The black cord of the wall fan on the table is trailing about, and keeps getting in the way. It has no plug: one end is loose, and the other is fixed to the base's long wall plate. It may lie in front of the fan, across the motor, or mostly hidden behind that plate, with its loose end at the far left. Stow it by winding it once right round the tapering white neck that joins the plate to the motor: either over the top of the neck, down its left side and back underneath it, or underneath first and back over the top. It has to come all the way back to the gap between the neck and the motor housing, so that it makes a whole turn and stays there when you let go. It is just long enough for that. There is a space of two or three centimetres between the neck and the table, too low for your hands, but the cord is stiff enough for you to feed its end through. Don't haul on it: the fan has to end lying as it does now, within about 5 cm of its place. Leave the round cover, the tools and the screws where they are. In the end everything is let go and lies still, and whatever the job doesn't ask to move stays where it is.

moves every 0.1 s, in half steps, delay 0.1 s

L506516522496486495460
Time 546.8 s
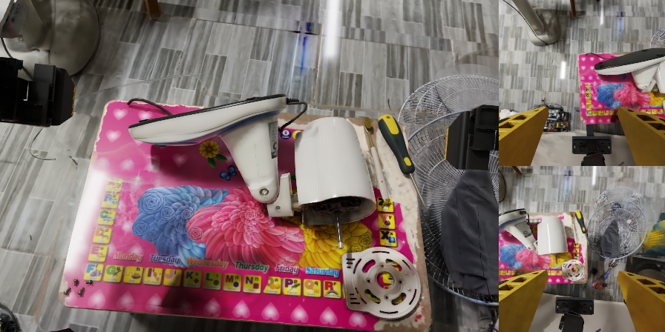C562 R575610309502589545600501492094 L434609322505589546600500491094

L511532543492470493460
L514546560489460490461
L512552560488452488478
L510550559488448488490
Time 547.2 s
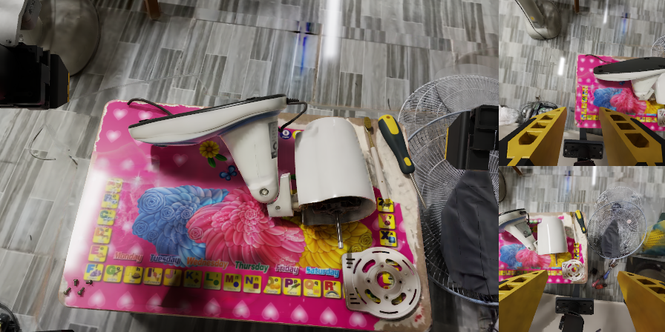C562 R575610309502589545600501492094 L436614329504590543600495502038

L510548559489446490500
L510546564491444489500
L509538568493444490500
L510528570498444490500
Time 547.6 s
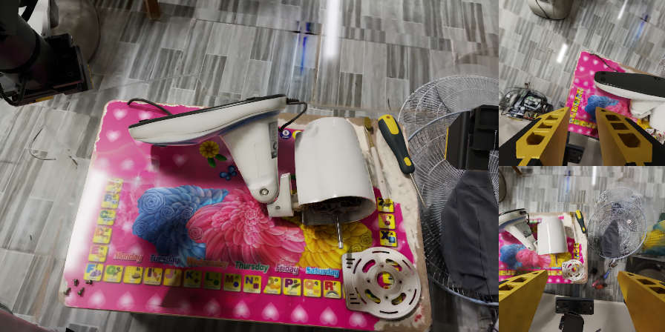C562 R575610309502589545600501492094 L439625338499595533596491527034

L511524572498446490500
L511526572498446490500
L513530571498446490500
L514532568496446491500
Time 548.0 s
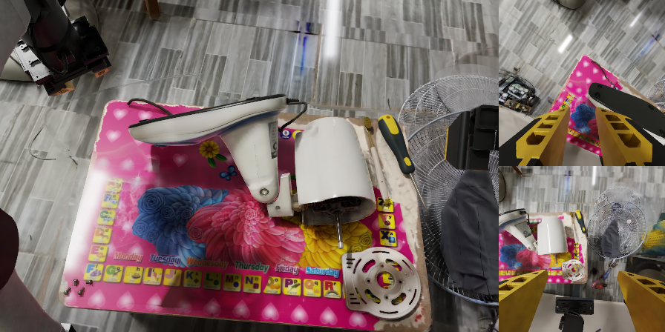C562 R575610309502589545600501492094 L441632350497596527585489552033

L516532568496446491500
L516534568496446491500
L516538568493448490500
L518546564493448490500
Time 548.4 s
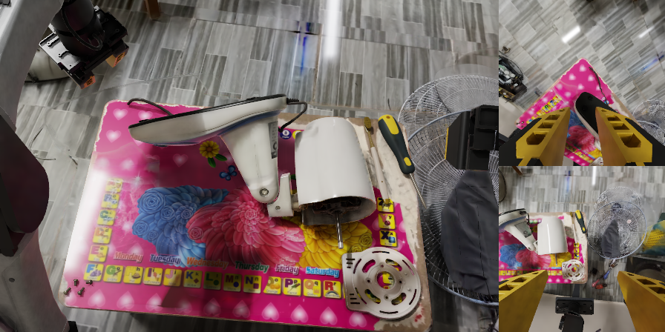C562 R575610309502589545600501492094 L444640360496598519568489573033

L521554561496448491500
L518536540499462494500
L520540535498464492500
L522544538498462490500
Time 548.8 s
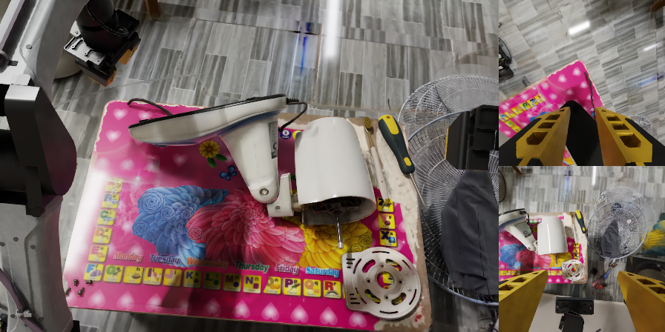C562 R575610309502589545600501492094 L446650368496599513549490587033

L520540535497468493500
L521556528494468492500
L521554526496470491500
L521550526498470490500
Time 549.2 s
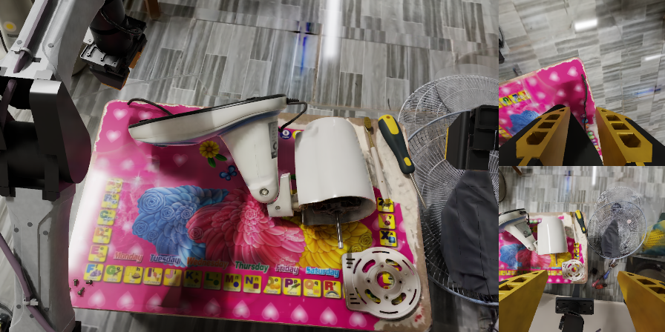C562 R575610309502589545600501492094 L448659372497600508533493594033

L517544523498476492500
L514536520501480493500
L512528516502484495500
L510524513501488497500
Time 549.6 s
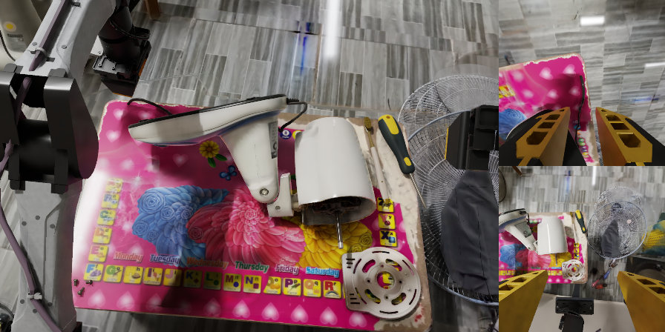C562 R575610309502589545600501492094 L450666374499600506521494598033

L507530506498490496500
L507532506497492497500
L507532501497494497500
L505532502497494497500
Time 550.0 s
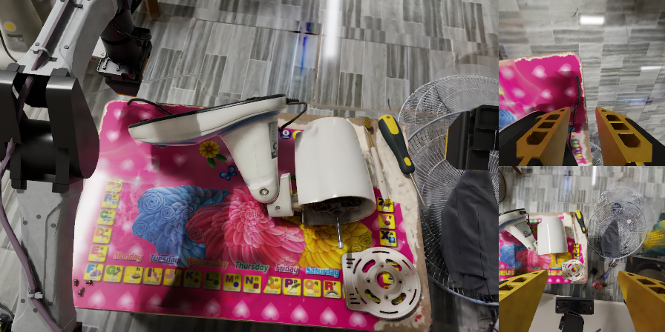C562 R575610309502589545600501492094 L450668376500600507516493599033

L504530500497494497500
L504524500496496500500
L504522498
L504518500
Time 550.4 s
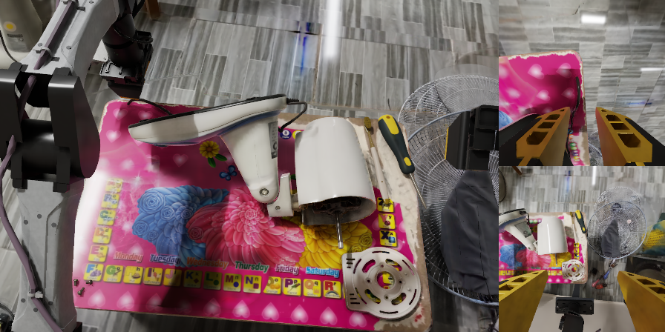C562 R575610309502589545600501492094 L451671376501600506513494599033

L503510501
L503508501
L503508501
L503508503
L503504503
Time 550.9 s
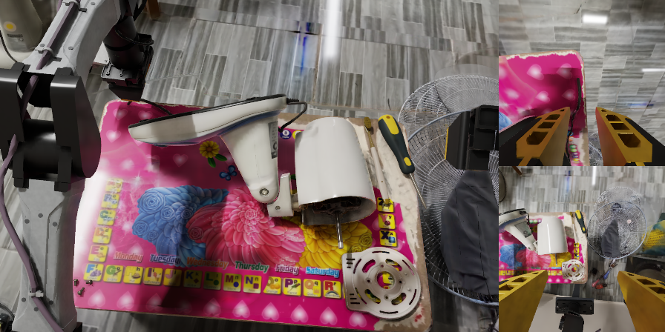C562 R575610309502589545600501492094 L451672376501600505513495599033

L503500503
L503494505
L502492504
L501492502
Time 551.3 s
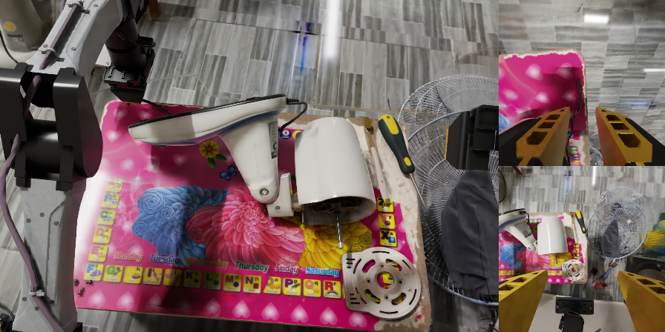C562 R575610309502589545600501492094 L451673376501600504513496599033

L499494503
hold
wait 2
L499514498503506507500
L500526496506510513500
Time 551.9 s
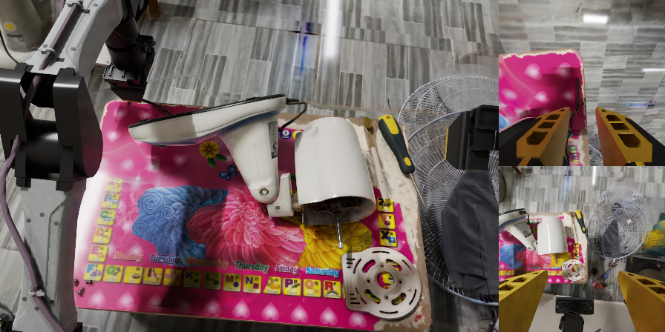C562 R575610309502589545600501492094 L451674376501600505513495599033

L499532487503512516500
L496510486505514515500
L493488494508512512500
L490480498509508509500
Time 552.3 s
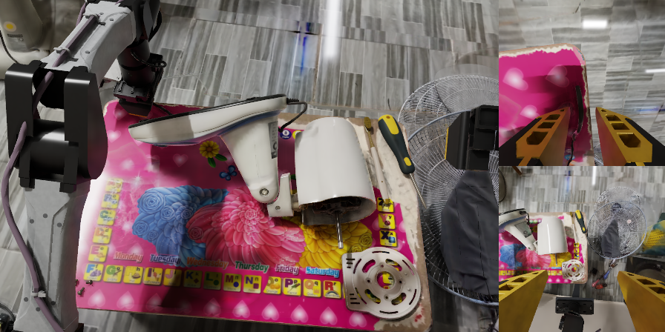C562 R575610309502589545600501492094 L452683375495600505518496598033

L491482500507506506500
L492488497504504505500
L494490496504504505500
L495490498504504505500
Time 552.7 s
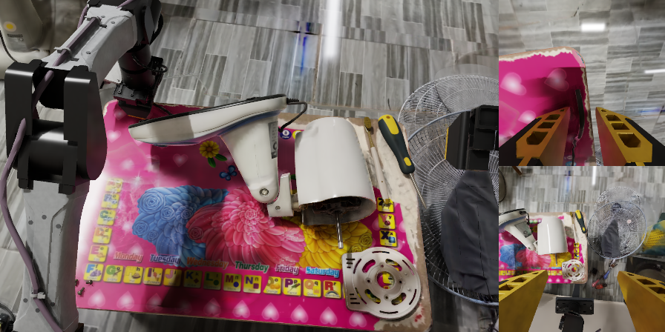C562 R575610309502589545600501492094 L451684375493600507519495598033

L495490498503504503500
L496490495
L496488495
L496490495
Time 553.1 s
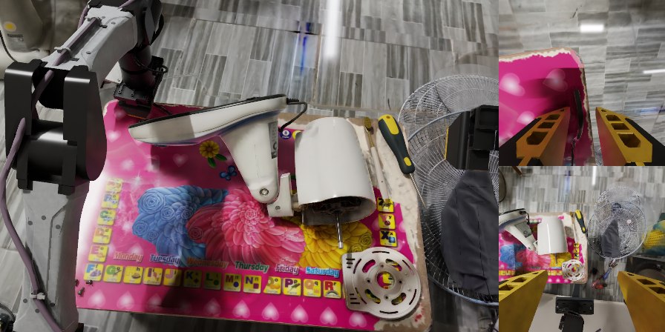C562 R575610309502589545600501492094 L451684375493599508519494598033

L496490495
L496490495
L496490495
L497490497
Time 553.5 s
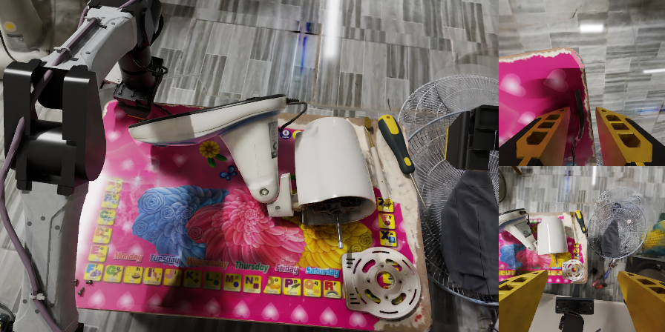C562 R575610309502589545600501492094 L451684375493599508520494598033

L496490500
L498490501
L497490503
L499492503
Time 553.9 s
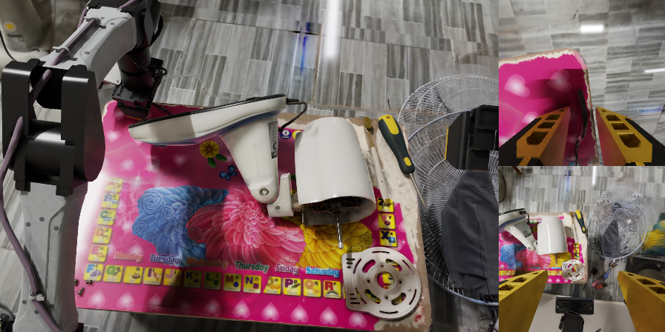C562 R575610309502589545600501492094 L451684374492599508521494598033

L499496503
hold
hold
hold
R500500500500500500460 L498500501500500500467
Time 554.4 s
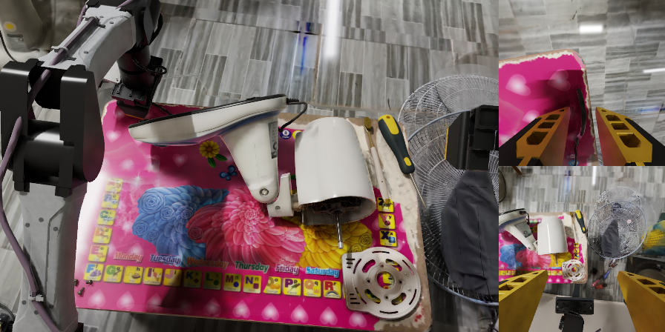C562 R575610309502589545600501492094 L451683375492599508521494598033

R500500500500500500460 L500500500500500500467
R500500500500500500461 L501500502500500500490
R500500500500500500478
R500500500500500500490
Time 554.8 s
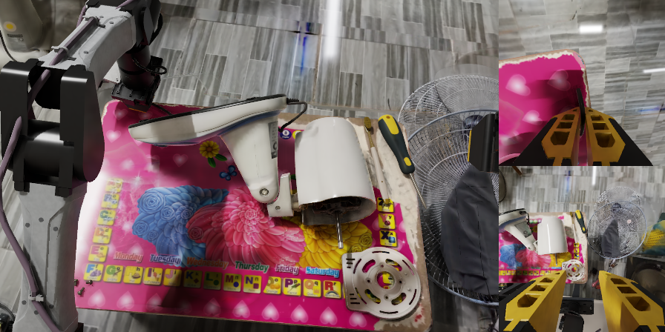C562 R575610309502589545600501492039 L451683375492599508521494598004

hold
hold
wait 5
R475504518497510512500 L499474503505500502497
R451508533494520525500 L496450502511500504497
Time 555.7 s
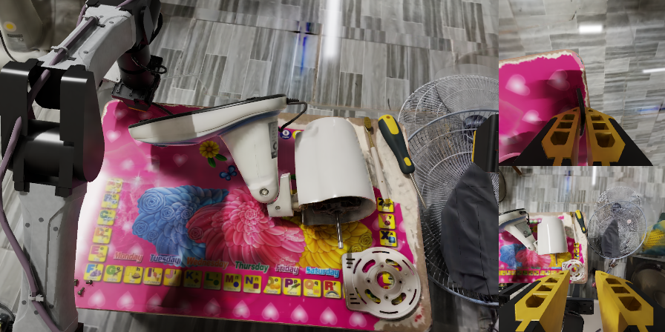C562 R574610309502590545600502492034 L451683375492599509521493597004

R434508548492530535500 L496424502516500506497
R428498553494536540500 L498406496519500507497
R428488553499540540500 L501406488521500508497
R427488551499540540500 L505418482522500510497
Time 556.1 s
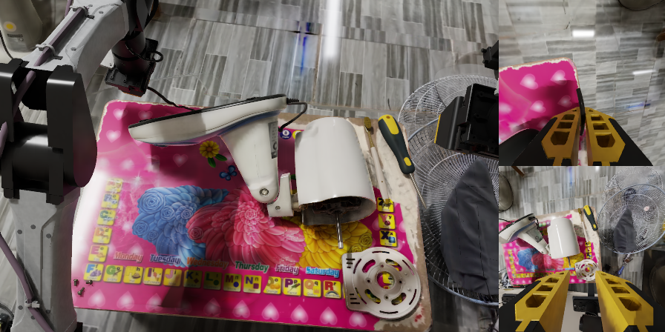C562 R565614316494592538597515481034 L450670377490598519521484596004

R443486539500532533500 L505446482516500510497
R446486540500530533500 L505446482516498510497
R441484545500530533500 L503442483518498511497
R443484544503526530500 L501446484518498510497
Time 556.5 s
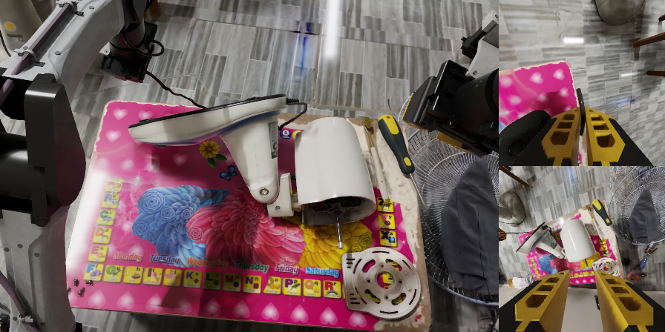C562 R556616321485593535590527465034 L451658376486594531524473593004

R441486545501528530500 L503434483520498511497
R438484546500528533500 L501430482523496511497
R443484544501526530500 L499444483518496511497
R441486545500526533500 L502440481520496511497
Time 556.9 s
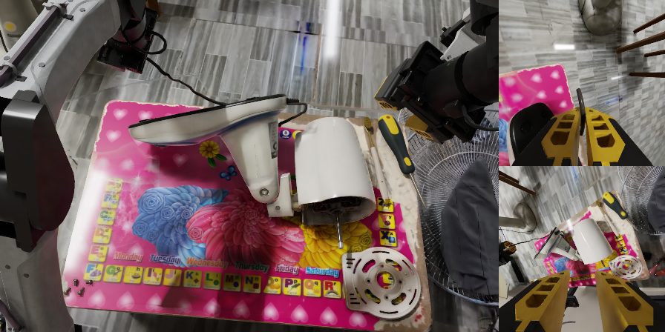C562 R548617327478591534580537453034 L452645375482588543526462589004

R438484546499528536500 L505438478523496511497
R442482542499524531500 L505448478518496511497
R440486541497526532500 L510442473521494512497
R435484545498526534500 L512438473526494512497
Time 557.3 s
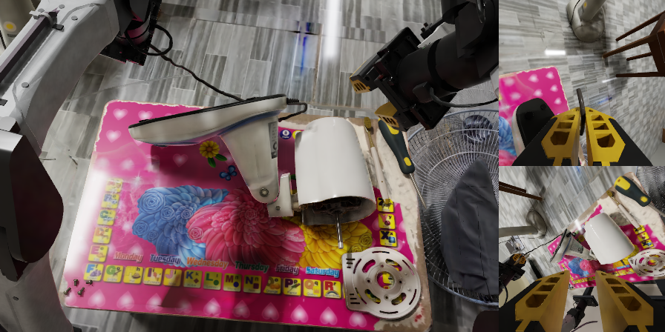C562 R540618333470589535568546442034 L455634373479581554528452583004

R441484540499524531500 L510450473521494512497
R440486541495524533500 L509442472523492511497
R436486543496526535500 L509440472526492512497
R441486538497524532500 L506446475523492511497
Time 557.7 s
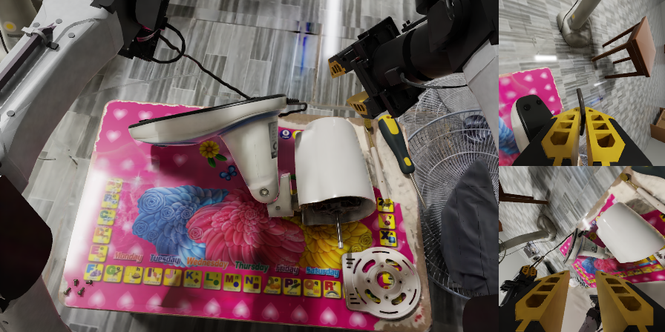C562 R532619339462585537553553434034 L460624369477573565531443576004

R441488534495524531500 L503440472524490513497
R444492532492522530500 L500440476524490513497
R446498531491520528500 L495442476524488513497
R457496526493516523500 L489452481520488511497
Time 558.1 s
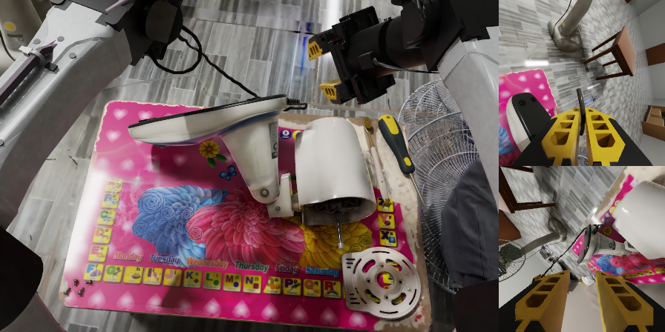C562 R525619345456580541538558428034 L464614366475564573534435568004

R460492523495516522500 L489476485512490508497
R462492522496514520500 L490500492505492506497
R463496519495512518500 L491512495500494504497
R467500515494508516500 L494514496
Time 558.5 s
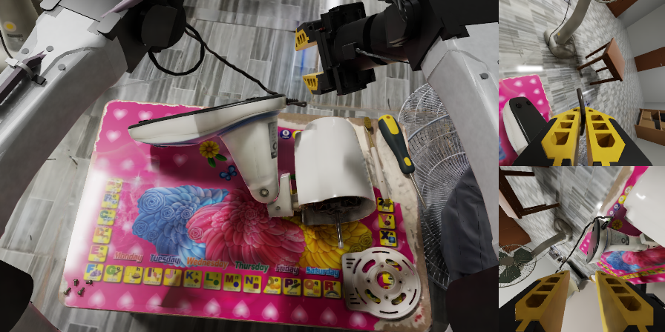C562 R520619348452577543526559424034 L463608364471557577534431564004

R471498513496508515500 L497512497
R471496513497506512500 L498514496
R470500512497506512500 L498512496
R471502513497506512500 L501508497
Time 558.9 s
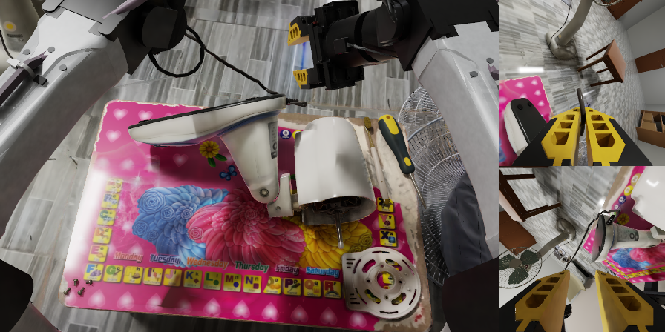C562 R518619350450575544520559422034 L463609364469557576534431565004

R477502508498504510500 L504504498
R482506504496502506500
R485508500
R486506502
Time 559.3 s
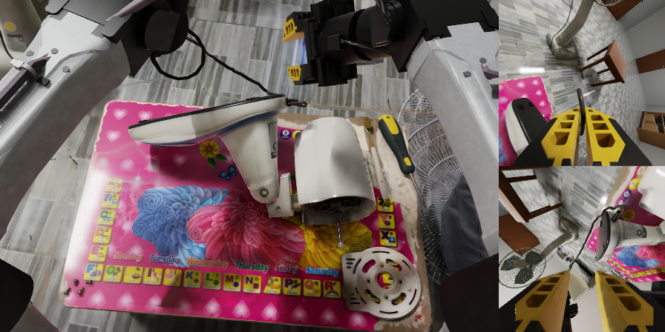C562 R516618352449573546515560421034 L463610364468557576534432565004

R486506502
R486504502
R489504501
R494502501
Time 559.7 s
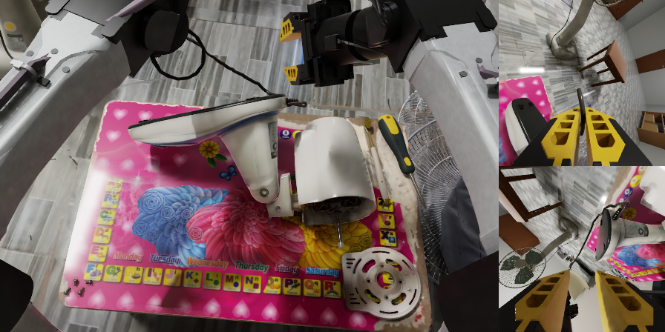C562 R514619352448573545515559421034 L463610364468557576534432565004

hold
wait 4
R484516509488504503500 L502496490501498511497
R471534518477510508500 L504492480503494521497
R458542524469514510500 L503488472503490531497
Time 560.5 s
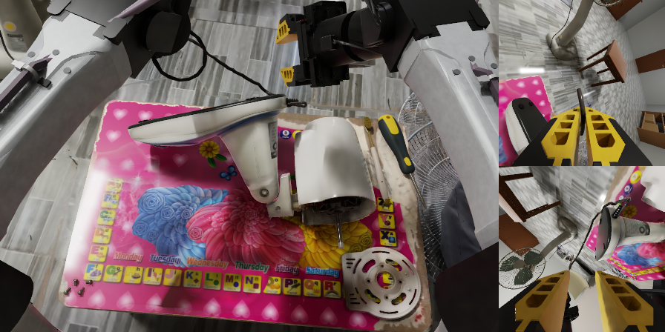C562 R513621353448574542514556419034 L464609363468556576535432565004

R456536525468518512500 L495486469504486538497
R461520525475518512500 L489486472504484538497
R466512522479518512500 L486486475505484535497
R473506519481516511500 L486488480503486531497
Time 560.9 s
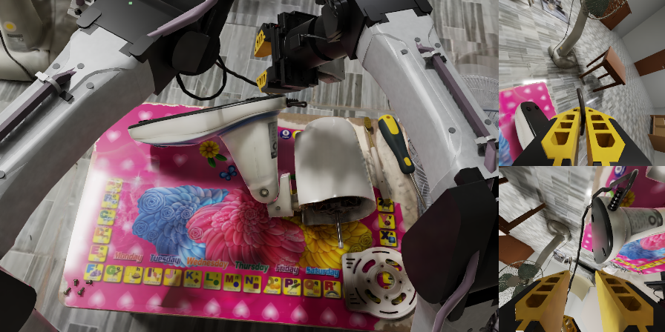C562 R506631356447579533507542410034 L466608359459550576542436564004

R484496512488512508500 L485494487502488523497
R487494510490510507500 L487498495500490515497
R487492510492508506500 L487502500499492512497
R487494510494508505500 L487502501500494509497
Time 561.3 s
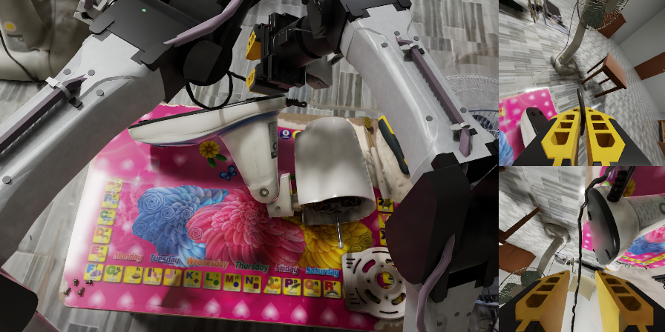C562 R502635358447580528499533406034 L466606356452544576546439565004

R486496509494506505500 L490502502500494509497
R488496508493506503500 L490504502500494509497
R488494508494506505500 L493504503499496507497
R489494509494506505500 L495506503498496505497
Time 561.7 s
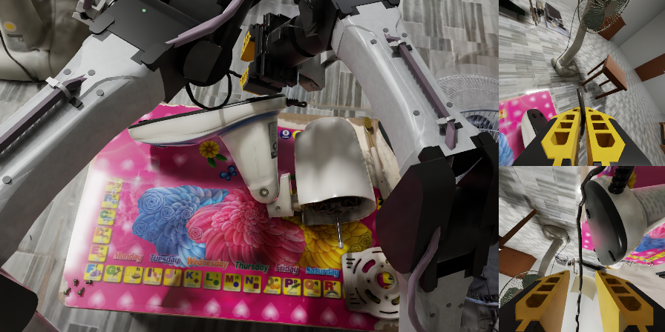C562 R500637359446580526496528404034 L465605356450542575546439565004

R492490506495504504500 L497508503
R495486504 L500508504
R497484503 L503504505
R499482503 L504502505
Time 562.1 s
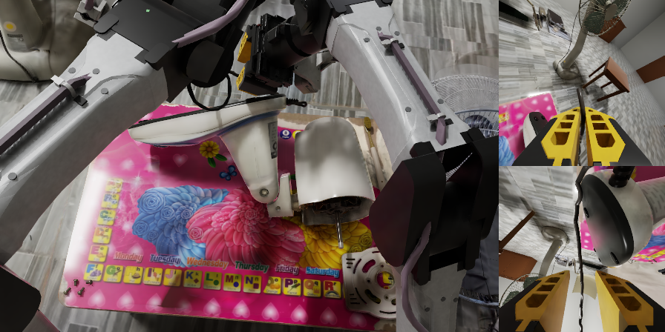C562 R499638360446580524494525403034 L464606356447541574547441566004

R499484503 L503500503
R498486501 L505498502
R499488503 L504496500
R500492500 L503496503
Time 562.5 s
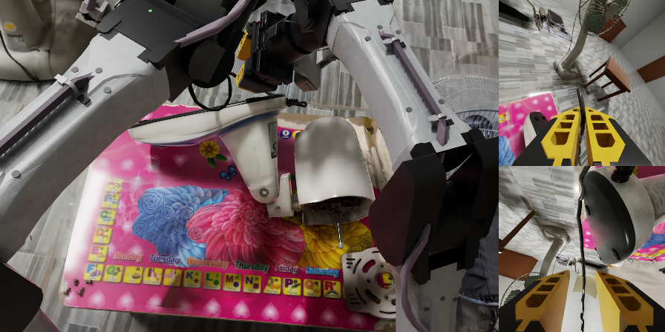C562 R499637360445580524493525403034 L464607356447542574547442566004

R500496500 L503498501
hold
hold
hold
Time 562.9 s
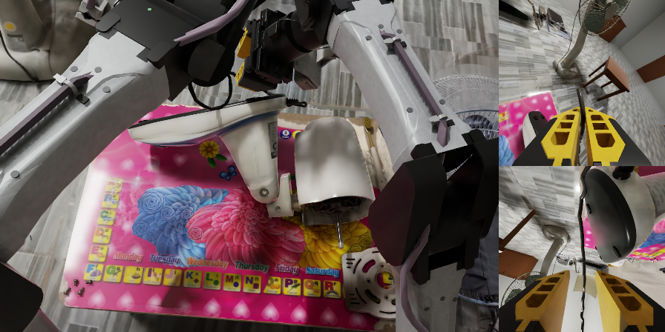C562 R499636360445580525493525403034 L464606356448542574546441566004

R493512503
R485522505
R481530507
R486534502
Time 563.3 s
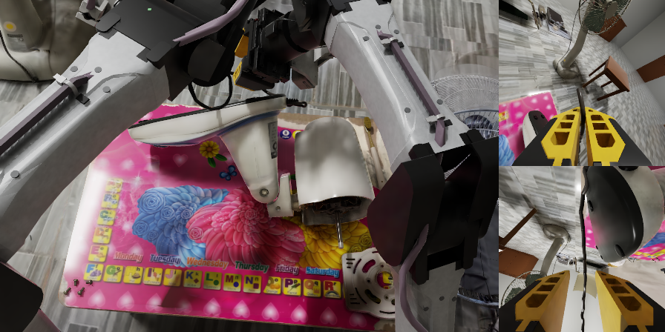C562 R497636361444579526493527404034 L464606356448542574546441566004

R492540502
R496540502494502496500
R496540502496502495500
R495540503
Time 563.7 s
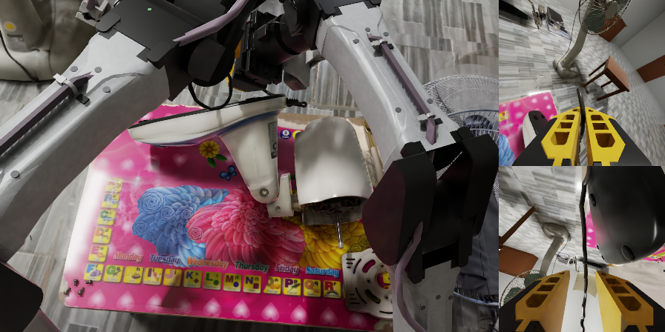C562 R495638362444579526494527404034 L464606356448542574546441566004

R495540503496502495500
R498536501496502495500
R503534501496502495500
R506528499497502495500
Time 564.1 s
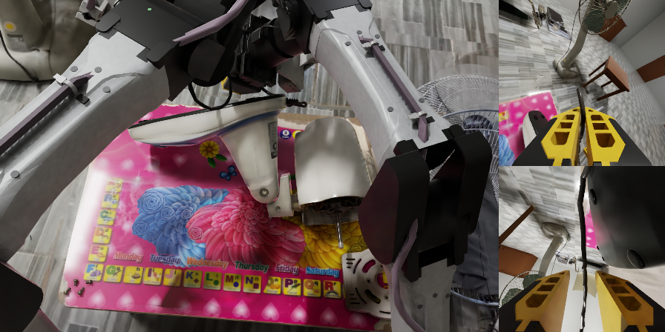C562 R493640362443578525494526404034 L464606356448542574546441566004

R506526499497502495500
R506526499497502495500
R506524499497502495500
R506518499
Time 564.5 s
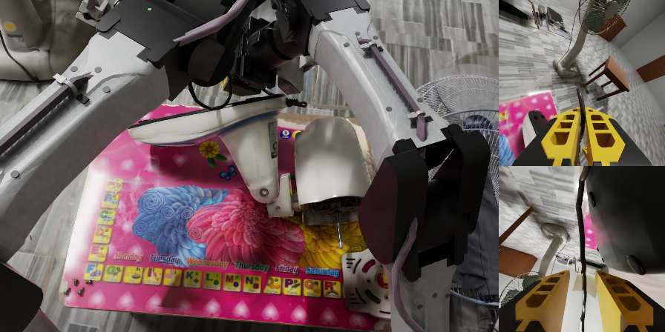C562 R493642362444579525494526404034 L464606356448542574546441566004

R504510500
R503506501
hold
hold
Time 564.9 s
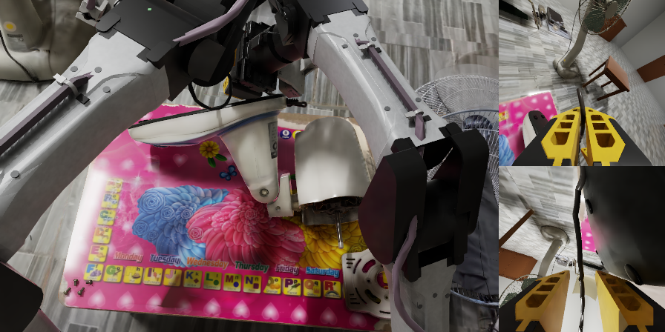C562 R494643362445580525493525404034 L464606356448542574546441566004

hold
hold
R500500500500500500467
R500500500500500500467
R500500500500500500490
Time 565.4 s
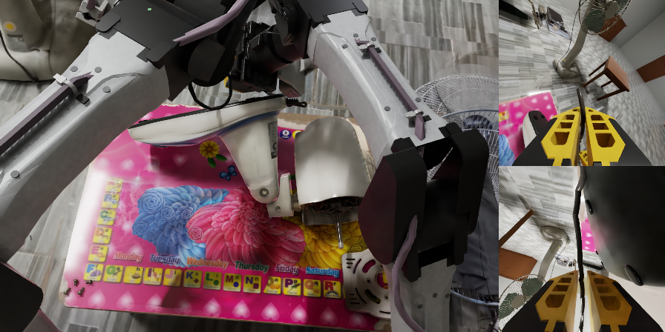C562 R494644362446580525493526404007 L464606356448542574546441566004

hold
hold
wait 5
L485516507500504485497
L473532513497510470497
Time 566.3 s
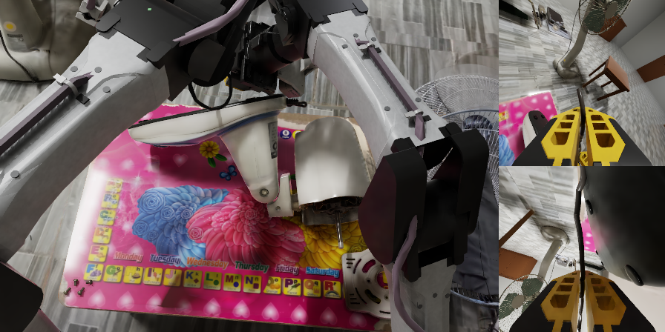C562 R494644362446580525493526404004 L465606357449542575546440565004

L461552511493514461497
L459560508488518459497
L468562508489520457497
L473564508488520455497
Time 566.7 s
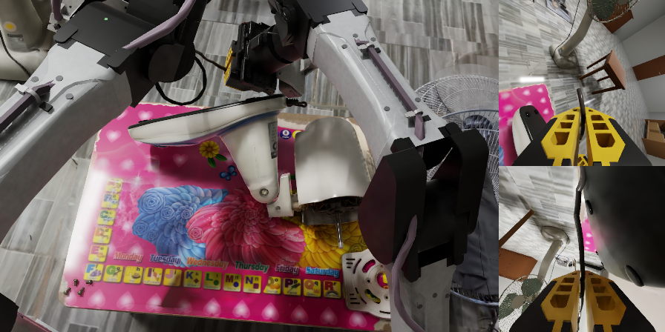C562 R494644362446580525493526404004 L459612360461551577534431564004

L479566507490520454497
L484568508491520451497
L490570507491520451497
L496570506492520449497
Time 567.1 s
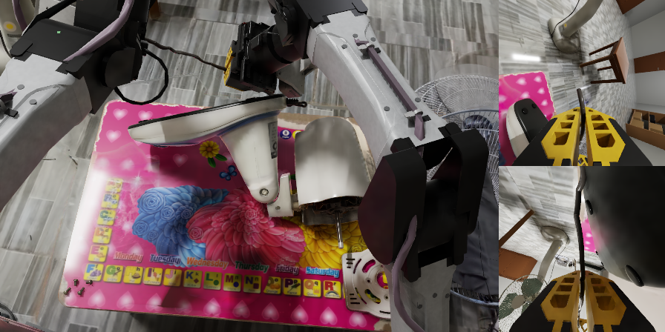C562 R494644362446580525493526404004 L454622363480561577522426564004

L503566505493520451497
L509558500493518455497
L513550499493516461497
L513538494494514472497
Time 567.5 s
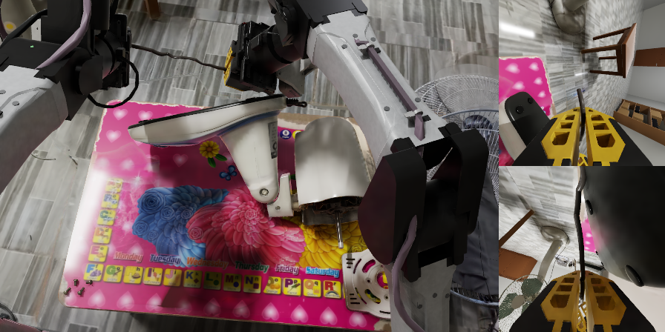C562 R494644362446580525493526404004 L452630365497564577510424564004

L513538494494512477497
L513538494493512479497
L511540495493510479497
L511544495491510480497
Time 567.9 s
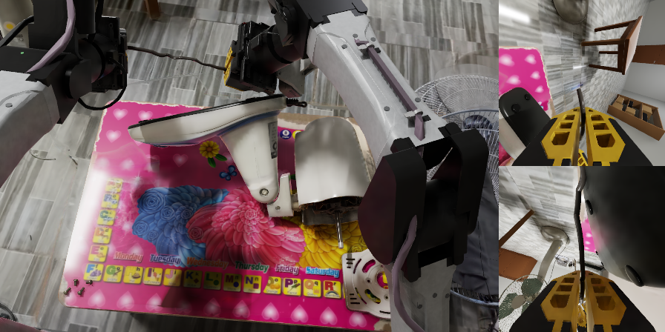C562 R494644362446580525493526404004 L452632366507564577503423563004

L512548497491510480497
L512550497489510481497
L511552495490510483497
L510546493490508487497
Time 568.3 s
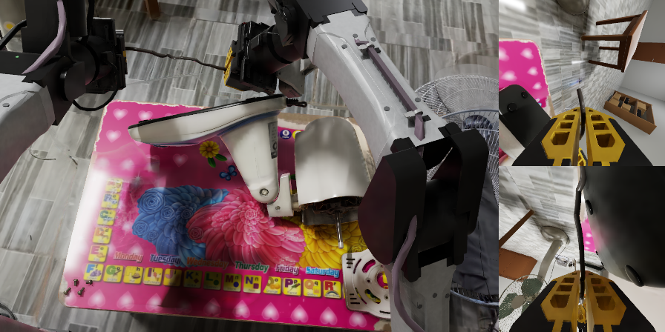C562 R494644362446580525493526404004 L452634367514563577499423563004

L511540491491506489497
L509534491490506493497
L509534491490506493497
L509532491491506495497
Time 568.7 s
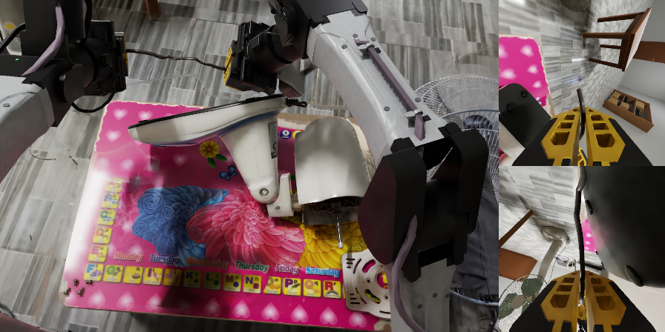C562 R494644362446580525493526404004 L452635367516563576497423564004

L507532492491506495497
L506530493491504495497
L505518496494502496497
L503508497
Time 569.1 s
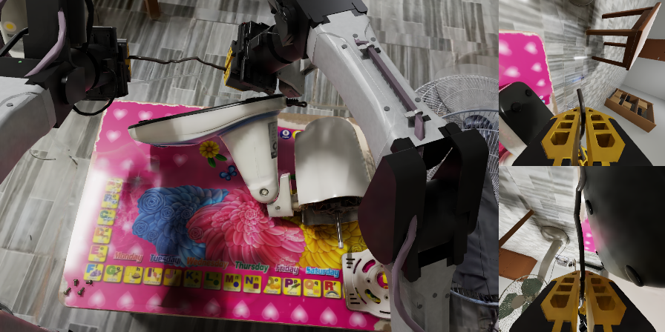C562 R494644362446580525493526404004 L453639366519565574497425566004

hold
hold
hold
hold
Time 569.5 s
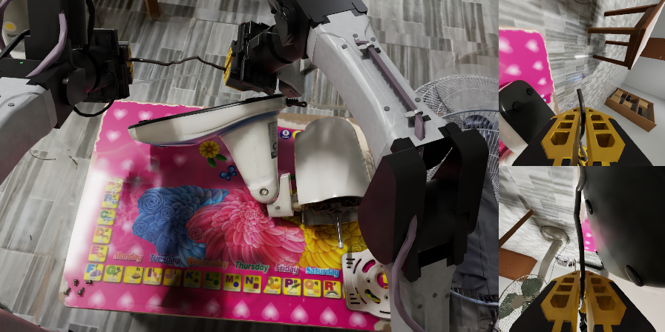C562 R494644362446580525494526404004 L454639366520565573497426567004

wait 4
L498498501503500501530
L498498501503500501530
L498498501503500501518
L499492503
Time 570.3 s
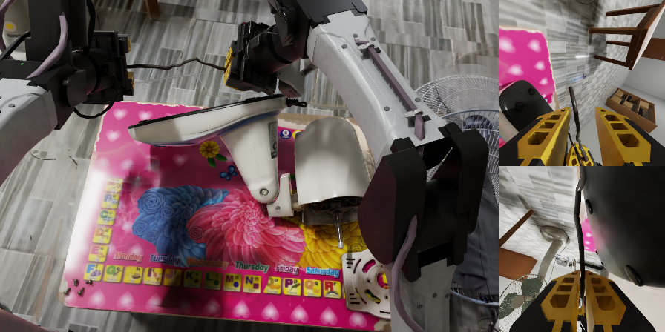C562 R494644362446580525494525404004 L454640365520566573496427568032

L499492503
L499494503
L498494501
L498496501
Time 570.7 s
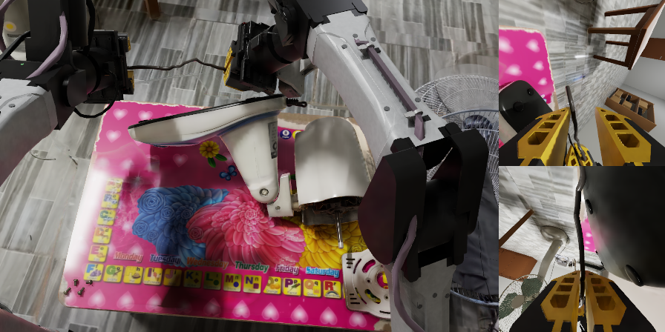C562 R494644362446580525494525404004 L454640366520565573496426567032

L495484485
L493470470
R518500511513494499497 L495456460501504502500
R536500525524488495497 L499446461504506505500
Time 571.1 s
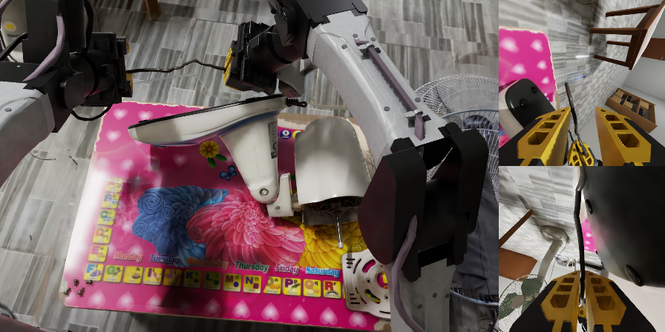C562 R494644362445580525494526404004 L453638363520566572496427568032

R551498529533482491497 L515442465505518511500
R562482533542478490497 L525440469506528517500
R563470531546476490497 L539430475507538521500
R559456528550474490497 L549414482513544523500
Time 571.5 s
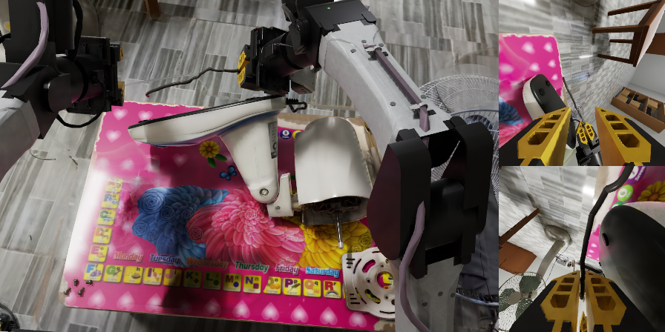C562 R500650368446578531501537407004 L453634356520570569505429571032

R555450523551474487497 L560408481515546524500
R553452520550474484497 L559412480514546522500
R535456510538480487497 L545430488514534516500
R532456507534482489497 L539436489513532514500
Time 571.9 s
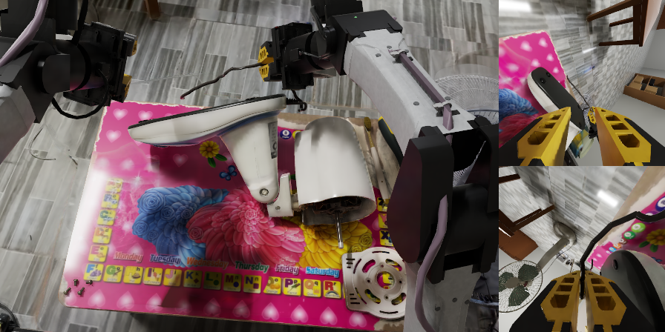C562 R509650373446573541512555418004 L459625352525572565526430567032

R530456508533484489497 L537444485510530513500
R532454507533484489497 L540442486512530512500
R528454507529488491497 L535448490511526510500
R524454504527488492497 L528460494509518505500
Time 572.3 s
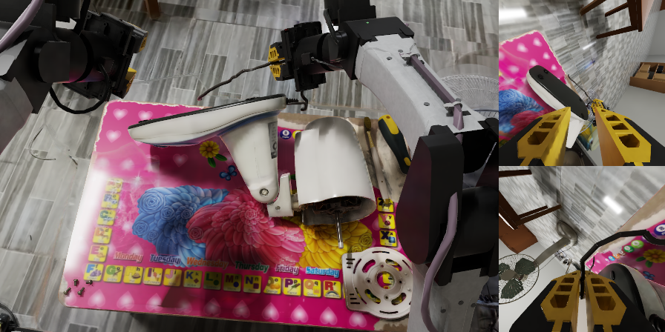C562 R513650375446571546520563425004 L463620350528572563539431561032

R521454503527488492497 L522468499508512503500
R521454503525490493497 L517474499506508499500
R522452505525490493497 L517474499506508499500
R522452505525490493497 L515474500506508499500
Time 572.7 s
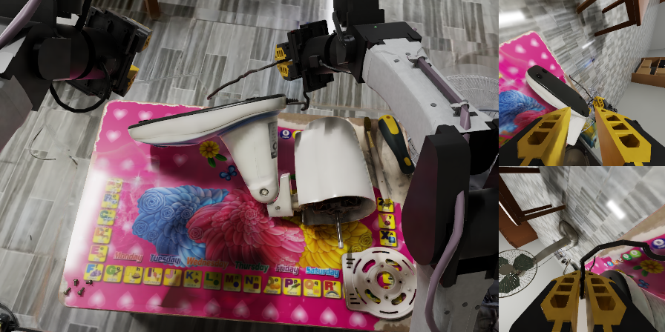C562 R516650376446569548524568431004 L464619349529572563542431559032

R522452505526492495497 L515474500504506500500
R516452501522494494497 L513480499504506498500
R510454498516494497497 L509490500
R506454495514496498497 L504498500
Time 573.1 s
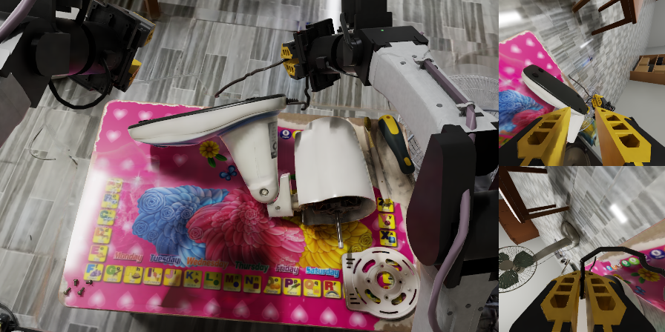C562 R518650377446567551528572436004 L465616349531571564544430557032

R505454496513496499497
R505454497513498499497
R505452497513498499497
R505458497511498499497
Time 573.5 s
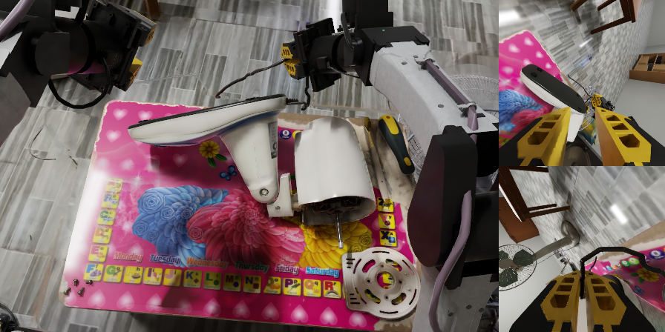C562 R519648377446566552529573438004 L466615349532570564544430556032

R504474498506498499497
R502494499
R500506500
R500506500
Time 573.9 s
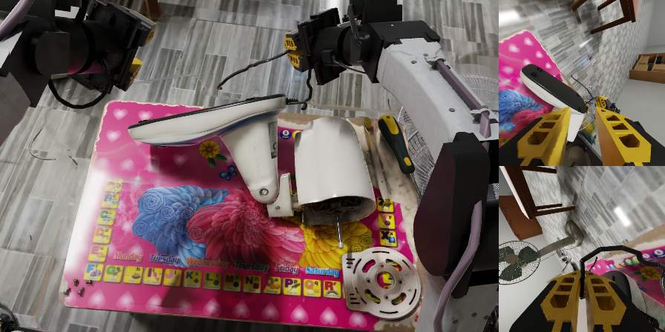C562 R519643377446564555530575442004 L466615349532570564544430556032

R500506500
R500506500
R500506500
R500506500
R500506500
R501504502
R501504502
R499504503
R499502503
hold
R499502503
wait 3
R512508503498496496497 L498524490502512508496
R525512506496490491497 L496548482501526517500
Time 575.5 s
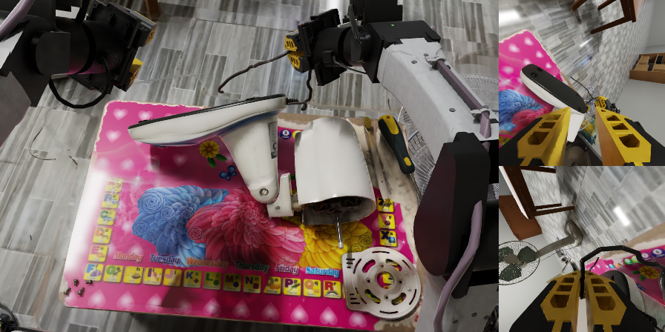C562 R519643377446565554530575441004 L466615349532570563544430556032

R535514508497486488497 L494572472503538525500
R535512510499484487497 L492578464504544527500
R534510506499480487497 L491572460508546527500
R531510505499478489497 L488564459512546525500
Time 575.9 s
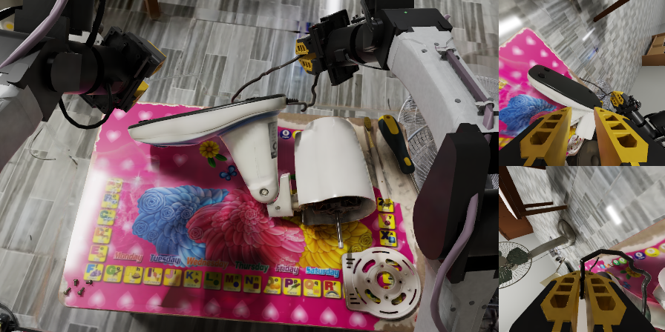C562 R525646377447571546537569438004 L467627346535575556561436547029

R531512501500478491497 L488562459514548525500
R530514497497480495497 L488562459514548522500
R524516491493482499497 L491562460516548521500
R521518488490484502497 L493562461515548519500
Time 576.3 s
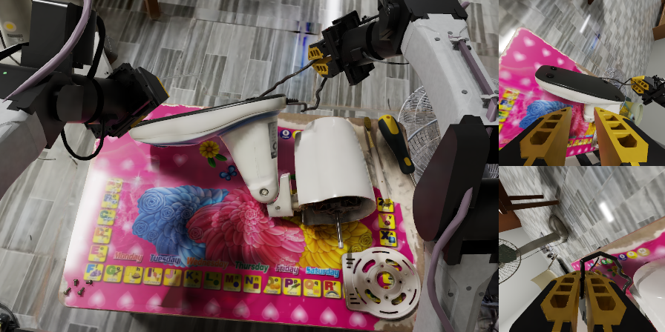C562 R531649375446575537545564437004 L466638341539577550577442527029

R513520481486486509497 L496560462517548518500
R508520479484488512497 L497558464519548518500
R500520476482488517497 L499554465523548516500
R495520474482488519497 L500552467525548515500
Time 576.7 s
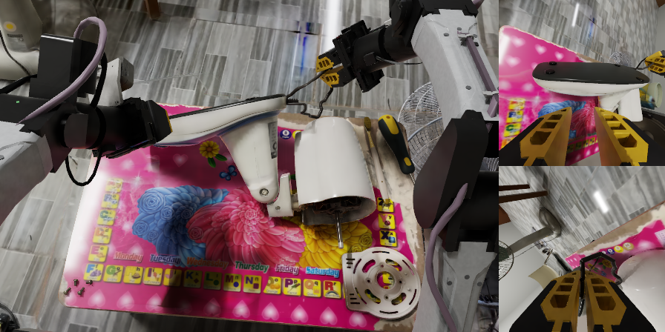C562 R534652371441577525546558433004 L467648336544577546586449503029

R493522475483484521497 L501550469525548515500
R493520475484482523497 L503550468524548513500
R495524485495476527497 L506548471526546512500
R498528492504474529497 L506550471527546512500
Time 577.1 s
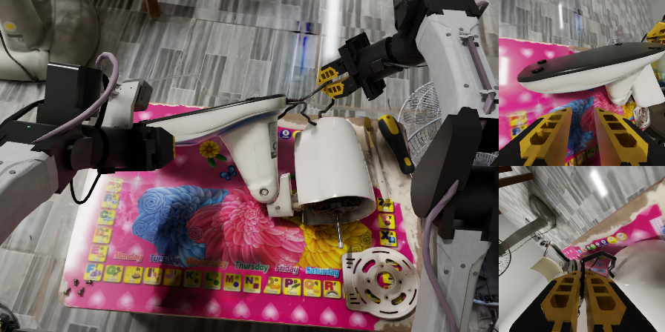C562 R535656367433573513545554429004 L469656333550575544587456476029

R503528507520472524497 L508550470526544512500
R508524518532472521497 L509552467525544511500
R511518524538474516497 L509554467525544511500
R512514525539478513497 L512556464525544511500
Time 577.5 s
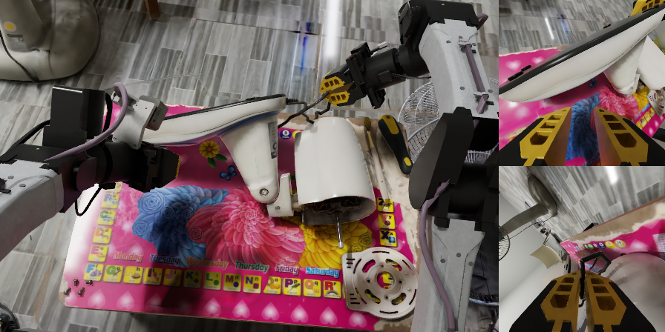C562 R536661368424564508547564438004 L471661331555571544581467451029

R511514528540480510497 L512552464525544511500
R510516531542480509497 L513548461527542510500
R506512522531486505497 L509536467519532507500
R504514518528486505497 L508534465516528506500
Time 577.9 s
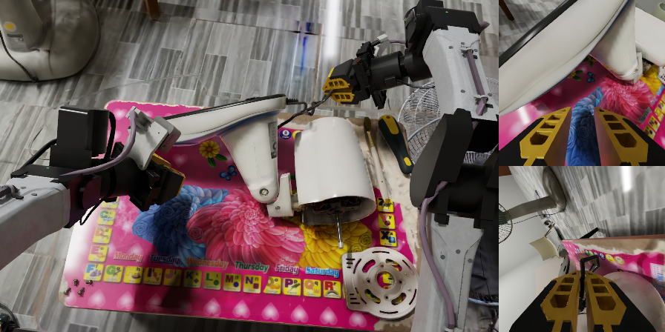C562 R538663372420558513548576456004 L472667328560568542570480432029

R503514516526488504497 L508532470515528504500
R503520516524488504497 L509534467515526504500
R503518512517492503497 L505528469510520502500
R501516511514492502497 L505524469508518503500
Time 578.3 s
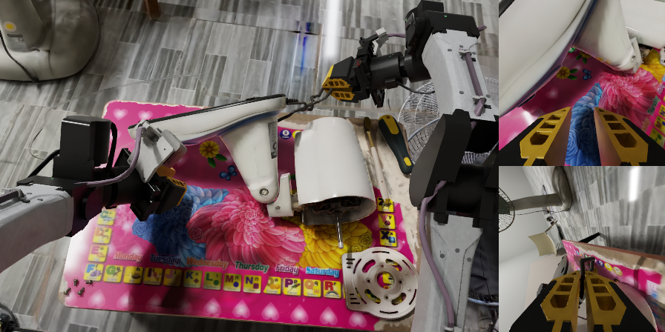C562 R538664374418555515549581469004 L474670327563565541562490422029

R498514510515492504497 L508524470510518502500
R494516511517490503497 L507526468510520502500
R494518511517490503497 L508528465510520502500
R493516510515492504497 L507524468507518501500
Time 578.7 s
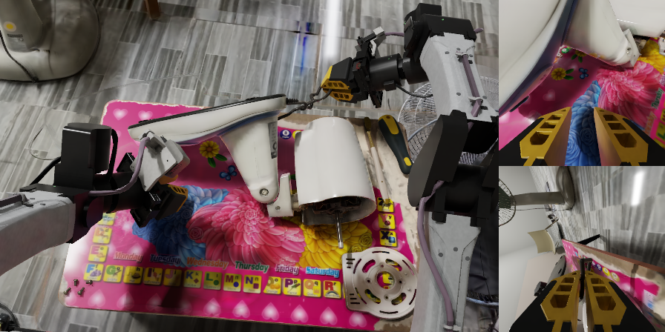C562 R538666375417553516549584476004 L474672325565564541556497417029

R494510507511494504497 L506520471503512501500
R495508503505496502497 L505516473500508500500
R496510500 L503514477497506499500
R496508500 L502514479
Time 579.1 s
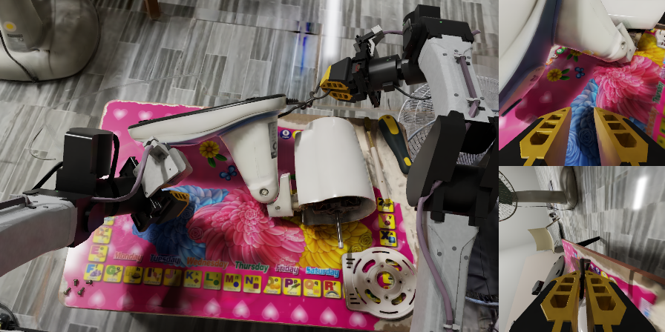C562 R538667376416552516549585481004 L475673324566563540551501414029

R496508500 L502512479
R496508500 L502512479
R498508501 L501510482
R498504501 L499506489
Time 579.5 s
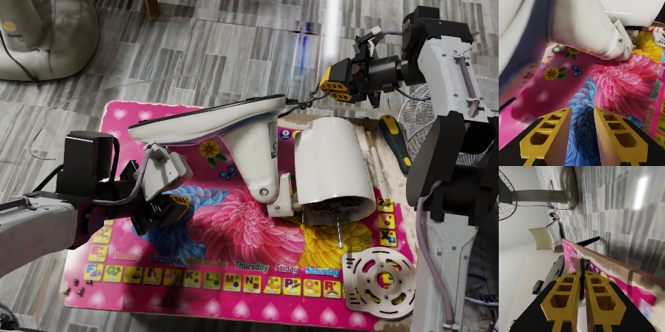C562 R537667376416552516549585482004 L475674323567563539550500414029

L500502496
hold
hold
hold
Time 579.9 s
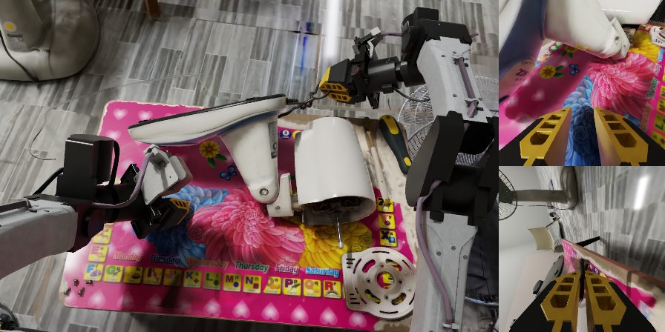C562 R537668376416551516549585482004 L476675321568563537549499413029

R490502493505494511497
R482506489510488522497
R474512481511484533497
R469520475511482539497
R467518476509484538497
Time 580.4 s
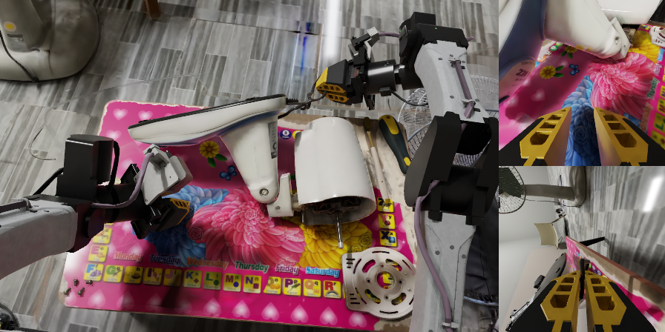C562 R535668376411542515541591490004 L476675321568563538549499413029

R468512477507486534497
R467508482503490525497
R467502491504490518497
R470492492503492512497
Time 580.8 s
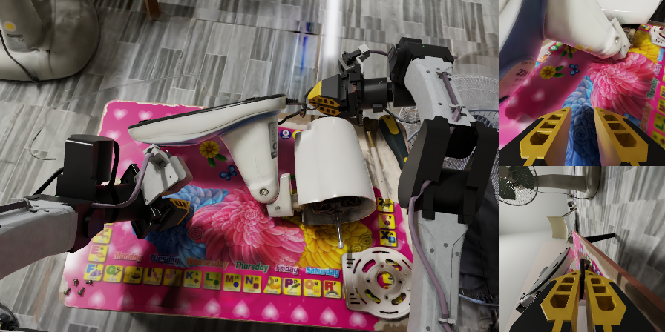C562 R532672373405528510528596493004 L476675321568563538549499413029

R471496494503492507497
R472496493501494502497
R472498493498494501497
R472500491496494500497
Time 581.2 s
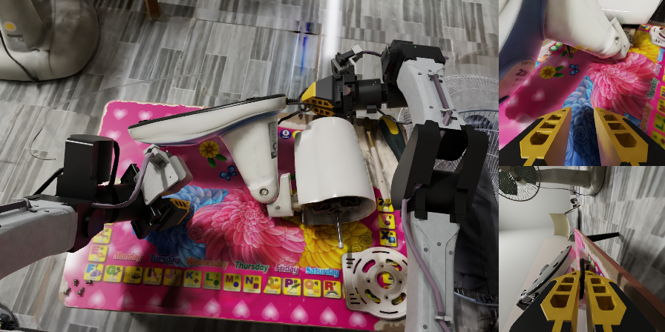C562 R529673372404526508525597495004 L476675321568563538549499413029

R472502491495494498497
R477502493497494497497
R484500494497496497497
R489500496
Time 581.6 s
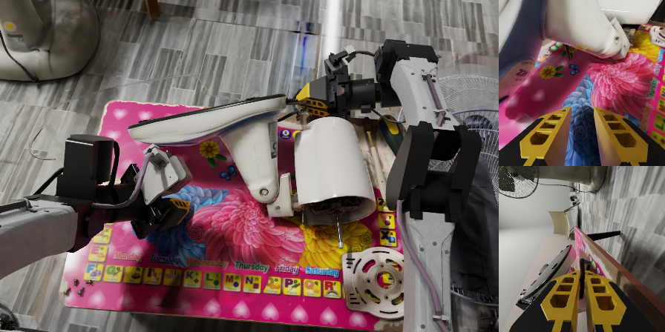C562 R526673372404526505526597495004 L476675321568563538549499413029

R491500495
R491500495
R491500495
R491500495
R492498497
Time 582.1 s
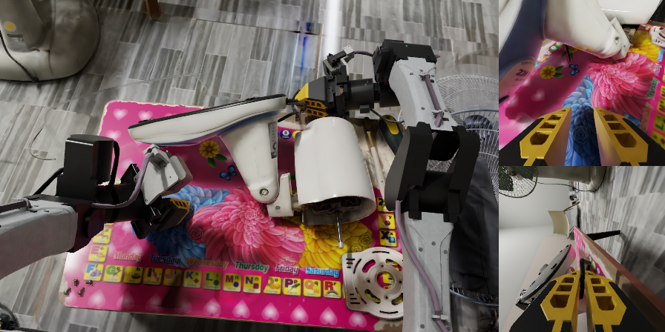C562 R526673372404527505526596495004 L476675321568563538549499413029

R497498497
hold
hold
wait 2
R501498502508498488497
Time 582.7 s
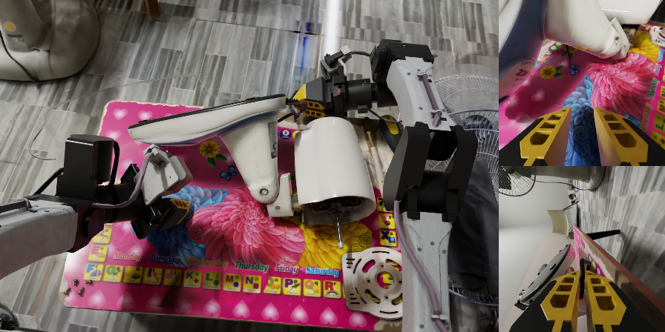C562 R525673371404527504527596495004 L476675321568563538549499413029

R503498505515494475497
R505492511526492466497
R507480519537490461497
R510476522540490457497
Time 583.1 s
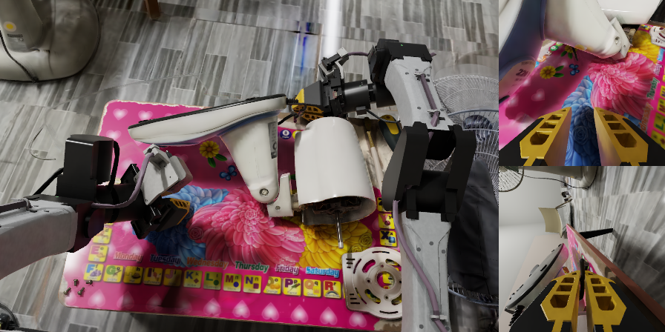C562 R525677371407536502536593498004 L476675321568563538549499413029

R513470523539490456497
R510472522539490456497
R508476523537488456497
R490482511528486465497
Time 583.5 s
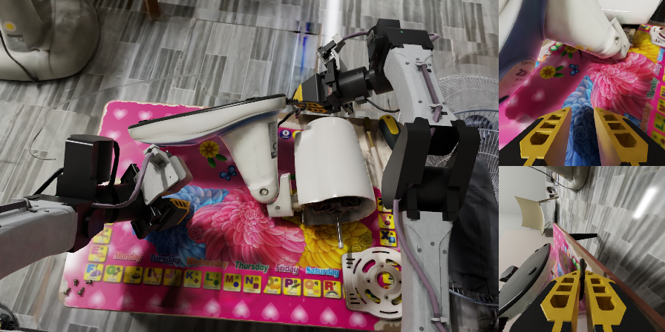C562 R526676373416554505554583515004 L476675321568563538549499413029

R476486505521486473497
R463488497512488488497
R459486492506490499497
R474480496503494503497
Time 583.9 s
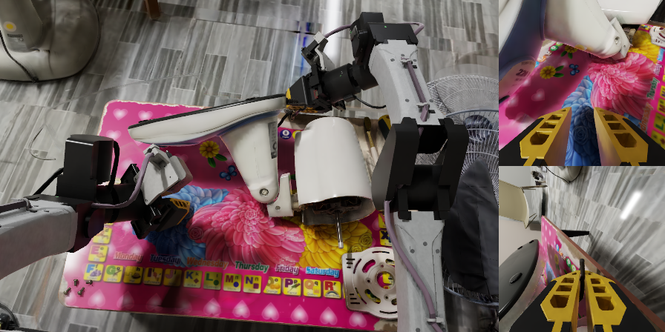C562 R522678372422563502562575523004 L476675321568563538549499413029

R475484494499494507497
R473484495499496512497
R467500495498496514497
R472510493495496513497
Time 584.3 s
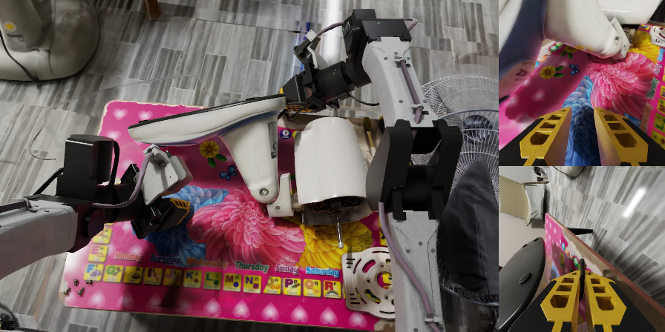C562 R518676371421562499560577524004 L476675321568563538549499413029

R476510491492496512497
R479514492492498510497
R478512495494498511497
R478508495494498511497
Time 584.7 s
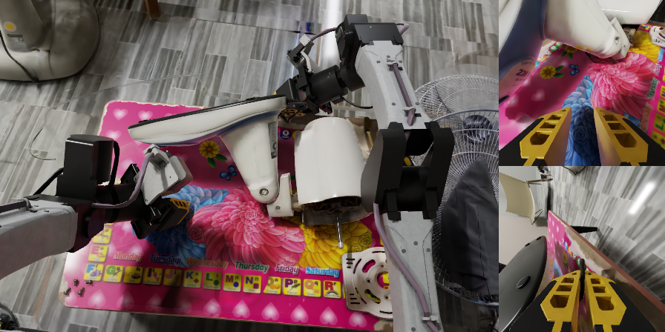C562 R515677369419559495556580522004 L476675321568563538549499413029

R477508493492498512497
R476510491492498512497
R480508494495498509497
R485504496497500508497
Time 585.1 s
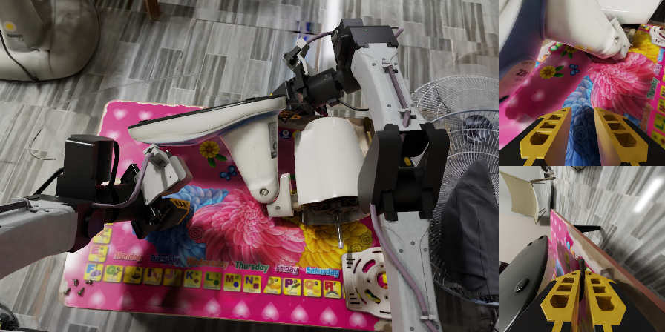C562 R513677368417556493554582520004 L476675321568563538549499413029

R488506497496500506497
R490502498495500504497
R493490503
R492492506
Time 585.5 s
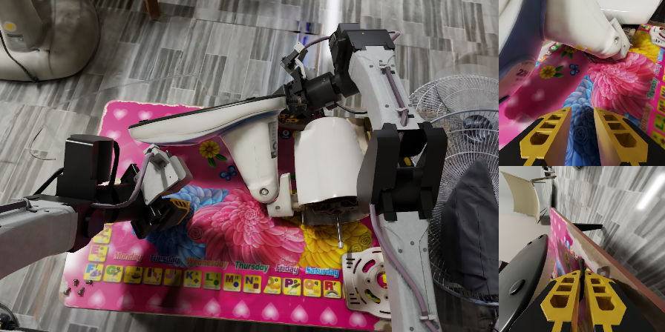C562 R512678367417555492552583519004 L476675321568563538549499413029

R494504501
R495508498
R497506499
hold
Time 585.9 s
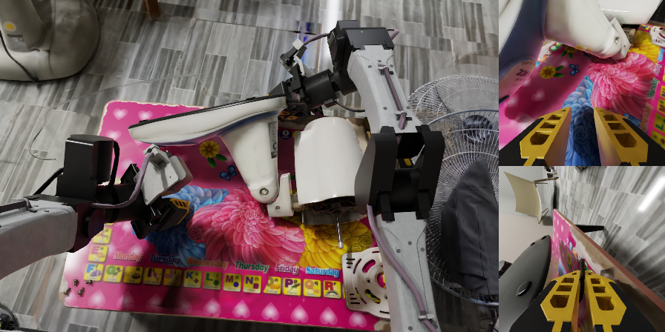C562 R511677368416553492551584519004 L475675321568563538549499413029

hold
hold
hold
hold
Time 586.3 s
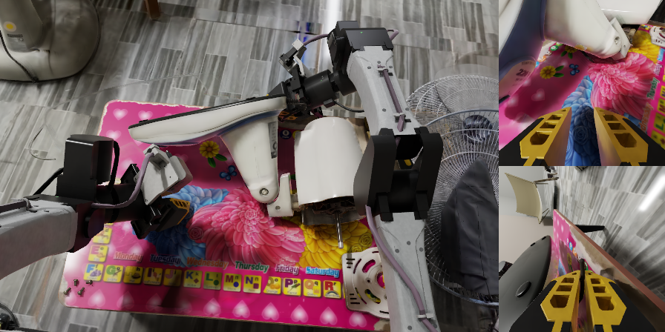C562 R511677368416553492551584519004 L475675321568563538549499413029

hold
R506496504515492500497
R510488507531486501497
R511482510545480501497
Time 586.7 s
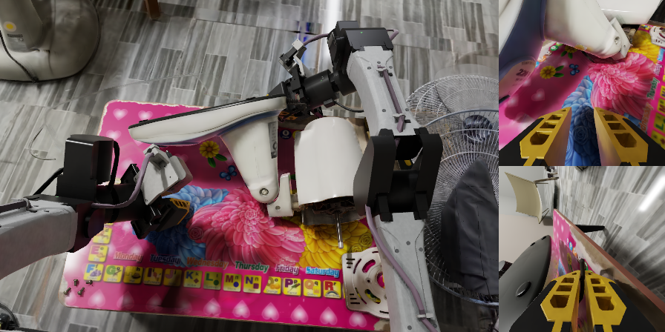C562 R511677368416553492551584521004 L475675321568563538549499413029

R517476512551476501497
R519466513555476499497
R524450518561476498497
R526444519563476498497
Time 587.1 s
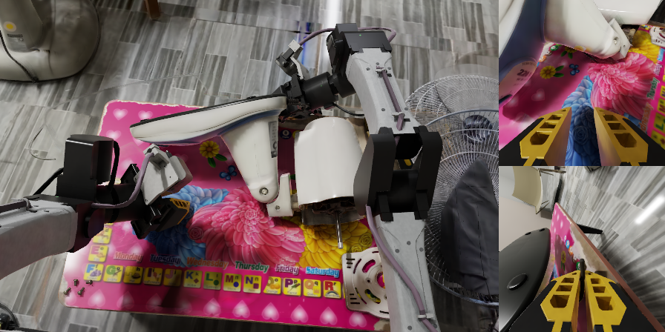C562 R511679368416553493546579541004 L475675321568563538549499413029

R528440518564474495497
R531442519563474493497
R533442520565476492497
R538436524566476490497
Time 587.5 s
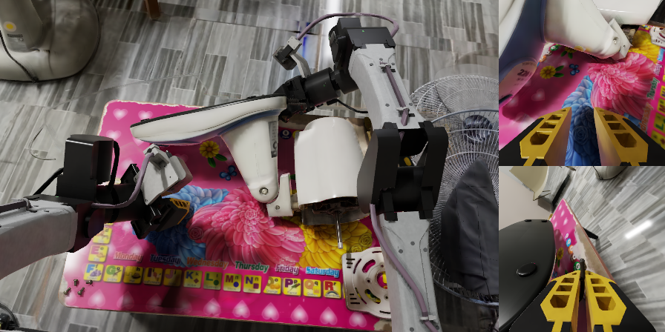C562 R512677369416554495539566565004 L475675321568563538549499413029

R538432524565476488497
R540438524562478482497
R541436527563478480497
R548436528561482470497
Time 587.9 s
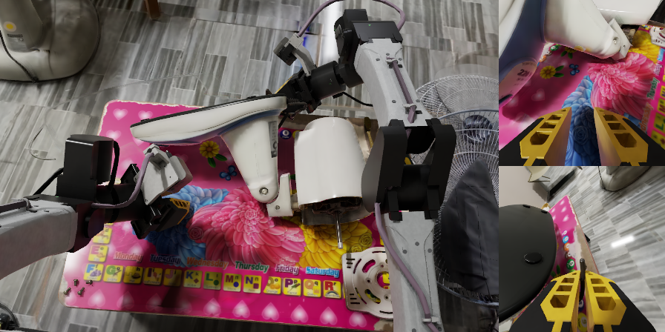C562 R514674372419559499532545583004 L475675321568563538549499413029

R554442530557486465497
R561448532544496458497
R565456532533504452497
R561468527515518456497
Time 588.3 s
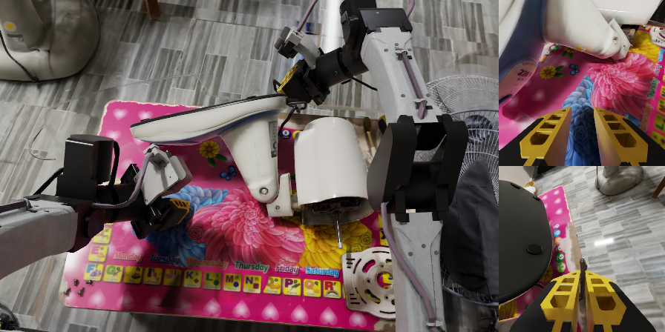C562 R519671375429570508531521593004 L475675321568563538549499413029

R554470526504530461497
R539478513489536476497
R521482503481540487497
R502486495474538501497
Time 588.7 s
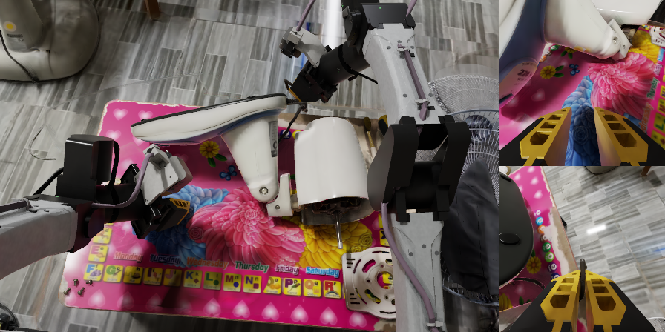C562 R525673377442581512544518588004 L475675321568563538549499413029

R490492487468536508497
R482500480463534515497
R475506479461532520497
R470514478460530523497
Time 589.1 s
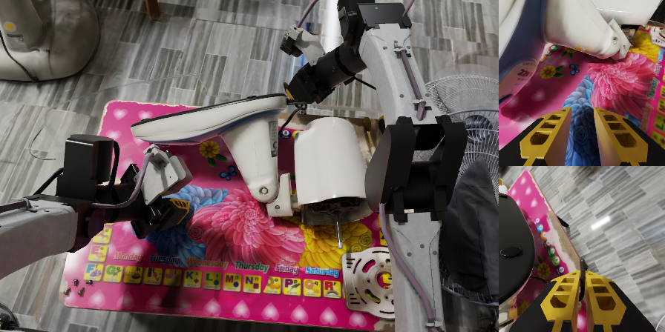C562 R523674375442581508557533575004 L475675321568563538549499413029

R469516477459528526497
R477506484472520520497
R479506483471518518497
R482510480470516516497
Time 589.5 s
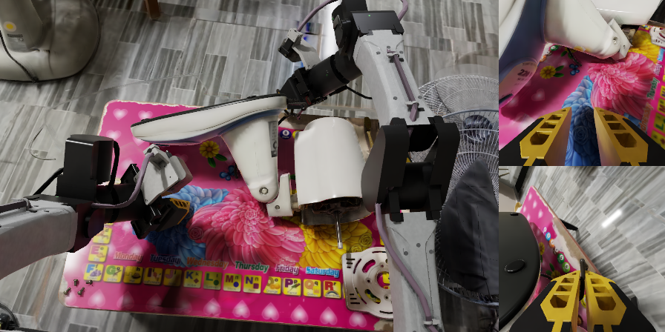C562 R519676372435576502561550561004 L475675321568563538549499413029

R481514482472516515497
R484504490481512511497
R487500491481510511497
R488506488479510512497
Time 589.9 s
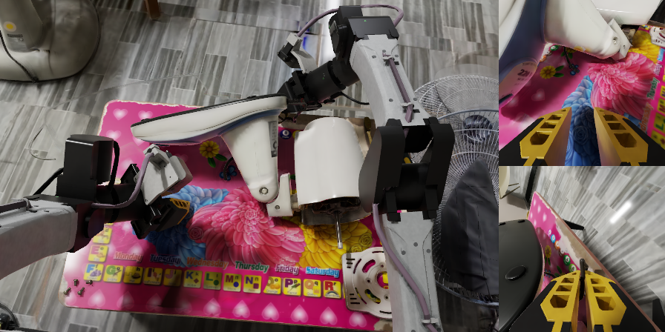C562 R517678370431572497562561549004 L475675321568563538549499413029

R487508491480512514497
R487504491481512511497
R491502489483510510497
R494500492488506508497
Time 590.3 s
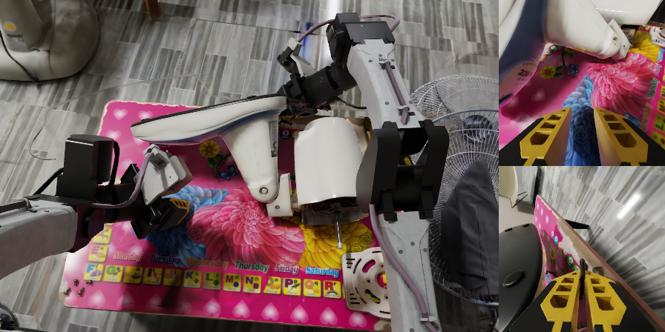C562 R515680368427568494561569539004 L475675321568563538549499413029

R495500494493504503497
R498498496
hold
hold
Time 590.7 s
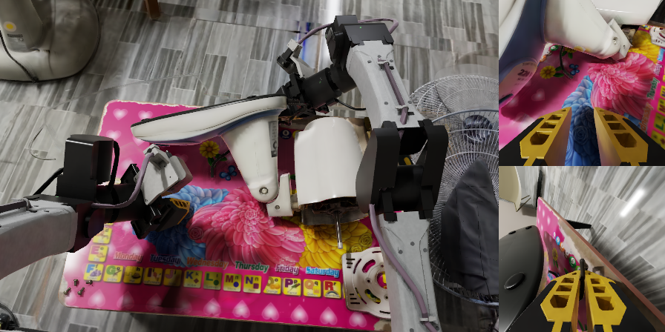C562 R514680367426567493560571536004 L475675321568563538549499413029

hold
R500496500
R501492502
R501490502
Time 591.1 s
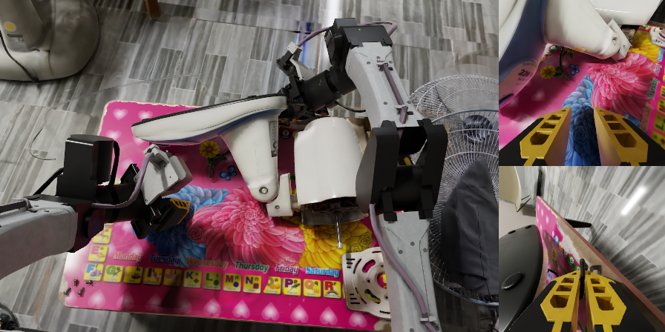C562 R514681367425566492560572534004 L475675321568563538549499413029

R501490502
R501488502
R502484504
R502484504
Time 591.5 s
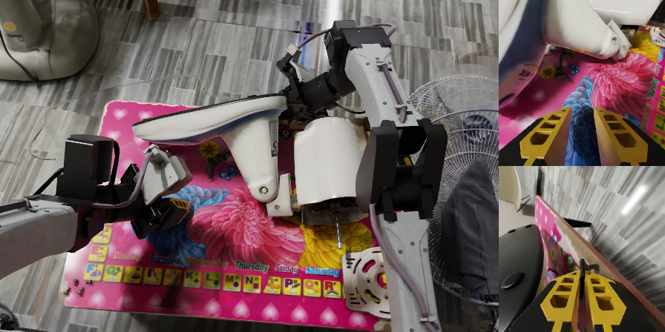C562 R514682367425566492560572533004 L475675321568563538549499413029

R502484504
R502490504
R501494502
R501496502
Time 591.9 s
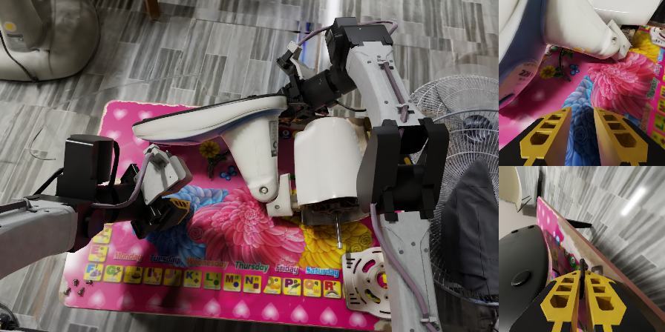C562 R514680367425566492560572534004 L475675321568563538549499413029

R501496502
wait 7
R501498502501500502514 L500500500500500500492
R501498502501500502513 L500500500500500500492
R501498502501500502509
hold
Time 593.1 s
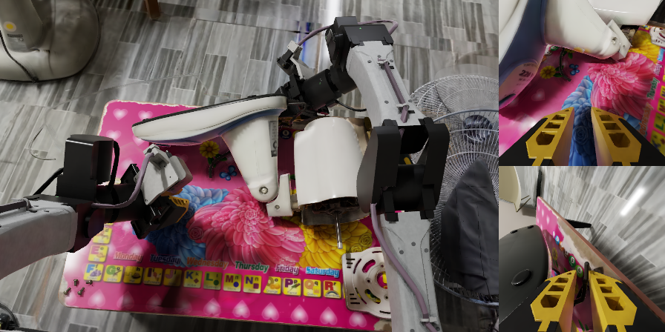C562 R514680367426567493561572534016 L475675321568563538549499413022

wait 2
R503494501
R508490503
R514486502
R517488503502500504500
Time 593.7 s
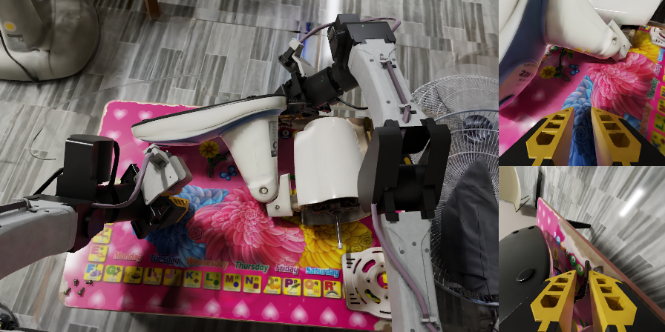C562 R515678368426567494561570536016 L475675321568563538549499413022

R517502499
R522512494495500503500
R533504514500510500500
R543504526503518497500
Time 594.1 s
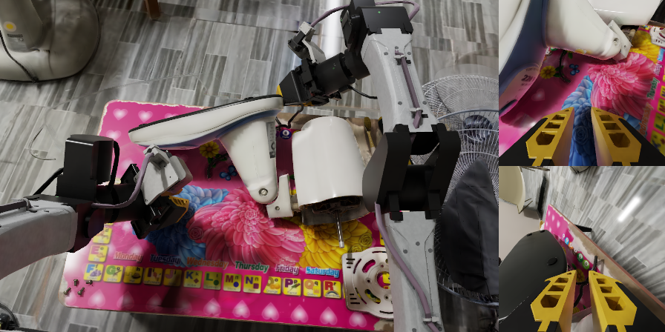C562 R518670369425566498560570539016 L475675321568563538549499413022

R550498532504524494500
R555472528504532489500
R552450527505536487500
R539462513499530489500
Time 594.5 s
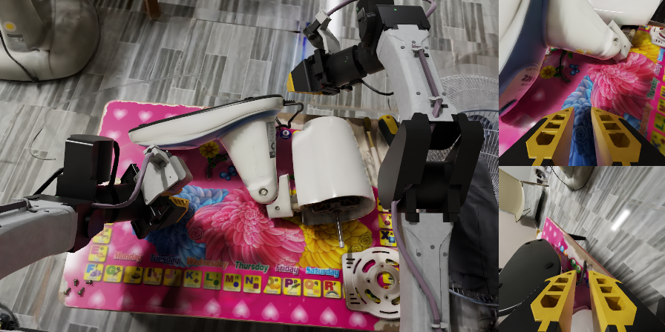C562 R524666376426567512565565540016 L475675321568563538549499413022

R533468505497534488500
R531476501496542486500
R529466487493550485500 L505502506505484497500
R524450476492554488500 L512504512508470494500
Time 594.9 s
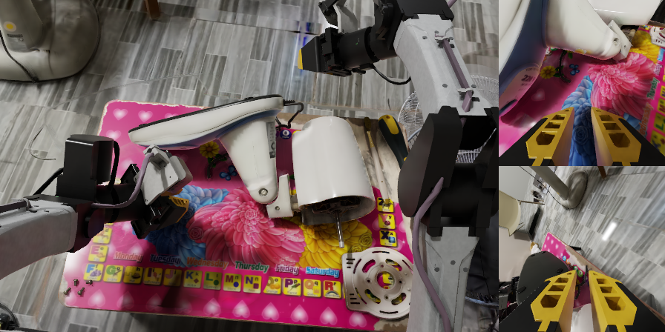C562 R527654379432567530573558536016 L476675322568562539550501413022

R520474477487542491500 L508512503497472495500
R506484466483540492500 L504522500491466495500
R501498455480542494500 L504518509497462495500
R500506456478540495500 L503522505496466495500
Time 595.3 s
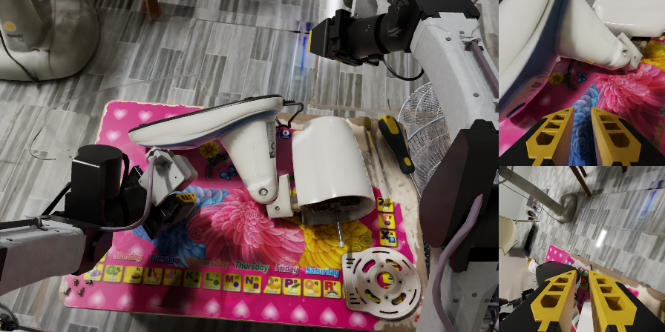C562 R529642375442569543581555522016 L478673325564555553561506421022

R499492450480542494500 L497532503489460496500
R502490442480544494500 L499534507492456497500
R503502448480540494500 L497532508494462496500
R502506442478542495500 L492534510494458496500
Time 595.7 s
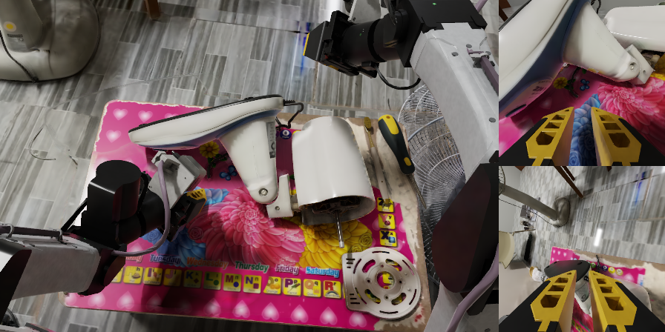C562 R528636368449572547583555508016 L481673326559551563571506430022

R502518433473544495500 L492534510497454497500
R503528439473540495500 L493532508496460500500
R501532436472540493500 L487532510496456500500
R502542428470544492500 L487528515499452498500
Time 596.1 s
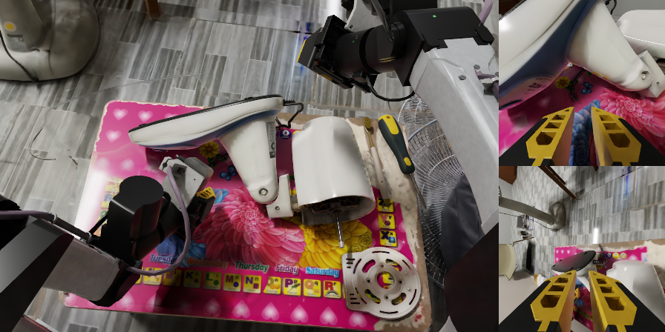C562 R525629357457575550583554490016 L484675327548547574582504444022

R503548435470538492500 L488526512499458498500
R503552435472540491500 L485524516501456497500
R506558436471538489500 L489516520505456497500
R504562432470538487500 L494514520505458497500
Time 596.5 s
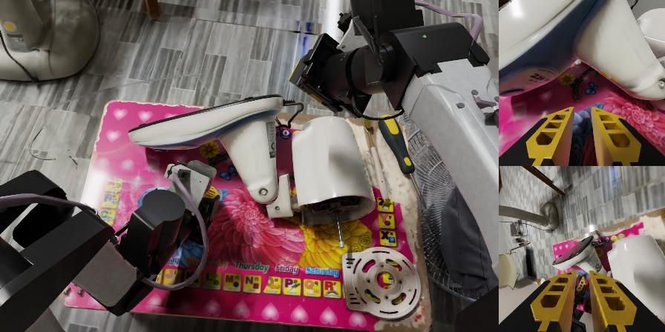C562 R522630347463580548582552475016 L484677328537545581590502457022

R507558444476534487500 L493508523505460497500
R512554455481530487500 L490504522507466497500
R517552461481528487500 L493504519507470497500
R518550467483524486500 L493506514504476500500
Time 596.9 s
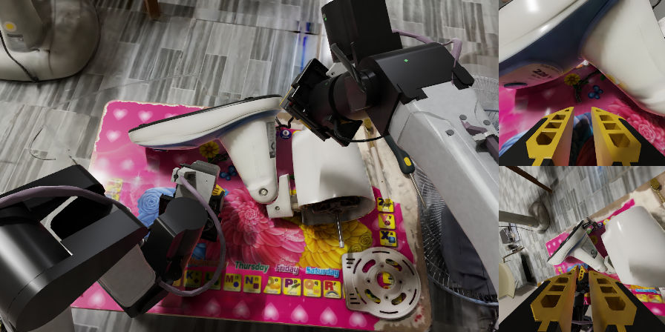C562 R520634337471586543579547460016 L485679330524542587596502473022

R516548473485520487500 L497504512504480500500
R515546475487518486500 L497504512504484500500
R515546475487516486500 L497510508503486501500
R515544475487516486500 L499508507503486501500
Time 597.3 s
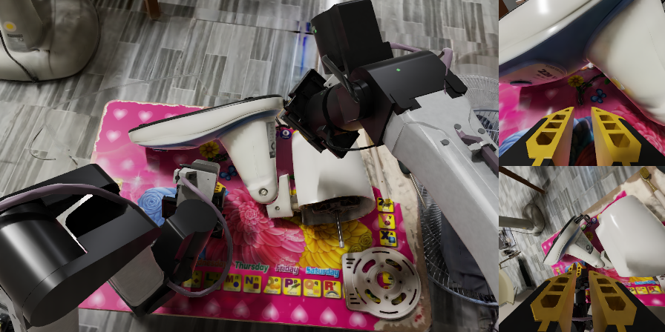C562 R520636333475588541577543454016 L485679331517540590598501481022

R515544475488516488500 L502506508503486501500
R515542480488514488500 L500506509503488501500
R517540484491512489500 L499510507501492502500
R516538488491510489500 L498512505499494503500
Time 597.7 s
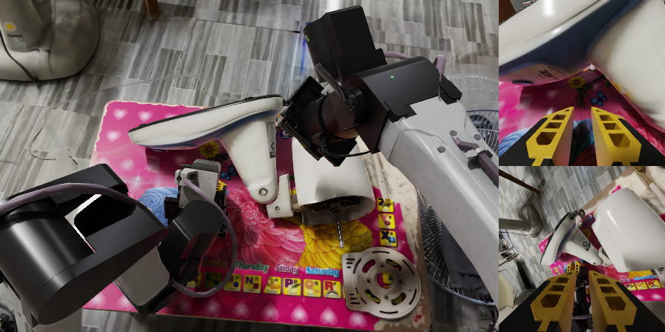C562 R520637331478589540576542450016 L485679331514539591599500485022

R516536491491508489500 L500508504
R514536491492508488500 L500508504
R515536493492508488500 L500506504
R513532494493506490500 L499506503
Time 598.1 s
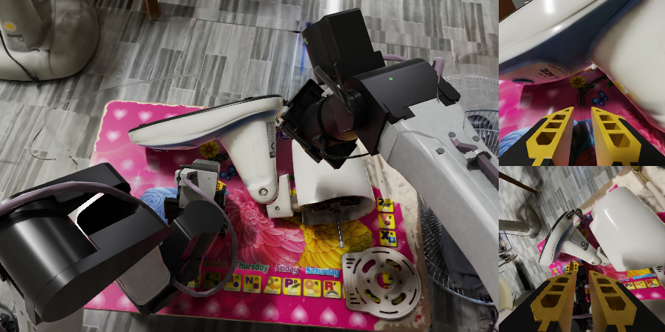C562 R520638330480590539576540448016 L485679332513539591599500486022

R510522498495504494500 L501504502
R504516500496502495500 L500504500
R502514499
R500512500
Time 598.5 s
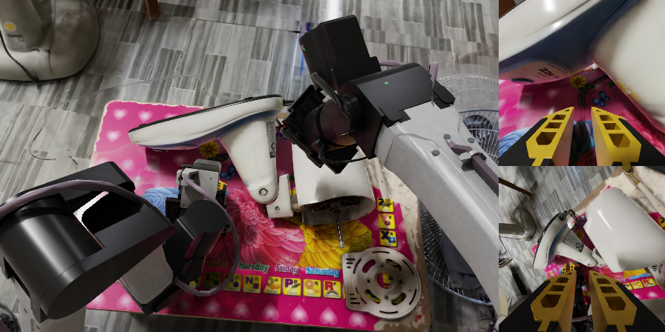C562 R522640329483591539576537446016 L485680332512539591599501487022

R499510498
R497506499
hold
hold
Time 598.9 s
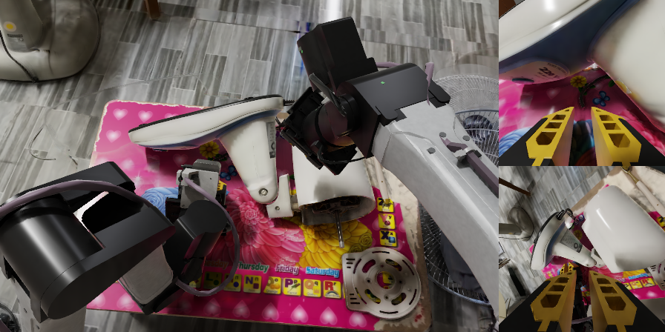C562 R522641329484591537576535446016 L485680332511539591599501487022

hold
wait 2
L501506511
L501512522
L502512528
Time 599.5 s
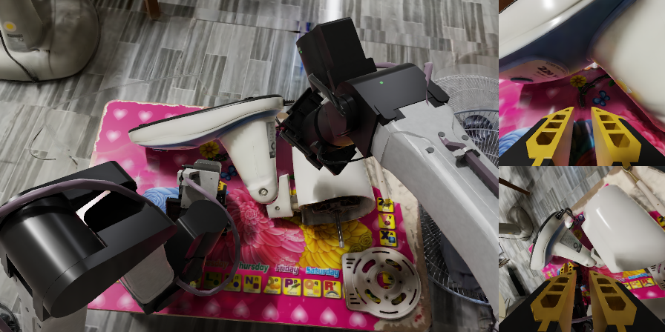C562 R522641329484592537576535446016 L485681332511539591599501487022

L501508530
L497504528
L498502519
L497502517
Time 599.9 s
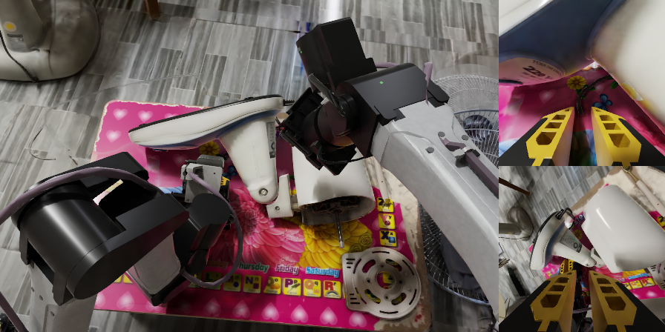C562 R522641329484592537576535446016 L486683336511540591599501487022

L498502519499502503500
L497504523
L497504523
L494506516
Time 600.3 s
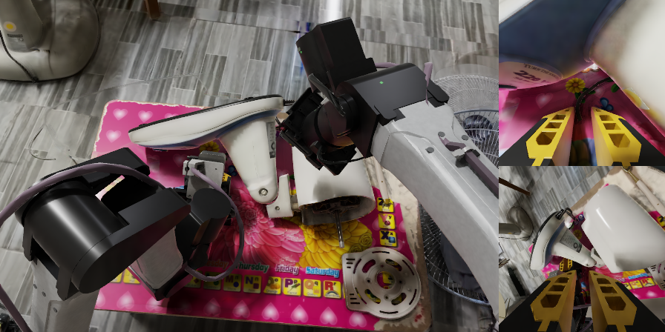C562 R522641329484592537576535446016 L487683338512540591599501487022

L493504510
L493504508
L492504506
L492504506
L492504506
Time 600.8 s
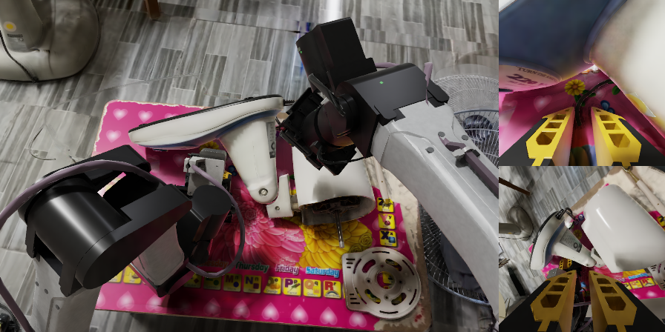C562 R522641329484592537576535446016 L487683339512540591599501487022

L495504503
L496504502
L497502499
hold
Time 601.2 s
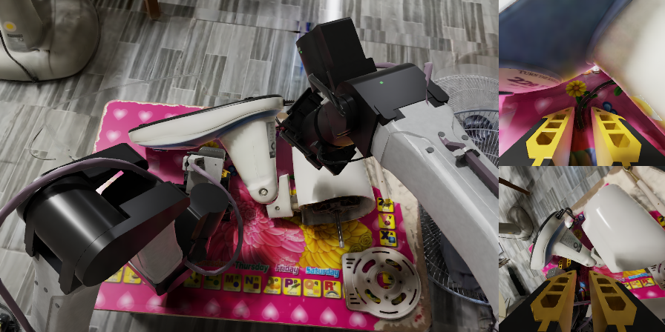C562 R522641329484592537576535446016 L486683340512540591599501486022

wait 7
L497504499496500500500
L496508502494500501500
L497504503
L498504501
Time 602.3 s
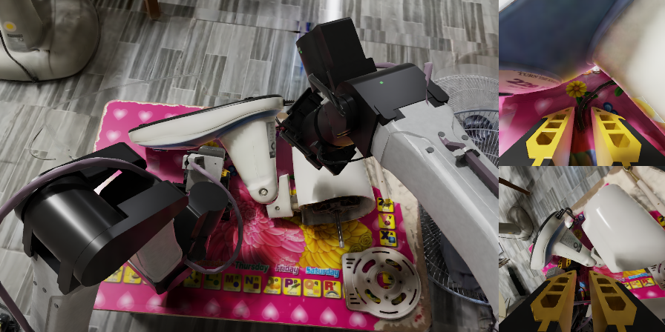C562 R522641329484592537576535446016 L486683340512540591599501486022

L499504498
L499504498
L499504498
L499504498
L499504498
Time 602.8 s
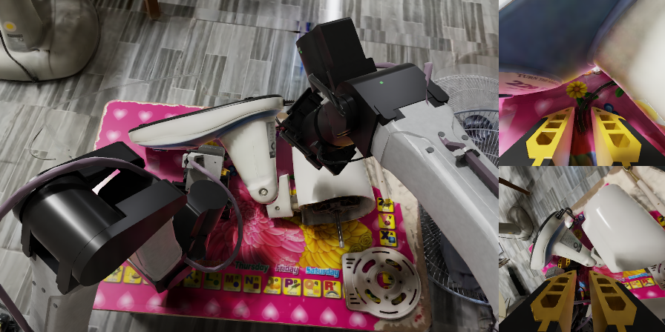C562 R522641329484592537576535446016 L486683341512541591599501486022

L499504498
L499504498
L499504498
L499504498
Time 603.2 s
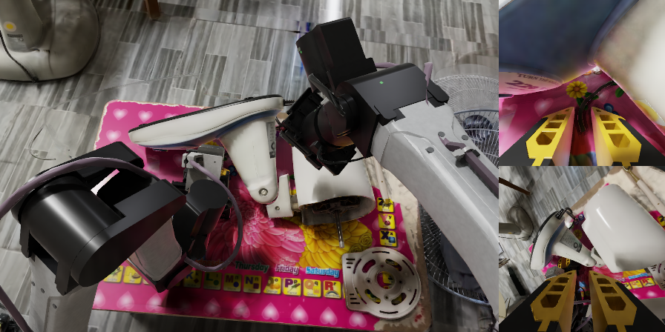C562 R522641329484592537576535446016 L486683341512541590599501486022

L499502498
L499502498
L499502498498500501478
L499504498498500501478
L497504497500498500494
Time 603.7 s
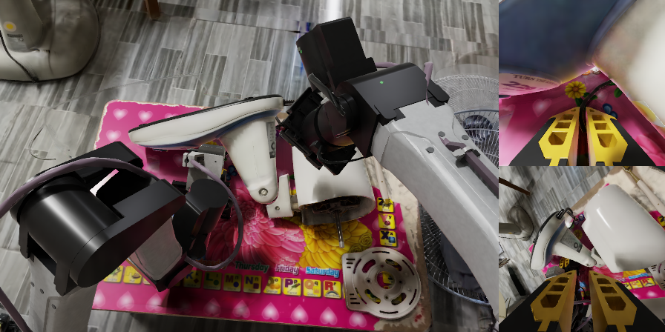C562 R522641329484591537576535446016 L486683341513541590599500486006

L497504497500498500495
L497504497500498500495
L496504495
L496504495
L492498484496514502495
L490492469493530503495
L491484460491544504495
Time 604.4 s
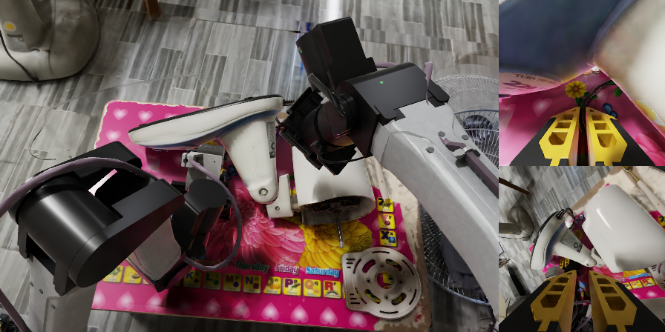C562 R522641329484591537576535446016 L485683340514542589599500484006

L499478459493554503495
L503472459495562503495
L504466461498566501495
L503462459502568499495
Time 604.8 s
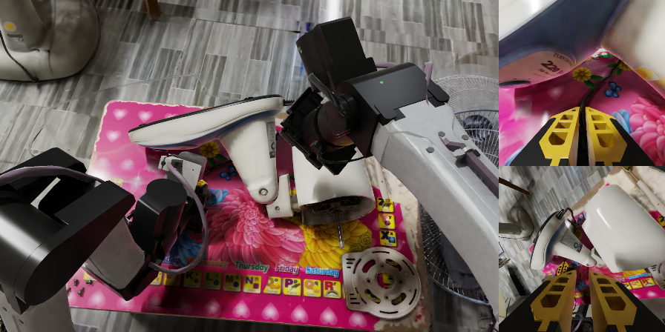C562 R522641329484591537576535446016 L479684334527550582595500469006

L505456458505570497495
L500456456510570498495
L495454456514570496495
L489458461517568499495
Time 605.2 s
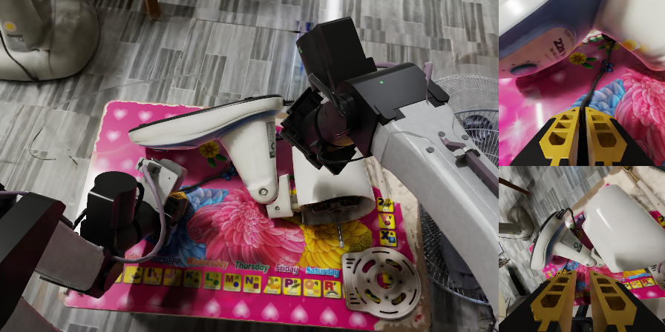C562 R522641329484591537576535446016 L472684326547558566583496444006

L483462464518564501495
L501460482524550500495
L497458493527544501495
L488462497524536500495
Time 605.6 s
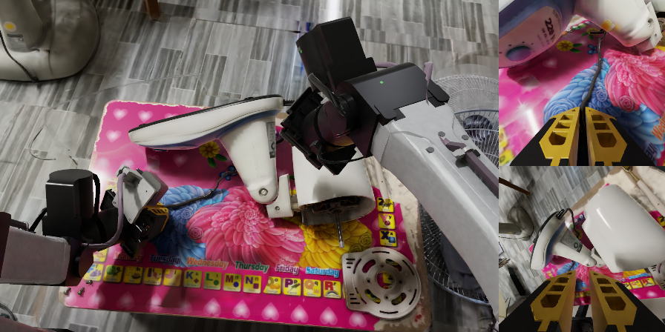C562 R522641329484591537576535446016 L466684318561560551568492427006

L479460503527532501495
L490462511529526502495
L490460518530522504495
L489458520529518502495
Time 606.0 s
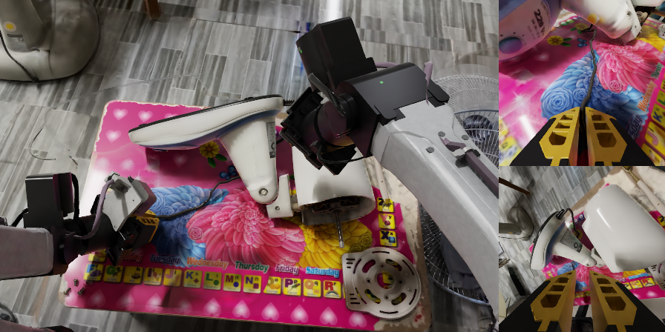C562 R522641329484591537576535446016 L463684314568560542559489420006

L486458522529516500495
L487456524529514500495
L488454527529514502495
L487452530531514501495
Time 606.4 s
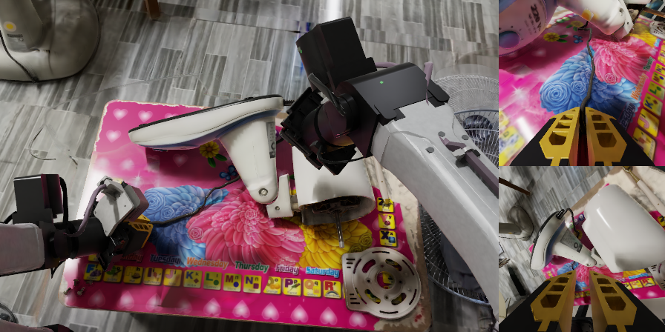C562 R522641329484591537576535446016 L461684311570560539556487418006

L486450531533514500495
L490452535533512500495
L495454537533512500495
L500456538529510500495
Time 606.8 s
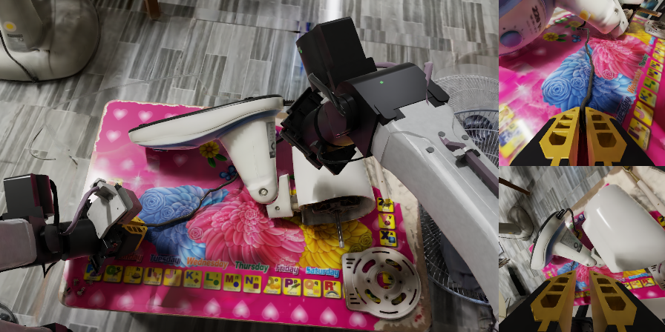C562 R522641329484591537576535446016 L459683310571559538554488417006

L500458538527508501495
L500460538526506499495
L499460536526506499495
L500466529522506499495
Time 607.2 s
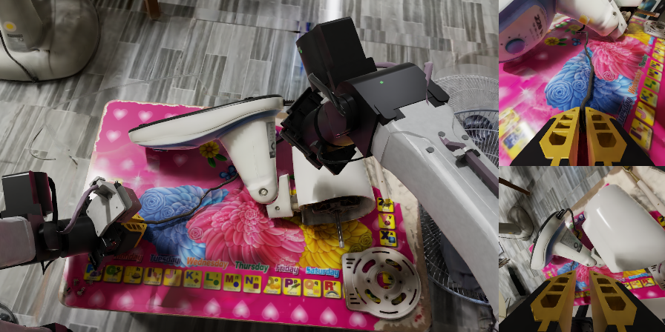C562 R522641329484591537576535446016 L459681312572558539553492415006

L501476517515504500495
L501488511509502500495
L500496504
hold
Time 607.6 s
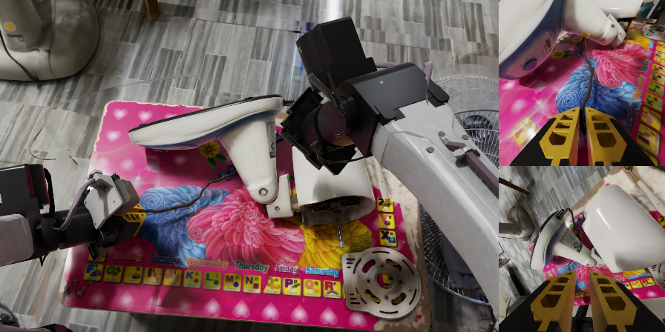C562 R522641329484591537576535446016 L459678315573554542551499414006

hold
hold
R472496491497502508512 L495498498
R444492479491502515512 L489496494
R429490475489504518506 L486496493
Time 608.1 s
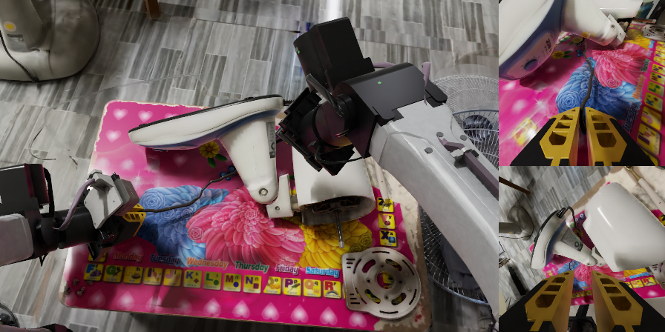C562 R519641328483592537576536446025 L459677315573554542551499414006

R424492473485506520500 L484494494
R421494472483508521500 L486494493
R427496474483510521500 L486494493
R425502475481512520500 L486494493504502498495
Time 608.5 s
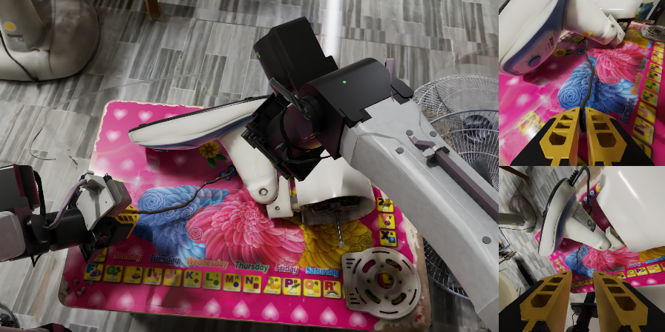C562 R507639324475592530573539443028 L456677314573554542551498414006

R422508474475514518500 L483494492
R426512477474514516500 L486494493
R425522481474516514500 L486496493
R425530486471518513500 L487496491
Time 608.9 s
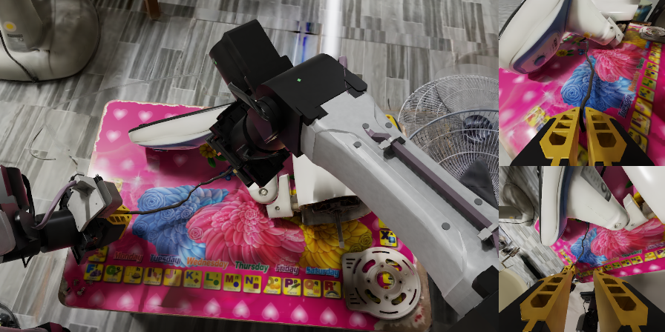C562 R494640321469593522567537436028 L453675313573553543551499414006

R431534488472516511500 L487498491
R434544491470516507500 L492500493
R436550494471518504500 L496502495
R439550497473518504500 L498504496
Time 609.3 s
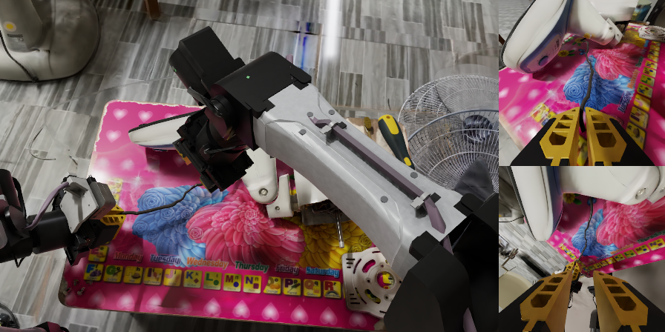C562 R482647319467594511562530427028 L451674312573553543551500414006

R444556493472518502500 L500504496
R448556493472518502500 L500506496
R453554493475516503500 L502506495
R469540495481514502500 L502506495
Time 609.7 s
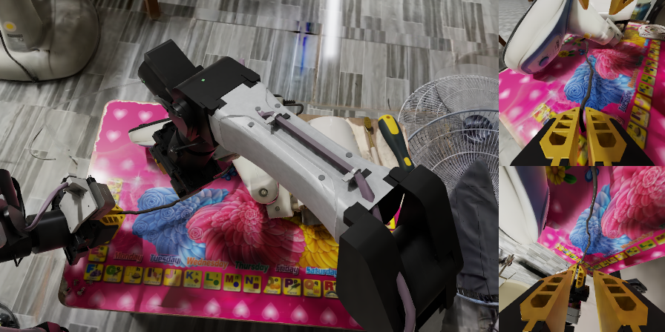C562 R473656319467594501556520420028 L451674312573553543550502414006

R475534494485512500500 L502504495
R475528498487510501500 L501504497
R476530496489508501500
R480530494488508499500
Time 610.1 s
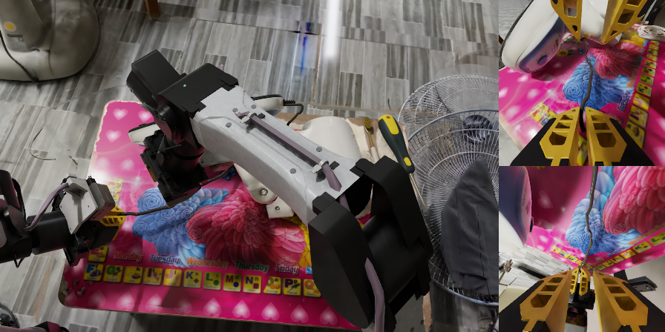C562 R469662319467594496552514416028 L451674312573553543550500414006

R483526497491506500500
R486520498491506500500
R488520497491506500500
R488520497491506500500
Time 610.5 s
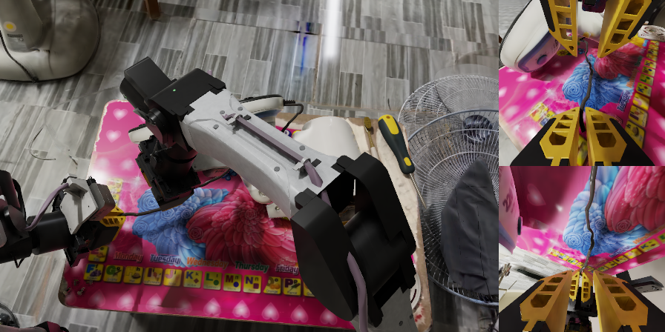C562 R466665319468594493549511414028 L451675312573553542550500414006

R489522494491504500500
R492518493493504499500
R495514494493502499500
R497508495
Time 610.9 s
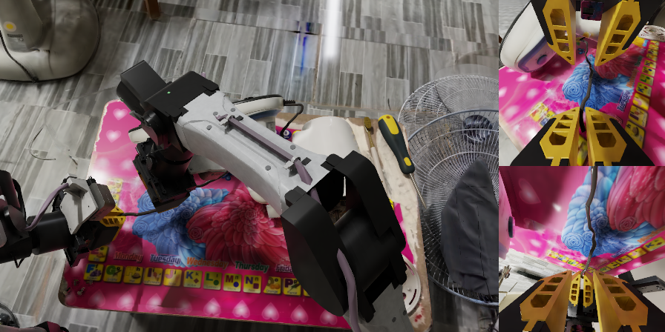C562 R465667318468594491548508413028 L451675312573553542550500414006

R498508496
R500508496
R501508497
R501508497
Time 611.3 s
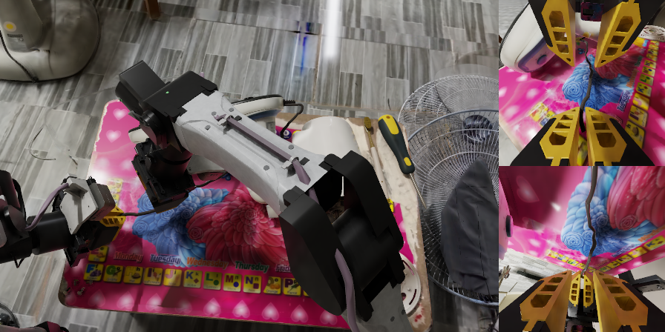C562 R464668318468594491548508413028 L451675312573553542550499414006

R499504498
hold
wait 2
R498512492493506510500
R498524486489512518500
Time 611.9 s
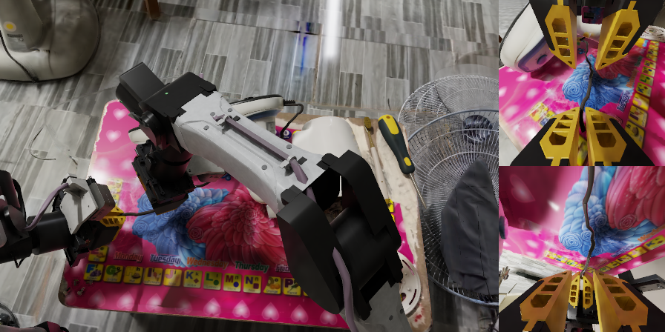C562 R464668318467594490547507412028 L451675312573553542551499414006

R504526480487512515500
R510510478487510510500
R502492490497508512500
R501490493499506512500
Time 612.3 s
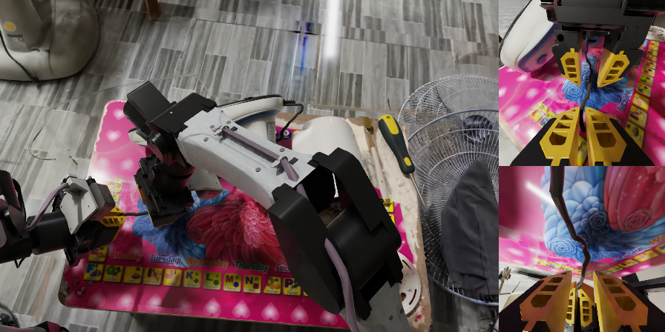C562 R462676315462591485544504410028 L451675312573553542551499414006

R506484493499506507500
R505482496501504506500
R502486499503504505500
R502490499504502505500
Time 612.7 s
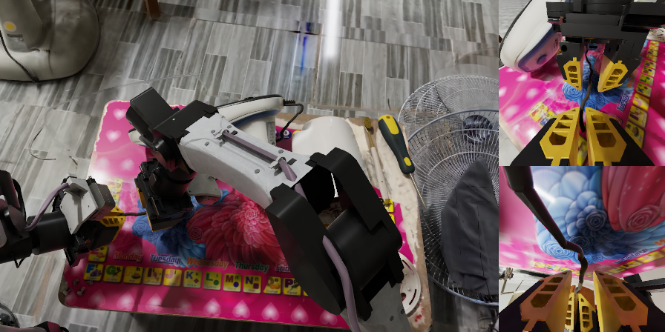C562 R462678314459590484542503409028 L451675312573553542551499414006

R504494498
R505492497
R507490497
R507490497
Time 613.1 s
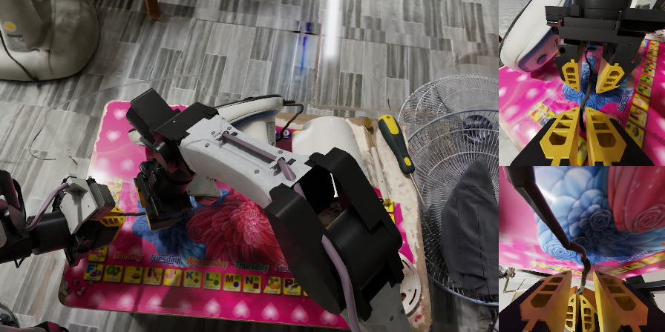C562 R461678315458590485541504409028 L451675312573553542551499414006

R507490497
R507490497
R507490497
R505486497
R501482502
R499484503
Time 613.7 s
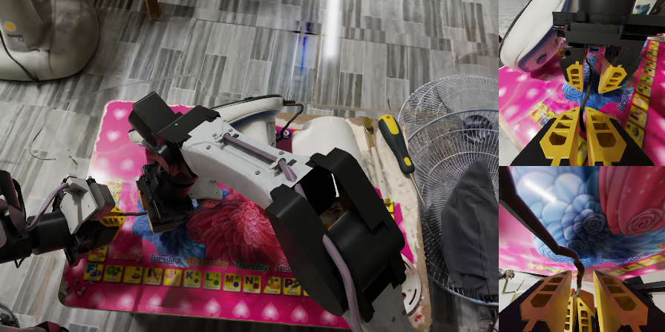C562 R462679314459590485541504409028 L451675312573553542551499414006

R501492502
hold
hold
hold
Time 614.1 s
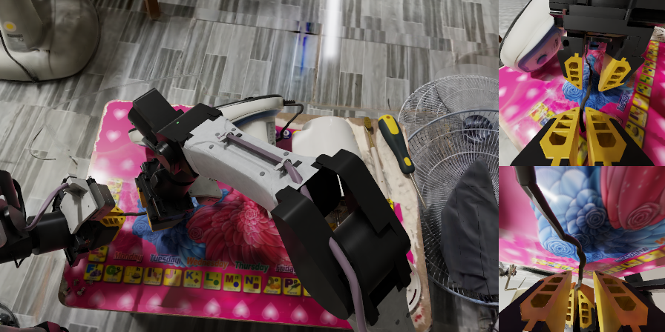C562 R462677314457589486541505409028 L451675312573553542551499414006

hold
R501502502500500500472
R501502502500500500472
R501502502500500500493
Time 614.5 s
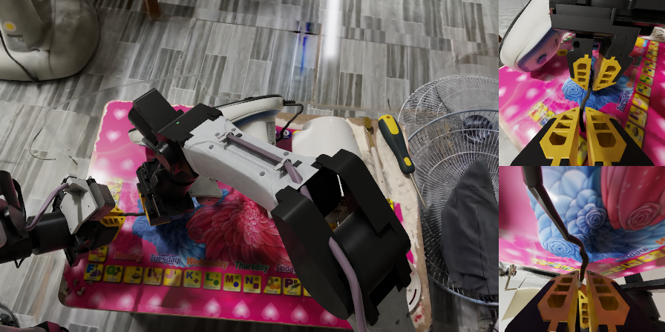C562 R462677314457589487541506409006 L452675312574553542551499414005

hold
hold
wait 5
L500500500502500499522
L500500500502500499522
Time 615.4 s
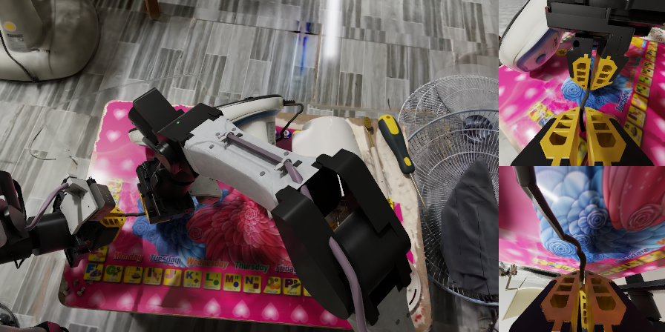C562 R462677314457589487540506409004 L452675312574553542550498414008

L499500498500500500515
hold
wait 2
L477484489501498502500
L454466482503496505500
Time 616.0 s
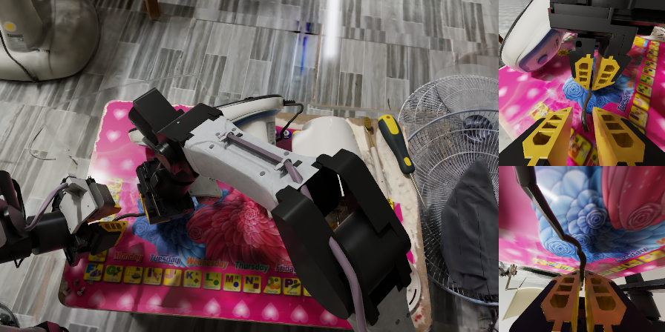C562 R462677314457589486540506409004 L451675311574553542551497414026

L451462494512498512500
R505476506514498498497 L461438516523504516500
R509452516531496495497 L476420520518508511500
R514430526545492493497 L488404532523510507500
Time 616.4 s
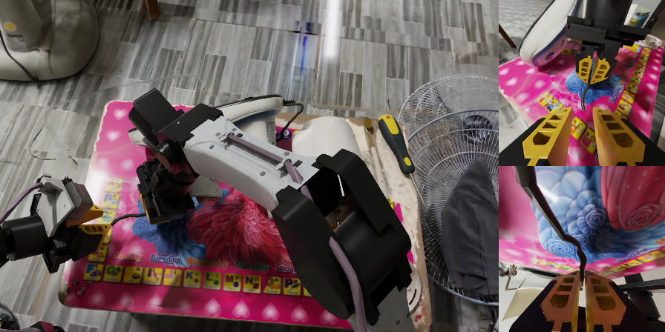C562 R462676314458590487540506409004 L446668308573553543554493416026

R513412534555488490497 L499400540528512505500
R519414536556480488497 L512398541529514500500
R526424537554476484497 L523394540526516499500
R532436536546470481497 L531398539526518499500
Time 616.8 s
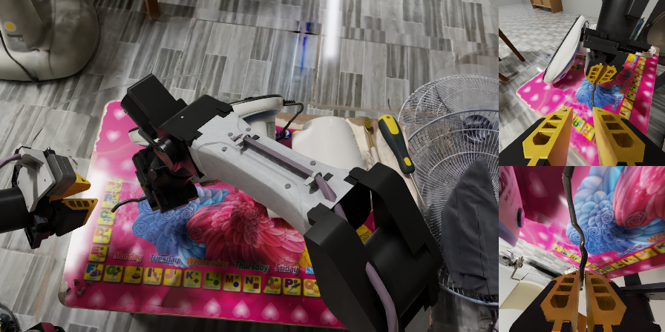C562 R465665318461592505546524415004 L444653314575549544550502413026

R530438537542466481497 L536402534524518500500
R519442537535470486497 L531424525517514499500
R517436543535466490497 L523450511511510499500
R524432542534460489497 L515472504504506500500
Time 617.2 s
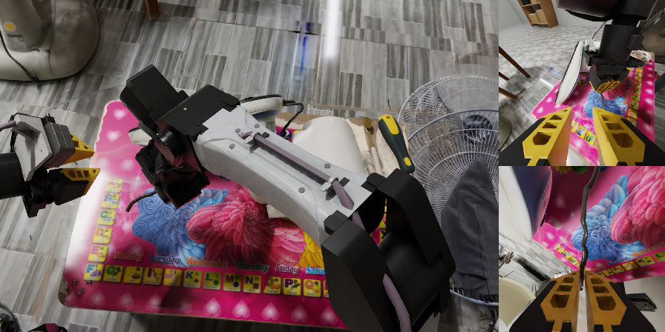C562 R469660319468594510562529427004 L448641320578545543543511410026

R530430546535456486497 L512482501
R533430549538452487497 L510484502
R533434549538450487497 L511486499
R535436543537450485497 L511488499
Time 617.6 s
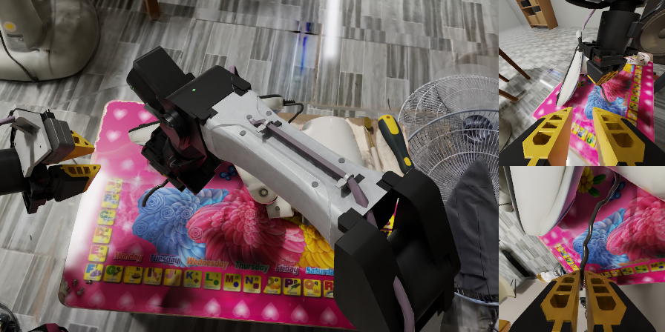C562 R474655322472595513578530445004 L449639320579544543542512410026

R537440542537450485497 L506490499
R538440540537450485497 L504490500
R540442539537450485497 L502494499
R542446538539450484497
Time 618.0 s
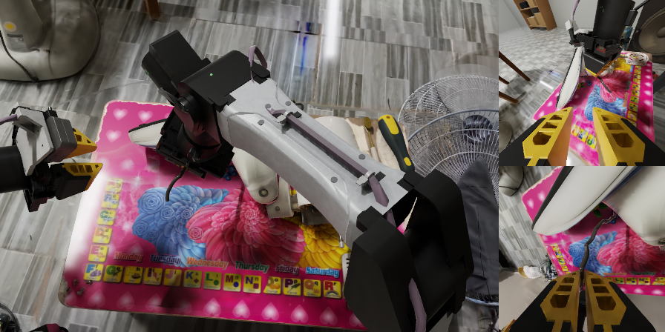C562 R480651326475596516590529469004 L449638320579544542541513410026

R545452535539450484497
R547462531538450482497
R550474528536450481497
R552482527536450481497
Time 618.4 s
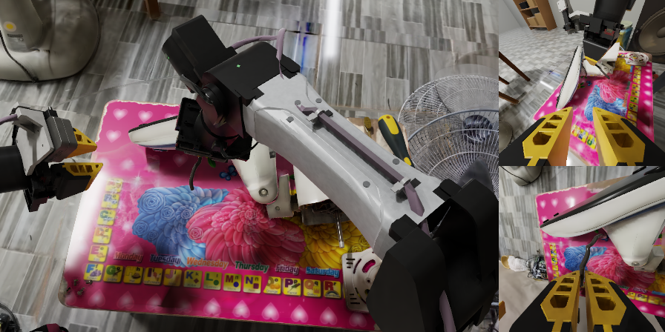C562 R486646329475594525596527496004 L450638320579544542541513410026

R551484525538452482497
R553486524538452482497
R554488521539452484497
R555490523537454485497
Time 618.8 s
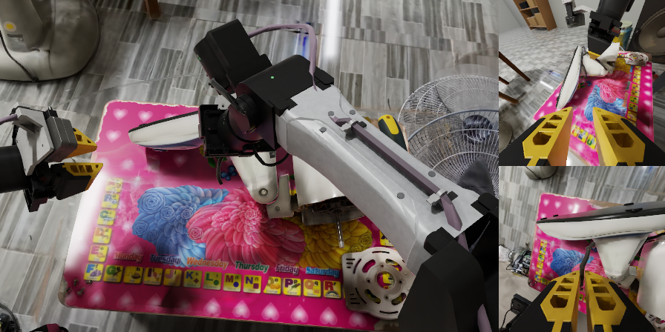C562 R493646332473590533595521522004 L450638320579544542541513410026

R551492520538454487497
R547494520537452490497
R542494516536454492497
R536494512532458494497
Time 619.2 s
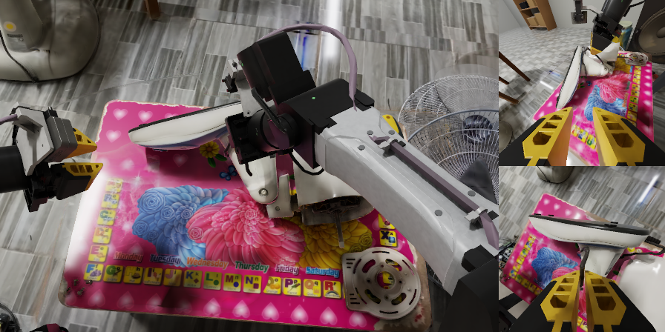C562 R502648335469585542589511544004 L450638320579544542541513410026

R528492509526464495497
R516490506520474495497
R512488508517478499497
R510488508518480501497
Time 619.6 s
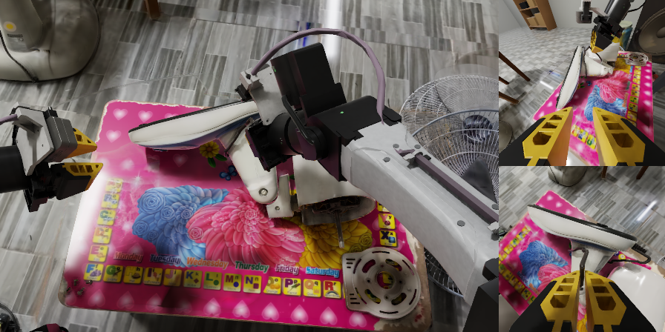C562 R507649336463581545581504558004 L450638320579544542541513410026

R515490509518480501497
R515490509518480501497
R515490509519482502497
R512488508516484501497
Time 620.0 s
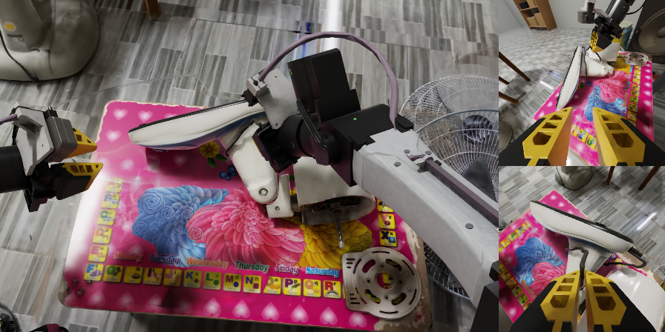C562 R509650337458578547576501566004 L450638320579544542541513410026

R507486506512490501497
R503482505510494502497
R501482506510496502497
R501482506509498500497
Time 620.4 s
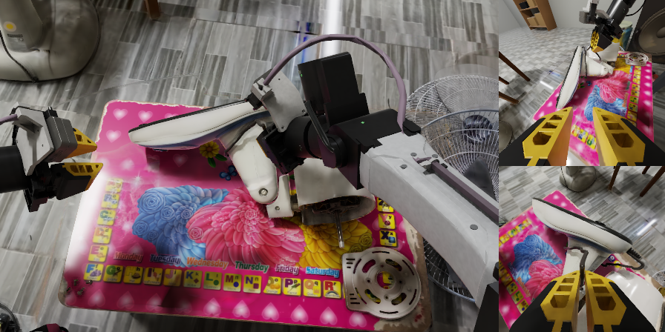C562 R510650337456577546572500569004 L450638320579544542541513410026

R502484508507498501497
R503486507507500501497
R503488507
R503490505
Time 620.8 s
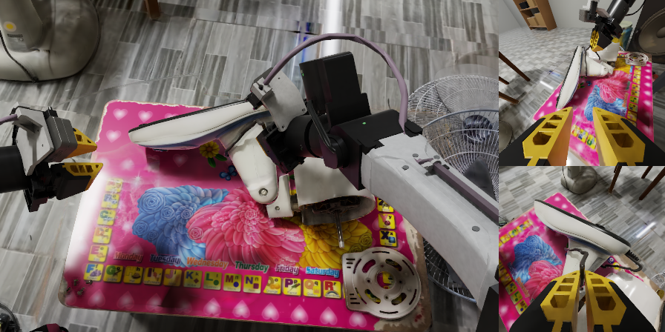C562 R510649337455576547571498570004 L450638320579544542541513410026

R502494504
R502496504
R502498504
hold
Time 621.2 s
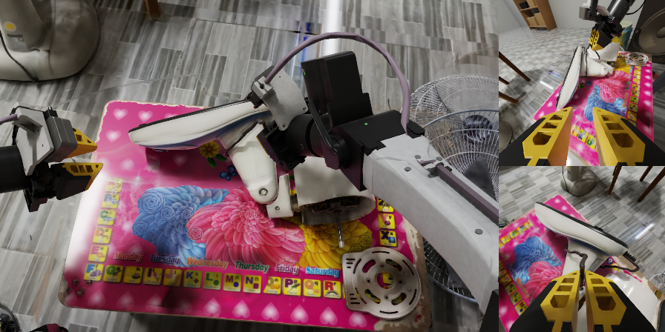C562 R510649338455575548571498570004 L450638320579544542541513410026

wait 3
R510506502503494503497
R520512504508488507497
R524524500509482511497
R520528495509478511497
R509530491507478510497
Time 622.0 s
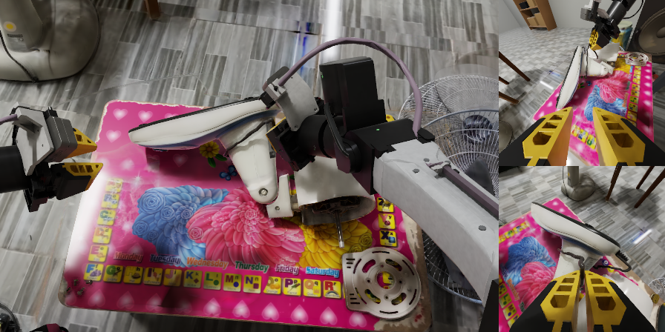C562 R514651340450570551569497572004 L450638320579544542541513410026

R502528490504480509497
R498530490502484508497
R498528490498488505497
R498534490495490504497
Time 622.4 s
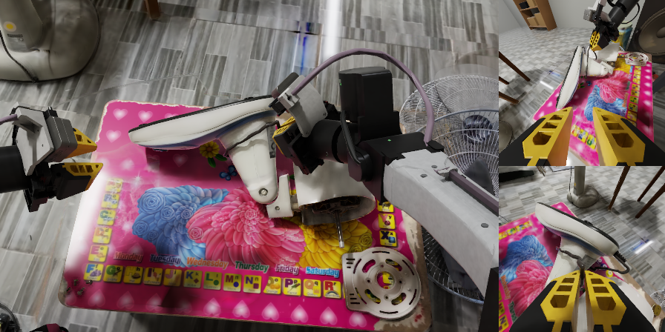C562 R515652341443564552564495577004 L450638320579544542541513410026

R496540491495490503497
R497546493493492503497
R497550493493492503497
R497552488490492502497
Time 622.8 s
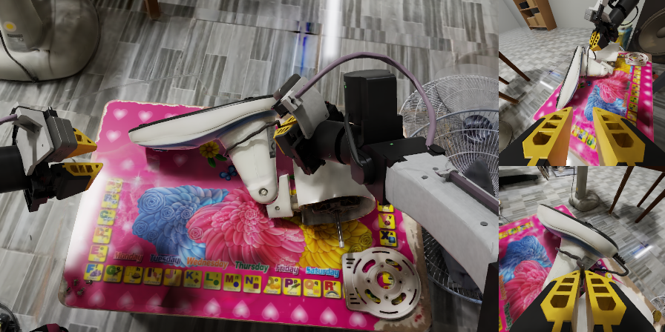C562 R515652341441561553562493578004 L450638320579544542541513410026

R496548486487492501497
R493544485487492500497
R491542486487494500497
R491540484487494501497
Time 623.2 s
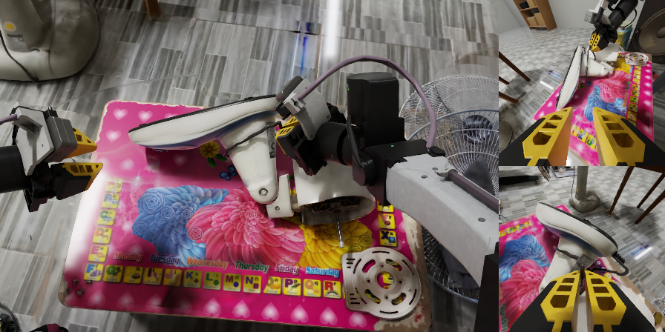C562 R516653342440560553562493578004 L450638320579544542541513410026

R491540484487494501497
R491534486489494501497
R493520490494496501497
R497512493
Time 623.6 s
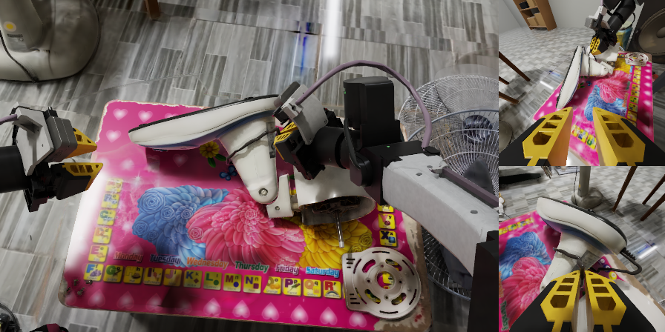C562 R515657341439562549560497580004 L450638320579544542541513410026

R497508495
R499504498
hold
hold
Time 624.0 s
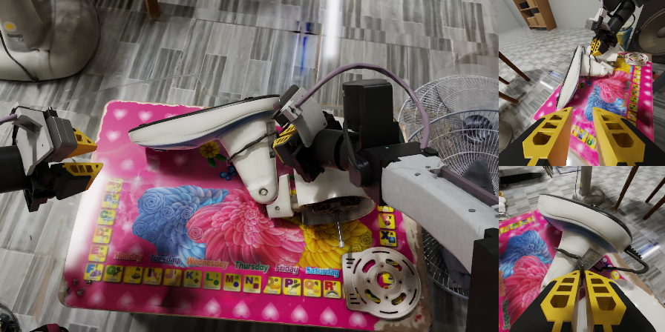C562 R515658340438563548560498580004 L450638320579544542541513410026

hold
hold
R500500500500500500520
R500500500500500500520
R500500500500500500513
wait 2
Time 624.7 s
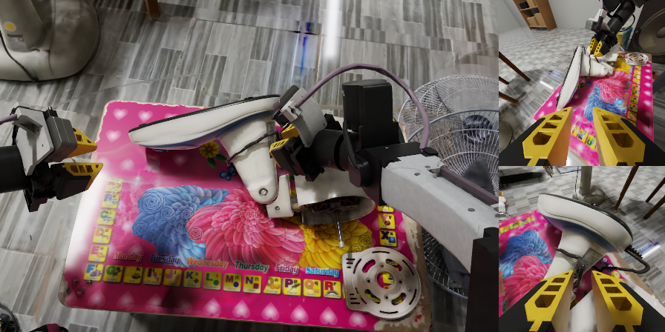C562 R515658340438563548560498580023 L450638320579544542541513410026

hold
hold
hold
hold
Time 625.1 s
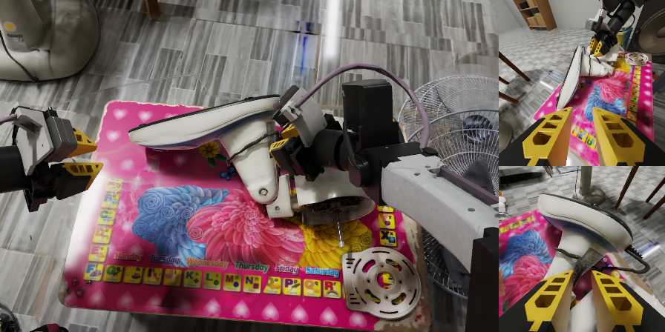C562 R515658340438563548560498580023 L450638320579544542541513410026

hold
hold
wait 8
R500500500500500500478
R500500500500500500478
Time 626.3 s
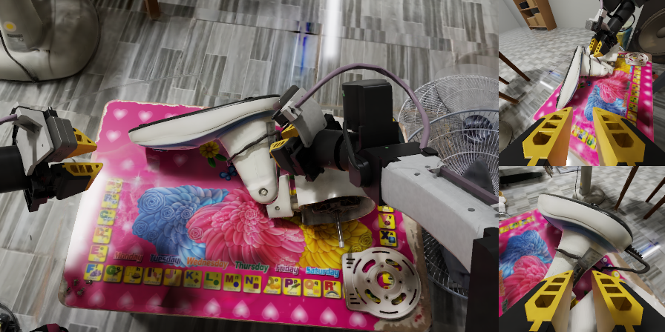C562 R515658340438563548560498580014 L450638320579544542541513410026

R500500500500500500495
hold
hold
hold
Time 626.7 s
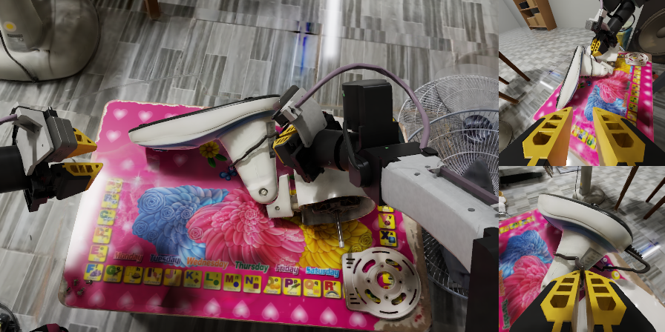C562 R515658340438563548560498580004 L450638320579544542541513410026

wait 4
R497502493507494490497
R494502487514490483497
R495504485520486477497
R492500484526484475497
R493494490525488478497
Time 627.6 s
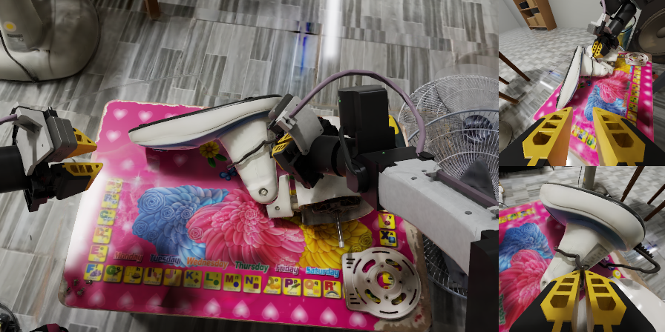C562 R515661338440565547555491583004 L450638320579544542541513410026

R495490494525488478497
R496488495528488479497
R497486497528490480497
R497484499522494486497
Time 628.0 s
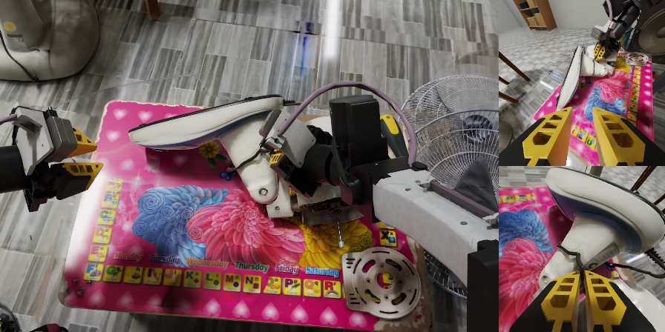C562 R514663335443566549547478585004 L450638320579544542541513410026

R497480503514498491497
R498478505512500497497
R498476505510500498497
R498476505510500498497
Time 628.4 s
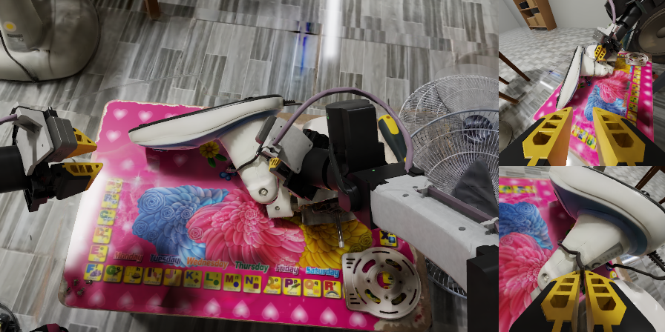C562 R514663335445567550544473586004 L450638320579544542541513410026

R496476506511500499497
R498480505507502501497
R497488503
R498496501
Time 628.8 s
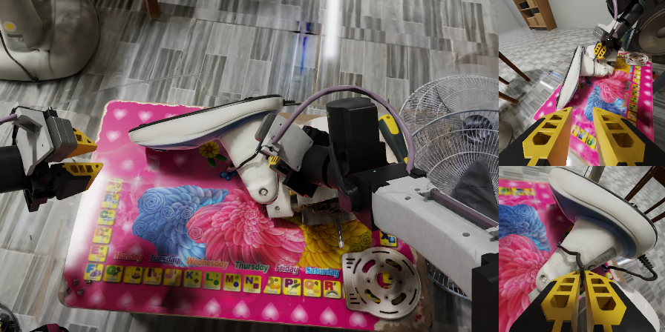C562 R514661335445565552544469584004 L450638320579544542541513410026

hold
hold
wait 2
R500500500500500500516
R499500498500500500516
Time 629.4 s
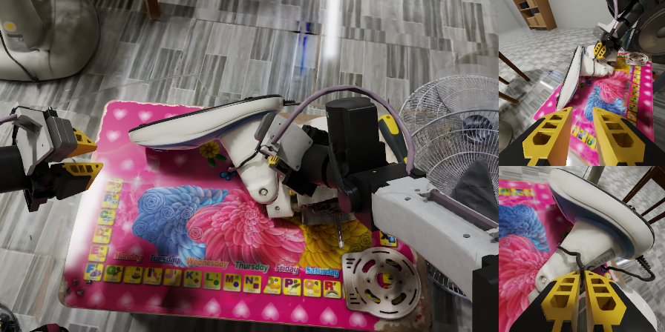C562 R514661336445565553544469584006 L450638320579544542541513410026

R500500500500500500511
hold
hold
hold
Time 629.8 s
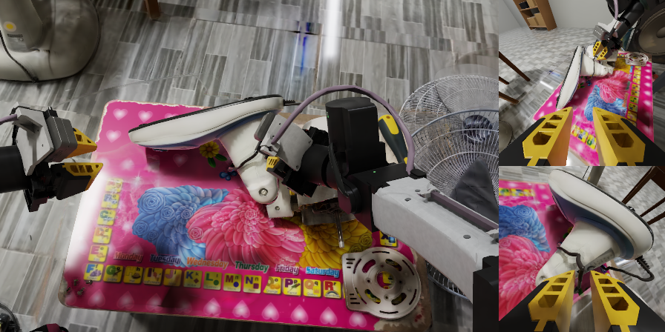C562 R513660336445565553544468584019 L450638320579544542541513410026

hold
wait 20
R514484487
R527464477
R539436469
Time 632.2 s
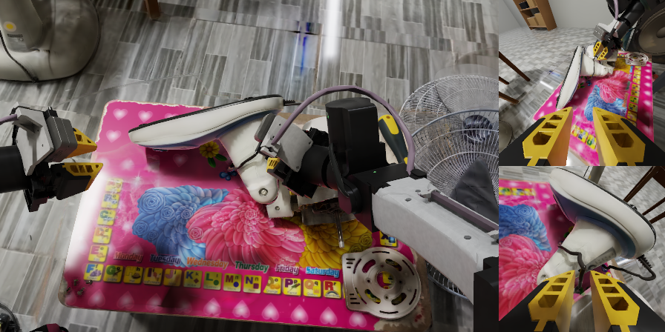C562 R514660334446566552544470585019 L450638320579544542541513410026

R546416470505498502500
R545402473508496503500
R542386481512494501500
R523402498517492503500
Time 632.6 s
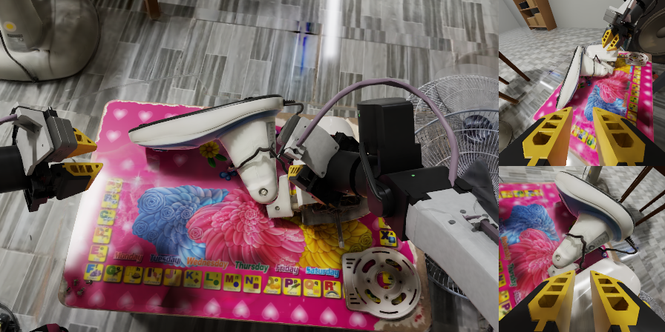C562 R522652327448569549546475585019 L450638320579544542541513410026

R506430508517492503500
R498464505510492502500
R500476504507494501500
R499474507509496500500
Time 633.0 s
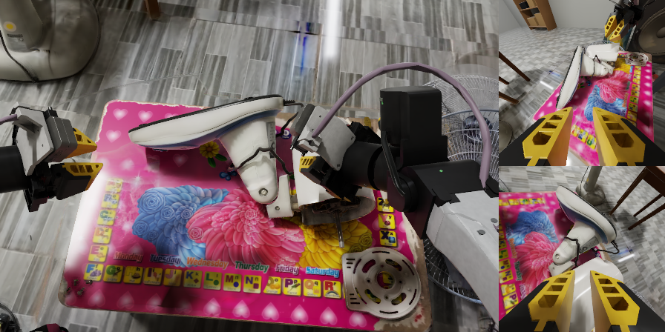C562 R524644326446567551546472584019 L450638320579544542541513410026

R500474509507496501500
R501478506507496501500
R500484504505498502500
R500494500
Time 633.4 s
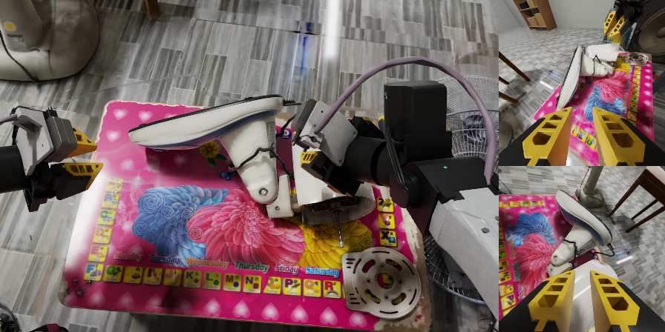C562 R524642327445565552544470584019 L450638320579544542541513410026

R500494500
R500496500
hold
hold
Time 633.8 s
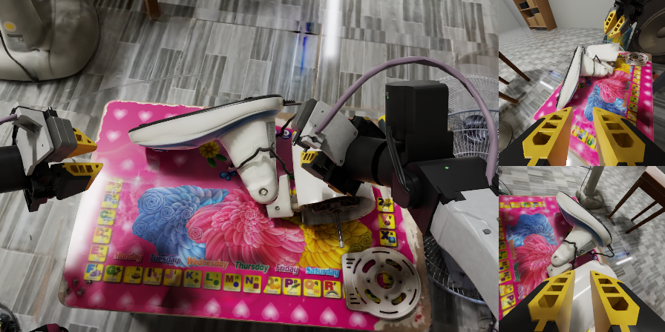C562 R524641327445565552544469584019 L450638320579544542541513410026

hold
hold
hold
hold
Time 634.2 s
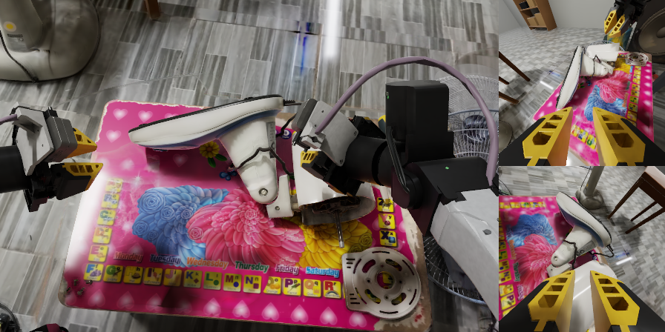C562 R524641327445565552544469584019 L450638320579544542541513410026

hold
hold
hold
hold
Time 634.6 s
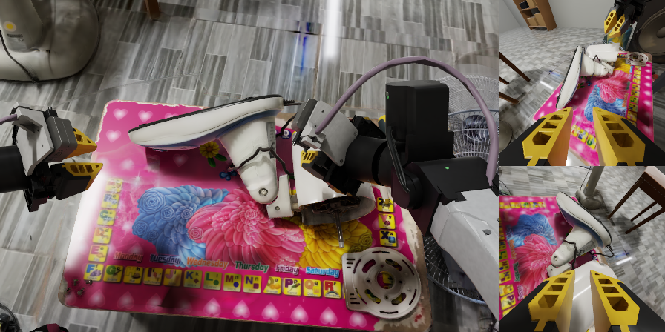C562 R524641327445565552544469584019 L450638320579544542541513410026

hold
hold
hold
hold
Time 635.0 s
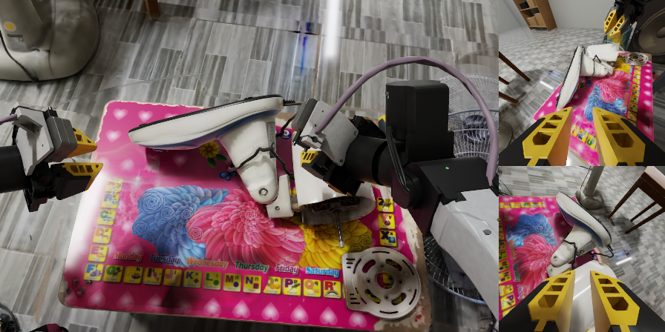C562 R524641327445565553544469584019 L450638320579544542541513410026

done
